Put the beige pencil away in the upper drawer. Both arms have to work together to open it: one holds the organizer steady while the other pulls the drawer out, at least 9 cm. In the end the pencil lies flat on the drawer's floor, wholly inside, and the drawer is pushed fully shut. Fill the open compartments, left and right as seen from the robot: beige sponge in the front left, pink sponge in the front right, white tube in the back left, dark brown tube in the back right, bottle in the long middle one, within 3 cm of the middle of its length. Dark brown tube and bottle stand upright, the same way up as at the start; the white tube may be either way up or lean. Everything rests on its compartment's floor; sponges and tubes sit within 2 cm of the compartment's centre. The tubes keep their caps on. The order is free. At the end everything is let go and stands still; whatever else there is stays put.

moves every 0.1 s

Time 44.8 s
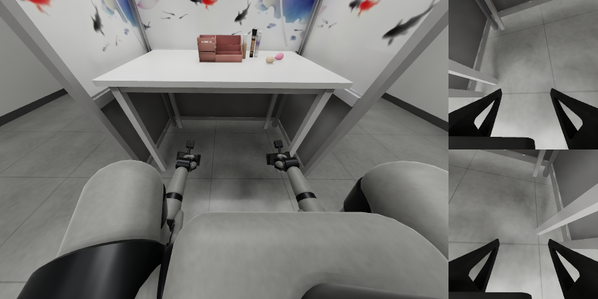C547 R586660382511567574598482501089e576606265 L446661381485567573598522500089e457607263

R498480492501499502500 L502482493501502504500 B500500498
R495460485502497503500 L503463487503503508500
R496451483503497503500 L504454485505504510500
R497457480501497503500 L501460481504504510500
R494460479500496504500 L502462480503504510500e493503478
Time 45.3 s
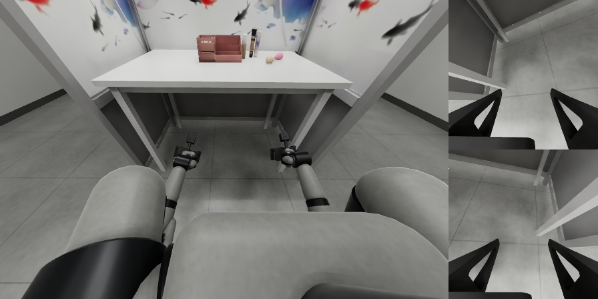C547 R583638376505564576599487504089e580608257 L448641375482560578594534495089e451607255

R495457481501496504500 L501459482503503511500e494502482
R495456484502497504500 L505459485503504509500
R494456485502497504500 L505458487503505510500
R493457487501496504500 L503459488503504510500
R494455489501496504500 L504458489504504510500
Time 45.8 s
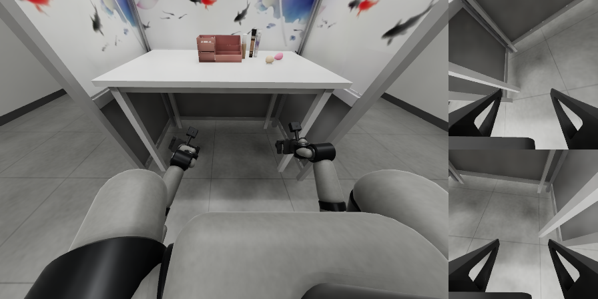C547 R581616367496563578599494509089e583607254 L450619368478553582586550491089e444604251

R493453492502496504500 L504457492504505510500
R493447496504496504500 L504455494504505510500
R493448498503497504500 L504454497504505510500e465471514
R493449499503497504500 L505453499504505510500
R496451501503499501460 L501454501505504512500
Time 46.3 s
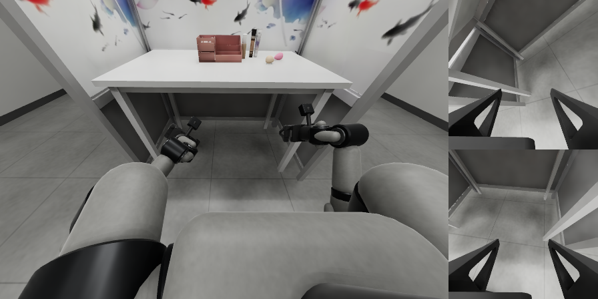C547 R577592365487559580599502515082e586602262 L453599366476545586576564488089e429591255

R498455502502500499460e504465508 L500454502506504512500e483450505
R496455501500500499461e500460506 L505458501504504510500e493453500
R499468501500500499482e499466500 L503468498503503505500e496463495
R500468502e495468500 L501464498505503505500e496462494
R496464500 L503463499504504508500
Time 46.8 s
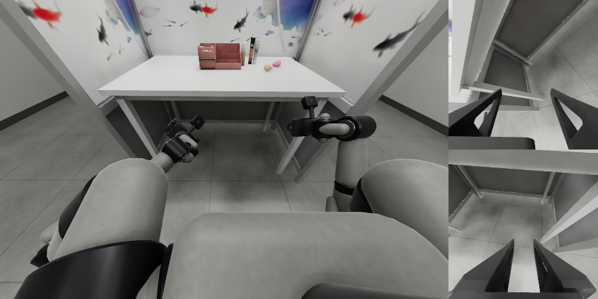C547 R574588364490558581599500513035e583602264 L450595367476537590566574487089e419585258

R494472500 L503472497503503505500
R495466501 L502466499504503505500
R496461500 L504464499503503508500
R498471500 L503472499502503506500
R497465502 L502466501504503506500
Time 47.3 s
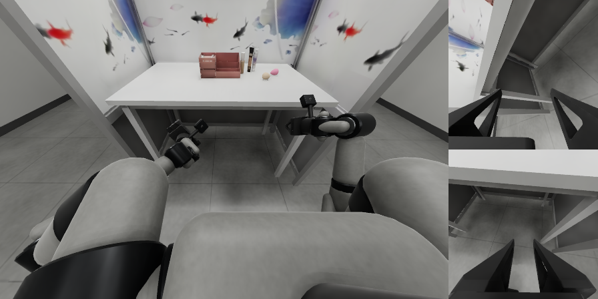C546 R574582365488559580599501514035e583597268 L454591367477531592555582486089e419577258

R495464502499500499500 L503464500504504508500
R493459503498500499500 L506461500504505509500
R496459505500498499500 L504457501505505510500
R498473502497501499500 L503471501504503506500
R498474503498500499500 L503472501503502505500
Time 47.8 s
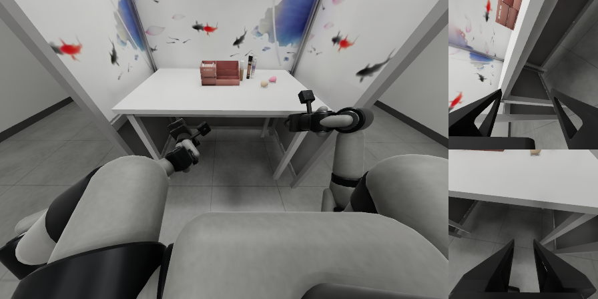C547 R571582365488559580599501515035e584599269 L457592366481522596542590488089e416576257

R497480501496501499500 L502482500501501503500e507483492
R498475502498500499500 L504476499503503505500e505481491
R497480500496501499500 L502484499502502503500
R498476502498500499500 L504480499501503505500
R498481501496502500500 L502484499501502504500
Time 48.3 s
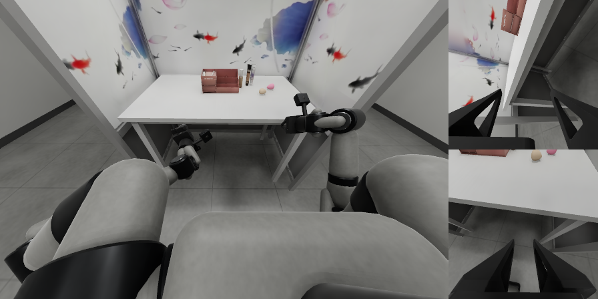C547 R570583366488562578599500515035e583596270 L458594366483518597535593489089e418577256

R498476502498500500500 L504474500503503505500e507482491
R497481500496501500500 L501478501503501504500e511489488
R497476502498500499500 L505479499501502504500
R497482501497501499500 L504486498500502503500
R498476502498500499500 L503476500502503506500e506479491
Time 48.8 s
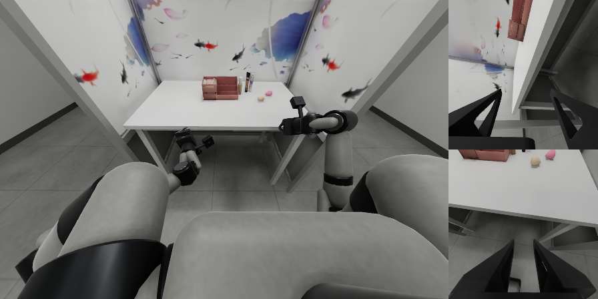C547 R569585367490564576599500513035e581595270 L459596368486513598526596491089e419579255

R498481500497501500500 L501480500503502504500e511486488
R497475501496501499500 L505479499502503504500
R496470503499499500500 L505473498502503507500
R497476501496501499500 L504474500503503505500e507478492
R497473503498500499500 L503470502504503506500e507479492
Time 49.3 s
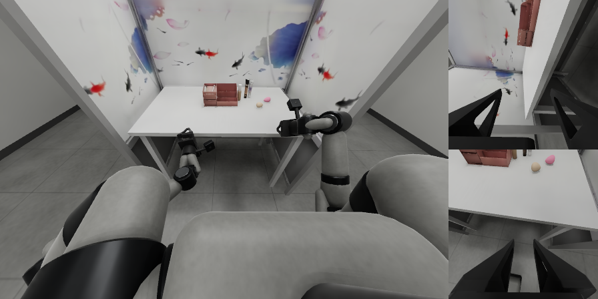C547 R568591370488567573599501515035e582597273 L461600370488506599516599496089e423586253

R497479501496501499500 L502485499500501503500
R498473502498500499500 L506481498501503505500
R497479501496501499500 L503483499502502504500e510481491
R497474503498500500500 L505474499503503505500e509480490
R497480501496502500500 L502484498501501503500
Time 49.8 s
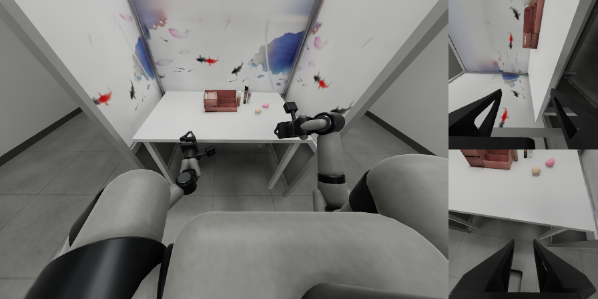C547 R566595368489569571599501515035e580598271 L461606367492503600508600498089e425591247

R497473502499500499500 L504478499501503505500
R497480501497501499500 L503483499501502504500
R498475502498500499500 L506474499503504505500e509479492
R497481501496501499500 L503482499502502504500e514484489
R498487500 L502490498
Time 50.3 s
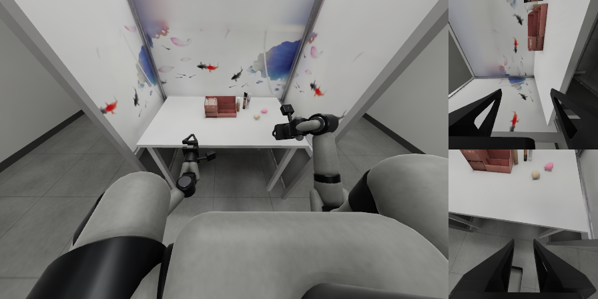C547 R564599370490572569599500514035e577599272 L461610368495499600499600501089e427594247

R499493500 L502498498
R500496500 L502497498
L502497499
L502499499
hold
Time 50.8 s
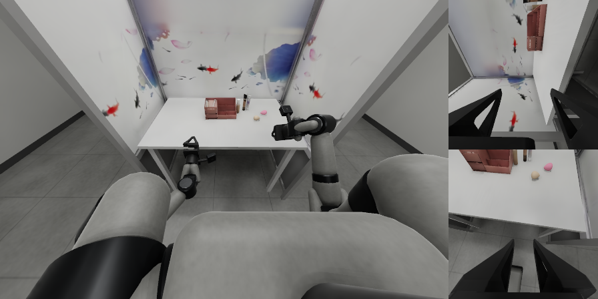C546 R569598374489572568599500515035e584597277 L467611370493500600500600500089e436593248

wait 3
B505499500
B510499500
B515498500
B518497500
B519497500
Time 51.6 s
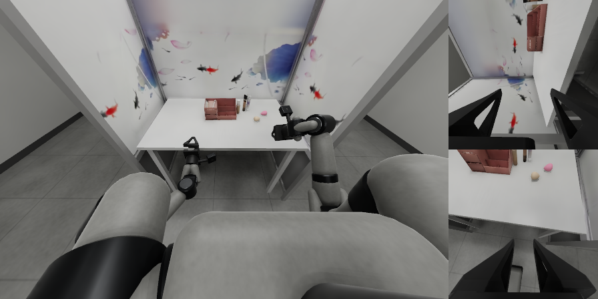C546 R564601372490573568599500514035e578599274 L462614368494500600500600500089e430595246

L500498500 B519496500
B519496500
B519496500
B519496500
B519497500
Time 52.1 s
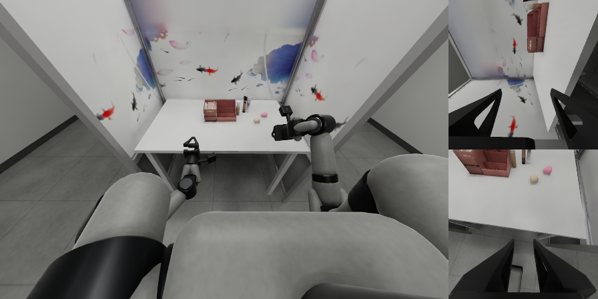C546 R566599374489573568599500516035e581598277 L464612369493500600500600500089e434594247

B519497500
B519497499
B519496500
B519496500
B519496500
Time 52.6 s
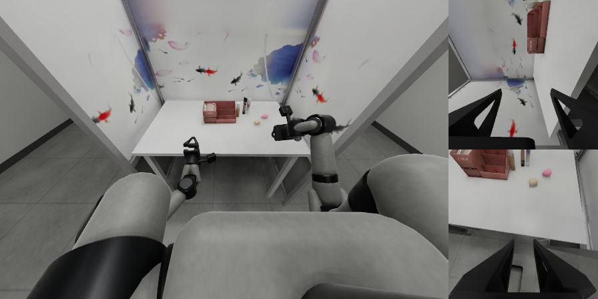C547 R565603368490573568599500514035e579601271 L463616365495500600500600500089e431597243

B519496500
B519496500
B519496500
B519496500
B519496500
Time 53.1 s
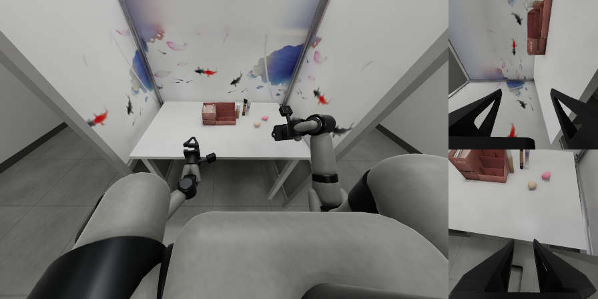C547 R568602371491573568599500513035e581600273 L466615369496500600500600500089e433596247

B519497500
B519497499
B519497500
B519496500
B519496500
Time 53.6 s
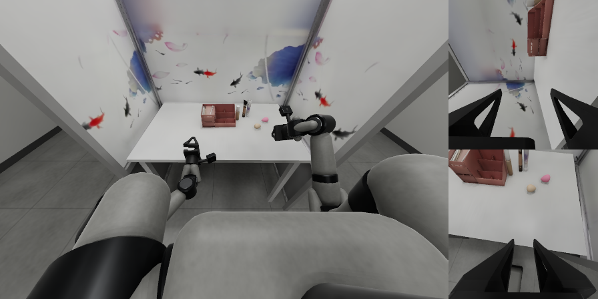C547 R565602371490573568599500514035e579600273 L463615368495500600500600500089e431597246

B519496500
B519496500
B519496500
B519496500
B519496500
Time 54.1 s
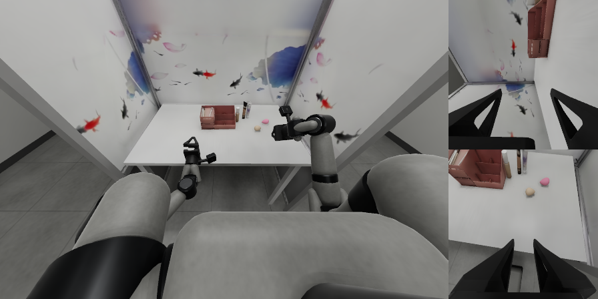C547 R568603370490573568599500514035e582601272 L467616367494500600500600500089e435597244

B519497499
B519497499
B519497500
B519496500
B519496500
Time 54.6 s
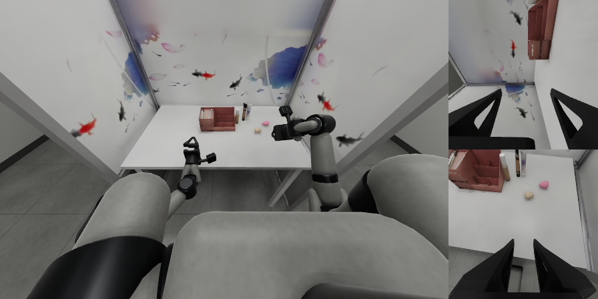C546 R566602371491573568599500513035e579600273 L464614368495500600500600500089e431596246

B519496500
B519496500
B519496500
B519496500
B519496500
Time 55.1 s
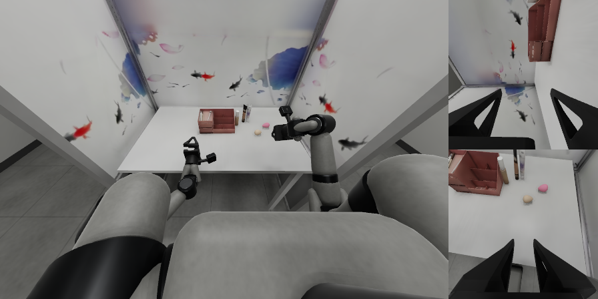C548 R564603369490573568599500515035e579601271 L463616365494500600500600500089e431598243

B519496500
B519497500
B519497500
B519497500
B519496500
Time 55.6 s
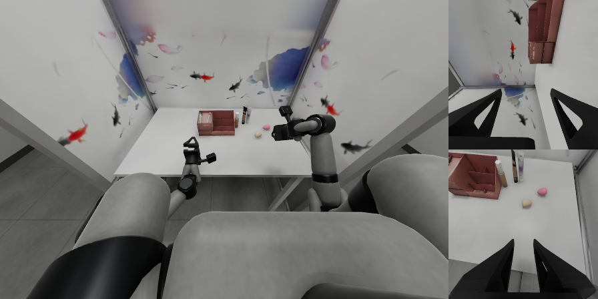C546 R567601371491573568599500514035e580599273 L465613368495500600500600500089e432595246

B519496499
B519496499
B519496500
B519496500
B519496500
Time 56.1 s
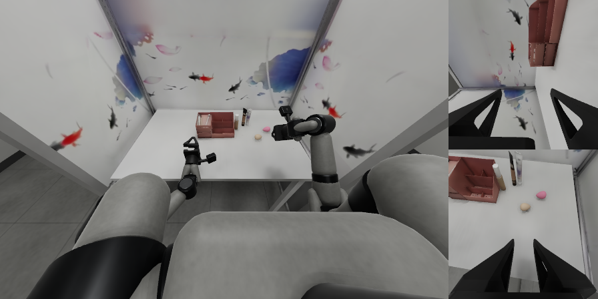C546 R565599373490573568599500515035e579597275 L463611369494500600500600500089e431593247

B519496500
B519496500
B519497500
B519497500
B519497500
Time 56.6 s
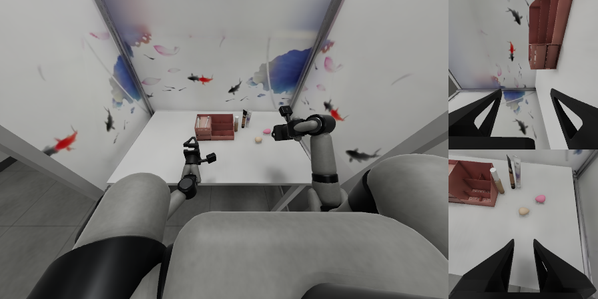C547 R565602371491573568599500514035e579600273 L464615368495500600500600500089e431596246

B519496500
B519496500
B519496500
B519496500
B519496500
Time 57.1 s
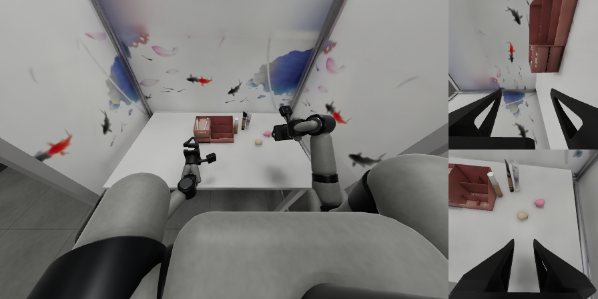C547 R564602367491573568599500514035e577600270 L462614364495500600500600500089e429596242

B519496500
B519496499
B519496499
B519497500
B519497500
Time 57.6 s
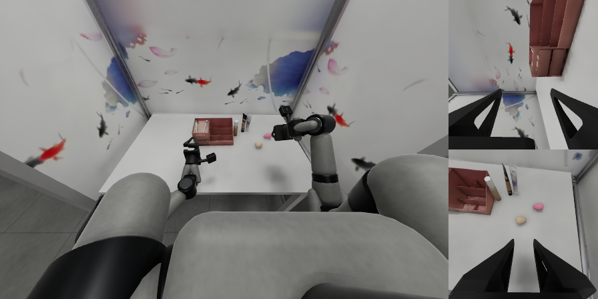C547 R565606369490573568599500514035e579604272 L463619366494500600500600500089e431600244

B519497500
B519496500
B519496500
B519496500
B519496500
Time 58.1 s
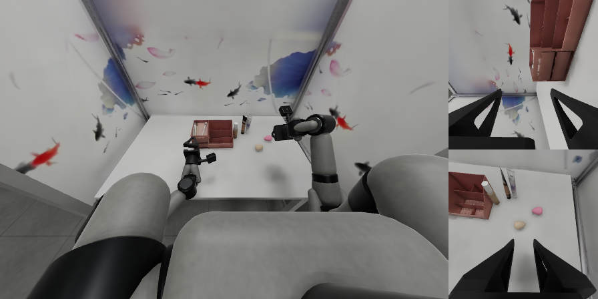C547 R570599369490573568599500514035e585597272 L469612366494500600500600500089e437593244

B519496500
B519496499
B519496500
B519497500
B514497500
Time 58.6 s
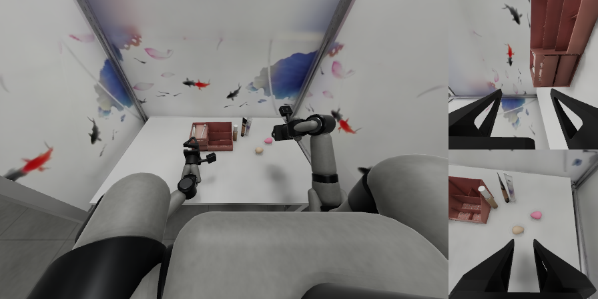C547 R565601372490573568599500514035e579599274 L463613368494500600500600500089e431595246

B509498500
B505498500
hold
hold
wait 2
R488507504500501500493 L500503505
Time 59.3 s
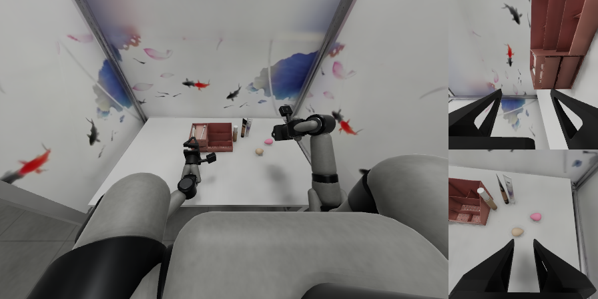C547 R563603375491573568599500514035e576601278 L461615373495500600500600500089e428597251

R475514508499501500493 L500508509
R469516508498501502500 L501508511
R472513510 L503504511502501500500e517512501
R471513511500502501500 L503504512e519513500
R472515509499502501500 L500508510
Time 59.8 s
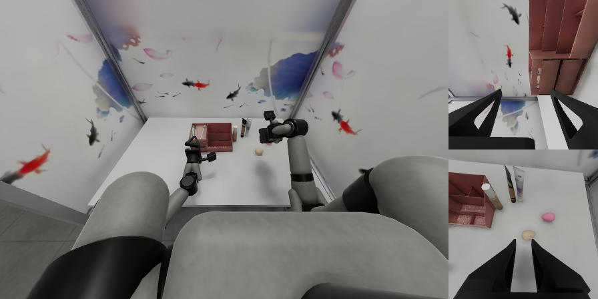C547 R548612380493575566599500511028e564603280 L461620378495499600500600501089e435602253

R472515510499503501500 L502513509
R471515511499503501500 L501508511500501499500
R470514510 L502503512e516508504
R472513510499502501500 L501499508e516509499
R471514510498502500500 L500500502
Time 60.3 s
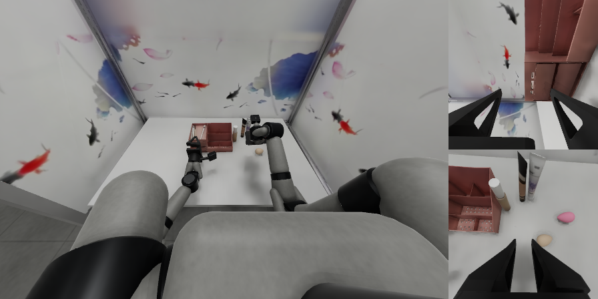C547 R535621384496577564600500507028e550603282 L462622382496498600501600502089e440605254

R469513509 L502503499
R470513510499502501500 L501502499
R472514510e469493503 Le509505495
R471512509499501501500 Le511506494
R479506506
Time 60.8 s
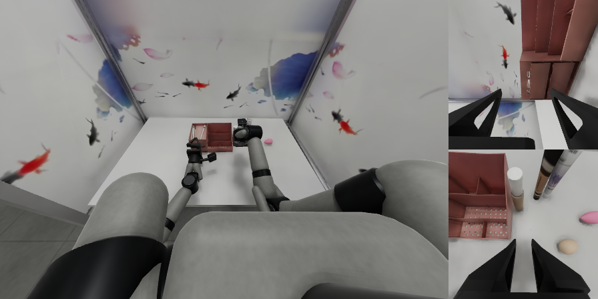C547 R522629388498579561600499505028e538601284 L461624381496500600500600500089e442606253

R485504506500501502500 L502498500
R488503507e481493501 L500498501
R486505505e478493501 L500498501e510505496
R485504504500500502500 Le512506495
R487504503
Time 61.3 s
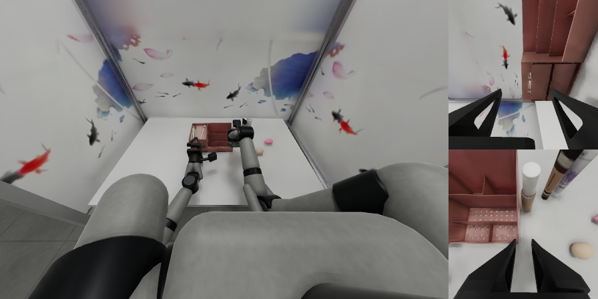C547 R515632390498579561600500503028e530598285 L462624382496500600501600500089e445608252

R491502504500501501500
R494501504e485494500
R494501503e484493500
R491503503 Le510504496
R493503502 Le511504496
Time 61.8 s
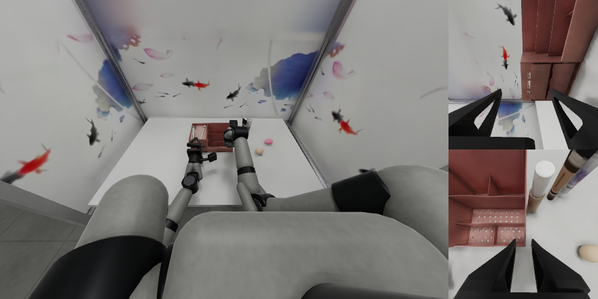C547 R512633391498579561600500503028e526597285 L462624382497500600500600500089e446608251

R498501502
R500499502
hold
hold
hold
hold
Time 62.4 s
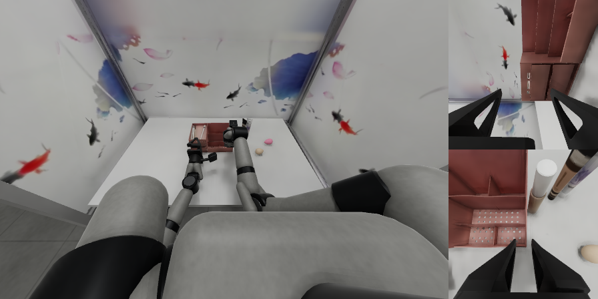C547 R511634392498579561600500502028e525596285 L462624381497500600501600500089e448609251

hold
hold
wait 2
R501505504499500500494 L500499503
R502510509499500500494 L500500506
R501505507500500499491 L500499505
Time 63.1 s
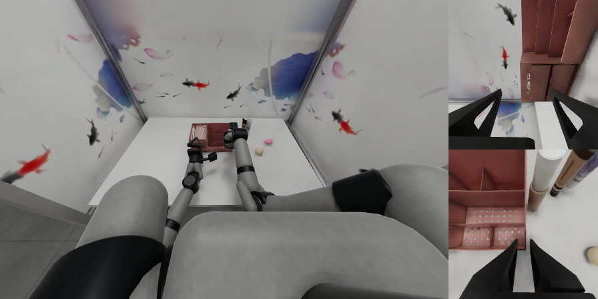C547 R512638392498581559600501502022e525596286 L462624382497500600501600500089e448609251

R499499508501499500494 L499498506
R499500509 L500498506
R501503509e496494505 L499499507e508502504
R501502505e495495502 L500498504e509503502
R498500504 L499499503
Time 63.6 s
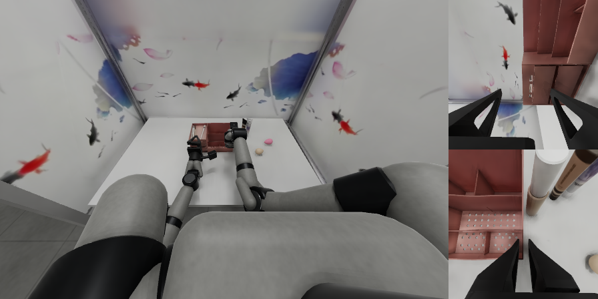C547 R512640396498580560600500503016e525593289 L462623385497499600501600501089e451610253

R498501505 L500502502
R500505504 L500501504
R501502506 L499501504
R499499507 L500498505
R500497505501500500494 L500497503e506501502
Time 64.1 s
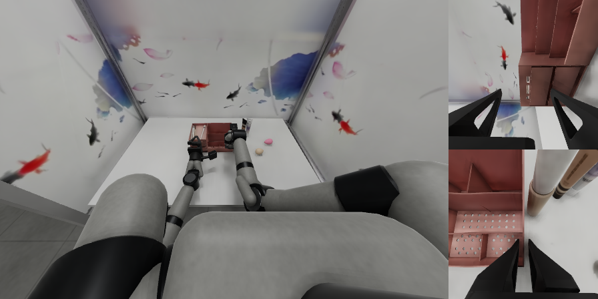C547 R512643397498580559600501503015e525592290 L462624386497500600501600500089e451610254

R499496503501500500494 L500498502e506501500
R500496502501500499492
R500496502501500499494
R500496501500500499495
R500496501
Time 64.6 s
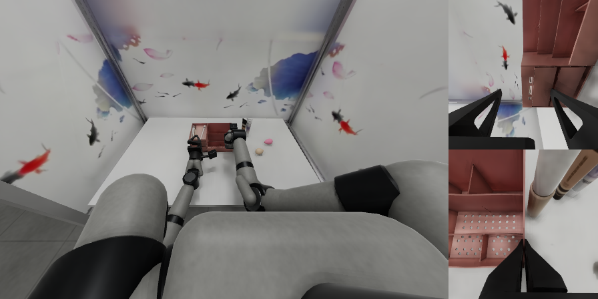C547 R512643398498580560600501503002e525592290 L462623386497499600501600501089e453610254

R500496501
R500496502
R500497501501500500504
R500497501
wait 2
L500499502
L500500504
L500499503
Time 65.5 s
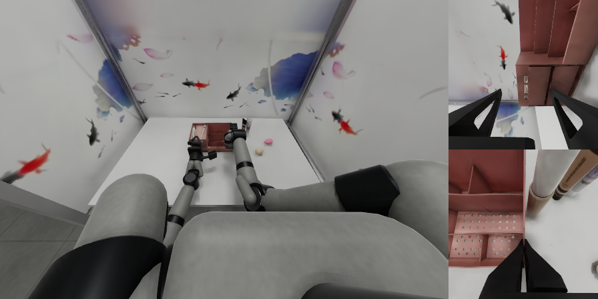C547 R513643398498580560600500503002e525592290 L461626386496501600501600499089e453611254

L500495502
L500494502
L500495502
L500494502
L500495502
L500497501
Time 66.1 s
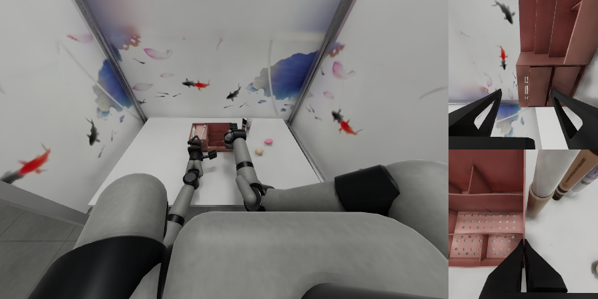C547 R513643398498580560600500503002e525592290 L461625387496500600501600500089e453610255

L500498500
hold
hold
L500498501
L500497502
L500498502
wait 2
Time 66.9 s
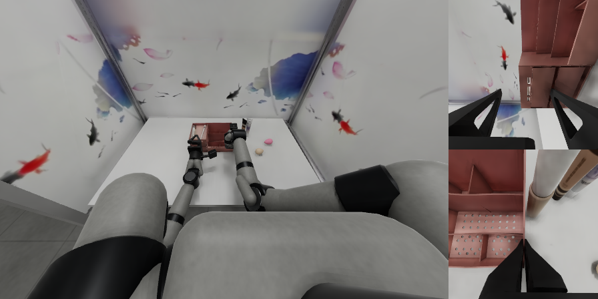C547 R513643398498580560600500503002e525592290 L462624387497500600501600500089e453610255

hold
hold
L500499502
L500500505
L500500504
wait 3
L500500498
L500501496499501501500
L500501496
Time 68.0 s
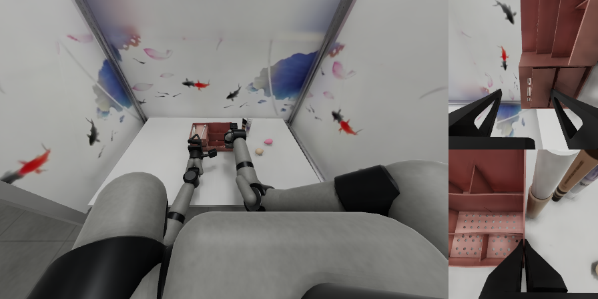C547 R513642398498580560600500503002e525592290 L462624388497499600500600501089e453610256

L501500497
L500502498
L500503498
L500503498
L500503498
L500502498
hold
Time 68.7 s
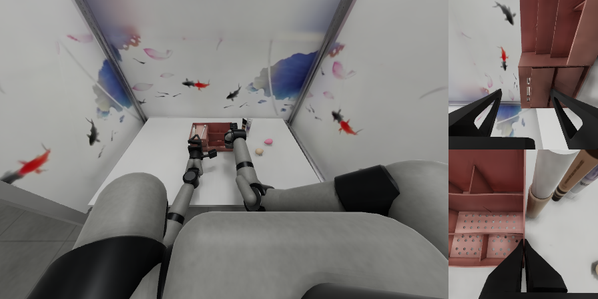C547 R513642398498580560600500503002e525592290 L462624388497500600500600500089e453610256

hold
hold
hold
hold
L500499501
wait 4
L500500503
L500500505
L500498504
L500496502
L501496502
L501497501
L501496502
L501497502
L501497501
L501497501
L501497501
L501497501
L500498501
hold
hold
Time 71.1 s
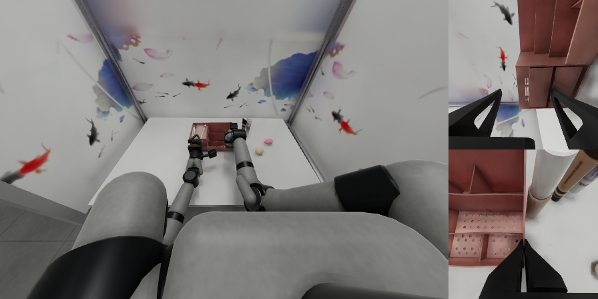C547 R513642398498580560600500503002e525592290 L462625389497501600500600499089e452610256

hold
L500498497
L501497495
L500498495
L499501496
L499502497
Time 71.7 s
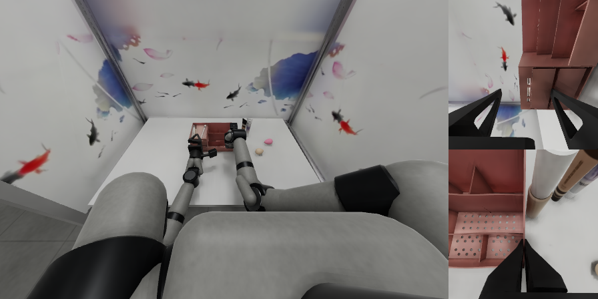C547 R513642398498580560600500503002e525592290 L462624388498500600500600500089e453610256

L499501498
L499501498
L499502497
L500501498
hold
hold
hold
L500500500
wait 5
L500500502
L500500504
L500500504
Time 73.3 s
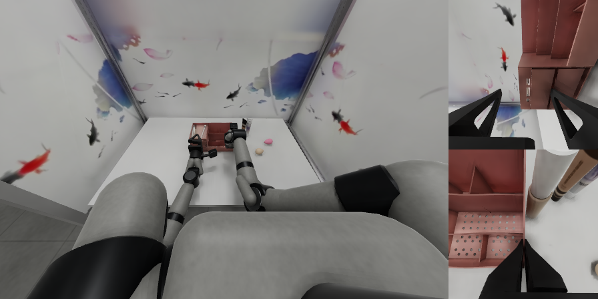C547 R513642398498580560600500503002e525592290 L462624388498500600500600500089e452610256

L499499503
L499498502
L499499501
L499499501
hold
L499498501
L500498501
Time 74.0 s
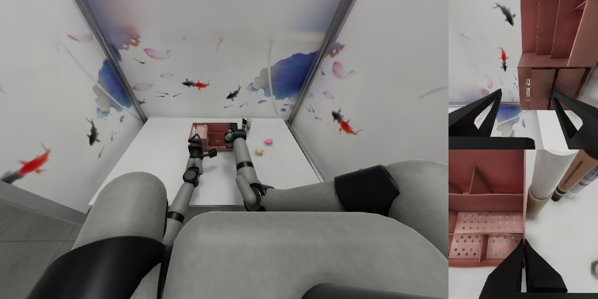C547 R513642398498580560600500503002e525592290 L462624389498500600500600500089e452610256

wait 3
R500500500 L500499501
R500502500 L499499502
R500502500 L499499503501499499500
L500499504
L500498502
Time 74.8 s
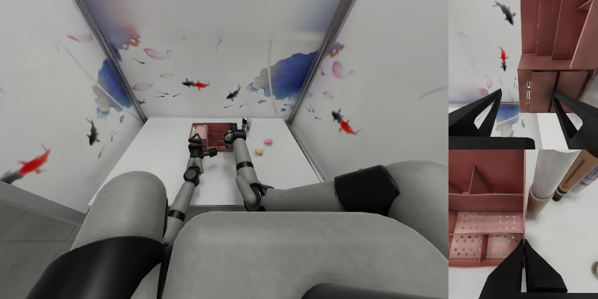C547 R512643398498580560600500503002e525592290 L462624390497500600501600500089e453610257

L500498501
L500495500
L500493500
L500495500e505501498
L500495500e505501498
L500495494
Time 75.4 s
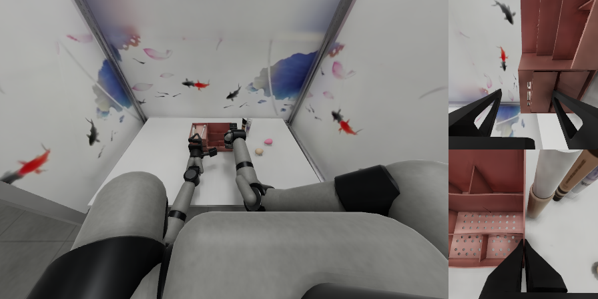C547 R512643398498580560600500503002e525592290 L462624390497501600501600499089e454611256

L500495488
L501494480
L501495475
L502495472
L502495472
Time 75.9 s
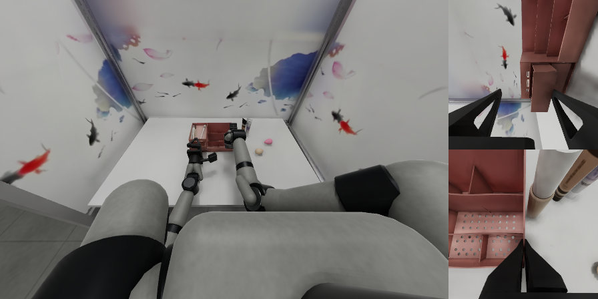C547 R512643398498580560600500503002e525592290 L462624379496501600501600499089e453611246

L502495472
L501495474
L501495483
L501495486
L501495486e506499485
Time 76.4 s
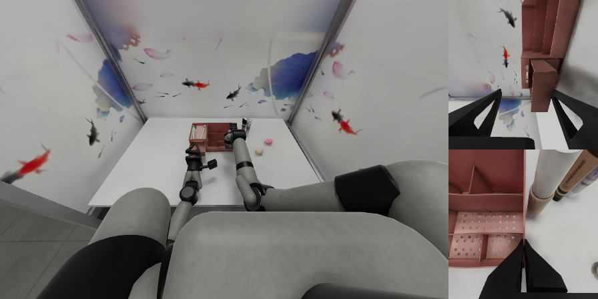C547 R512643398498580560600500503002e525592290 L463624369497501600501600499089e453611237

L501494487e506499485
L499495490
L499495492
L500494492
L500494492
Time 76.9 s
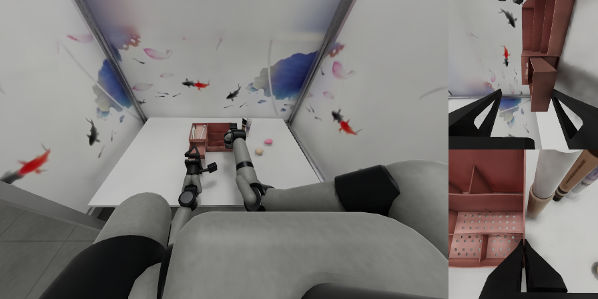C547 R512643398498580560600500503002e525592290 L463624365496502600502600499089e454611232

L500494492
L500494492
L500494495
L500494498
L500494499
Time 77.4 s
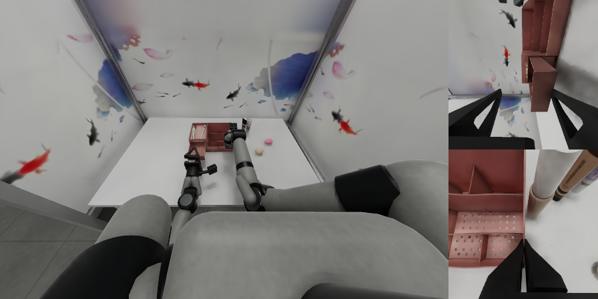C547 R512643398498580560600500503002e525592290 L463624363497502600502600499089e454610230

L500494499
L500494500
L500495500
L500496500
L500496500
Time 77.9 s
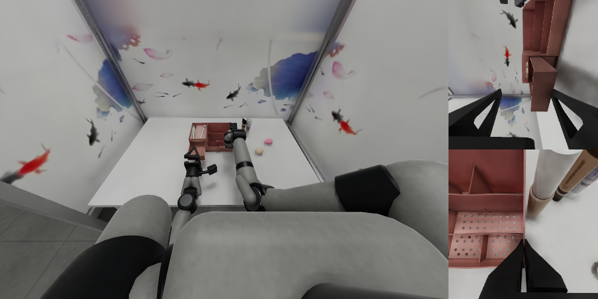C547 R512643398498580560600500503002e525592290 L463623362497501600501600499089e454610230

L500497500
hold
hold
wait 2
L500503500
L500507499
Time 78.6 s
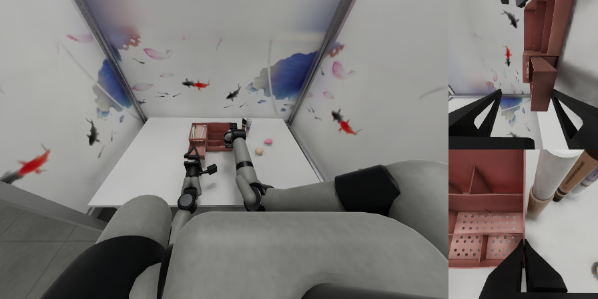C547 R512642398498580560600500503002e525592290 L463623362497499600501600501090e454610229

L500508496
L500508494
L500506487
L500506482
L494503486497503498500
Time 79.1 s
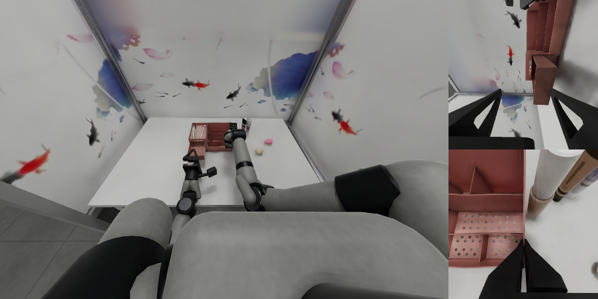C547 R512642398498580560600500503002e525592290 L462621358497497600501600503090e453609226

L489502492496506495500
L480494496496509492500
L477491498495513490500
L473491497495514490500
L476491497495514489500
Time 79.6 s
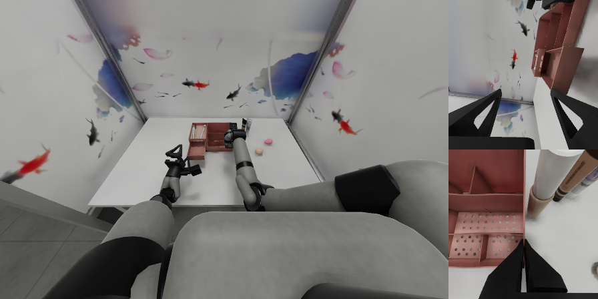C547 R512642398498580560600500503002e525592290 L451611356516496599516599501090e443605223

L487501498491508471494e500499499
L494511499486503453494e518507496
L502512498485501444488
L499511498485501445488
L500511498486501445488
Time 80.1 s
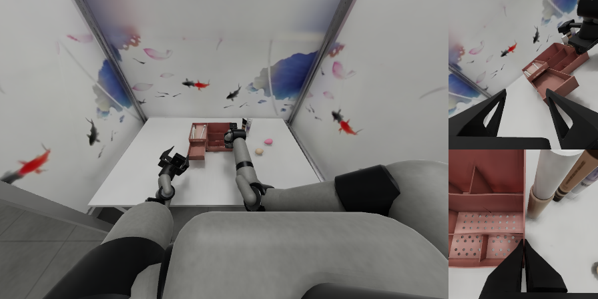C547 R512642398498580560600500503002e525592290 L448611356520499598584552483071e448607223

L502508499487501445488
L506508510485498467488
L510506521483497490488
L511500528483497498488
L510496529483497499488e482501538
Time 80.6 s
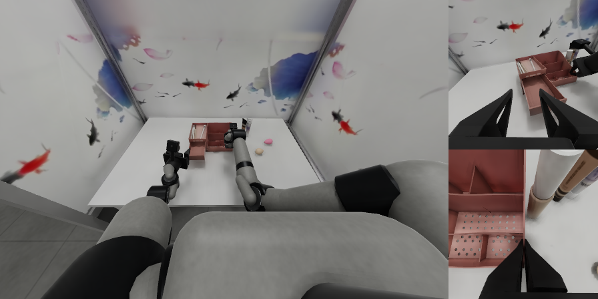C547 R512643398498580560600500503002e525592290 L450613364514520597598510484046e452610231

L511499529483497499488e482500543
L512499529483497499488
L512498530483497498488
L511498530484497497488
L511499530483497497491
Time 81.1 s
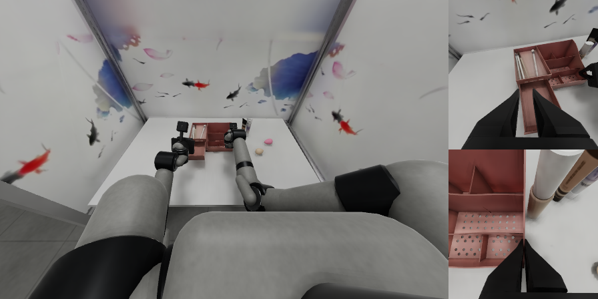C547 R512643398498580560600500503002e525592290 L454613378506548587599506489022e448609255

L513499530483497497500
L513497529485497497500
L512498524487498497500
L512499519489499497500
L509501511493500498500
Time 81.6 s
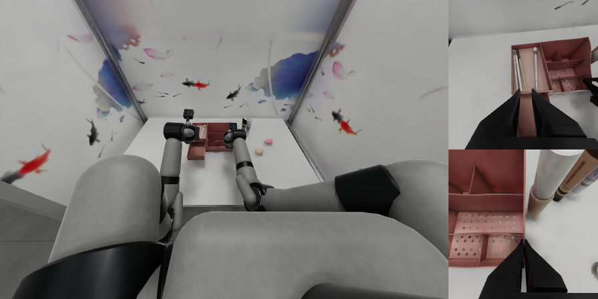C547 R512643398498580560600500503002e525592290 L457611389502566575600503495020e454603278

L509502509494500498500
L508506508493500498500
L509504509493500498500
L508501508495500498500
L507503507495500498500
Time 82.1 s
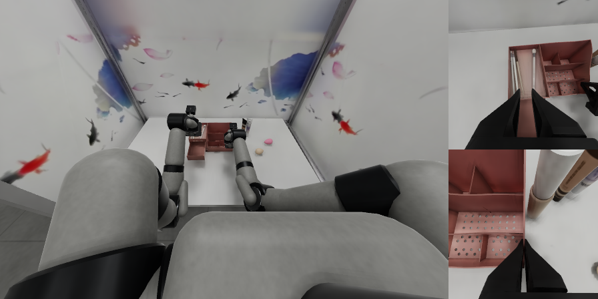C547 R512643398498580560600500503002e525592290 L459611393501572569600501497020e457599286

L507505507494500498500
L507504507494500499500
L507502505496500499500
L505503502e508498504
L504506499498501498500
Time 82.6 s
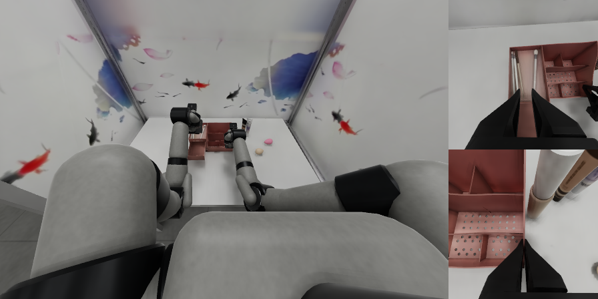C547 R512643398498580560600500503002e525592290 L459611395498575566600503500020e459596290

L507506499498502497500
L507506499498502497500
L507506499498502497500
L505504499
L503503499
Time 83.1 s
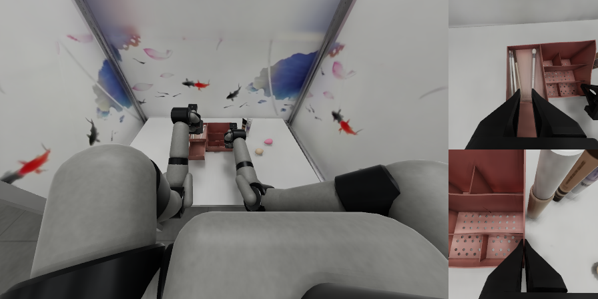C547 R512643398498580560600500503002e525592290 L460612395500576565600501499020e460596290

L502502500
L502501500
hold
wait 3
L494505512500494500495
L489511525500489500495
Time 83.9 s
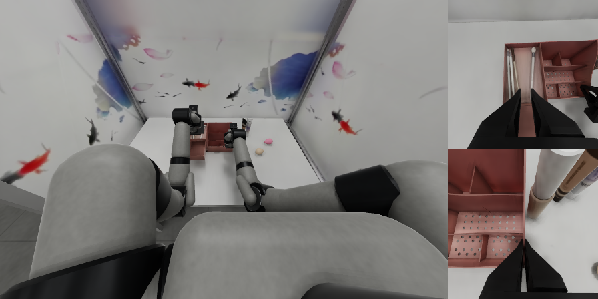C547 R512643398498580560600500503002e525592290 L460616398500577563600499502017e462596292

L490507520500491501494
L492503519501492502500
L488507523502489502500
L492514516501492501500e521491511
L497512507500497501500e517497504
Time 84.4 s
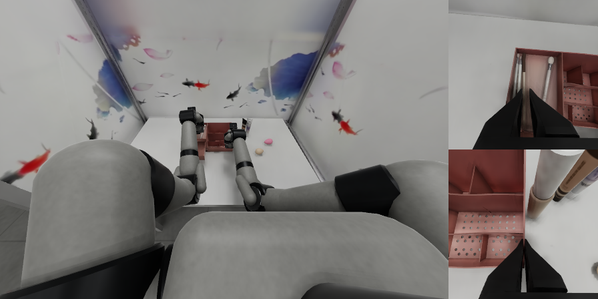C547 R512643398498580560600500503002e525592290 L456622407490577563599500516012e470591298

L501511503
L499514500
L497509499
L497505499
L497505498499499501495
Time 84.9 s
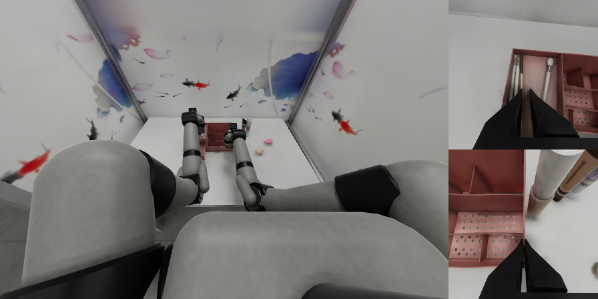C547 R512643398498580560600500503002e525592290 L456624408490576564599499516012e472591298

L497505498499499501495
L498505497499500500495
L498505497499500500495
L499504498
hold
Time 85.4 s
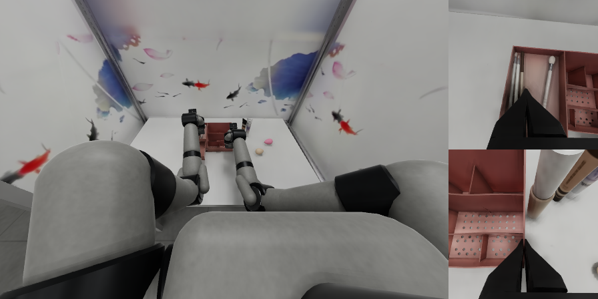C547 R512643398498580560600500503002e525592290 L456625407490576564599499517000e472592298

hold
hold
L499494499500500501505
L499488499
L499482499
L500475502e506494505
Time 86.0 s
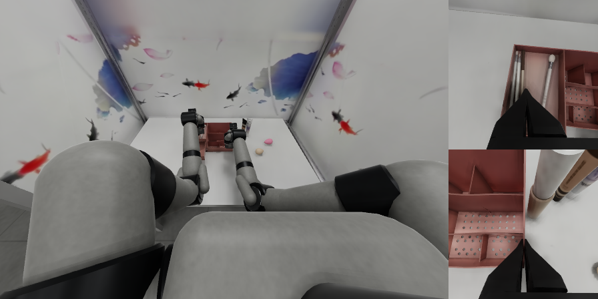C547 R512643398498580560600500503002e525592290 L455623406489578562599500517000e472592297

L500471501e505494505
L503468500502502499500
L501476487500507499500
L502486474498512500500
L495496465496513501500
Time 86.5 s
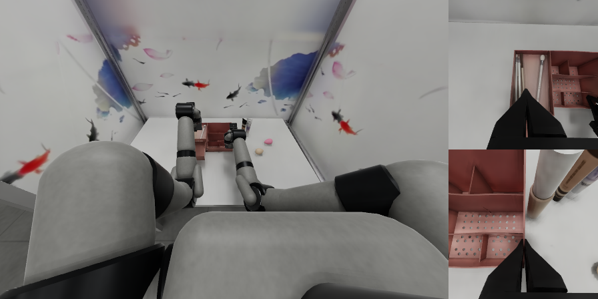C547 R512643398498580560600500503002e525592290 L456613399496578562600500506000e466593295

L494502462495513502500
L496500470496511502500
L498496471497511501500
L494496466496512502500
L490495471498510503500
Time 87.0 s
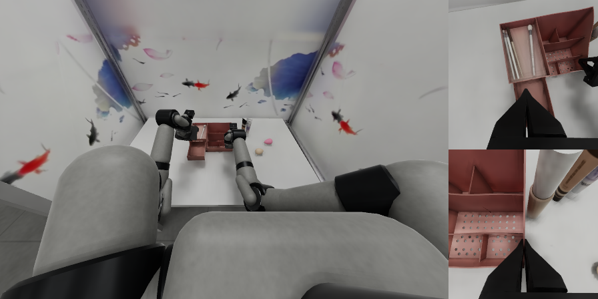C547 R512643398498580560600500503002e525592290 L456615382509583554599500484000e443594284

L491497471497510504500
L498497470497511502500
L496496472497510502500
L496498484498506501500
L499497487499505501500
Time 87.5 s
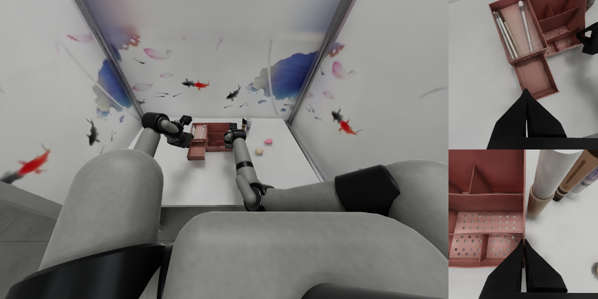C547 R512643398498580560600500503002e525592290 L453615370513586548596502471000e430590276

L502496486499506500500
L502497485499506500500
L499498488499505500500
L501497490499504500500
L501496492500504500500
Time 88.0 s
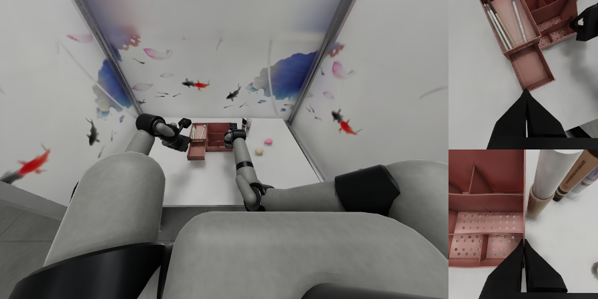C547 R512643398498580560600500503002e525592290 L453615364517588545593501463000e424587272

L503496493500504500500
L502497493499504500500
L502497493499504500500
L502496495
L502496498
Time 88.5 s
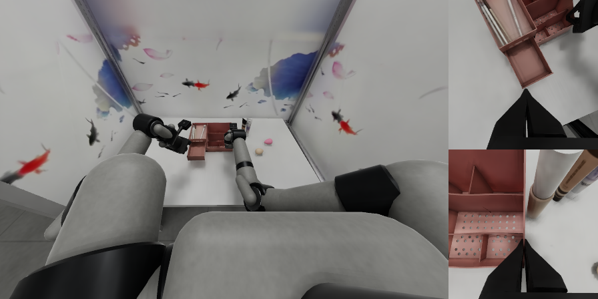C547 R512643398498580560600500503002e525592290 L453615361518589543591501459000e421585270

L503496499e495494499
L503496500e495493499
L500496501
L500497502
L502496501
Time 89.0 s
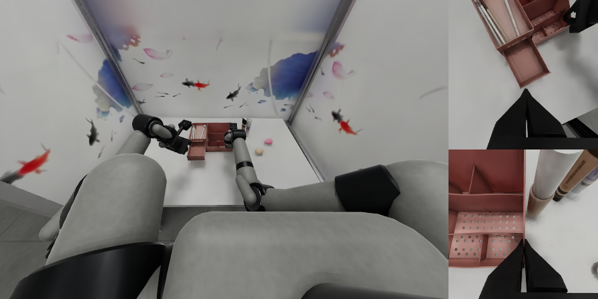C547 R512643398498580560600500503002e525592290 L454615360520588542591500458000e420584269

L501497501
hold
hold
hold
hold
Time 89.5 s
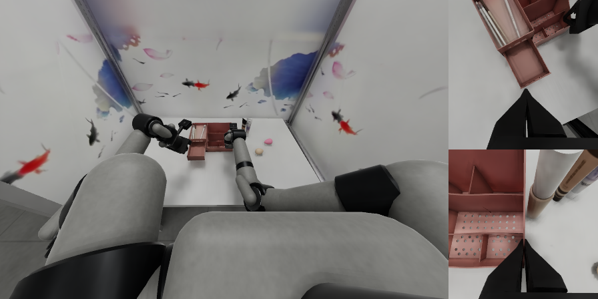C547 R512643398498580560600500503002e525592290 L454614360519588543591500458000e421584270

hold
L503499515503494499520
L505499530505489499520
L508499526504491497514
L507496527505492498500
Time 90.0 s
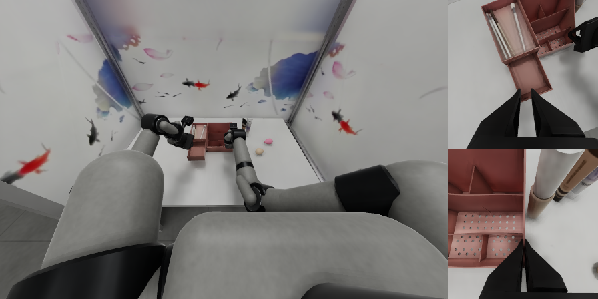C547 R512643398498580560600500503002e525592290 L456614369516585550595500469019e429589275

L504497533506489499500
L507498528504491498500e533514518
L508497526504491498500e535513517
L508498527504491497500
L506498527504491498500
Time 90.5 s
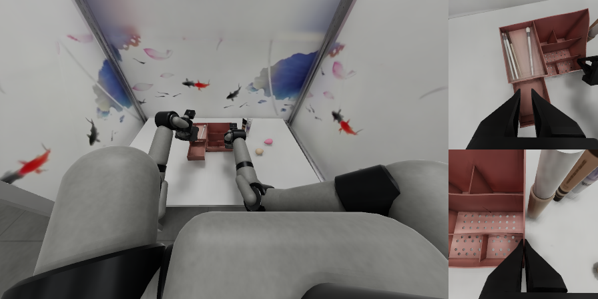C547 R512643398498580560600500503002e525592290 L458614384508581558599501485019e443594284

L504498515503495499500
L504498512503496499500e520505507
L502499513502495500500e523505508
L507499512502496498500
L505502509501497498500
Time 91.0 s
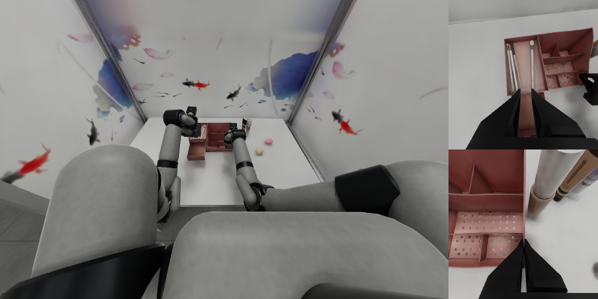C547 R512643398498580560600500503002e525592290 L459613390504578562600501493019e451596288

L502500509501497499500
L501499508
L501498508501497500500e517501505
L500499508501497500500e520503505
L506500506501498497500
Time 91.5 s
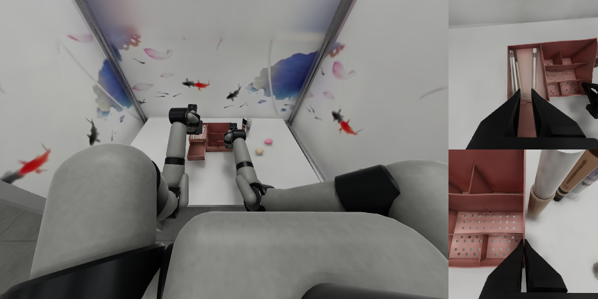C547 R512643398498580560600500503002e525592290 L460612395500576565600501498019e457596290

L503502502
L499503499
L498504498
L498503498
L498503499
L498503499
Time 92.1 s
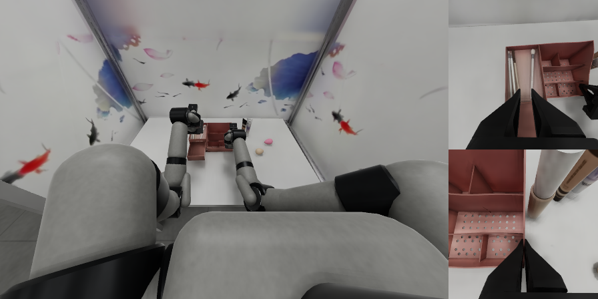C547 R512643398498580560600500503002e525592290 L460612395501576565600500498019e459596291

L499502499
hold
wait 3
L494502513500495500500
L488504527500489500500
L491498525500491501500
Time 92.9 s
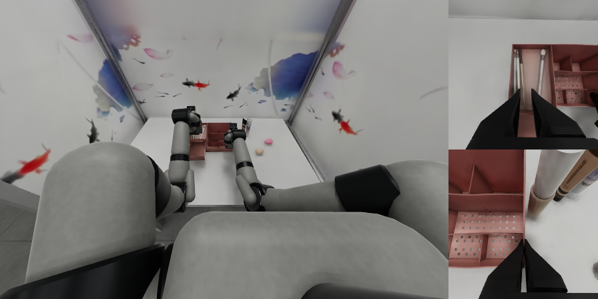C547 R512643398498580560600500503002e525592290 L457617400495578562600500508019e462594294

L496495522502494500500
L493501523502492500500e523487516
L494510513500494501500e521493510
L506509506
L506508504
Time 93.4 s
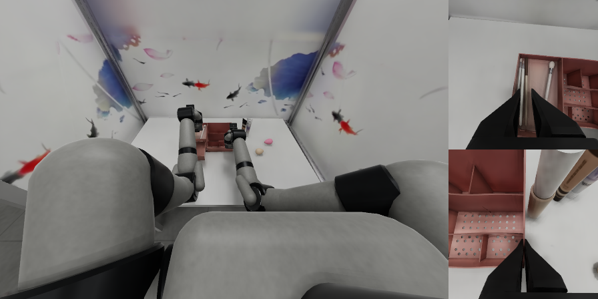C547 R512643398498580560600500503002e525592290 L454619407489577563599501517019e469590299

L502512501
L502515499
L502514500e509503498
L502507501e509501499
L504502501
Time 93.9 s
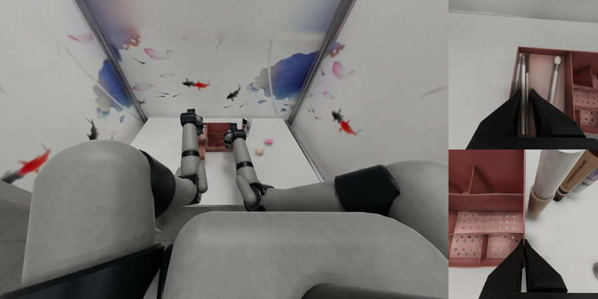C547 R512643398498580560600500503002e525592290 L454625407488577563599502517019e471591298

L502493500
L502486499
L502479500
L501475502
L502475500501502499500
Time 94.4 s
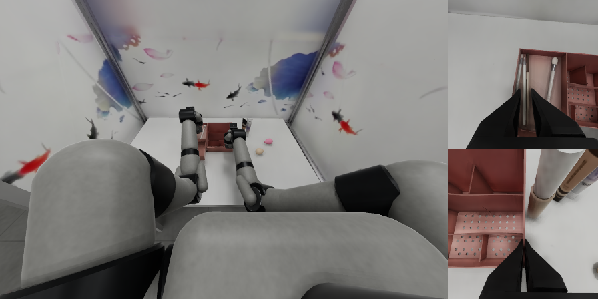C547 R512643398498580560600500503002e525592290 L454620406489578562599501517019e470591298

L502474498501503500500
L502483484499508500500
L501491471497512500500
L496499475497508501500
L495504473496509502500
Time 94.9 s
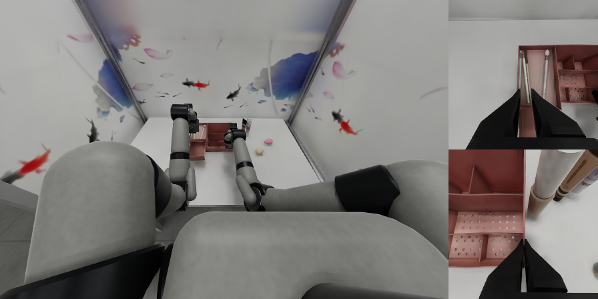C547 R512643398498580560600500503002e525592290 L454614397497579561600501504019e461594293

L502501468496513500500
L499497473497510501500
L495500471496510502500
L495499465496512502500
L490498471497509504500
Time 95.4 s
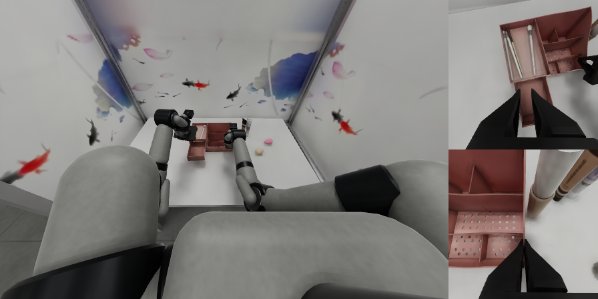C547 R512643398498580560600500503002e525592290 L455614381510583555598500483019e442594283

L492500472496509503500
L498499470496511502500
L496499471497510503500
L496500483498505502500
L499500486498505500500
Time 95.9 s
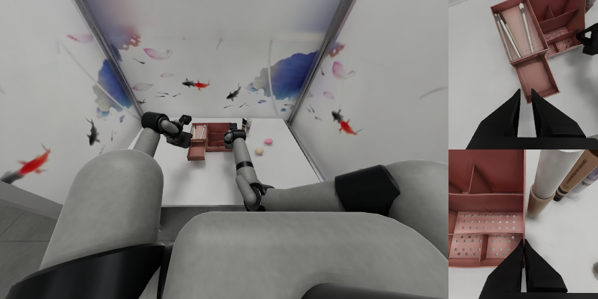C547 R512643398498580560600500503002e525592290 L453615370514586549595502470019e429590276

L501499485498505500500
L500498485498505500500
L501499488498505500500
L501499489499504500500
L501499491499504500500
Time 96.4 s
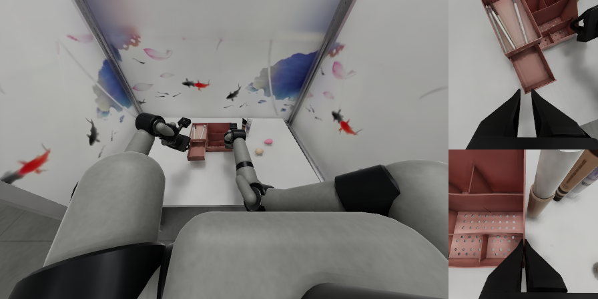C547 R512643398498580560600500503002e525592290 L453615364517587545593501463019e424587272

L503499491499504500500
L502498491499504500500
L503498491499504499500e487487494
L501499495e490489497
L498499498
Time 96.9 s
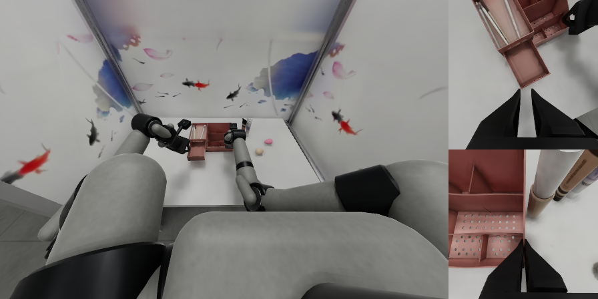C547 R512643398498580560600500503002e525592290 L454614360521588543591499458019e420584269

hold
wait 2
L500500515502494501495
L500499531504489501495
L505498529504491499494
L505493531505491499500
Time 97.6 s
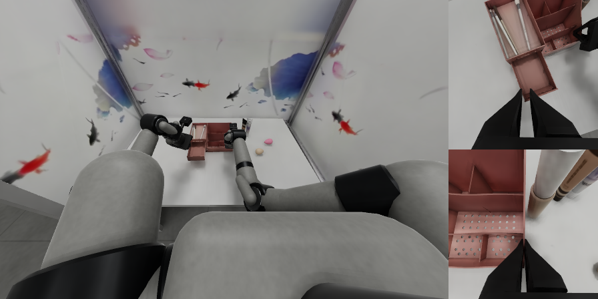C547 R512643398498580560600500503002e525592290 L454615370514586549595501470013e429589276

L502495535505489499500
L504496529504491499500
L505494530504491499500e533508521
L504495536505488499500e539507525
L509496529504491497500
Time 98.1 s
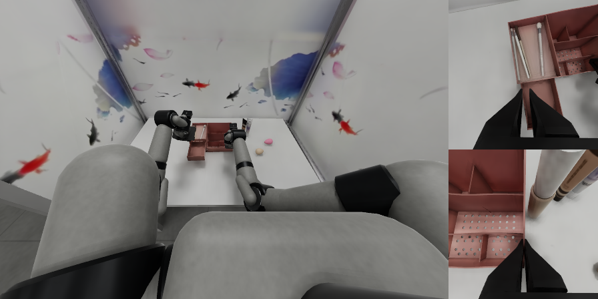C547 R512643398498580560600500503002e525592290 L453616384504583555599503488012e442593285

L506494530504491498500
L501494535505489500500
L504494530504491499500e531496520
L505493528504492499500e533495519
L507495528504492498500
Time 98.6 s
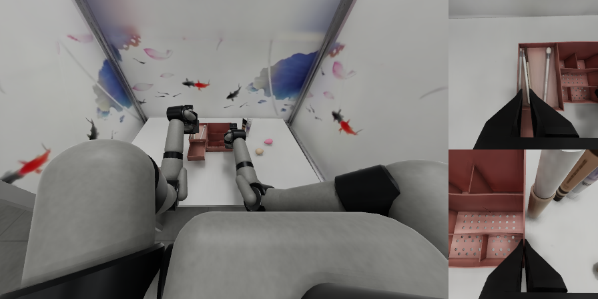C547 R512643398498580560600500503002e525592290 L454615399494579560600502507012e457592294

L507496527504493498500
L503494518503494499500
L500499512502496500500e518496507
L501503510502497500500e518498504
L505507508
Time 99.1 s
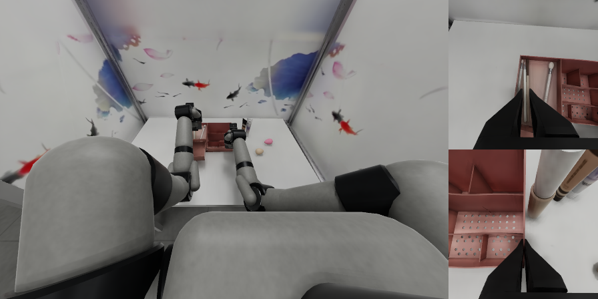C547 R512643398498580560600500503002e525592290 L454617407489577563599501516012e466589299

L505504506
L501503503
L501503502e512502500
L501504502e514502499
L505506501
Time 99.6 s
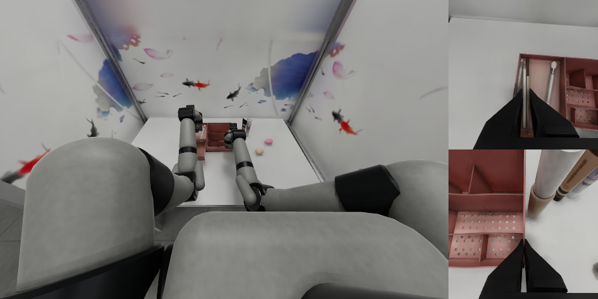C547 R512643398498580560600500503002e525592290 L454620408488577562599502516012e469590299

L505506501
L501502501
L502502500
hold
hold
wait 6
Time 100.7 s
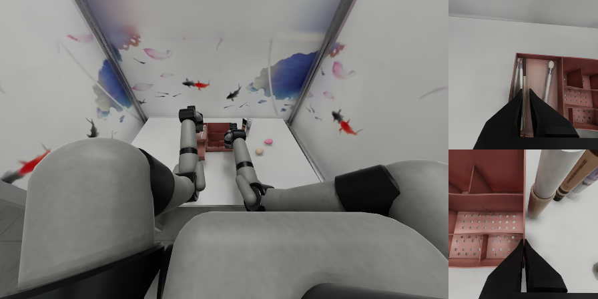C547 R512643398498580560600500503002e525592290 L455621408490577563599500515012e470590299

L501502500
L501505500501499500500
L501505500
L500503499
L498499500
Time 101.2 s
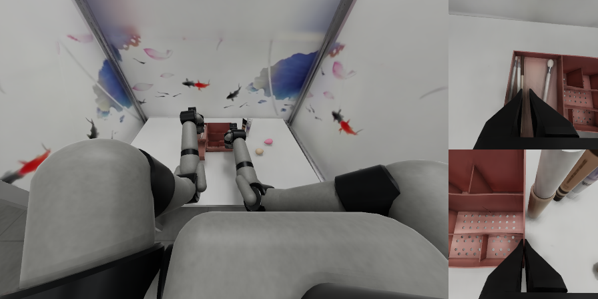C547 R512643398498580560600500503002e525592290 L456623408490577564599499516012e470591298

L498498500
L498498500
L498498500
L498498500
L498498500
L499498500
hold
L499500500
L499501500
L499501500
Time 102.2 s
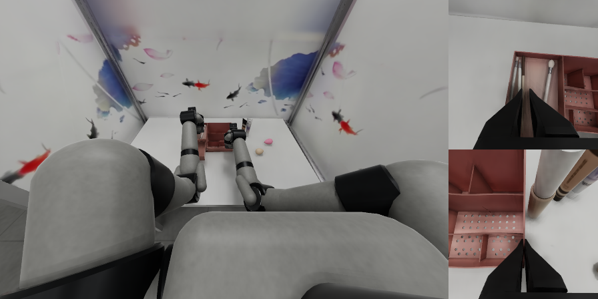C547 R512643398498580560600500503002e525592290 L456623408490576564599500516012e471591298

L500502500
L500504499499500500504
L500506499e508500500
L500506499e509500500
L505506500
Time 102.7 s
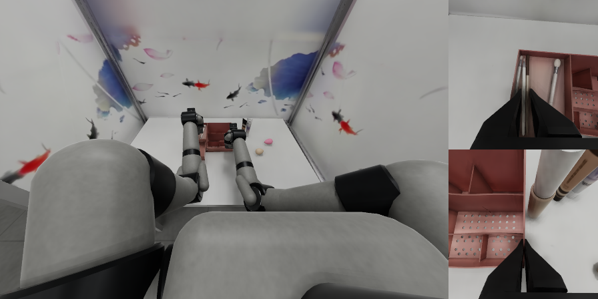C547 R512643398498580560600500503002e525592290 L453624408487577563598502518015e472591299

L505504500
L504502500
L504502500
L504501500
L504502500
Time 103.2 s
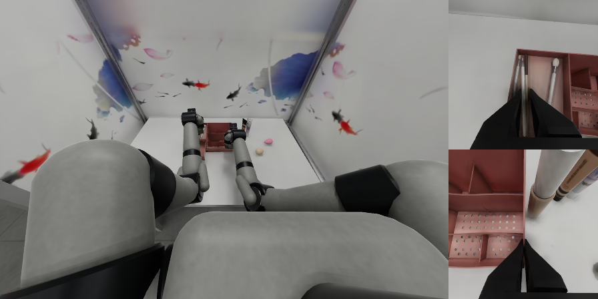C547 R512643398498580560600500503002e525592290 L454625408488577563599501517015e472591298

L503501500
L502501500
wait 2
L500496500
L500493500
L500491500
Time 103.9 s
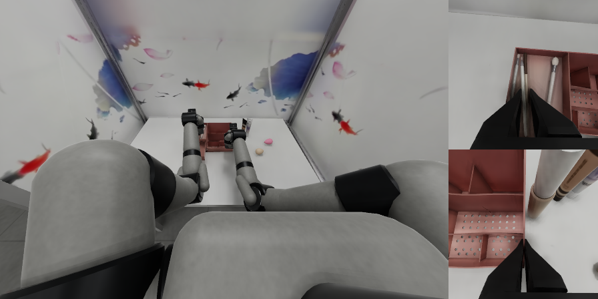C547 R512643398498580560600500503002e525592290 L455625408489577563599501517015e473591298

L500489501
L502490502501500500495
L504491503501500500495
L503494502
L502497501
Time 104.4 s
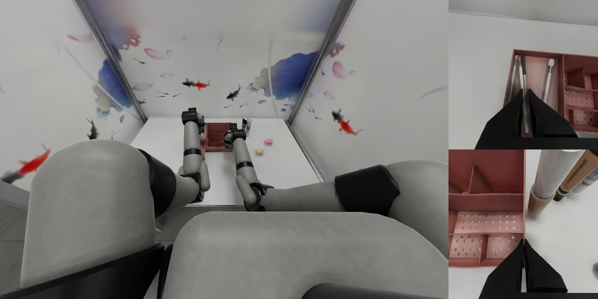C547 R512643398498580560600500503002e525592290 L456624408490577563599500516010e473591299

L500498501
L500497501
L499496501
L499496501
L499497500e505499501
L499497500e505499501
L501497501
L498498500
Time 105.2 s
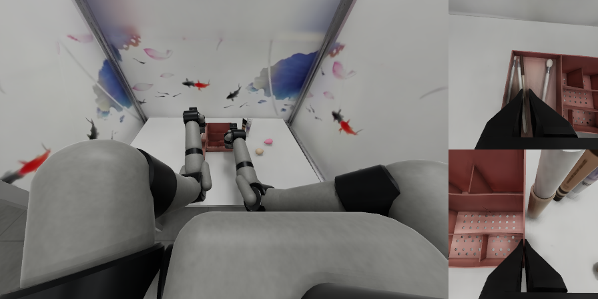C547 R512643398498580560600500503002e525592290 L457623408489577563599501516010e474590299

L498498500
hold
hold
hold
hold
L500498500
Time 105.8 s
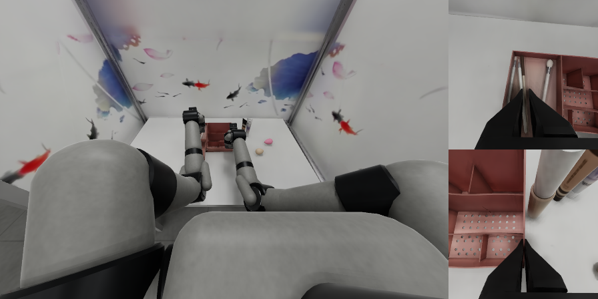C547 R512643398498580560600500503002e525592290 L456623408489577563599500516010e474590299

L500496500
L500497500
hold
L500499500500501500495
L500499500500501500495
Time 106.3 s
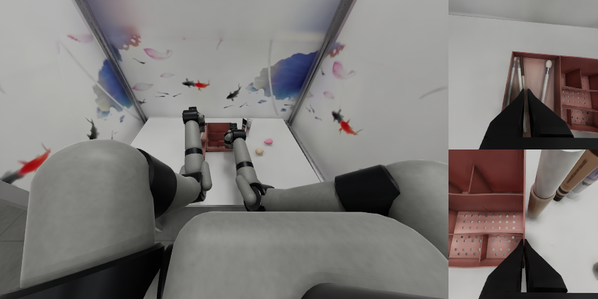C547 R512643398498580560600500503002e525592290 L457622408490577564599499516003e474590299

hold
L500500500500500500505
L500499500500500500505
L501499500500500500505
L500500500500500500505
L500499500500500501505
L500500500500500500505
L500501500500500500505
L500502500500500500505
L500503500500500500505
L500502499499500500505
L500501500500500500505
L500502500500500500505
L500502499500500500505
L500501500500500500505
L499501500500500500505
L500502500500500500507
L500502500499500500507
L500503499499500500506
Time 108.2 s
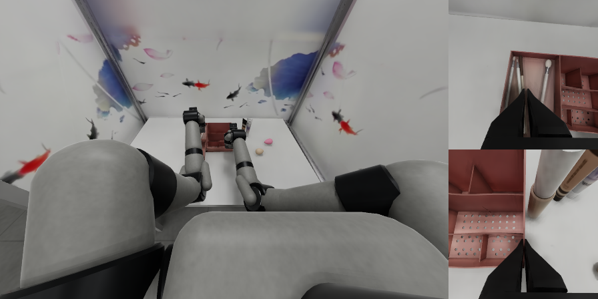C547 R512643398498580560600500503002e525592290 L457624408490577563599499515004e475590299

L500502499
hold
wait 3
L499501500
L499503500
hold
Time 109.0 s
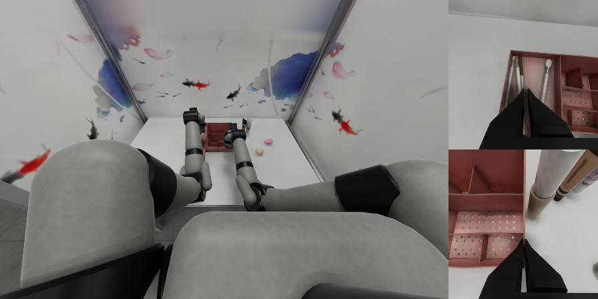C547 R512643398498580560600500503002e525592290 L457624409490577564599499515006e475590299

hold
L499501499500499500507
L499501499500499500507
L499502499500500500509
L499503499499500500506
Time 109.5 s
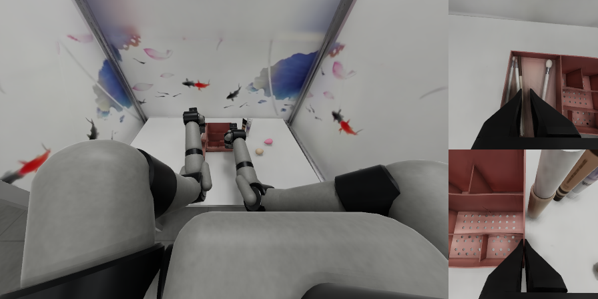C547 R512643398498580560600500503002e525592290 L457624409490576564599499516014e475591299

L500503499499500500509
L500503499500500500506
L500503499500500500508
L500503499499500500505
L500504499
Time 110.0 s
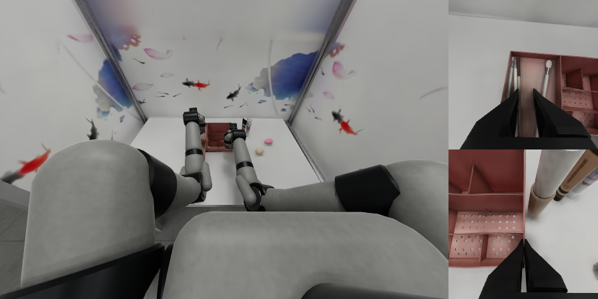C547 R512643398498580560600500503002e525592290 L457624409490576564599499516025e475591299

L500504499
L500504499
L500504498e505500500
L500504498e505500500
L501504498
L502503499
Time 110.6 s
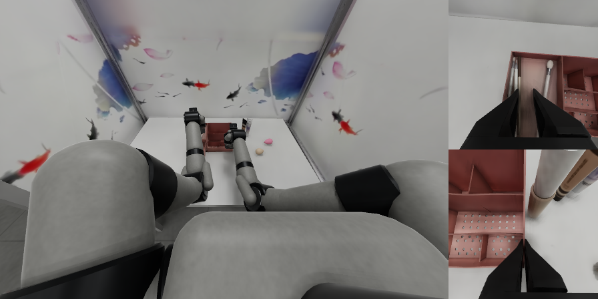C547 R512643398498580560600500503002e525592290 L457624409489576564599500516025e476590299

L500503498
L500502499
L500502499
L501502499
L501502499
L501502499
L501502499
L501502499
L501502499
L501502499500500500506
L501502499500500500506
L501502499
L500500500 B500500500
L500500500
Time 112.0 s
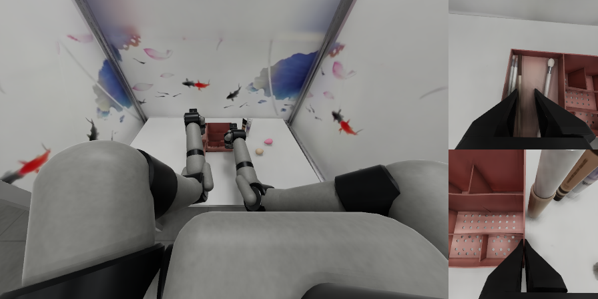C547 R512643398498580560600500503002e525592290 L457625409490576564599500516030e476591298

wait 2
L500500498500500500495
L499500497500500500495
L497501496499500500490
L496501495499500500490
L497501496499500500490
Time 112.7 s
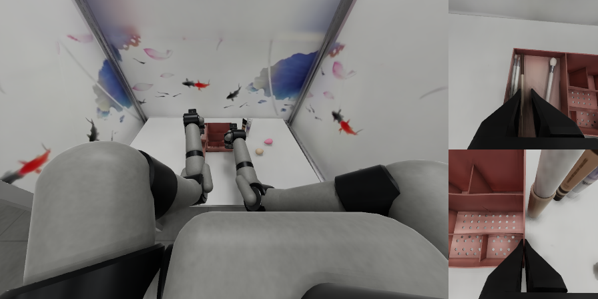C547 R512643398498580560600500503002e525592290 L455625408489576564599500516016e475592298

L499502497499500500495
L501502498499500500493
L501502498499500500493
L502502498499501499495
L503502498499501499496
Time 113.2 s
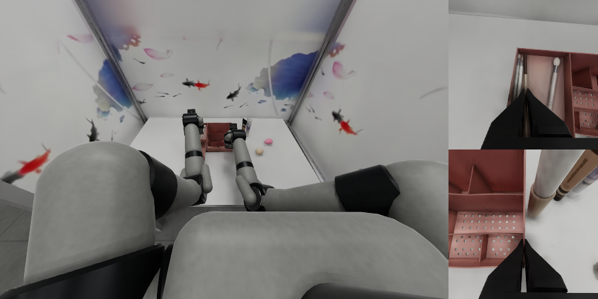C547 R512643398498580560600500503002e525592290 L454625408488576564599501517004e475592298

L505502499
L505502499
L505496498499501499505
L504490496
L503483498
L501476502
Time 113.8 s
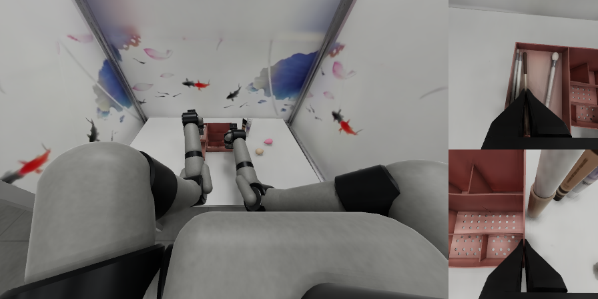C547 R512643398498580560600500503002e525592290 L455625405490578561599500517004e475592297

L500468504503501501500
L501462504503502501500
L499465492503507501500
L498470480502511502500
L494481471500513503500
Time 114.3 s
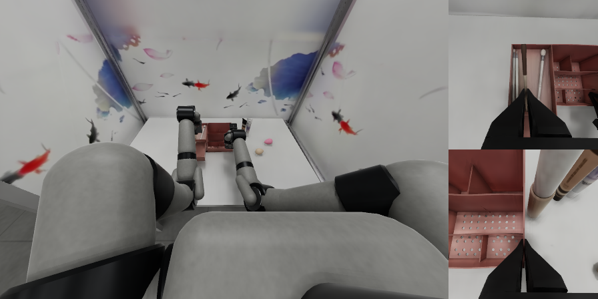C547 R512643398498580560600500503002e525592290 L456617397498580560600499505002e467595294

L492491466497513503500
L493491474499510502505
L496488476500511502500
L500500500500500500500
L500500500500500500500
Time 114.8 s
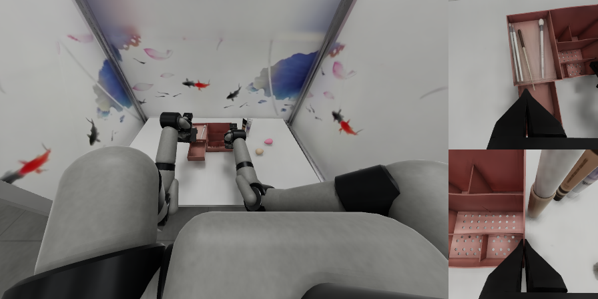C547 R512643398498580560600500503002e525592290 L454620385505584554600499492000e450597285

L510495500501503498500
L507483502504504500500
L500486506504501501500
L501487507503501501500
L502487507503500501500
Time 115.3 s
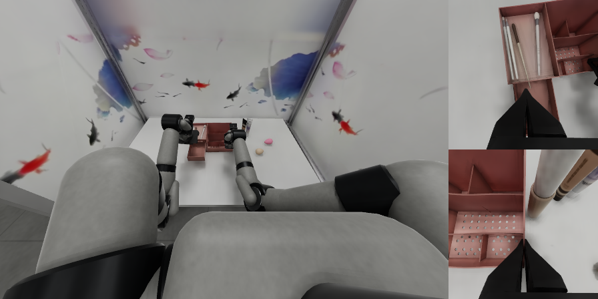C547 R512643398498580560600500503002e525592290 L456622383508585552599497490000e450597285

L502486507504500501500
L501489505503500501500
L500492503
L500495502
L500497501
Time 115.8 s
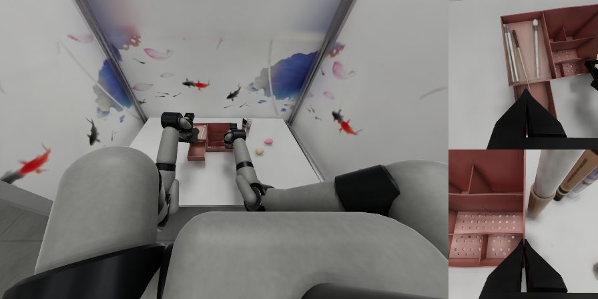C547 R512643398498580560600500503002e525592290 L457619384508584554599497490000e450597285

L500498501
hold
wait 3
L500488498
L500477496
L497475502501497501500
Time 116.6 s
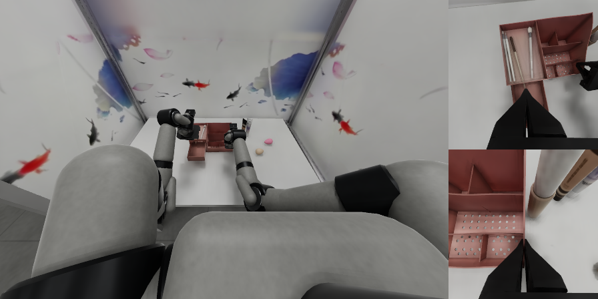C547 R512643398498580560600500503002e525592290 L458613384508583555599498490000e449595287

L493481507501493502500
L499492515500488501500
R501499498 L501496522501484501500
L504502524501488499515
L505501523502493499515
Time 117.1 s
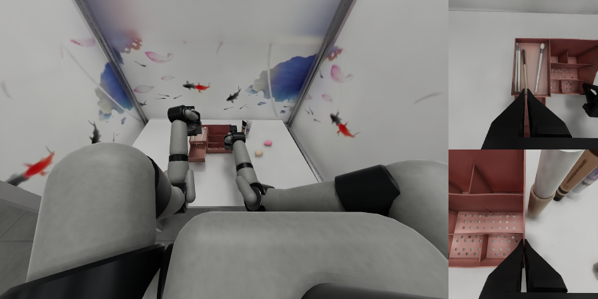C546 R515643392498580560600500503002e528589285 L460611388494582557600501510008e465591287

L500501519501495500511
L498501511500496500500
L500501509e511495506
L499502509e510495505
L502503509
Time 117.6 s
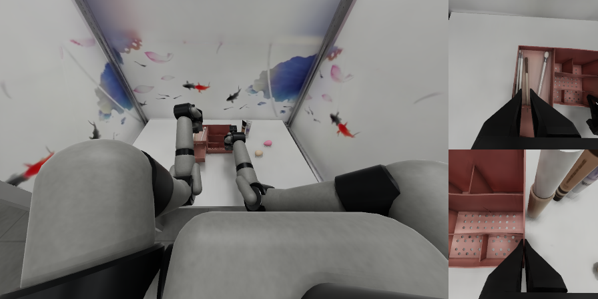C546 R515643392498580560600500503002e528589285 L459612393490582557599502515014e470588292

L501502508
L499502508
L499502507
L499502507e509496504
L499501504e509497503
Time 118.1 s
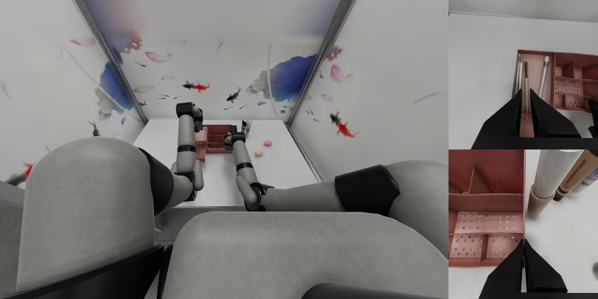C546 R515643392498580560600500503002e528589285 L458613397489582557599502515014e471586294

L503500502
L503500500
hold
hold
L502512500503501499500
L502520499505500499500
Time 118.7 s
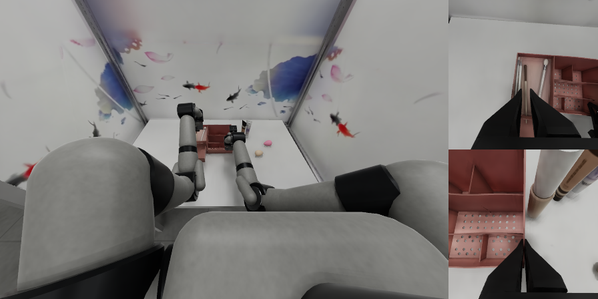C546 R515643392498580560600500503002e528589285 L458613398490580559599502515014e472587293

L503522495
L501519496501500499500
L501512500503500500500
L502513499503501500500e509507492
L501514497e510507493
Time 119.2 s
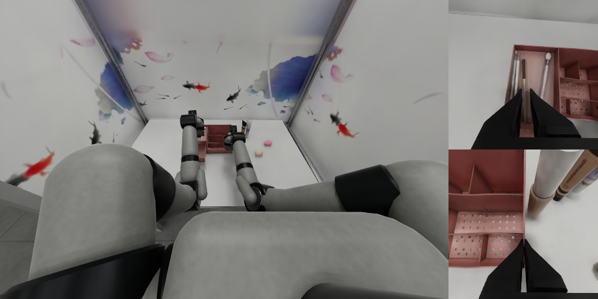C546 R515643392498580560600500503002e528589285 L459622397490577563599500515014e474592289

L502510498
L500508499
L499506499
L499509498
L499511498
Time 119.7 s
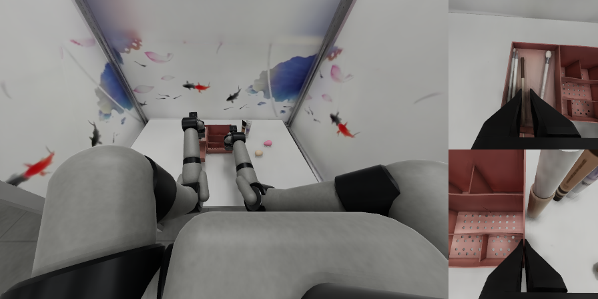C546 R515643392498580560600500503002e528589285 L460624397491576564599500514014e475593288

L500509498
L499506498
L499505498
L499503499
L499503498
L499502498
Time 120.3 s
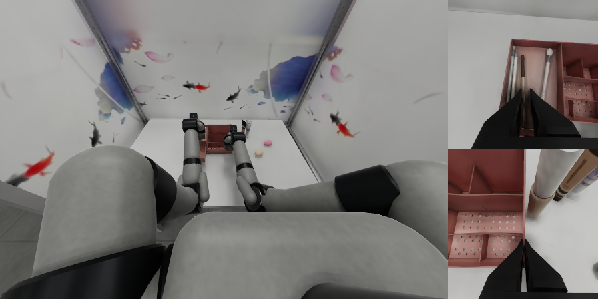C546 R515643392498580560600500503002e528589285 L460626397491577564599499514014e475593287

L499502499
L499502499
L499502499
L499502498
L499502498
L500501499
L500502499
L500503499
L500503499
L500504499
L500503499
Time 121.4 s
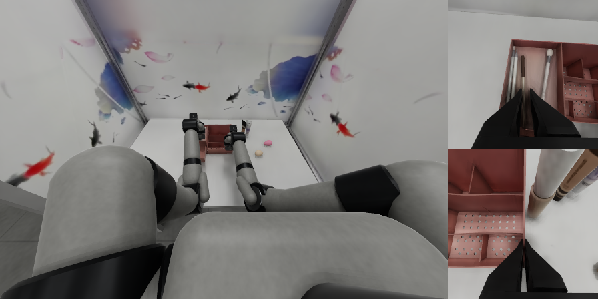C546 R515643392498580560600500503002e528589285 L460626397491576564599499514014e475593287

L500503499
L500503499499500500495
L500504498499500500495
L501503499499500499494
L503503499499500499495
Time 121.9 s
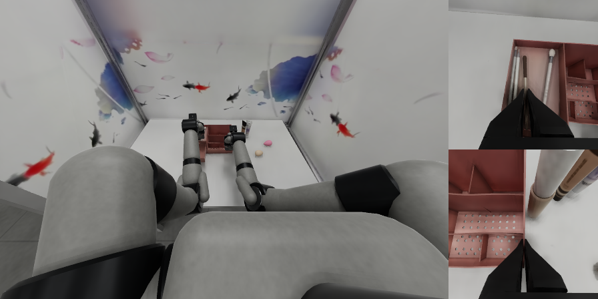C546 R515644392498580560600500503002e528589285 L459626397490576564599500515005e475593287

L504503499500500499495
L504503499
L504503499
L504503499
L504503499499501500505
L504503499
L502501501
L502500503
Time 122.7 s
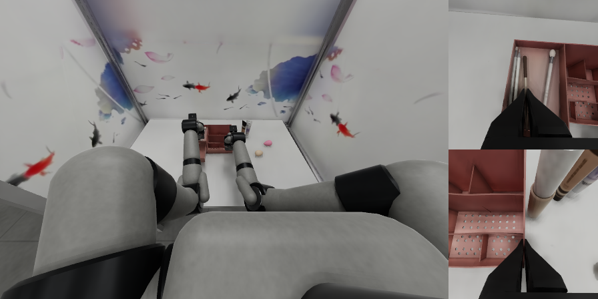C546 R515644392498580560600500503002e528589285 L459626398490576565599500515004e475593287

L502500506
L502500508
L501500507
L501500506
L500500507e505493507
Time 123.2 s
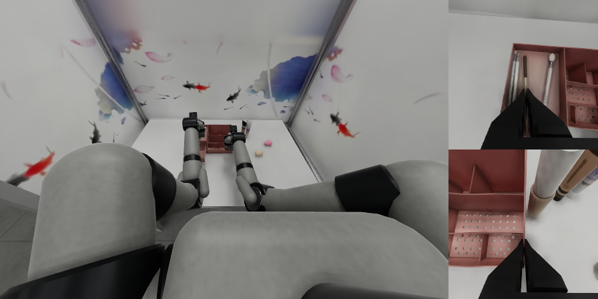C546 R515643393498580560600500503002e528589285 L459626401491576564599500515004e475591290

L500501507e505492507
L501501504
hold
L500500500500500500500
L500500500
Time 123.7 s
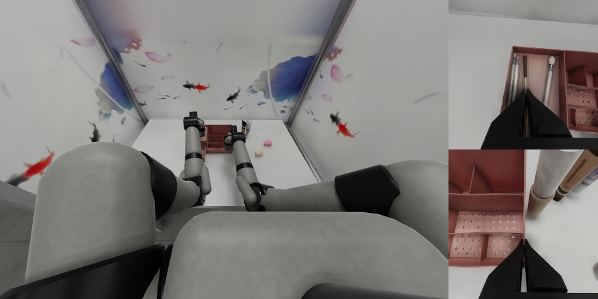C546 R515643393498580560600500503002e528589285 L459626402490576564599500515004e477589291

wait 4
L501499501499500500500
L500498502
L500497504
L499497504
L499495503
L499493502
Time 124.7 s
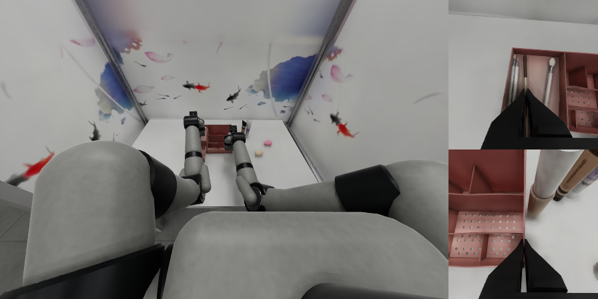C546 R515643393498580560600501503002e528589285 L459626403490576564599500515004e477588292

L499489502
L500485502
L499481503
L500478504
L500476505
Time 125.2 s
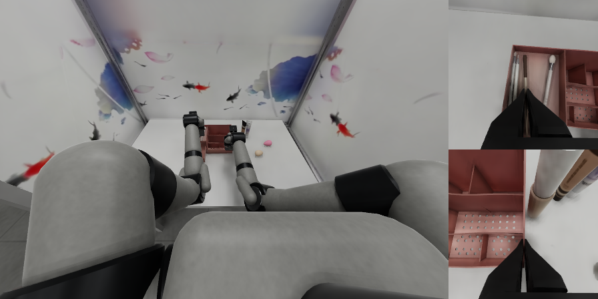C546 R515644393498580560600500503002e528589285 L459625401490579561599500515004e477588292

L500473507
L500476508503500500500
L501480508503500500500
L501484507503501500500
L499486506
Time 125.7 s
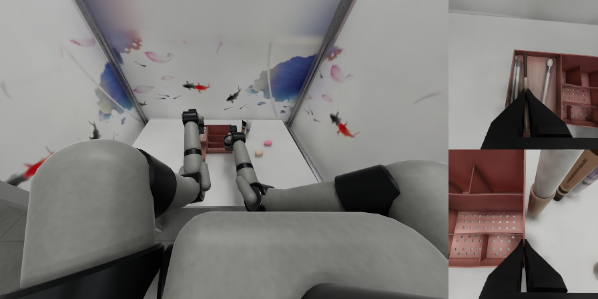C546 R515644392498580560600500503002e528589285 L459622401491579561599500515004e476587293

L500486506
L500486506
L500489504
L500495501
hold
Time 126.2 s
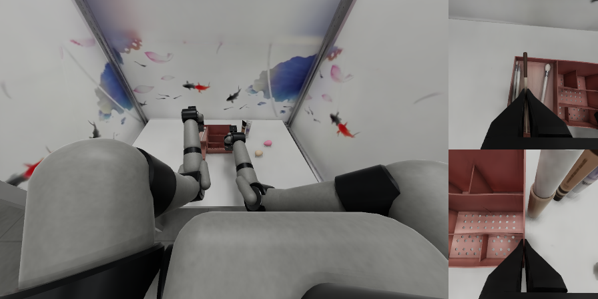C546 R515644392498580560600500503002e528589285 L458619403490577563599500515004e476587294

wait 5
L501490499
L500481498
L499482490498505501500
L498487482496509501500
L494496473494511501500
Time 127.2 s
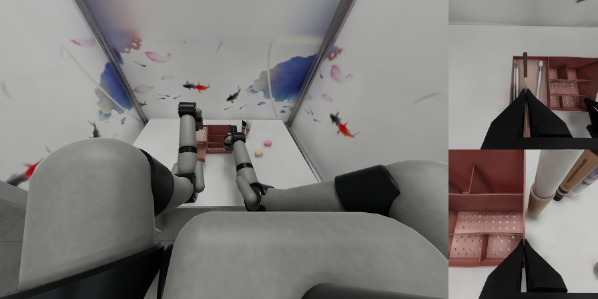C546 R515644392498580560600500503002e528589285 L459611397496579561600500506004e469587292

L491503468493512502500
L492506465492513502500
L491505466493513502500
L491502467493513502500
L487502466493512504500
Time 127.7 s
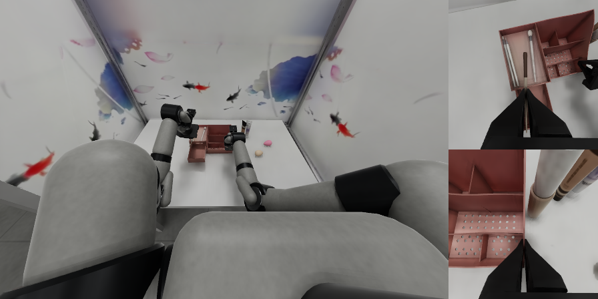C546 R515644392498580560600500503002e528589285 L459614380511587549598499480004e446586283

L486501467493512505500
L489499468494513504500
L490500482496507503500
L493499485497505502500
L500501481495506501500
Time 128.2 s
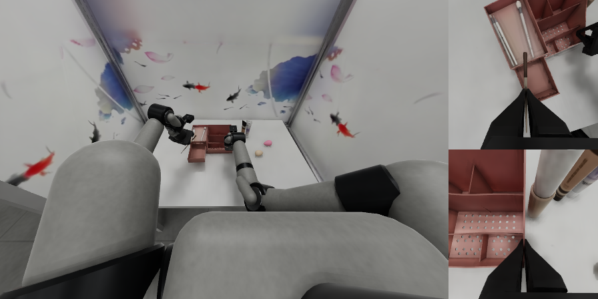C546 R515644392498580560600500503002e528589285 L456614367515591538593500464004e431579277

L498500480495506502500
L494500490498503502500
L497498494498501502500
L501500492496500502500
L499499493497500503500
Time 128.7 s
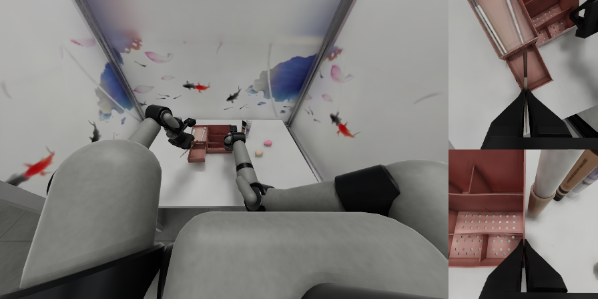C546 R515644392498580560600500503002e528589285 L458615361515594531591499459004e426574276

L496499494498500503500
L497499495498500503500
L498500494497500502500
L497499495497499502500
L496499497498499503500
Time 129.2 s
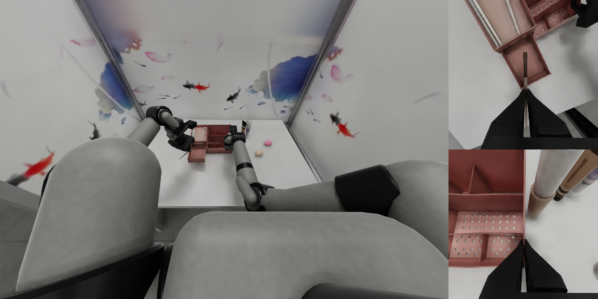C546 R515644392498580560600500503002e528589285 L458615357513596525591499458004e424571276

L497499500
L497498501
L496498502
L497498502
L497498502
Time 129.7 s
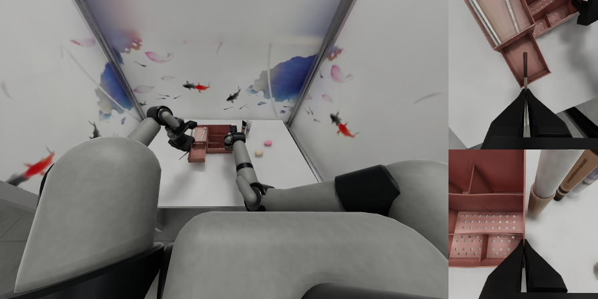C546 R515644392498580560600500503002e528589285 L458615357512596525591499458004e424570276

L497499502
L498499501
hold
hold
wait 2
L501512506
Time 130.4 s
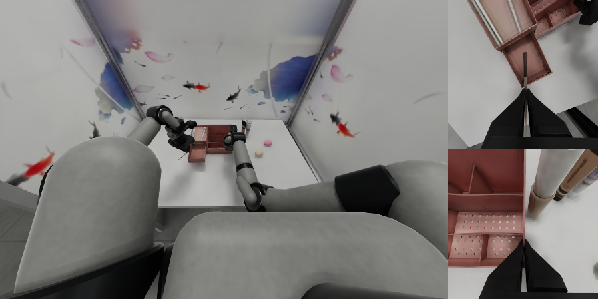C546 R515644392498580560600500503002e528589285 L457615357511596525591500458004e424570276

L503524513499500500500
L503529515498500501500
L503523519499500501500
L509512523e512487520
L512505524e514486522
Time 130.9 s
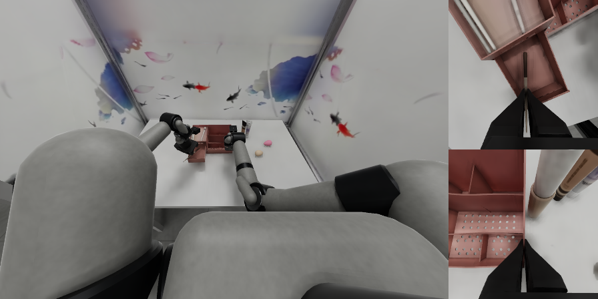C546 R515644392498580560600500503002e528589285 L458629364510597521591500459004e428566283

L511499526
L511498524
L510499516
L509501512
L507501511
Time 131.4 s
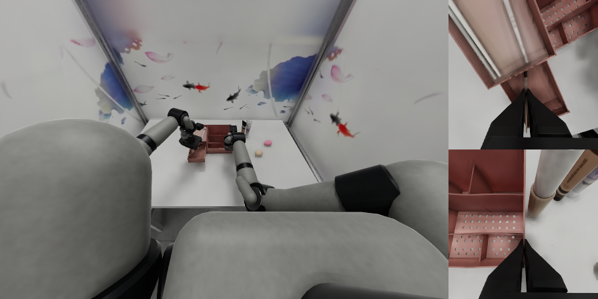C546 R515644392498580560600500503002e528589285 L461630373509597522591500459004e433563290

L506501509501500499500e504491507
L505502505504500497500e496496498
L502504503507500496500
L498505500506500498500
L497510496505500498500
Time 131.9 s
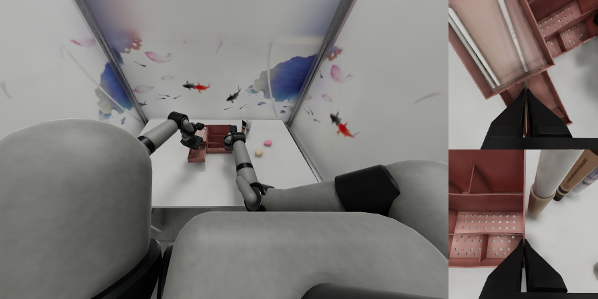C546 R515644392498580560600500503002e528589285 L463631376513594530591501458004e432563289

L500508499507500497500
L500507499506500497500
L498506497
L500502498
L501499500500500499514
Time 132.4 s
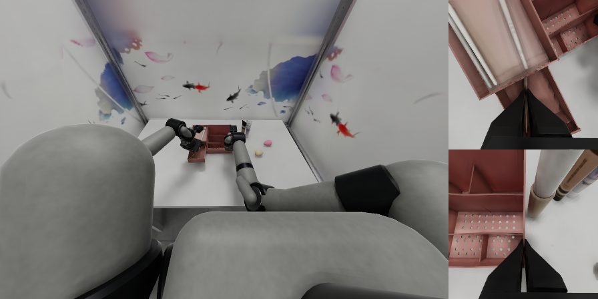C546 R515644392498580560600500503002e528589285 L463634375516592536591501459006e429565285

L502499501500500499510
L502499500500500499506
hold
hold
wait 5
L500483500
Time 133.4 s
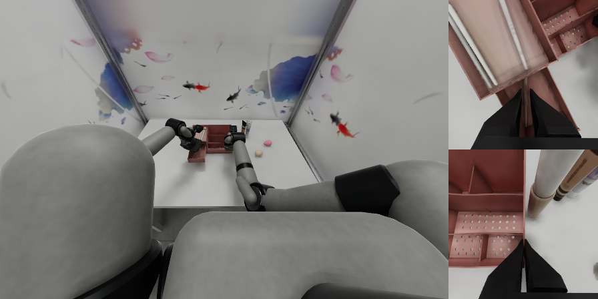C546 R515644392498580560600500503002e528589285 L463633375517592536591499459014e429565285

L500466500
L497463494503500501500
L496469488505500500500
L497489472505500499500
L496505462505499499500e478515460
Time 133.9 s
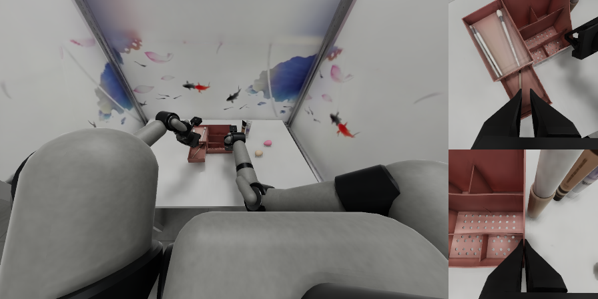C546 R515644392498580560600500503002e528589285 L465618369520588544591500458014e422562277

L496509459505499498500e479515457
L498510459505500498495
L499510459505500498495
L497508466505500499495
L495519478
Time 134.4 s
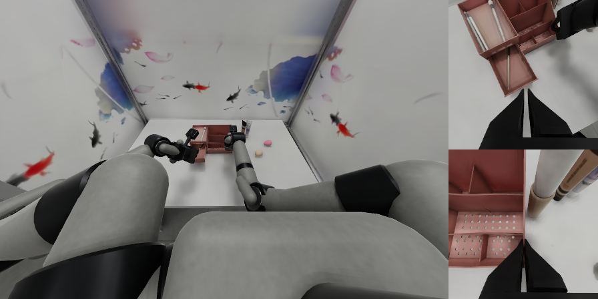C546 R515644392498580560600500503002e528589285 L466621352525581553590500457004e413564260

L496529487500499501500
L498529498
L501527503
L499513518
L500504527e515520513
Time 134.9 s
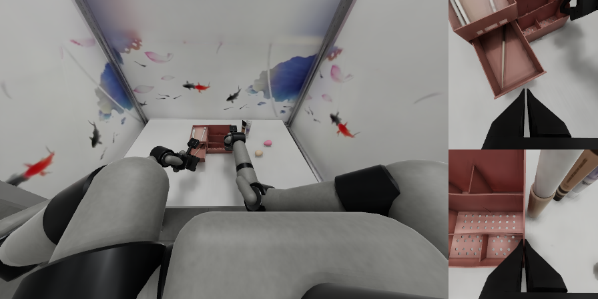C546 R515644392498580560600500503002e528589285 L465633351524582552591499459003e415569258

L499495535e517518518
L500495537
L500496536
L500496533
L501495522
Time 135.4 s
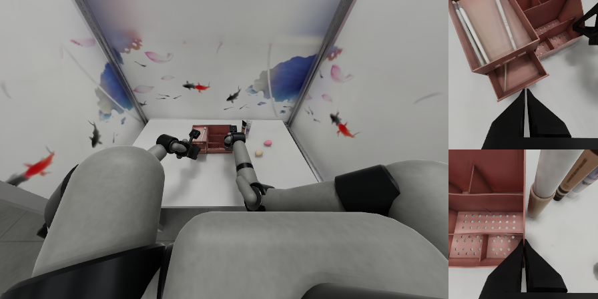C546 R515644392498580560600500503002e528589285 L464633368524581553591500459003e422575268

L501496518e510505511
L500499517e510505511
L499499517
L499497515
L501497510
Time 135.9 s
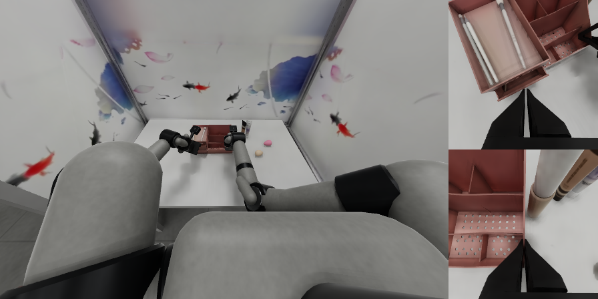C546 R515644392498580560600500503002e528589285 L464632376524581553591500459003e427576274

L501497508
L500498508
L500499508
L500499508
L500499508
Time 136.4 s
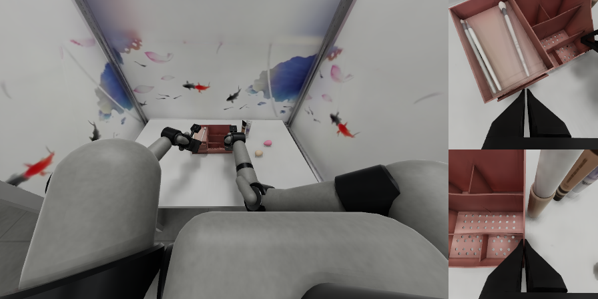C546 R515644392498580560600500503002e528589285 L464632379524581553591500459003e428576276

L500499507
L500498505
L500498503
L500498502
hold
hold
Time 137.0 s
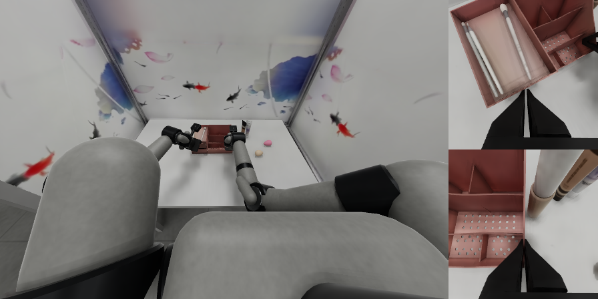C546 R515644392498580560600500503002e528589285 L464632380524581553591500459003e428575277

hold
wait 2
R500499500500500500522 L500497493
R500499500500500500522 L500495486
R500488492500500500515 L492487477502501499500
R501477484 L480484471503500498500
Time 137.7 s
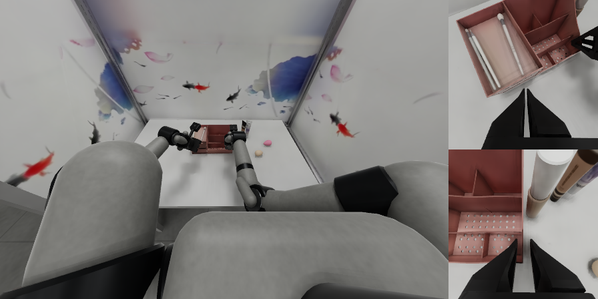C546 R515639391498579561600500503023e529590283 L464627376527579555590499457003e424574272

R502479483500496500500 L473482473505500499500
R505489483499492500500 L474483476505500499500
R506493484499490500500 L478486477503501498500
R513493489499489500500 L476487478503502498500
R518491496500488501500 L476488477503503498500
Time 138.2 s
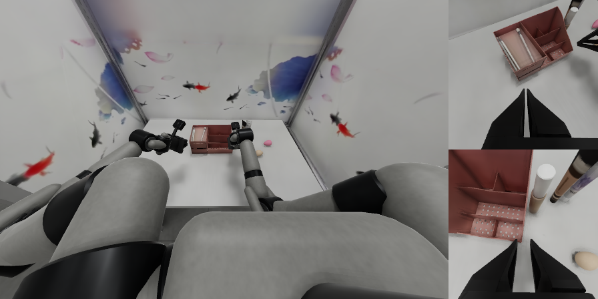C546 R518632385487579560598502518023e537597278 L451614368531570564590501456003e413567257

R523490500501489500500 L476491477502503499500e485482471
R523488501502489500521 L477496476500503498500e491490471
R524488499501488500521 L476499476500503498500
R525489499501489499511 L477503476499504498500
R530487500501487499500 L491508483497503498500
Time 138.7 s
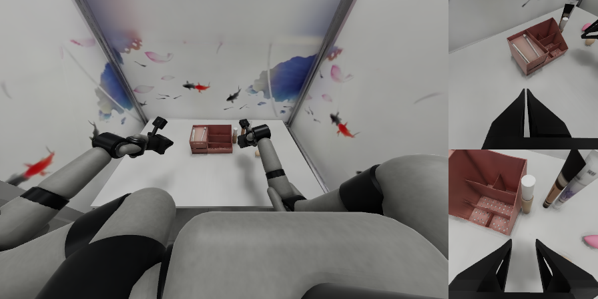C546 R528627384476578558593502536043e555598279 L439606361536565567587502451003e409563244

R533485500501484500500 L499511490497500498500
R527489502501490499500 L501505496
R525487502502490499500 L500502498
R521484498502484501500 L500501498
R522488500502490499500 L500501498
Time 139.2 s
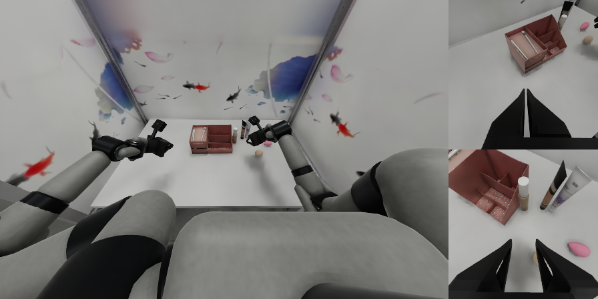C546 R542621384461576552581502558043e578593279 L438608359537566566587500451003e409565242

R528488502501490499500 L500502498
R523486498501484502500
R524488501501490499500
R527489501501491498500
R523487497500484501500
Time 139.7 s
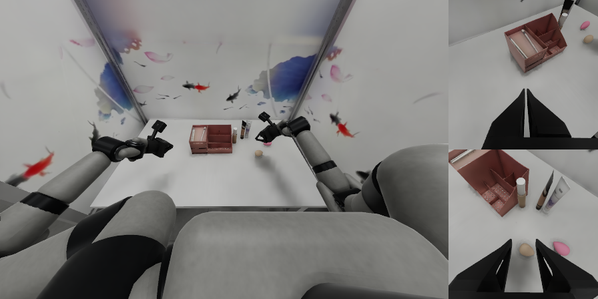C546 R551616383449575543566502575043e591586279 L438609358537566565587499451003e410565242

R523490499501490500500
R526489502501493499500 Le498494501
R516490498500488501500 Le498494502
R521490499500489500500
R517491501501495499500
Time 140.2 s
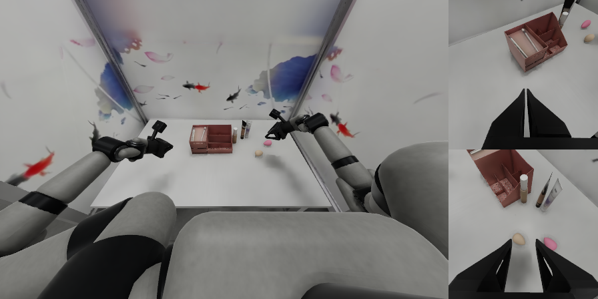C546 R562611383443574535553501584043e599579278 L438609358537566565587500451003e409564242

R510493500501495500500
R509494499500494501500
R513493500500495501500
R512492501501496500500
R508493500501496500500
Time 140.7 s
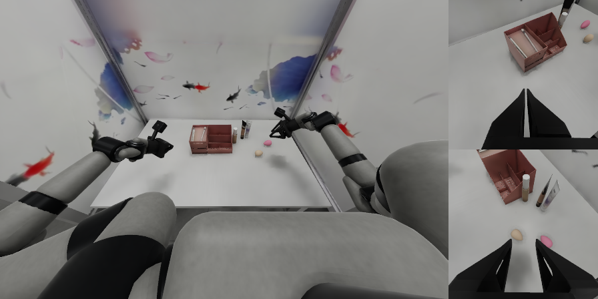C546 R566609383440574531546500589043e601576278 L438609358537566565587500451003e409564242

R507494499500496501500
R508494500500496501500
R508494501500497500500
R505494501
R503495500
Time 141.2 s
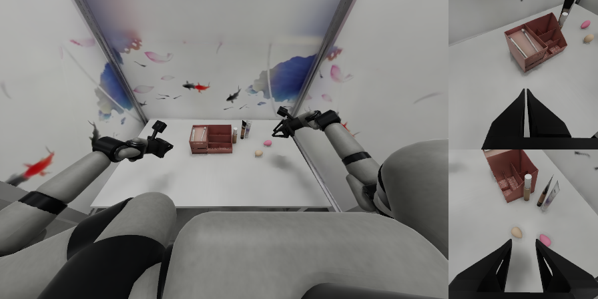C546 R569608383438573528542501591043e602574279 L438609358537566565587500451003e409564242

R502497500
R501498500
R500497500
R501498500
R501497500
R501498500
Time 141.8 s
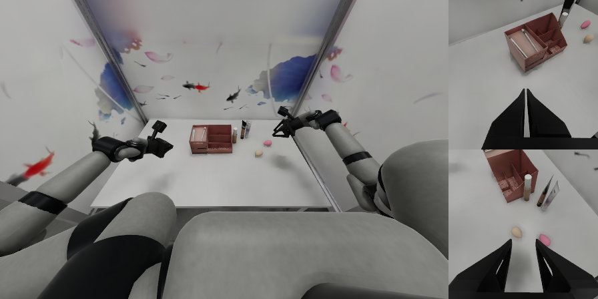C546 R569608383438573528542501591043e602574279 L438609358537566565587500451003e409564242

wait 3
B504502500
B509504500
B513507500
B516509500
B517510500
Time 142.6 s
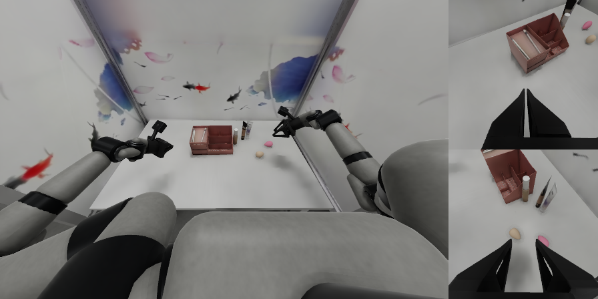C547 R569610381438573528541501591043e603577277 L438612356537566565587500451003e410566240

B517510500
B517509500
B517509500
B517509500
B517510500
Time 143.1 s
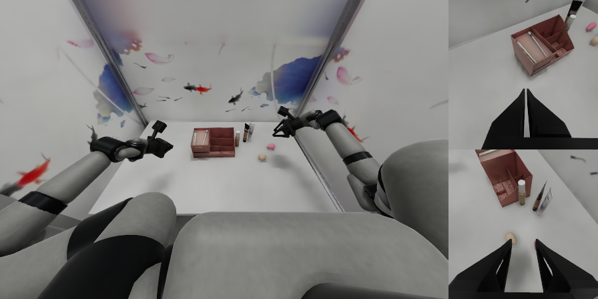C547 R571607385438573528542501591043e603574281 L440609361537566565587500451003e410563245

B517510500
B517510500
B517510500
B517509500
B517509500
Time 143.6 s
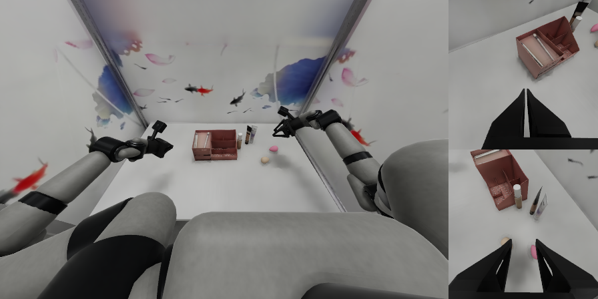C547 R569609385438573528542501591043e602575280 L438610360537566565587500451003e408565244

B516509500
B516510500
B516510500
B517510500
B517510500
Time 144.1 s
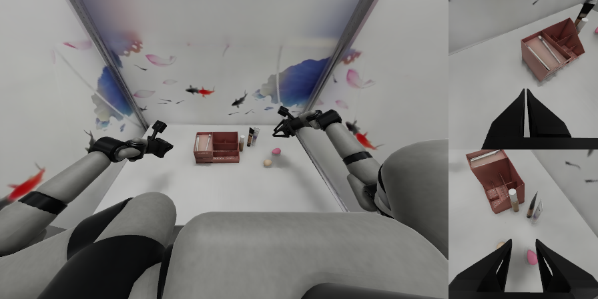C548 R566612384438573528542501591043e599578279 L435613360537566565587500450003e405568244

B517509500
B517509500
B517509500
B517510500
B517510500
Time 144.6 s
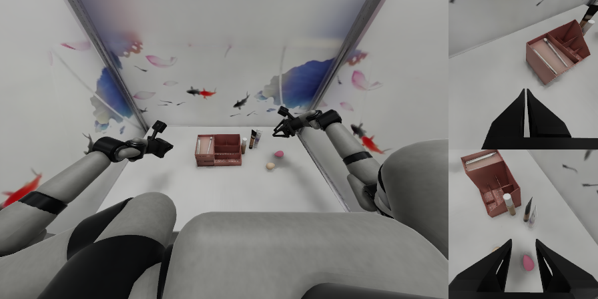C547 R568608383438573528542501591043e601574279 L437609360537566565587500450003e408564244

B517510500
B517510500
B517509500
B517509500
B517509500
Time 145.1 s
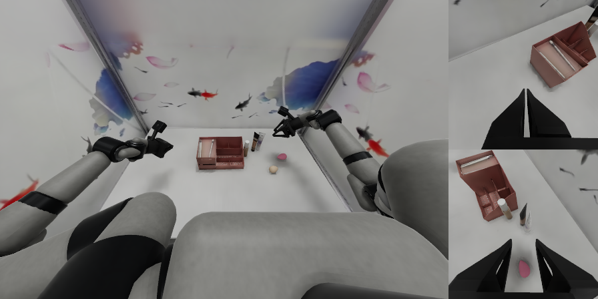C547 R573609384438573528542501591043e606575280 L442610360537566565587500451003e412565244

B517510500
B517510500
B517510500
B517510500
B517510500
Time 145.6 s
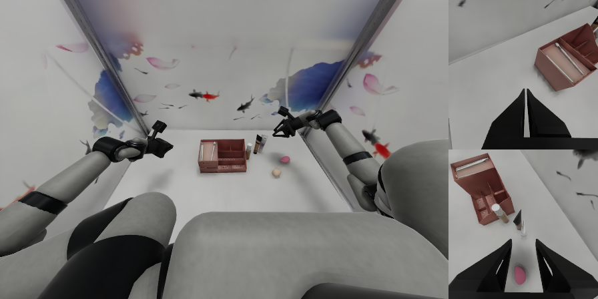C545 R568607388438573527540501591043e603574284 L437609361536566566588500452003e410563245

B512507500
B508505500
hold
hold
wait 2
R496514499499498496500
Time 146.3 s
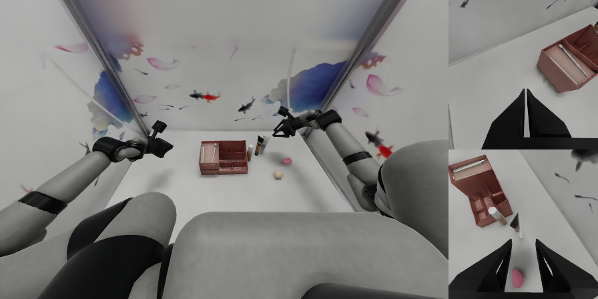C546 R567608385439574528542500591043e599574280 L436609361537566565587500450003e406563245

R493529498497497492500
R494524498497498493500
R491518503499499497495
R490518508501500497495
R484522508501500498490
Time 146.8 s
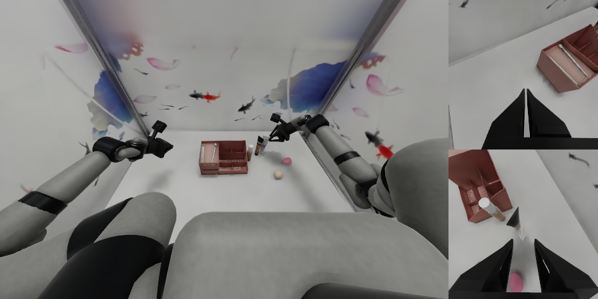C546 R563619385444579523539501592036e597574283 L436609361537566565587500450003e406563245

R480522506500500499493
R489512505501500499490
R496503503501500499490
R500498503502500499490
R501499503501500499490
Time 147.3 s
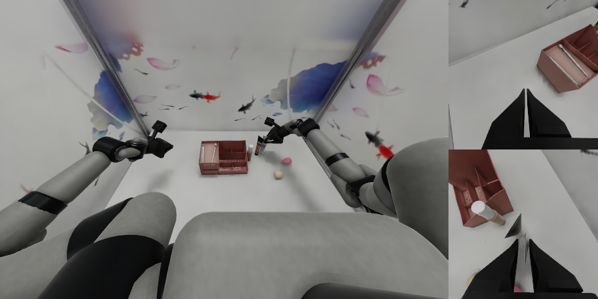C546 R559624386443579522539502592017e593576284 L436609361537566565587500450003e406563245

R501500502501500499490
R501500502501500499492
R501500501501501499493
R500500501501500500494
R500501500500500500495
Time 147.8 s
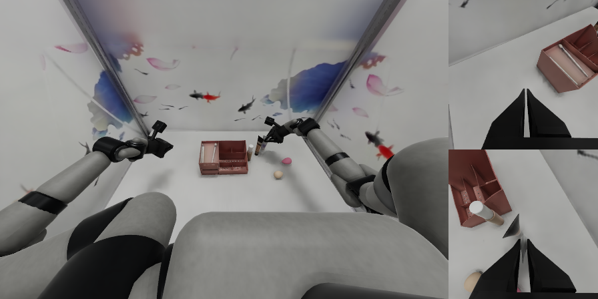C546 R559623387444579524539500592012e594576284 L436609361537566565587500450003e406563245

R500501499500500500505
R503483499
R505465500500502500500
R506449501500502500500
R508440503500503500500
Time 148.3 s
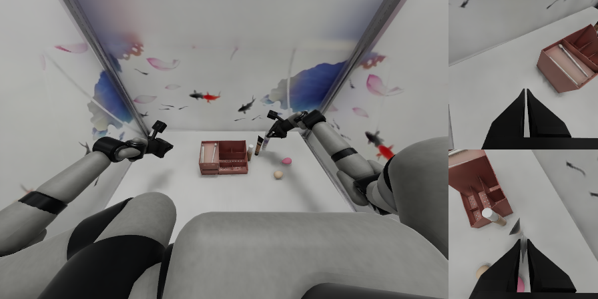C546 R561611386445580525542500591012e596572285 L436609361537566565587500450003e406563245

R507439503500503500500
R506441501501503501500
R493447498500503501500
R481451496500504500500e503476509
R467470495500503500500
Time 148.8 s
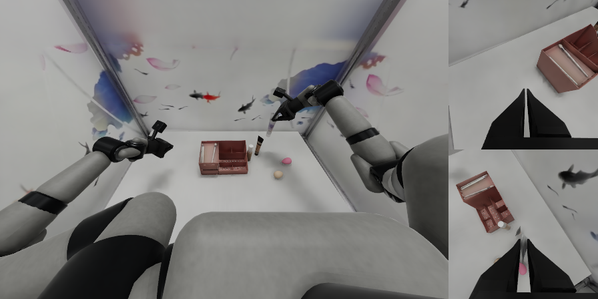C546 R560587386447580529548501588012e600563287 L436609361537566565587500450003e406563245

R463488495
R463499495500502501500
R463504494
R463503495501502501500
R464506495500502501500
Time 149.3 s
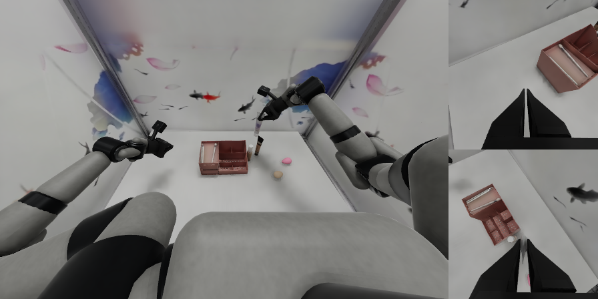C546 R542585384448580531552500586012e594564291 L436609361537566565587500450003e406563245

R463507494500502501500
R463508494500502500500
R462508493500502500500
R463507494
R462506494500502501500
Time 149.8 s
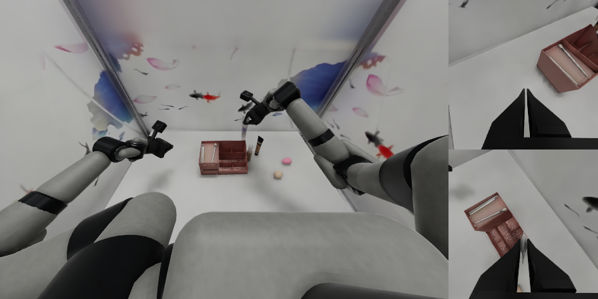C546 R523589382450580534555499583012e584570296 L436609361537566565587500450003e406563245

R463507494
R463509494499502501500
R466511494499503501500
R469511494
R478508495
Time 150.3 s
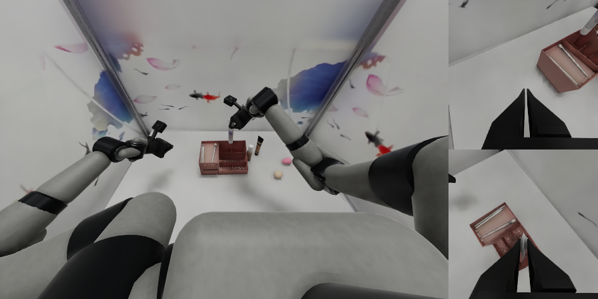C546 R506593379451579535558500582012e572575298 L436609361537566565587500450003e406563245

R488511498499501501500
R494515499
R494518498499501500500e498506496
R494514498e499504497
R494509498
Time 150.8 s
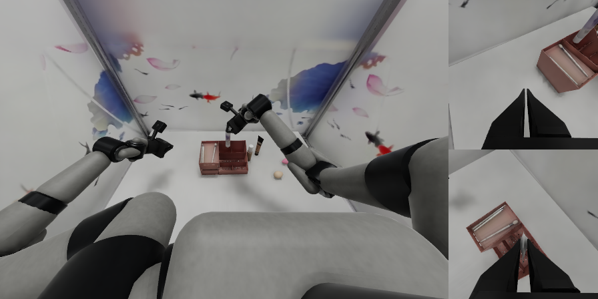C546 R504600379451580536559500581012e570578297 L436609361537566565587500450003e406563245

R496508499
R495509498500501500500
R495509498
R495508498
R497506499
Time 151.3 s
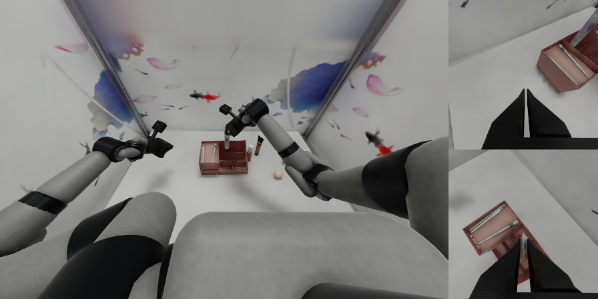C546 R502603379452580536560500580012e568580296 L436609361537566565587500450003e406563245

R497503499
R497501499
R498501500
R498501500
hold
hold
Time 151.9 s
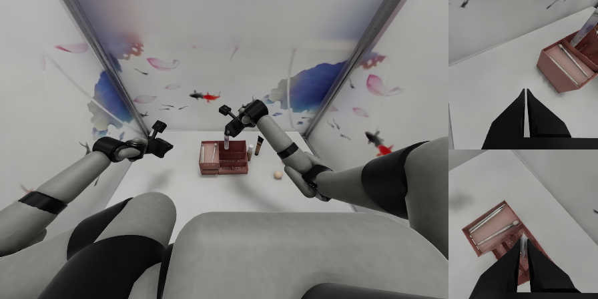C546 R502604378452580536560500580012e568581295 L436609361537566565587500450003e406563245

hold
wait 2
R500513500
R499526500
R500534497
R500529497499501500500
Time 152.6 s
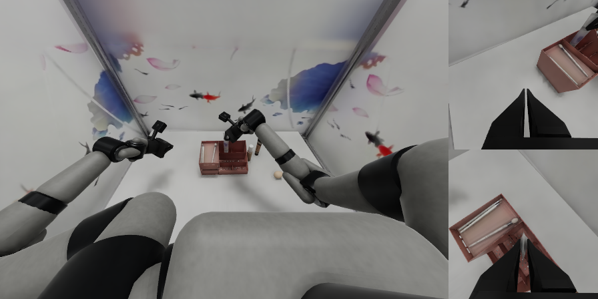C546 R502614378452580536560500580012e567584293 L436609361537566565587500450003e406563245

R500517500
R499512500
R500511500
R500511500
R500509500
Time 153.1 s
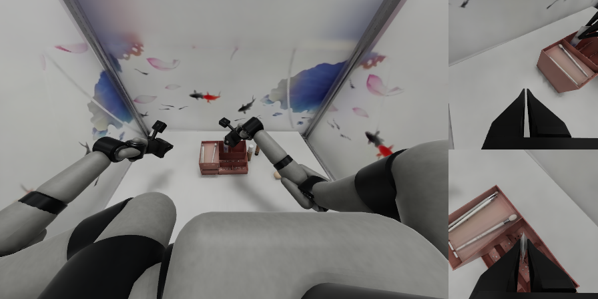C546 R502621378452580537561500580012e566587290 L436609361537566565587500450003e406563245

R500507500
R500504500
R501505500
R500505500
R500506500
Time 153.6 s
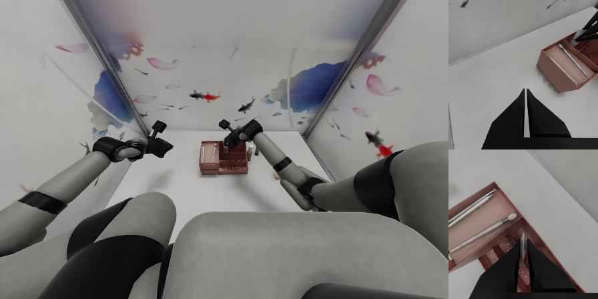C546 R501623379452579537560500580012e566588290 L436609361537566565587500450003e406563245

R501505499
R502505499
R502505498498501500524
R503505498498501500524
R503503499499500500516
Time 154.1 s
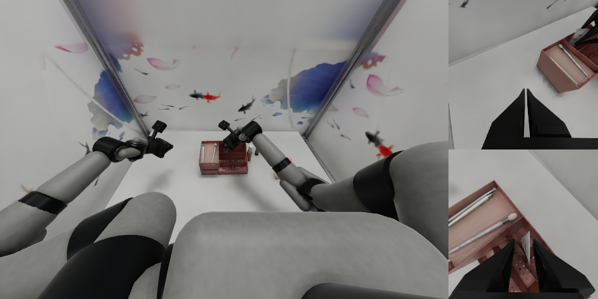C546 R501624379452579537560500580033e565588289 L436609361537566565587500450003e406563245

hold
hold
hold
hold
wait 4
R500485499
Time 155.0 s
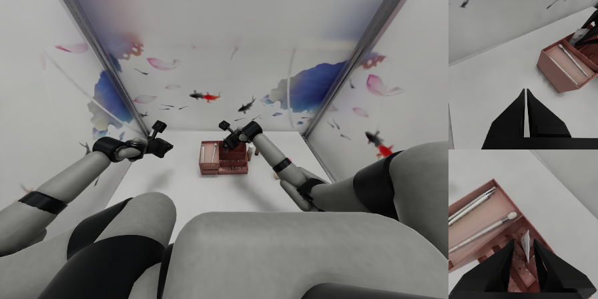C546 R501624378452580536560500580035e566588290 L436609361537566565587500450003e406563245

R500470499
R500458502500501499500
R500456503
R512471502499502499509
R526486502498502498509
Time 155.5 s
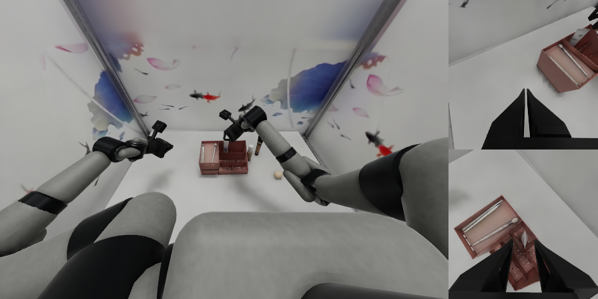C546 R504609378453581536561500579041e568583294 L436609361537566565587500450003e406563245

R539498503497504496505
R541501502497504496500
R537498502498503497500
R524496501
R524497501499502498500
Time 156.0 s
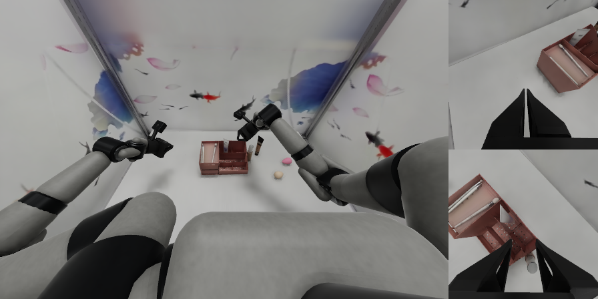C546 R522611379460585535565500576043e578579292 L436609361537566565587500450003e406563245

R529498501498502498500
R539497503498503497500e524484498
R527497502499502498500e518486499
R527496505500502497500
R531497504499502497500
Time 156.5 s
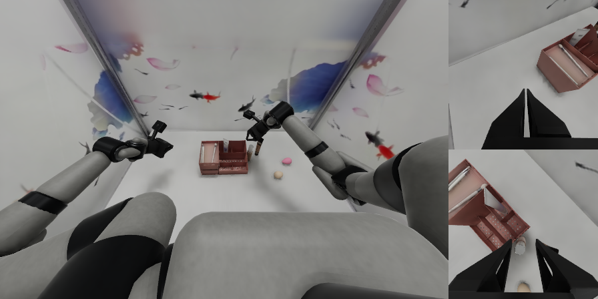C546 R535611379463587532568501574043e586575291 L436609361537566565587500450003e406563245

R538497504499503497500
R526497503499502498500
R519498502499501499500
R516497502499501499500
R518496502
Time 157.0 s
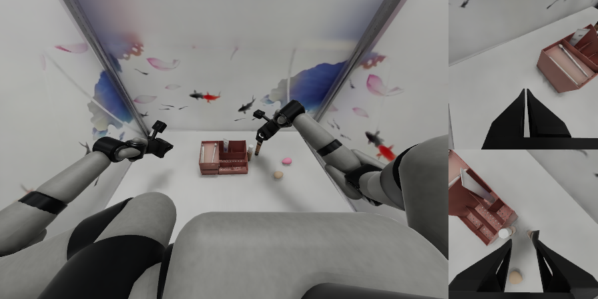C546 R547611380467589531570501572043e592571289 L436609361537566565587500450003e406563245

R516496502500501499500
R512497502500501499500
R508498501
R507497501e505490501
R507496502499501500500e506489501
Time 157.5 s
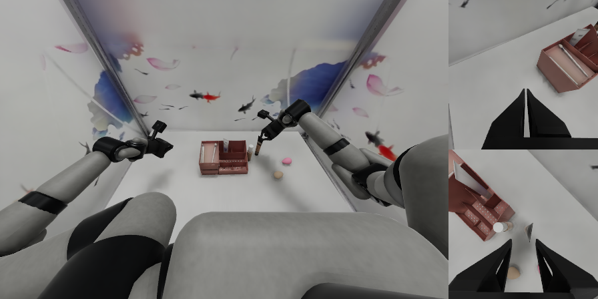C546 R552611379467589530570502571043e595569288 L436609361537566565587500450003e406563245

R512496504
R508497502
R505499500
R501498500
hold
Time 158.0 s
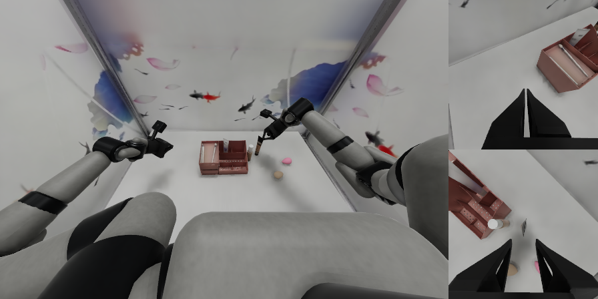C546 R556611380469590530572501570043e596567288 L436609361537566565587500450003e406563245

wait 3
R496510505500500500495
R492520510500500500495
R490524511500500499490
R487521510501500499493
R490519510
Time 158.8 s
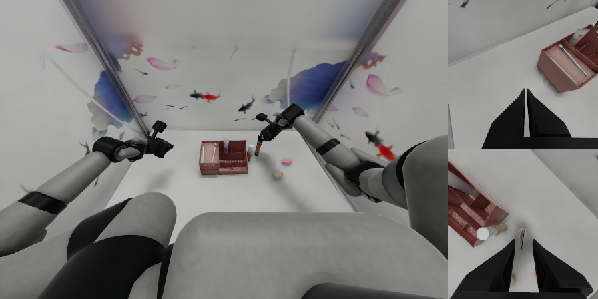C546 R553619385469590531572501570031e591569291 L436609361537566565587500450003e406563245

R490519509
R494513504500500500495
R496506501500500500495
R499501501501500500490
R500500501501500499490
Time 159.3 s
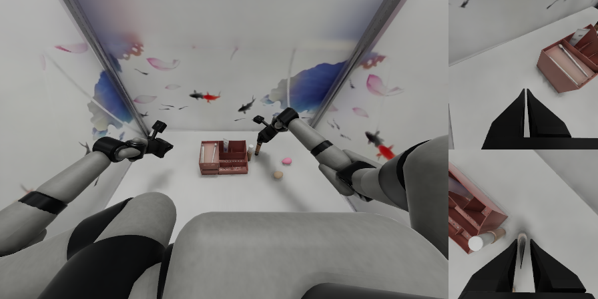C546 R551623386469590530571501570020e588571292 L436609361537566565587500450003e406563245

R500500501500500499490
R501500501500500499491
R500500500500500500493
R500500500500500500494
R500499501501500500495
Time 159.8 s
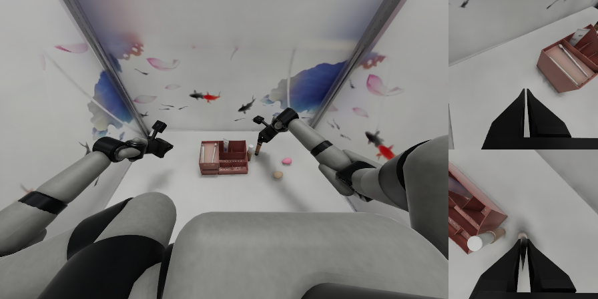C546 R551624386469590530571501570012e588571292 L436609361537566565587500450003e406563245

R500499501501500500495
R500481500500500500505
R500463500
R499445501500501500500
R499437503
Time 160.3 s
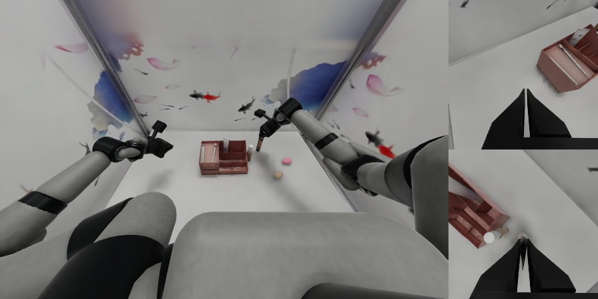C546 R550611386471591530572500569011e589566294 L436609361537566565587500450003e406563245

R490440499501501501500
R483445497
R471466493500501501500
R463482493
R459494491
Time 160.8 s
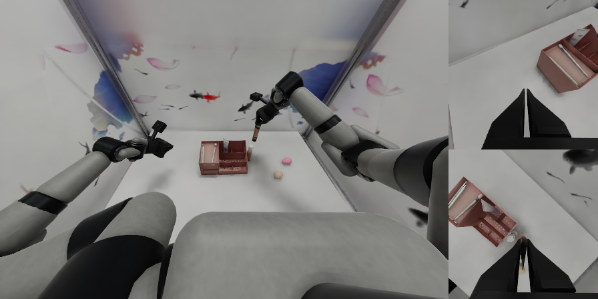C546 R539592384471590532574500568011e586559299 L436609361537566565587500450003e406563245

R462501490500501501500
R465504492
R468506492
R480504495
R486510495
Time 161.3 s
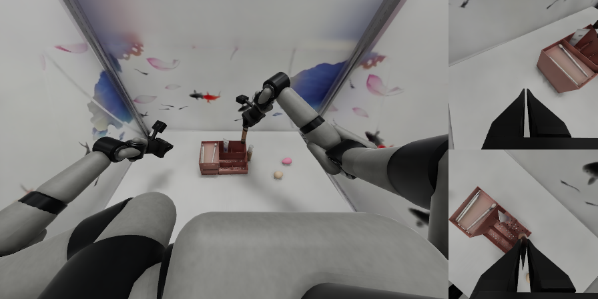C546 R525594381471590534574499567011e579562302 L436609361537566565587500450003e406563245

R493515496499501500500
R494518496
R494514497e500500500
R495509499e502495501
R498506499
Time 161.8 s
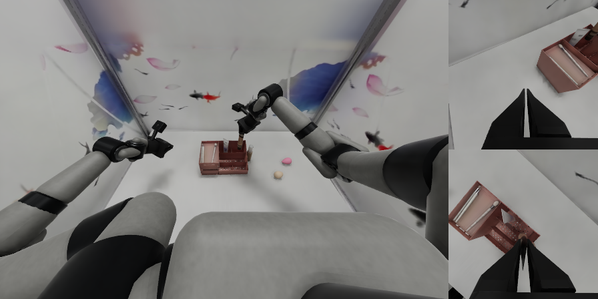C546 R521602379471590531574501567011e578564301 L436609361537566565587500450003e406563245

R500502502
R499504501
R498506500
R498507499e503492501
R499505499e503491501
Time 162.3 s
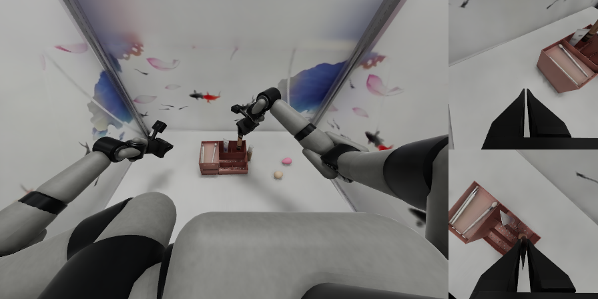C546 R520605379470590532574501567011e578564301 L436609361537566565587500450003e406563245

R502499500
R505494505
R503495503
R502496502
R502496502
R502496502
R501497502
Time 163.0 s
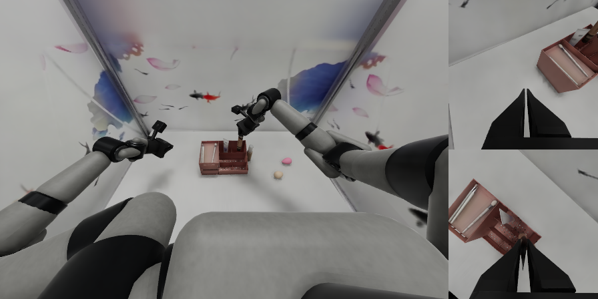C546 R520605379471590532575501566011e578563301 L436609361537566565587500450003e406563245

R500498501
hold
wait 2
R499512500
R499525500
R499533498
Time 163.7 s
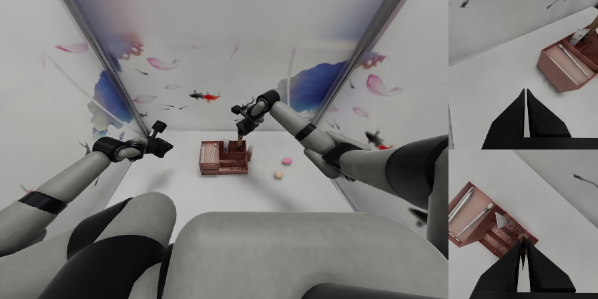C546 R520608381471589535575498566011e578563301 L436609361537566565587500450003e406563245

R500534494496500500500
R500524495
R498517497e502497499
R496517496e502496500
R500515497
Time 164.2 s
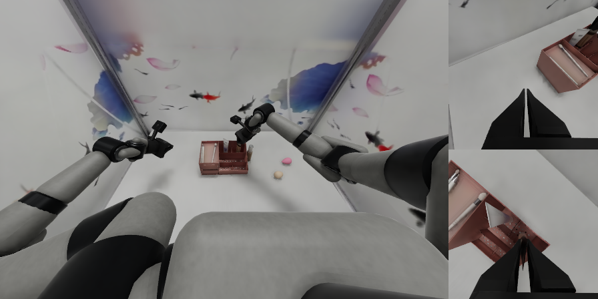C546 R520620380471590532575501566011e578565300 L436609361537566565587500450003e406563245

R502508500
R500507499
R499508498
R500510497
R499510497
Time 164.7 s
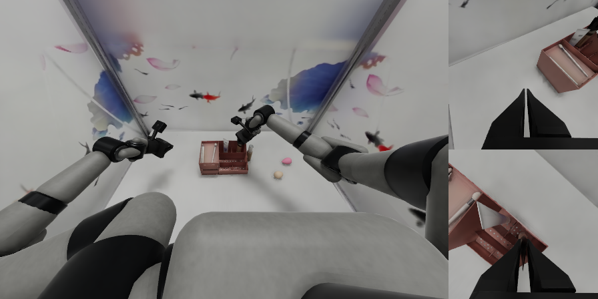C546 R521621381472590533575500566011e578565300 L436609361537566565587500450003e406563245

R498510497
R498509496
R498507495
R496505495499499501525
R497505495499499501525
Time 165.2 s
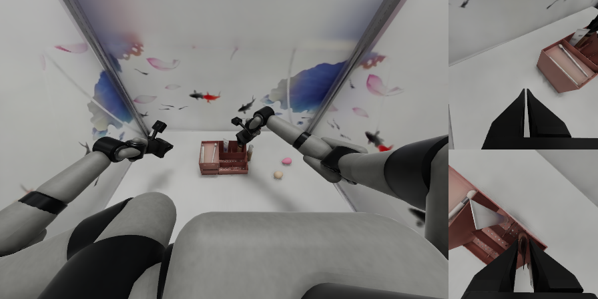C546 R521622381472590534576499565027e578565300 L436609361537566565587500450003e406563245

R497505495499500501516
R497505495
R498503497e500497501
Re500495501
R502499501
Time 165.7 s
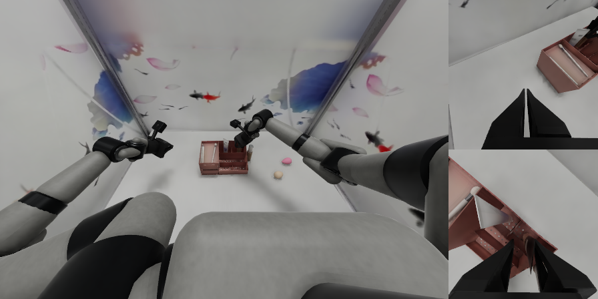C546 R520625379471590532575501566035e578566300 L436609361537566565587500450003e406563245

R503497503
R502497502
R501497501
R500498501
hold
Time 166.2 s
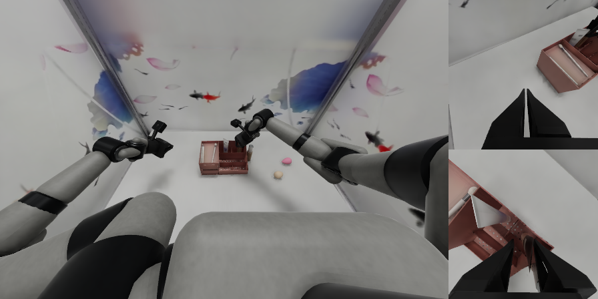C546 R520624379472590532575500566035e579565300 L436609361537566565587500450003e406563245

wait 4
R500486500
R500471500
R501461501500496499500
R501461501500492498500
R506477496499491498526
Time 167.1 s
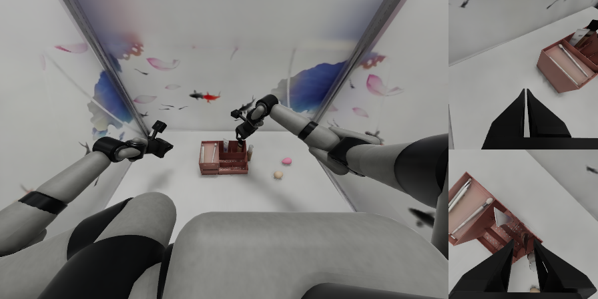C546 R520611380470590531572500569035e580558302 L436609361537566565587500450003e406563245

R510491493499491498527
R522505487499488498515
R531510482499485497500
R528506487499490497500
R527504490500490498500
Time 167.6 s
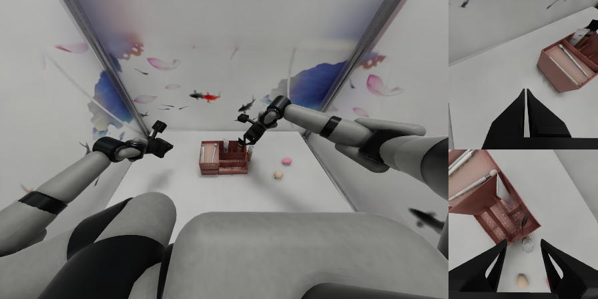C546 R530612374467592523556499583061e591547297 L436609361537566565587500450003e406563245

R524506484500484499500
R523508485499488498500
R528508487499490497500
R527508483499486497500
R522507484498489497500
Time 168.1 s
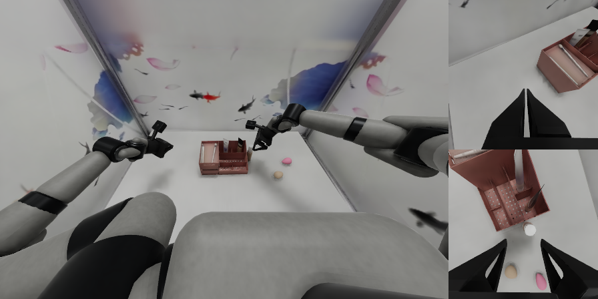C546 R541616367465592515535498593061e599540290 L436609361537566565587500450003e406563245

R526507486499489497500
R527507483499485498500
R524508484498489498500
R526508485499490497500
R527510482499485498500
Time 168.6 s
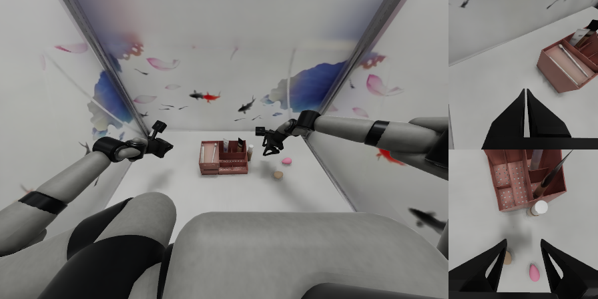C546 R552619361464593508513497599061e605536284 L436609361537566565587500450003e406563245

R524510483498489498500
R527510485498490497500
R529512480498486497500
R523512481497489498500
R526513481497491497500
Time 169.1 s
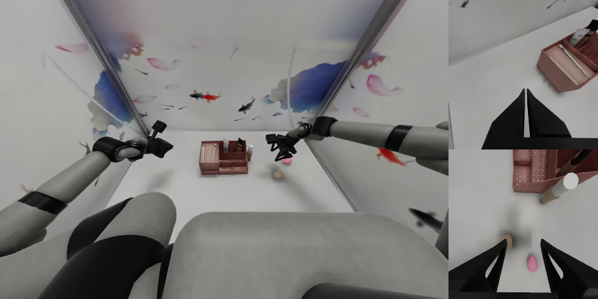C546 R564621355467594501493496600061e608533279 L436609361537566565587500450003e406563245

R523512482498488497500
R521512481497489498500
R516510486497495498500
R513509488497495498500
R512508488498493498500
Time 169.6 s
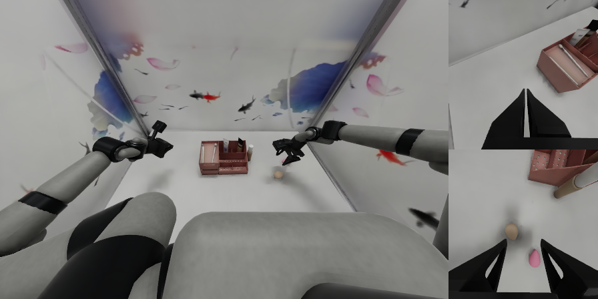C546 R571624351469595497480497598061e610532276 L436609361537566565587500450003e406563245

R512508488498494499500
R511507489498496499500
R511507490497497498500
R509506491498496498500
R508506491498496499500
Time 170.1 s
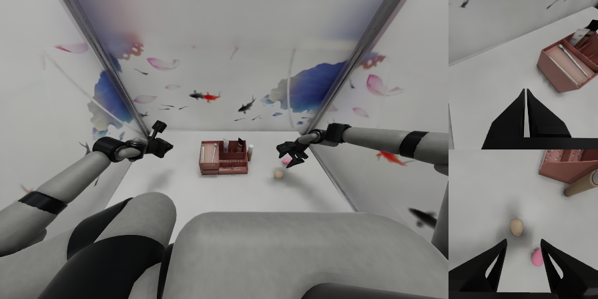C546 R574626348471595494472498596061e610533275 L436609361537566565587500450003e406563245

R509506491498496499500
R509506492498497498500
R506504495
R502503496
R502503496
R502503496
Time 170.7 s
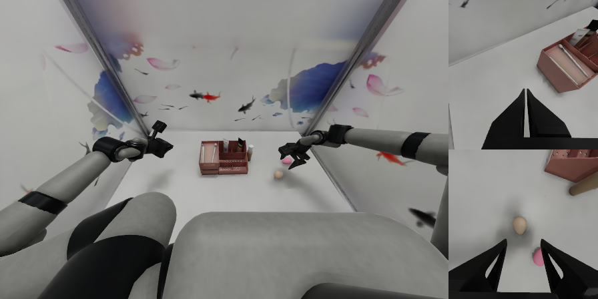C546 R577627347472596492468499595061e610533275 L436609361537566565587500450003e406563245

R501503496
R501502497
hold
hold
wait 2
R497513496500497500500
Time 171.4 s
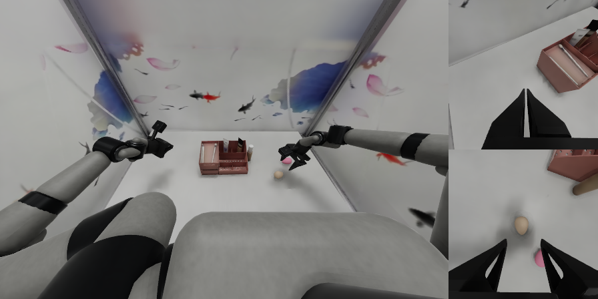C546 R577628346473596491467500594061e610534275 L436609361537566565587500450003e406563245

R493527493500493500500
R490533492500494501495
R486530494500497502495
R488525497500499502494
R490524498
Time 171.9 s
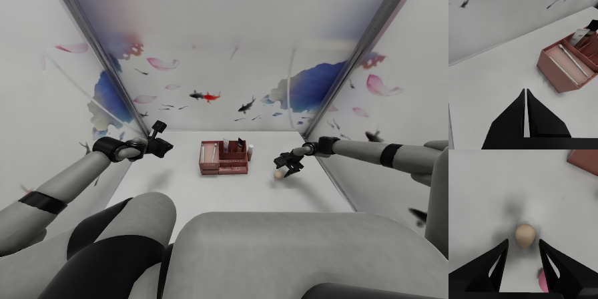C546 R574642342473596488461501592055e609541278 L436609361537566565587500450003e406563245

R493515498501500501492
R495505500501500501492
R498499502501500500492
R499499503501500500492
R499499502501500500492
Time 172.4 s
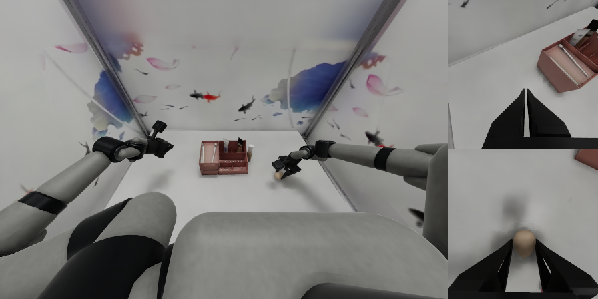C546 R573645342473595487461501592039e608544279 L436609361537566565587500450003e406563245

R498499502501500500492
R498498502501500500492
R499498502501500500492
R500499501501500500492
R500499501500500500492
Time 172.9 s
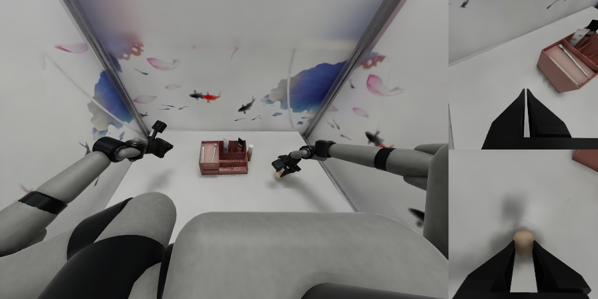C546 R573645342473596489461500592029e608544279 L436609361537566565587500450003e406563245

R500499500500500500495
R499499500500500500495
R500480500500502500506
R501462500500503500500
R496450504500505501500
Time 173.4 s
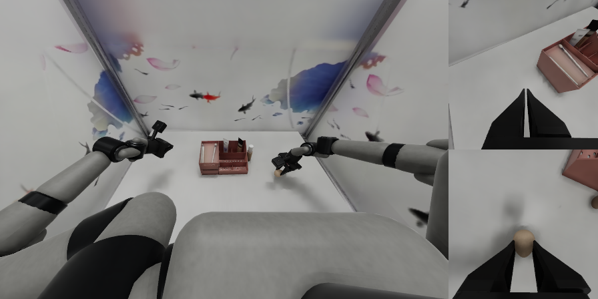C546 R571636342472595489463499593028e609539277 L436609361537566565587500450003e406563245

R493453505500508500500
R478473502499506500500
R468492501499505500500
R461500501498504501500
R472500500
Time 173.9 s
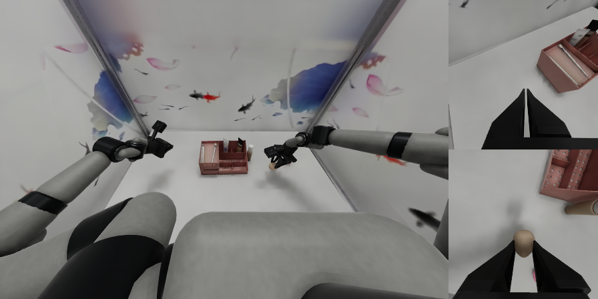C546 R559627344471595491473501596028e609534278 L436609361537566565587500450003e406563245

R475498504500502502500
R471499506501505501500e495511508
R462500506501505501500e493514512
R469500502500501503500
R474502501499502502500
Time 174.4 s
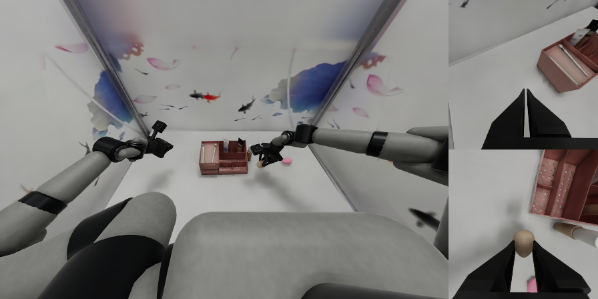C546 R546626346470595493478500597028e605538283 L436609361537566565587500450003e406563245

R471503503499505501500
R460502504500505502500
R470501501500502502500
R473501501499502502500
R471502503499505501500
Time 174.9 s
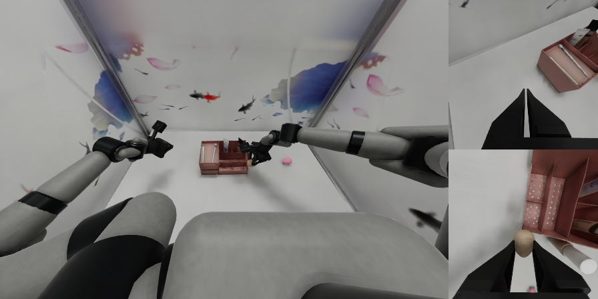C546 R533627349469595496485499599028e600543288 L436609361537566565587500450003e406563245

R461503503499505502500
R471501501499502502500
R473501502500503502500
R472502505500505501500
R464502504499505502500
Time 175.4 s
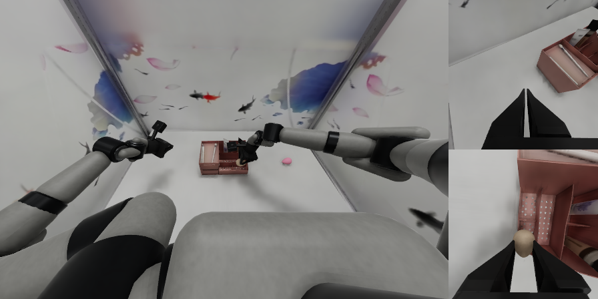C546 R518628351468595498492499600029e593548294 L436609361537566565587500450003e406563245

R471500501499502502500
R478500503500503502500
R483502504500504501500
R483503502499503501500
R483501500
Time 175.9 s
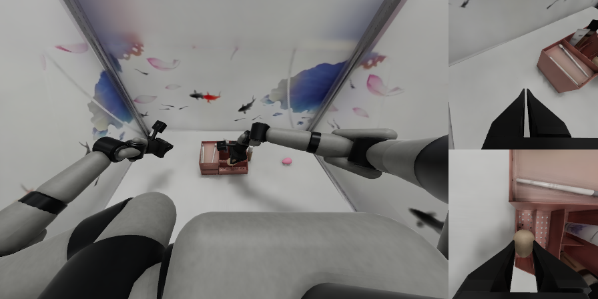C546 R508628352467594499495499600029e586552298 L436609361537566565587500450003e406563245

R487500501499502501500
R491501502
R491501501
R491501501500502501500
R492501502
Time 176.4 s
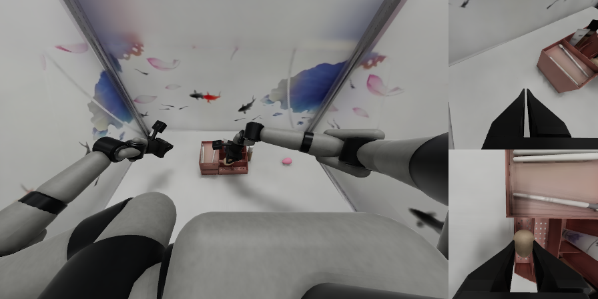C546 R503628352467594499496499600029e582554300 L436609361537566565587500450003e406563245

R492501501499502501500
R495501501
R498500501
hold
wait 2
R500509500
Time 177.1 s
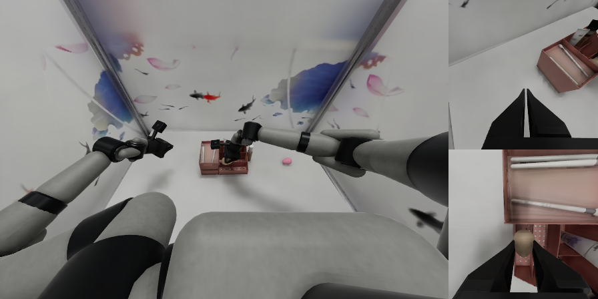C546 R502629353467594500498500600029e581555301 L436609361537566565587500450003e406563245

R499516499
R498518497
R496513498
R497510498
R498509498
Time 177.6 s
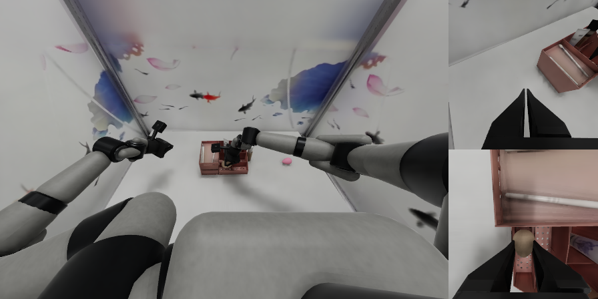C546 R502635353466594499499501600028e580558300 L436609361537566565587500450003e406563245

R499509499
R498508499
R498508498
R498508498
R498505498
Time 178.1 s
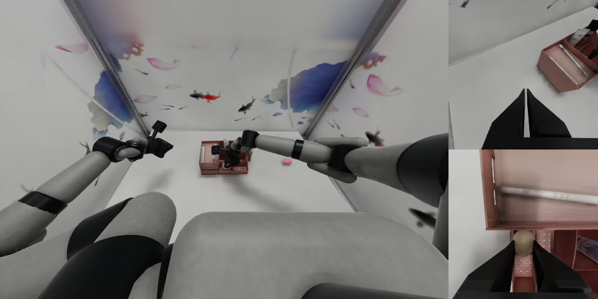C546 R502638353466594499499501600028e579560300 L436609361537566565587500450003e406563245

R499503499
R498501499
R498501499501499501514
R498501499501499501514
R499501498500499500509
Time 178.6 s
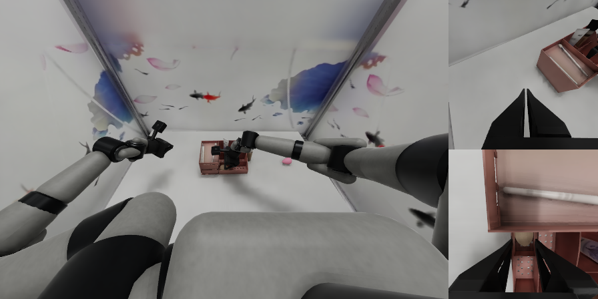C546 R501639353466594499499500600040e579560300 L436609361537566565587500450003e406563245

hold
hold
hold
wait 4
R500484500
R500470500
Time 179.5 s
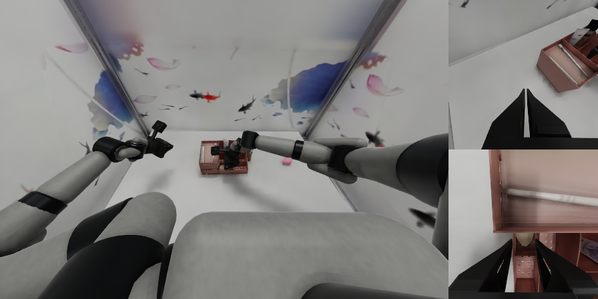C546 R501636352466594499498500600041e580559300 L436609361537566565587500450003e406563245

R502452502
R505444503
R520457508501500499521
R531475508501499499521
R530492506499501499511
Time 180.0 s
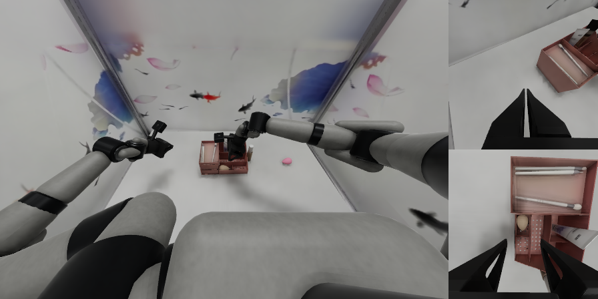C546 R508618354467594500497499600061e587548299 L436609361537566565587500450003e406563245

R530499504
R530500504499499500500
R537501506
R527500505
R527499507
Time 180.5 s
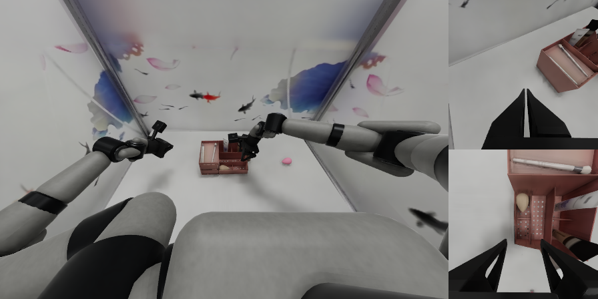C546 R521620355467595498496501600061e594545294 L436609361537566565587500450003e406563245

R529500506500499500500
R538502508
R529502506
R527501505
R529502504499499500500
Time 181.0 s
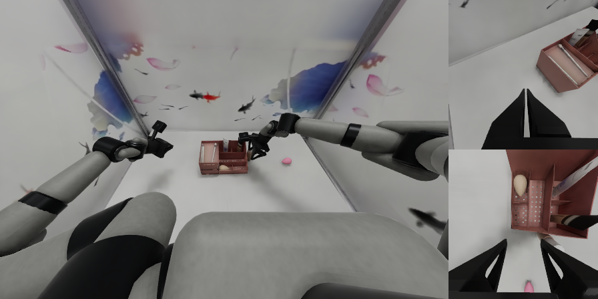C546 R534620357467594498494500600061e599542290 L436609361537566565587500450003e406563245

R538503506
R529503505
R526503503500500499500
R528503503
R538504506
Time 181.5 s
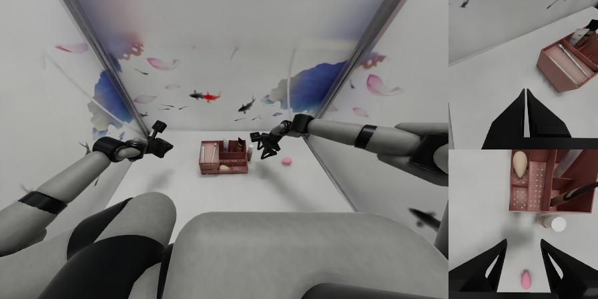C546 R548622360468595499492499600061e603540286 L436609361537566565587500450003e406563245

R531504504
R527503502
R527503503499498500500
R538504506
R529503503
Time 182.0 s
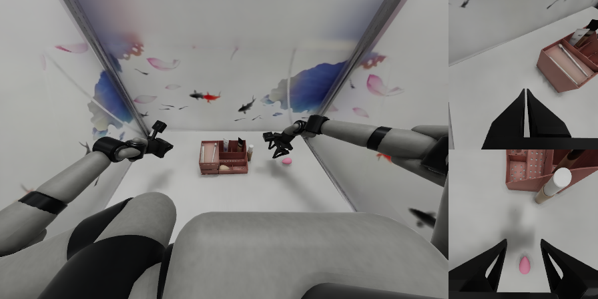C546 R564624362469595498492499600061e606540284 L436609361537566565587500450003e406563245

R526503502
R528503504e504507496
R538504506499500499500e504508496
R527505500
R524506499
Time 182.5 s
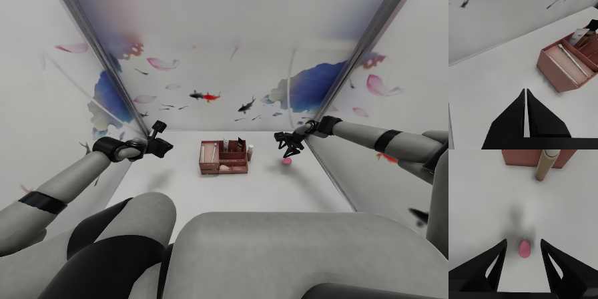C546 R578625364470595498491500600061e607542282 L436609361537566565587500450003e406563245

R528504503
R535503506500500500500
R525503502
R518504500
R514502501
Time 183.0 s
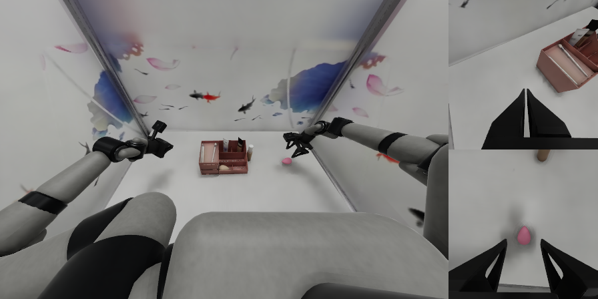C546 R590627366470595498490499600061e607544283 L436609361537566565587500450003e406563245

R516502503499500500500
R514502502
R509502501
R506502500
R506501500
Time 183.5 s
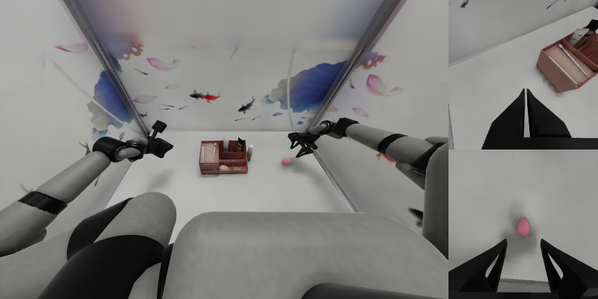C546 R596628367470595497490500600061e606546284 L436609361537566565587500450003e406563245

R507500501500499500500
R507501501
R507501500
R503501499
hold
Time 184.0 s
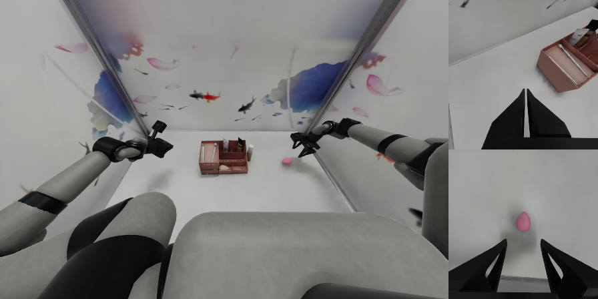C546 R599628367470596498489499599061e606546284 L436609361537566565587500450003e406563245

hold
hold
hold
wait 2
R496512499500502500495
R491525498500504500495
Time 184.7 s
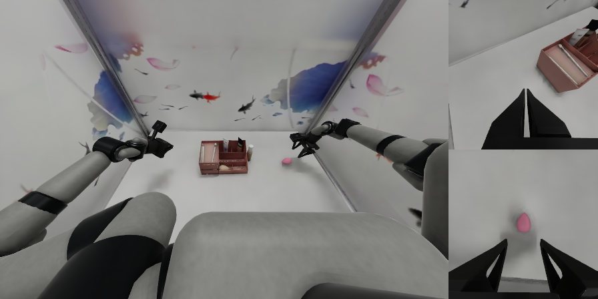C546 R599630367470595498491499600058e605548285 L436609361537566565587500450003e406563245

R488531498500504500495
R488531497
R491526499
R492524501
R495513502501501500495
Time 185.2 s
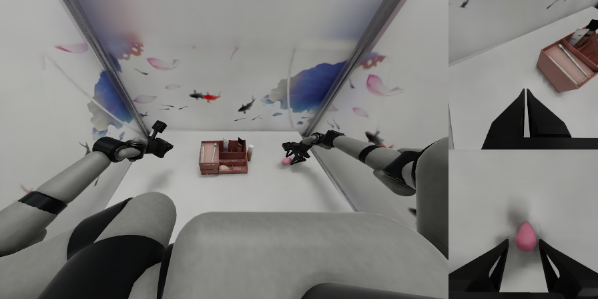C546 R594644365471596497493501600054e602554286 L436609361537566565587500450003e406563245

R497503503501501500495
R499498504502501500492
R500497503502500500492
R500497503501500500492
R501497503501501500492
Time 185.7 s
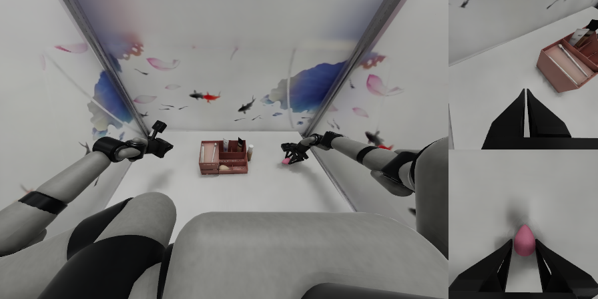C546 R593645366470595497493501600039e602555287 L436609361537566565587500450003e406563245

R500498502501501500492
R500499501501500500492
R501499500500500500492
R501499500500500500492
R500499500500500500492
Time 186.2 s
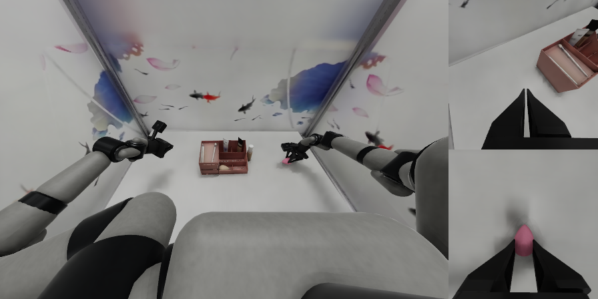C546 R593645366470595498493500600029e602555286 L436609361537566565587500450003e406563245

R500499500500500500495
R501499500500500500495
R501482500500500499506
R500464500
R492457502501501498500
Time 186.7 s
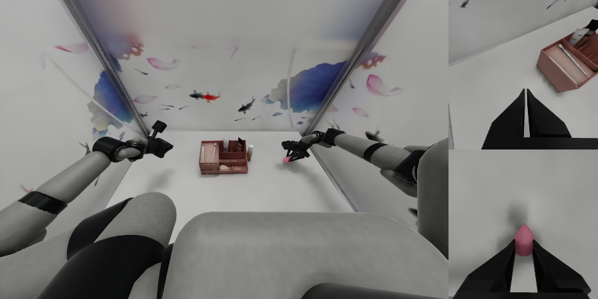C546 R592638365471596498494500600028e604551285 L436609361537566565587500450003e406563245

R486462501501502497500
R473480495
R467492493500500498500
R465496492
R464494494501500498500
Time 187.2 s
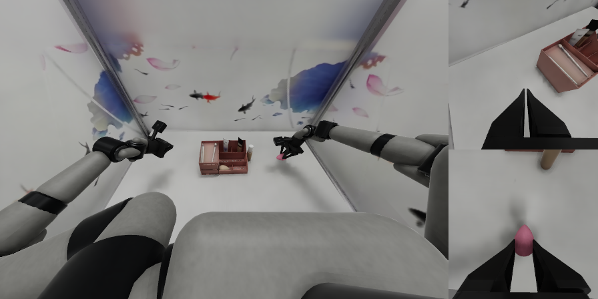C546 R579631362474597497494502600028e607544282 L436609361537566565587500450003e406563245

R466491498
R465492497501501499500
R464494495500501498500
R460494494
R459493496501499499500e494505507
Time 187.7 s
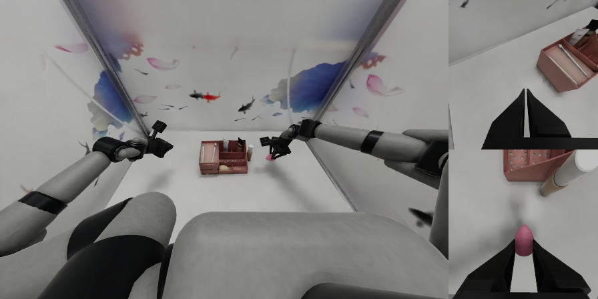C546 R561628359479598498497501600028e605542284 L436609361537566565587500450003e406563245

R462493496e493506507
R462495494501500499500
R463496494500500498500
R462496493
R460491496501500499500
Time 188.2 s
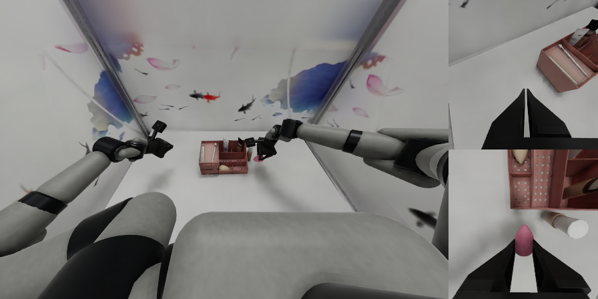C546 R544626356481598498498502600028e600545289 L436609361537566565587500450003e406563245

R462492496502500498500
R464494496
R468495496
R473495497501500499500
R478496498
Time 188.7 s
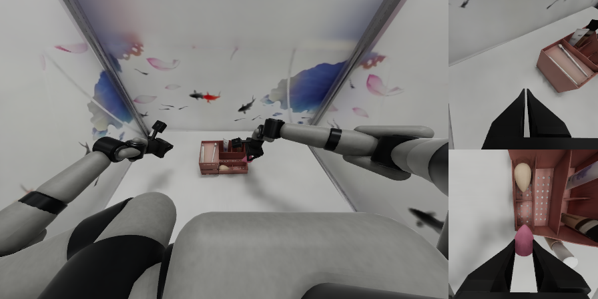C546 R529625354484599499499501600028e594547294 L436609361537566565587500450003e406563245

R481496499
R490497500
R495502500
R496505500
R494506499500500499500
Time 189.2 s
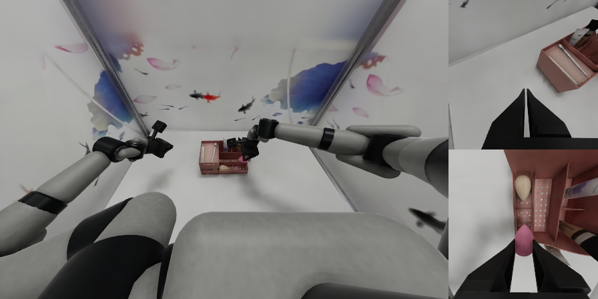C546 R525624354484599500498500600028e591548296 L436609361537566565587500450003e406563245

R495507499
R495508498
R496509498
R496508498
R497505499
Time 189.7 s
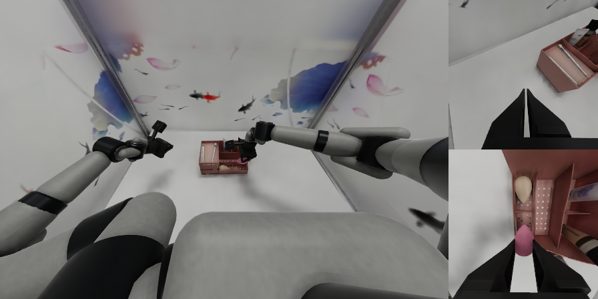C546 R523627353484599499498500600028e589550297 L436609361537566565587500450003e406563245

R499502499
R499501499
hold
R499509500500499499500
R498516500
R498517499500498500500
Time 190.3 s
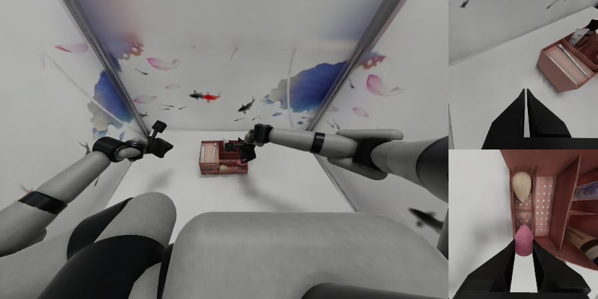C546 R523631354486599500498500600028e588552297 L436609361537566565587500450003e406563245

R497513499
R497510500
R498508500
R498508499
R498506499
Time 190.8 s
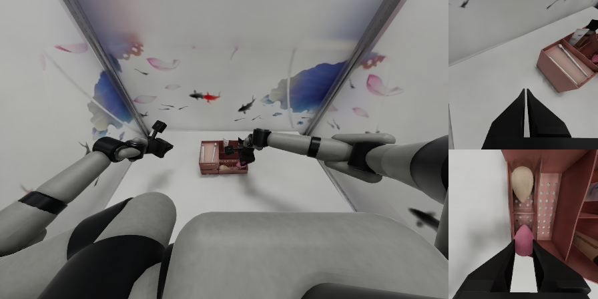C546 R523636354486599500498500600028e587555297 L436609361537566565587500450003e406563245

R498506499
R497507499
R498505500
R498502499
hold
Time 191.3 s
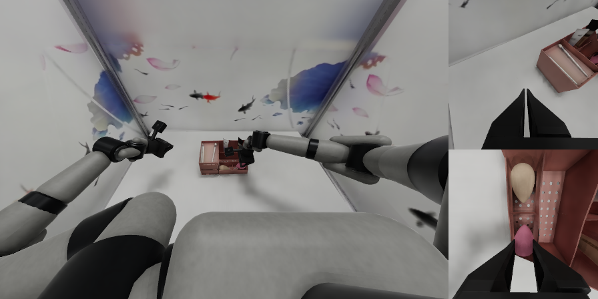C546 R523638354486599500497500600028e587556297 L436609361537566565587500450003e406563245

R498500500500499500514
R498500500500499500514
R498499499500500500509
hold
hold
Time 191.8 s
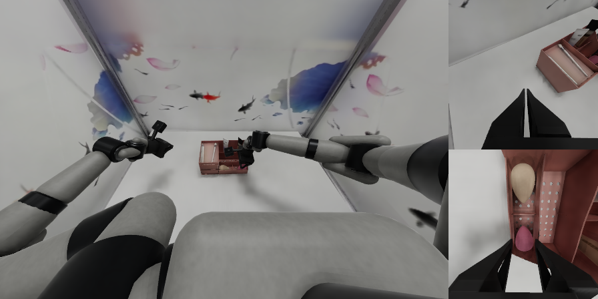C546 R523638354486599500497500600040e586556297 L436609361537566565587500450003e406563245

hold
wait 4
R500485500
R500470501
R501452503500500506500
R505443505500501511500
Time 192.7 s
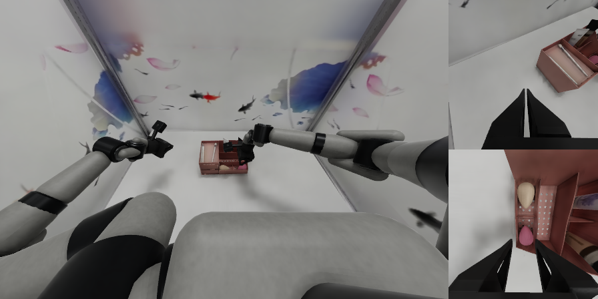C546 R520626353479598499497500600041e590552296 L436609361537566565587500450003e406563245

R519457514500501512515
R529476520499500511515
R529490516498501508508
R529499514497502507500
R527501517497501509500
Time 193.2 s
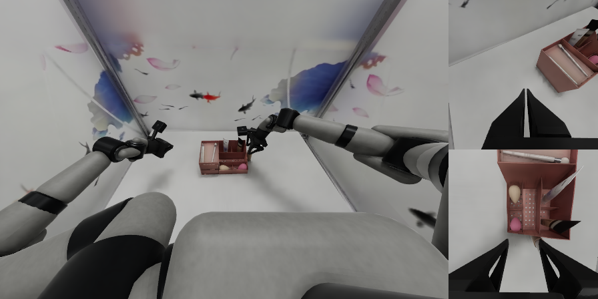C546 R530615361464593500497498600055e598547291 L436609361537566565587500450003e406563245

R529501520498501508500
R524502512498501504500
R516501508498500505500
R512499509499499506500
R515499510499500504500
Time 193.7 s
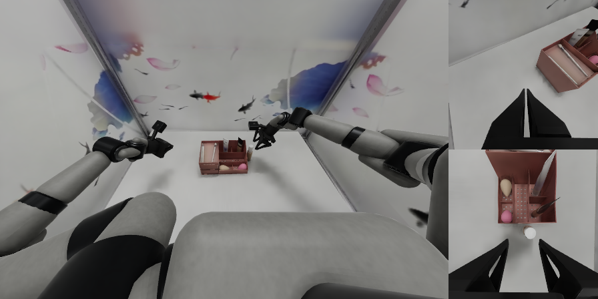C546 R541616370454589500498499600055e600549289 L436609361537566565587500450003e406563245

R512500506498500503500
R509499505499500503500
R507498505499500503500
R506498504499500503500
R506499504499500503500
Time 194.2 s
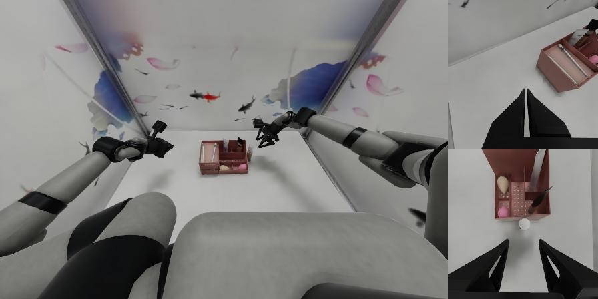C546 R545616372451587500499499600055e600550289 L436609361537566565587500450003e406563245

R505499503499499503500
R506499503
R503498502
R501498500
R500498499
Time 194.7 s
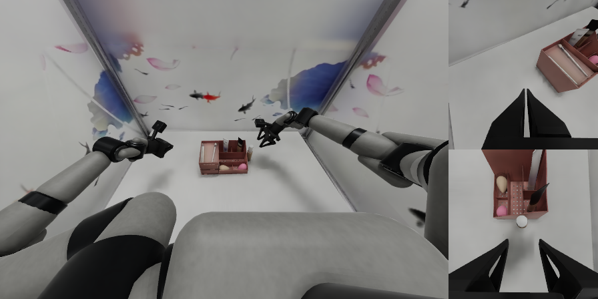C546 R546616374449586500498499600055e600551290 L436609361537566565587500450003e406563245

R501498499
R502498499
R502498499
hold
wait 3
R492512499
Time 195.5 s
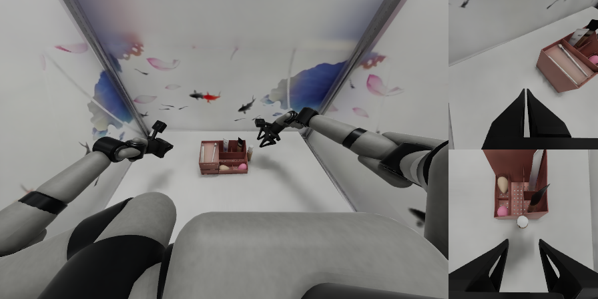C546 R546616374448586499498500600055e600552290 L436609361537566565587500450003e406563245

R483524497
R483523498
R482524497500500501494
R484525501501501500494
R483527500501501500493
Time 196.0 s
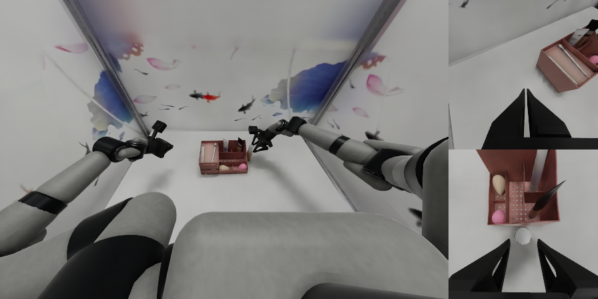C546 R539627373447585499498500600049e596558291 L436609361537566565587500450003e406563245

R480526498
R488516500500500500488
R495506501500500499488
R499500502501500499488
R501500501501500499488
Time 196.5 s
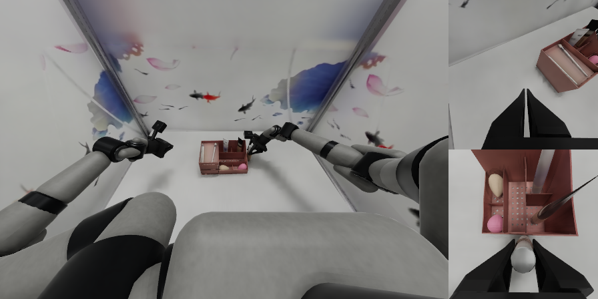C546 R534633372447585498498501600031e592562292 L436609361537566565587500450003e406563245

R501499501501500499488
R501499501501500499488
R501500501501500499494
R500500501501500499494
R502485501501504499494
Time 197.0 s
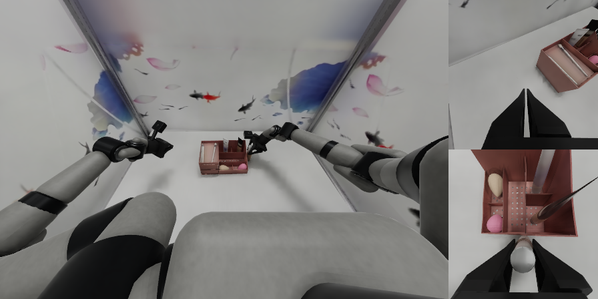C546 R534633372448585499499501600030e593561292 L436609361537566565587500450003e406563245

R505469501500508500504
R507457503501513501500
R510453508502518500500
R508456505501519500500
R507458504501518500500
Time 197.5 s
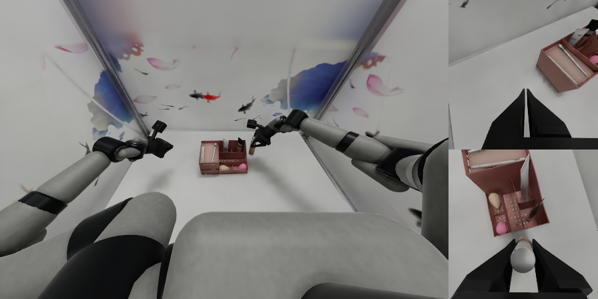C546 R537615372449585512525501597030e600554289 L436609361537566565587500450003e406563245

R501461503501518500500
R497464502501519500500
R489469499501518500500
R483474497500518500500
R473481494500517501500e480533510
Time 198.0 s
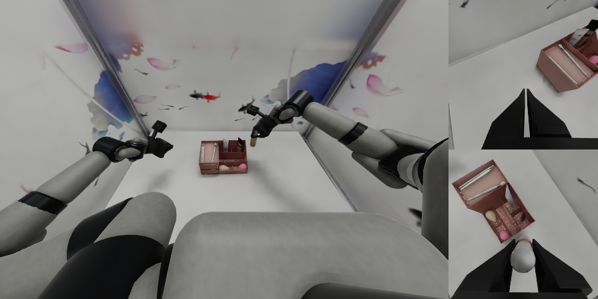C546 R534600372459586530557498582030e598555290 L436609361537566565587500450003e406563245

R466488491499517502500e468548511
R461495488499516503500
R459498488499516503500
R461503489499516504500
R467509495501513506500
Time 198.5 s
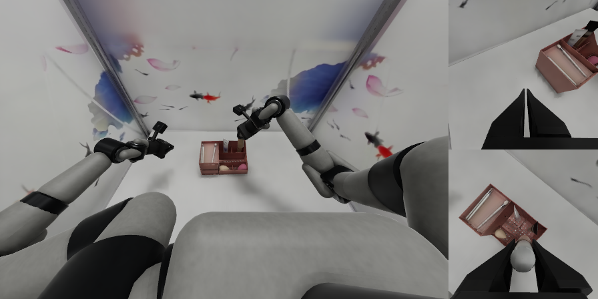C546 R518600369468584543578498562030e577578292 L437610360539566565587498450003e406562245

R482507495499509503500 L498497500
R492497494497506500500 L497493502
R492501497498511499500 L499496502
R487512496498515500500
R485516490496511503500
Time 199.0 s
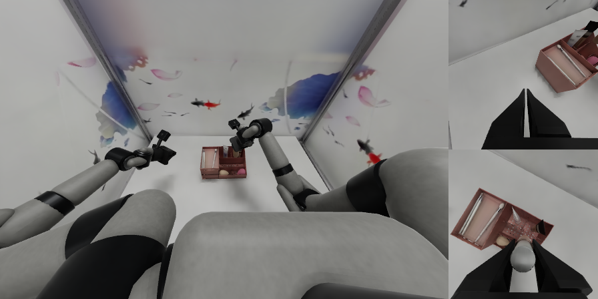C546 R514619366477586546588498547030e562596282 L437621359537566565587498451003e407562245

R490512494498507503500
R496509500500506502500 L500506499
R497511501500506502500 L500510497
R498513499499505501500 L500508497
R498510499499504501500 L500504499
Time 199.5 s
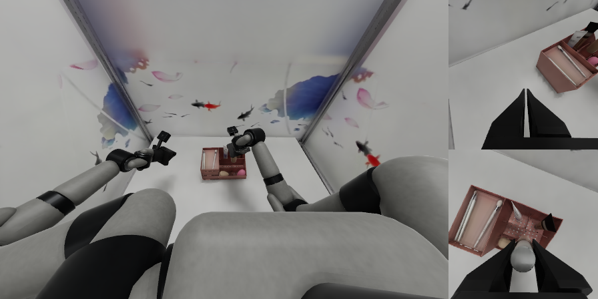C546 R515627366481586548592499539030e557601278 L439624360537566565587499451003e409563247

R498506500500503502500 L500503499
R498506500500503502500
R499507500500503501500e485505491 L500498501
R499508500500503501500e483505491
R494505497499501503500
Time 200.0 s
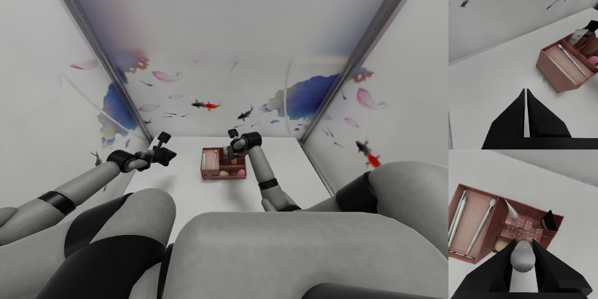C546 R515632366484586549594498533030e551603275 L439625360537566565587499451003e409563247

R495500498
R498498500
R498498500
R498498500
R498498500
hold
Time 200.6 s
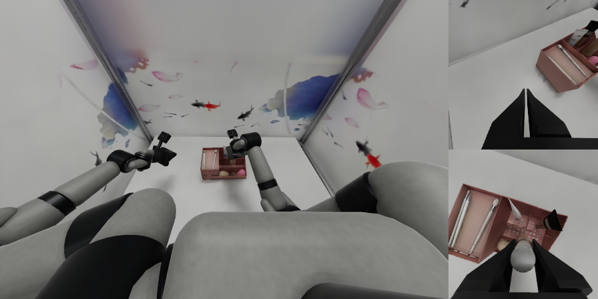C546 R514632366483585549594500533030e551603274 L439625360537566565587499451003e409563247

hold
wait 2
R500510502
R500521503500501500500
R502518501
R503518499
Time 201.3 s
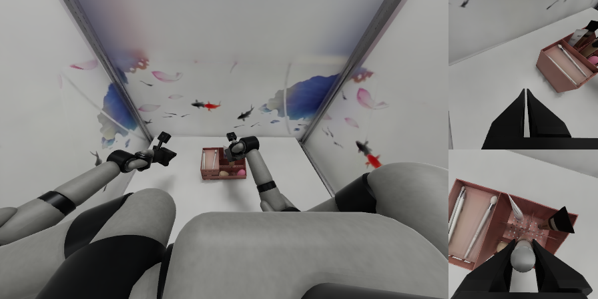C546 R513637366482585549594501533030e550604273 L439625360537566565587499451003e409563247

R502516501e494502494
R503516501e493502494
R499514498
R499510500
R501509501
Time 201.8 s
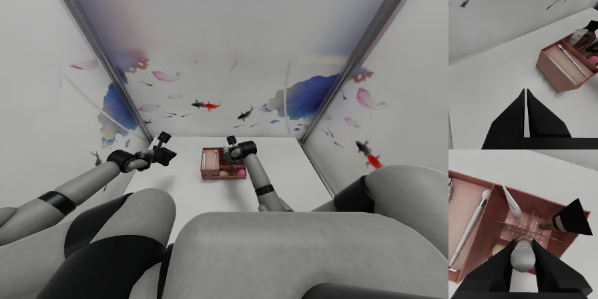C546 R513643367482585549594501533030e549605271 L439625360537566565587499451003e409563247

R502509501
R502509500
R502509500
R502509500
R503507500e495500497
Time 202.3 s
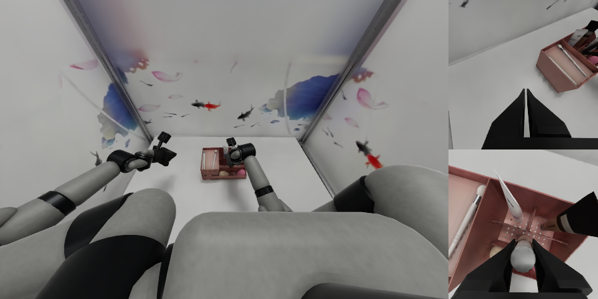C546 R513647367482585549594501533030e549605270 L439625360537566565587499451003e409563247

R503504500e495500497
hold
R500500500500500500516
R500499500500500500516
R500500500500500500511
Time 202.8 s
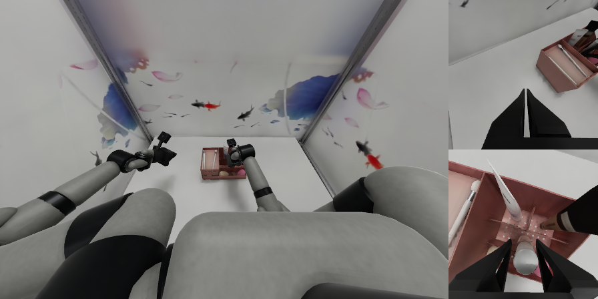C546 R514648367483585549595500533044e548605269 L439625360537566565587499451003e409563247

hold
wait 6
R502486497
R503474493
R503466492
R501468491
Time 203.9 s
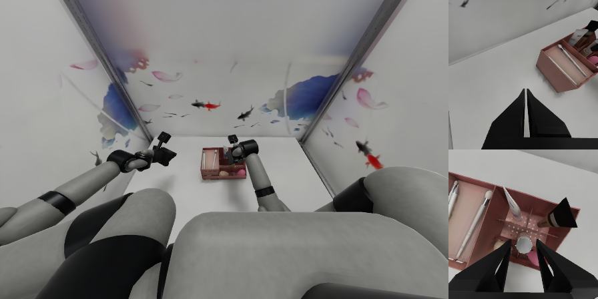C546 R515640365482585549595501532045e548605269 L439625360537566565587499451003e409563247

R504464490501499499500
R504457489503498500500
R504450489505497501500
R509450489505496500500
R510463491503498498500 L498495501
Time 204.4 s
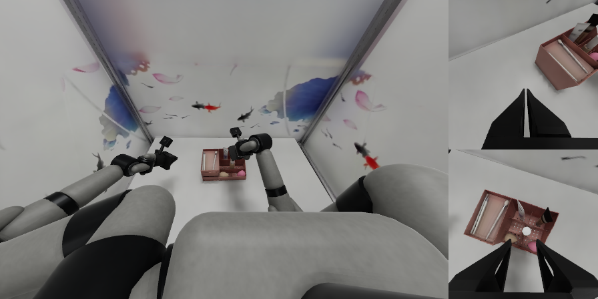C547 R514620359477581553593502537045e553604270 L437629359537567564587498451003e407561249

R507473493502498498500 L498488505
R504486495 L501493503
R503495497 L502504499
R501508497 L503509497
R501514497 L500505499
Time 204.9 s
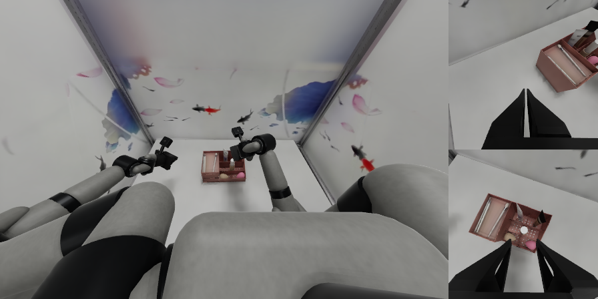C547 R514622358478580555593501537045e554607268 L435633360537566565587499451003e406565250

R500516498500499500500
R499514497
R499512497e496500490
R498510497e493500490
R496508496
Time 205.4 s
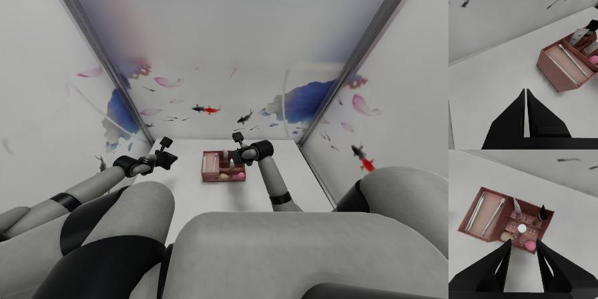C547 R515629358478580555593500537045e555608265 L435633361537566565587499451003e406565250

R496505498
R497506499501499500500
R498506498
R498505496e497498494
R498502497e495498496
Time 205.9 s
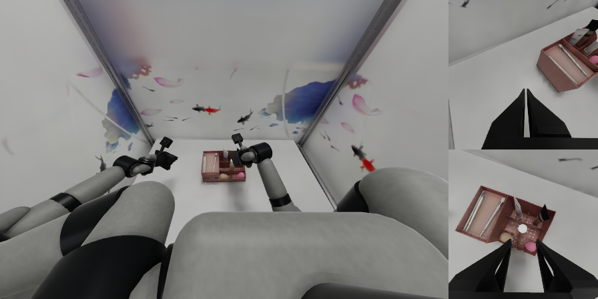C547 R515631358478580556593499537045e556609264 L435633361537566565587499451003e406565250

R497501497
R497498498
R497499498
R498499498
hold
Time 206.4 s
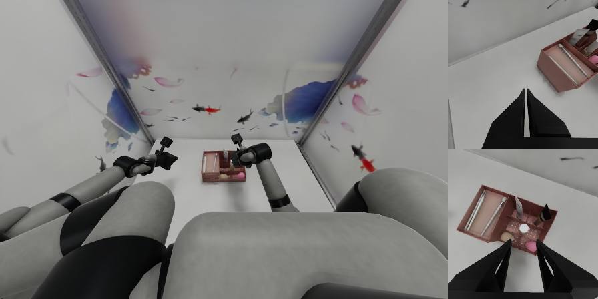C547 R514631358478580556593500538045e555609263 L435633361537566565587499451003e406565250

hold
hold
hold
hold
hold
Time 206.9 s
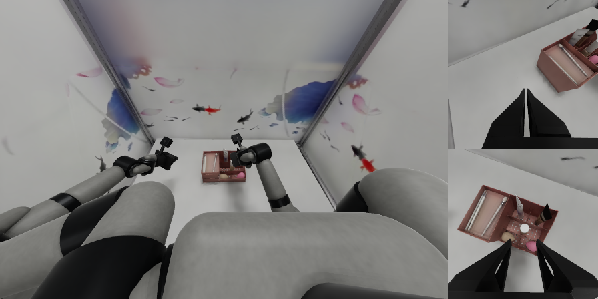C547 R514631358477580556593500538045e555609263 L435633361537566565587499451003e406565250

hold
hold
hold
hold
hold
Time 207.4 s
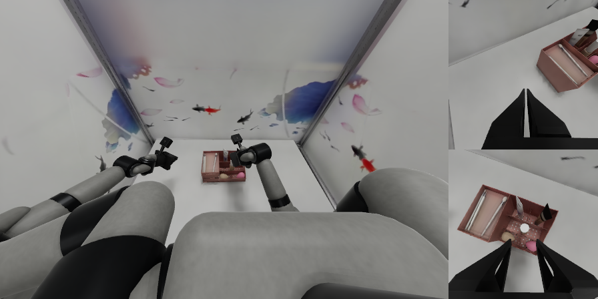C547 R514631358477580556593500538045e555609263 L435633361537566565587499451003e406565250

hold
hold
hold
hold
hold
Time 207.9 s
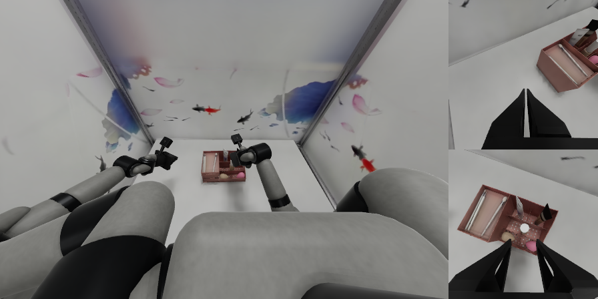C547 R514631358477580556593500538045e555609263 L435633361537566565587499451003e406565250

done
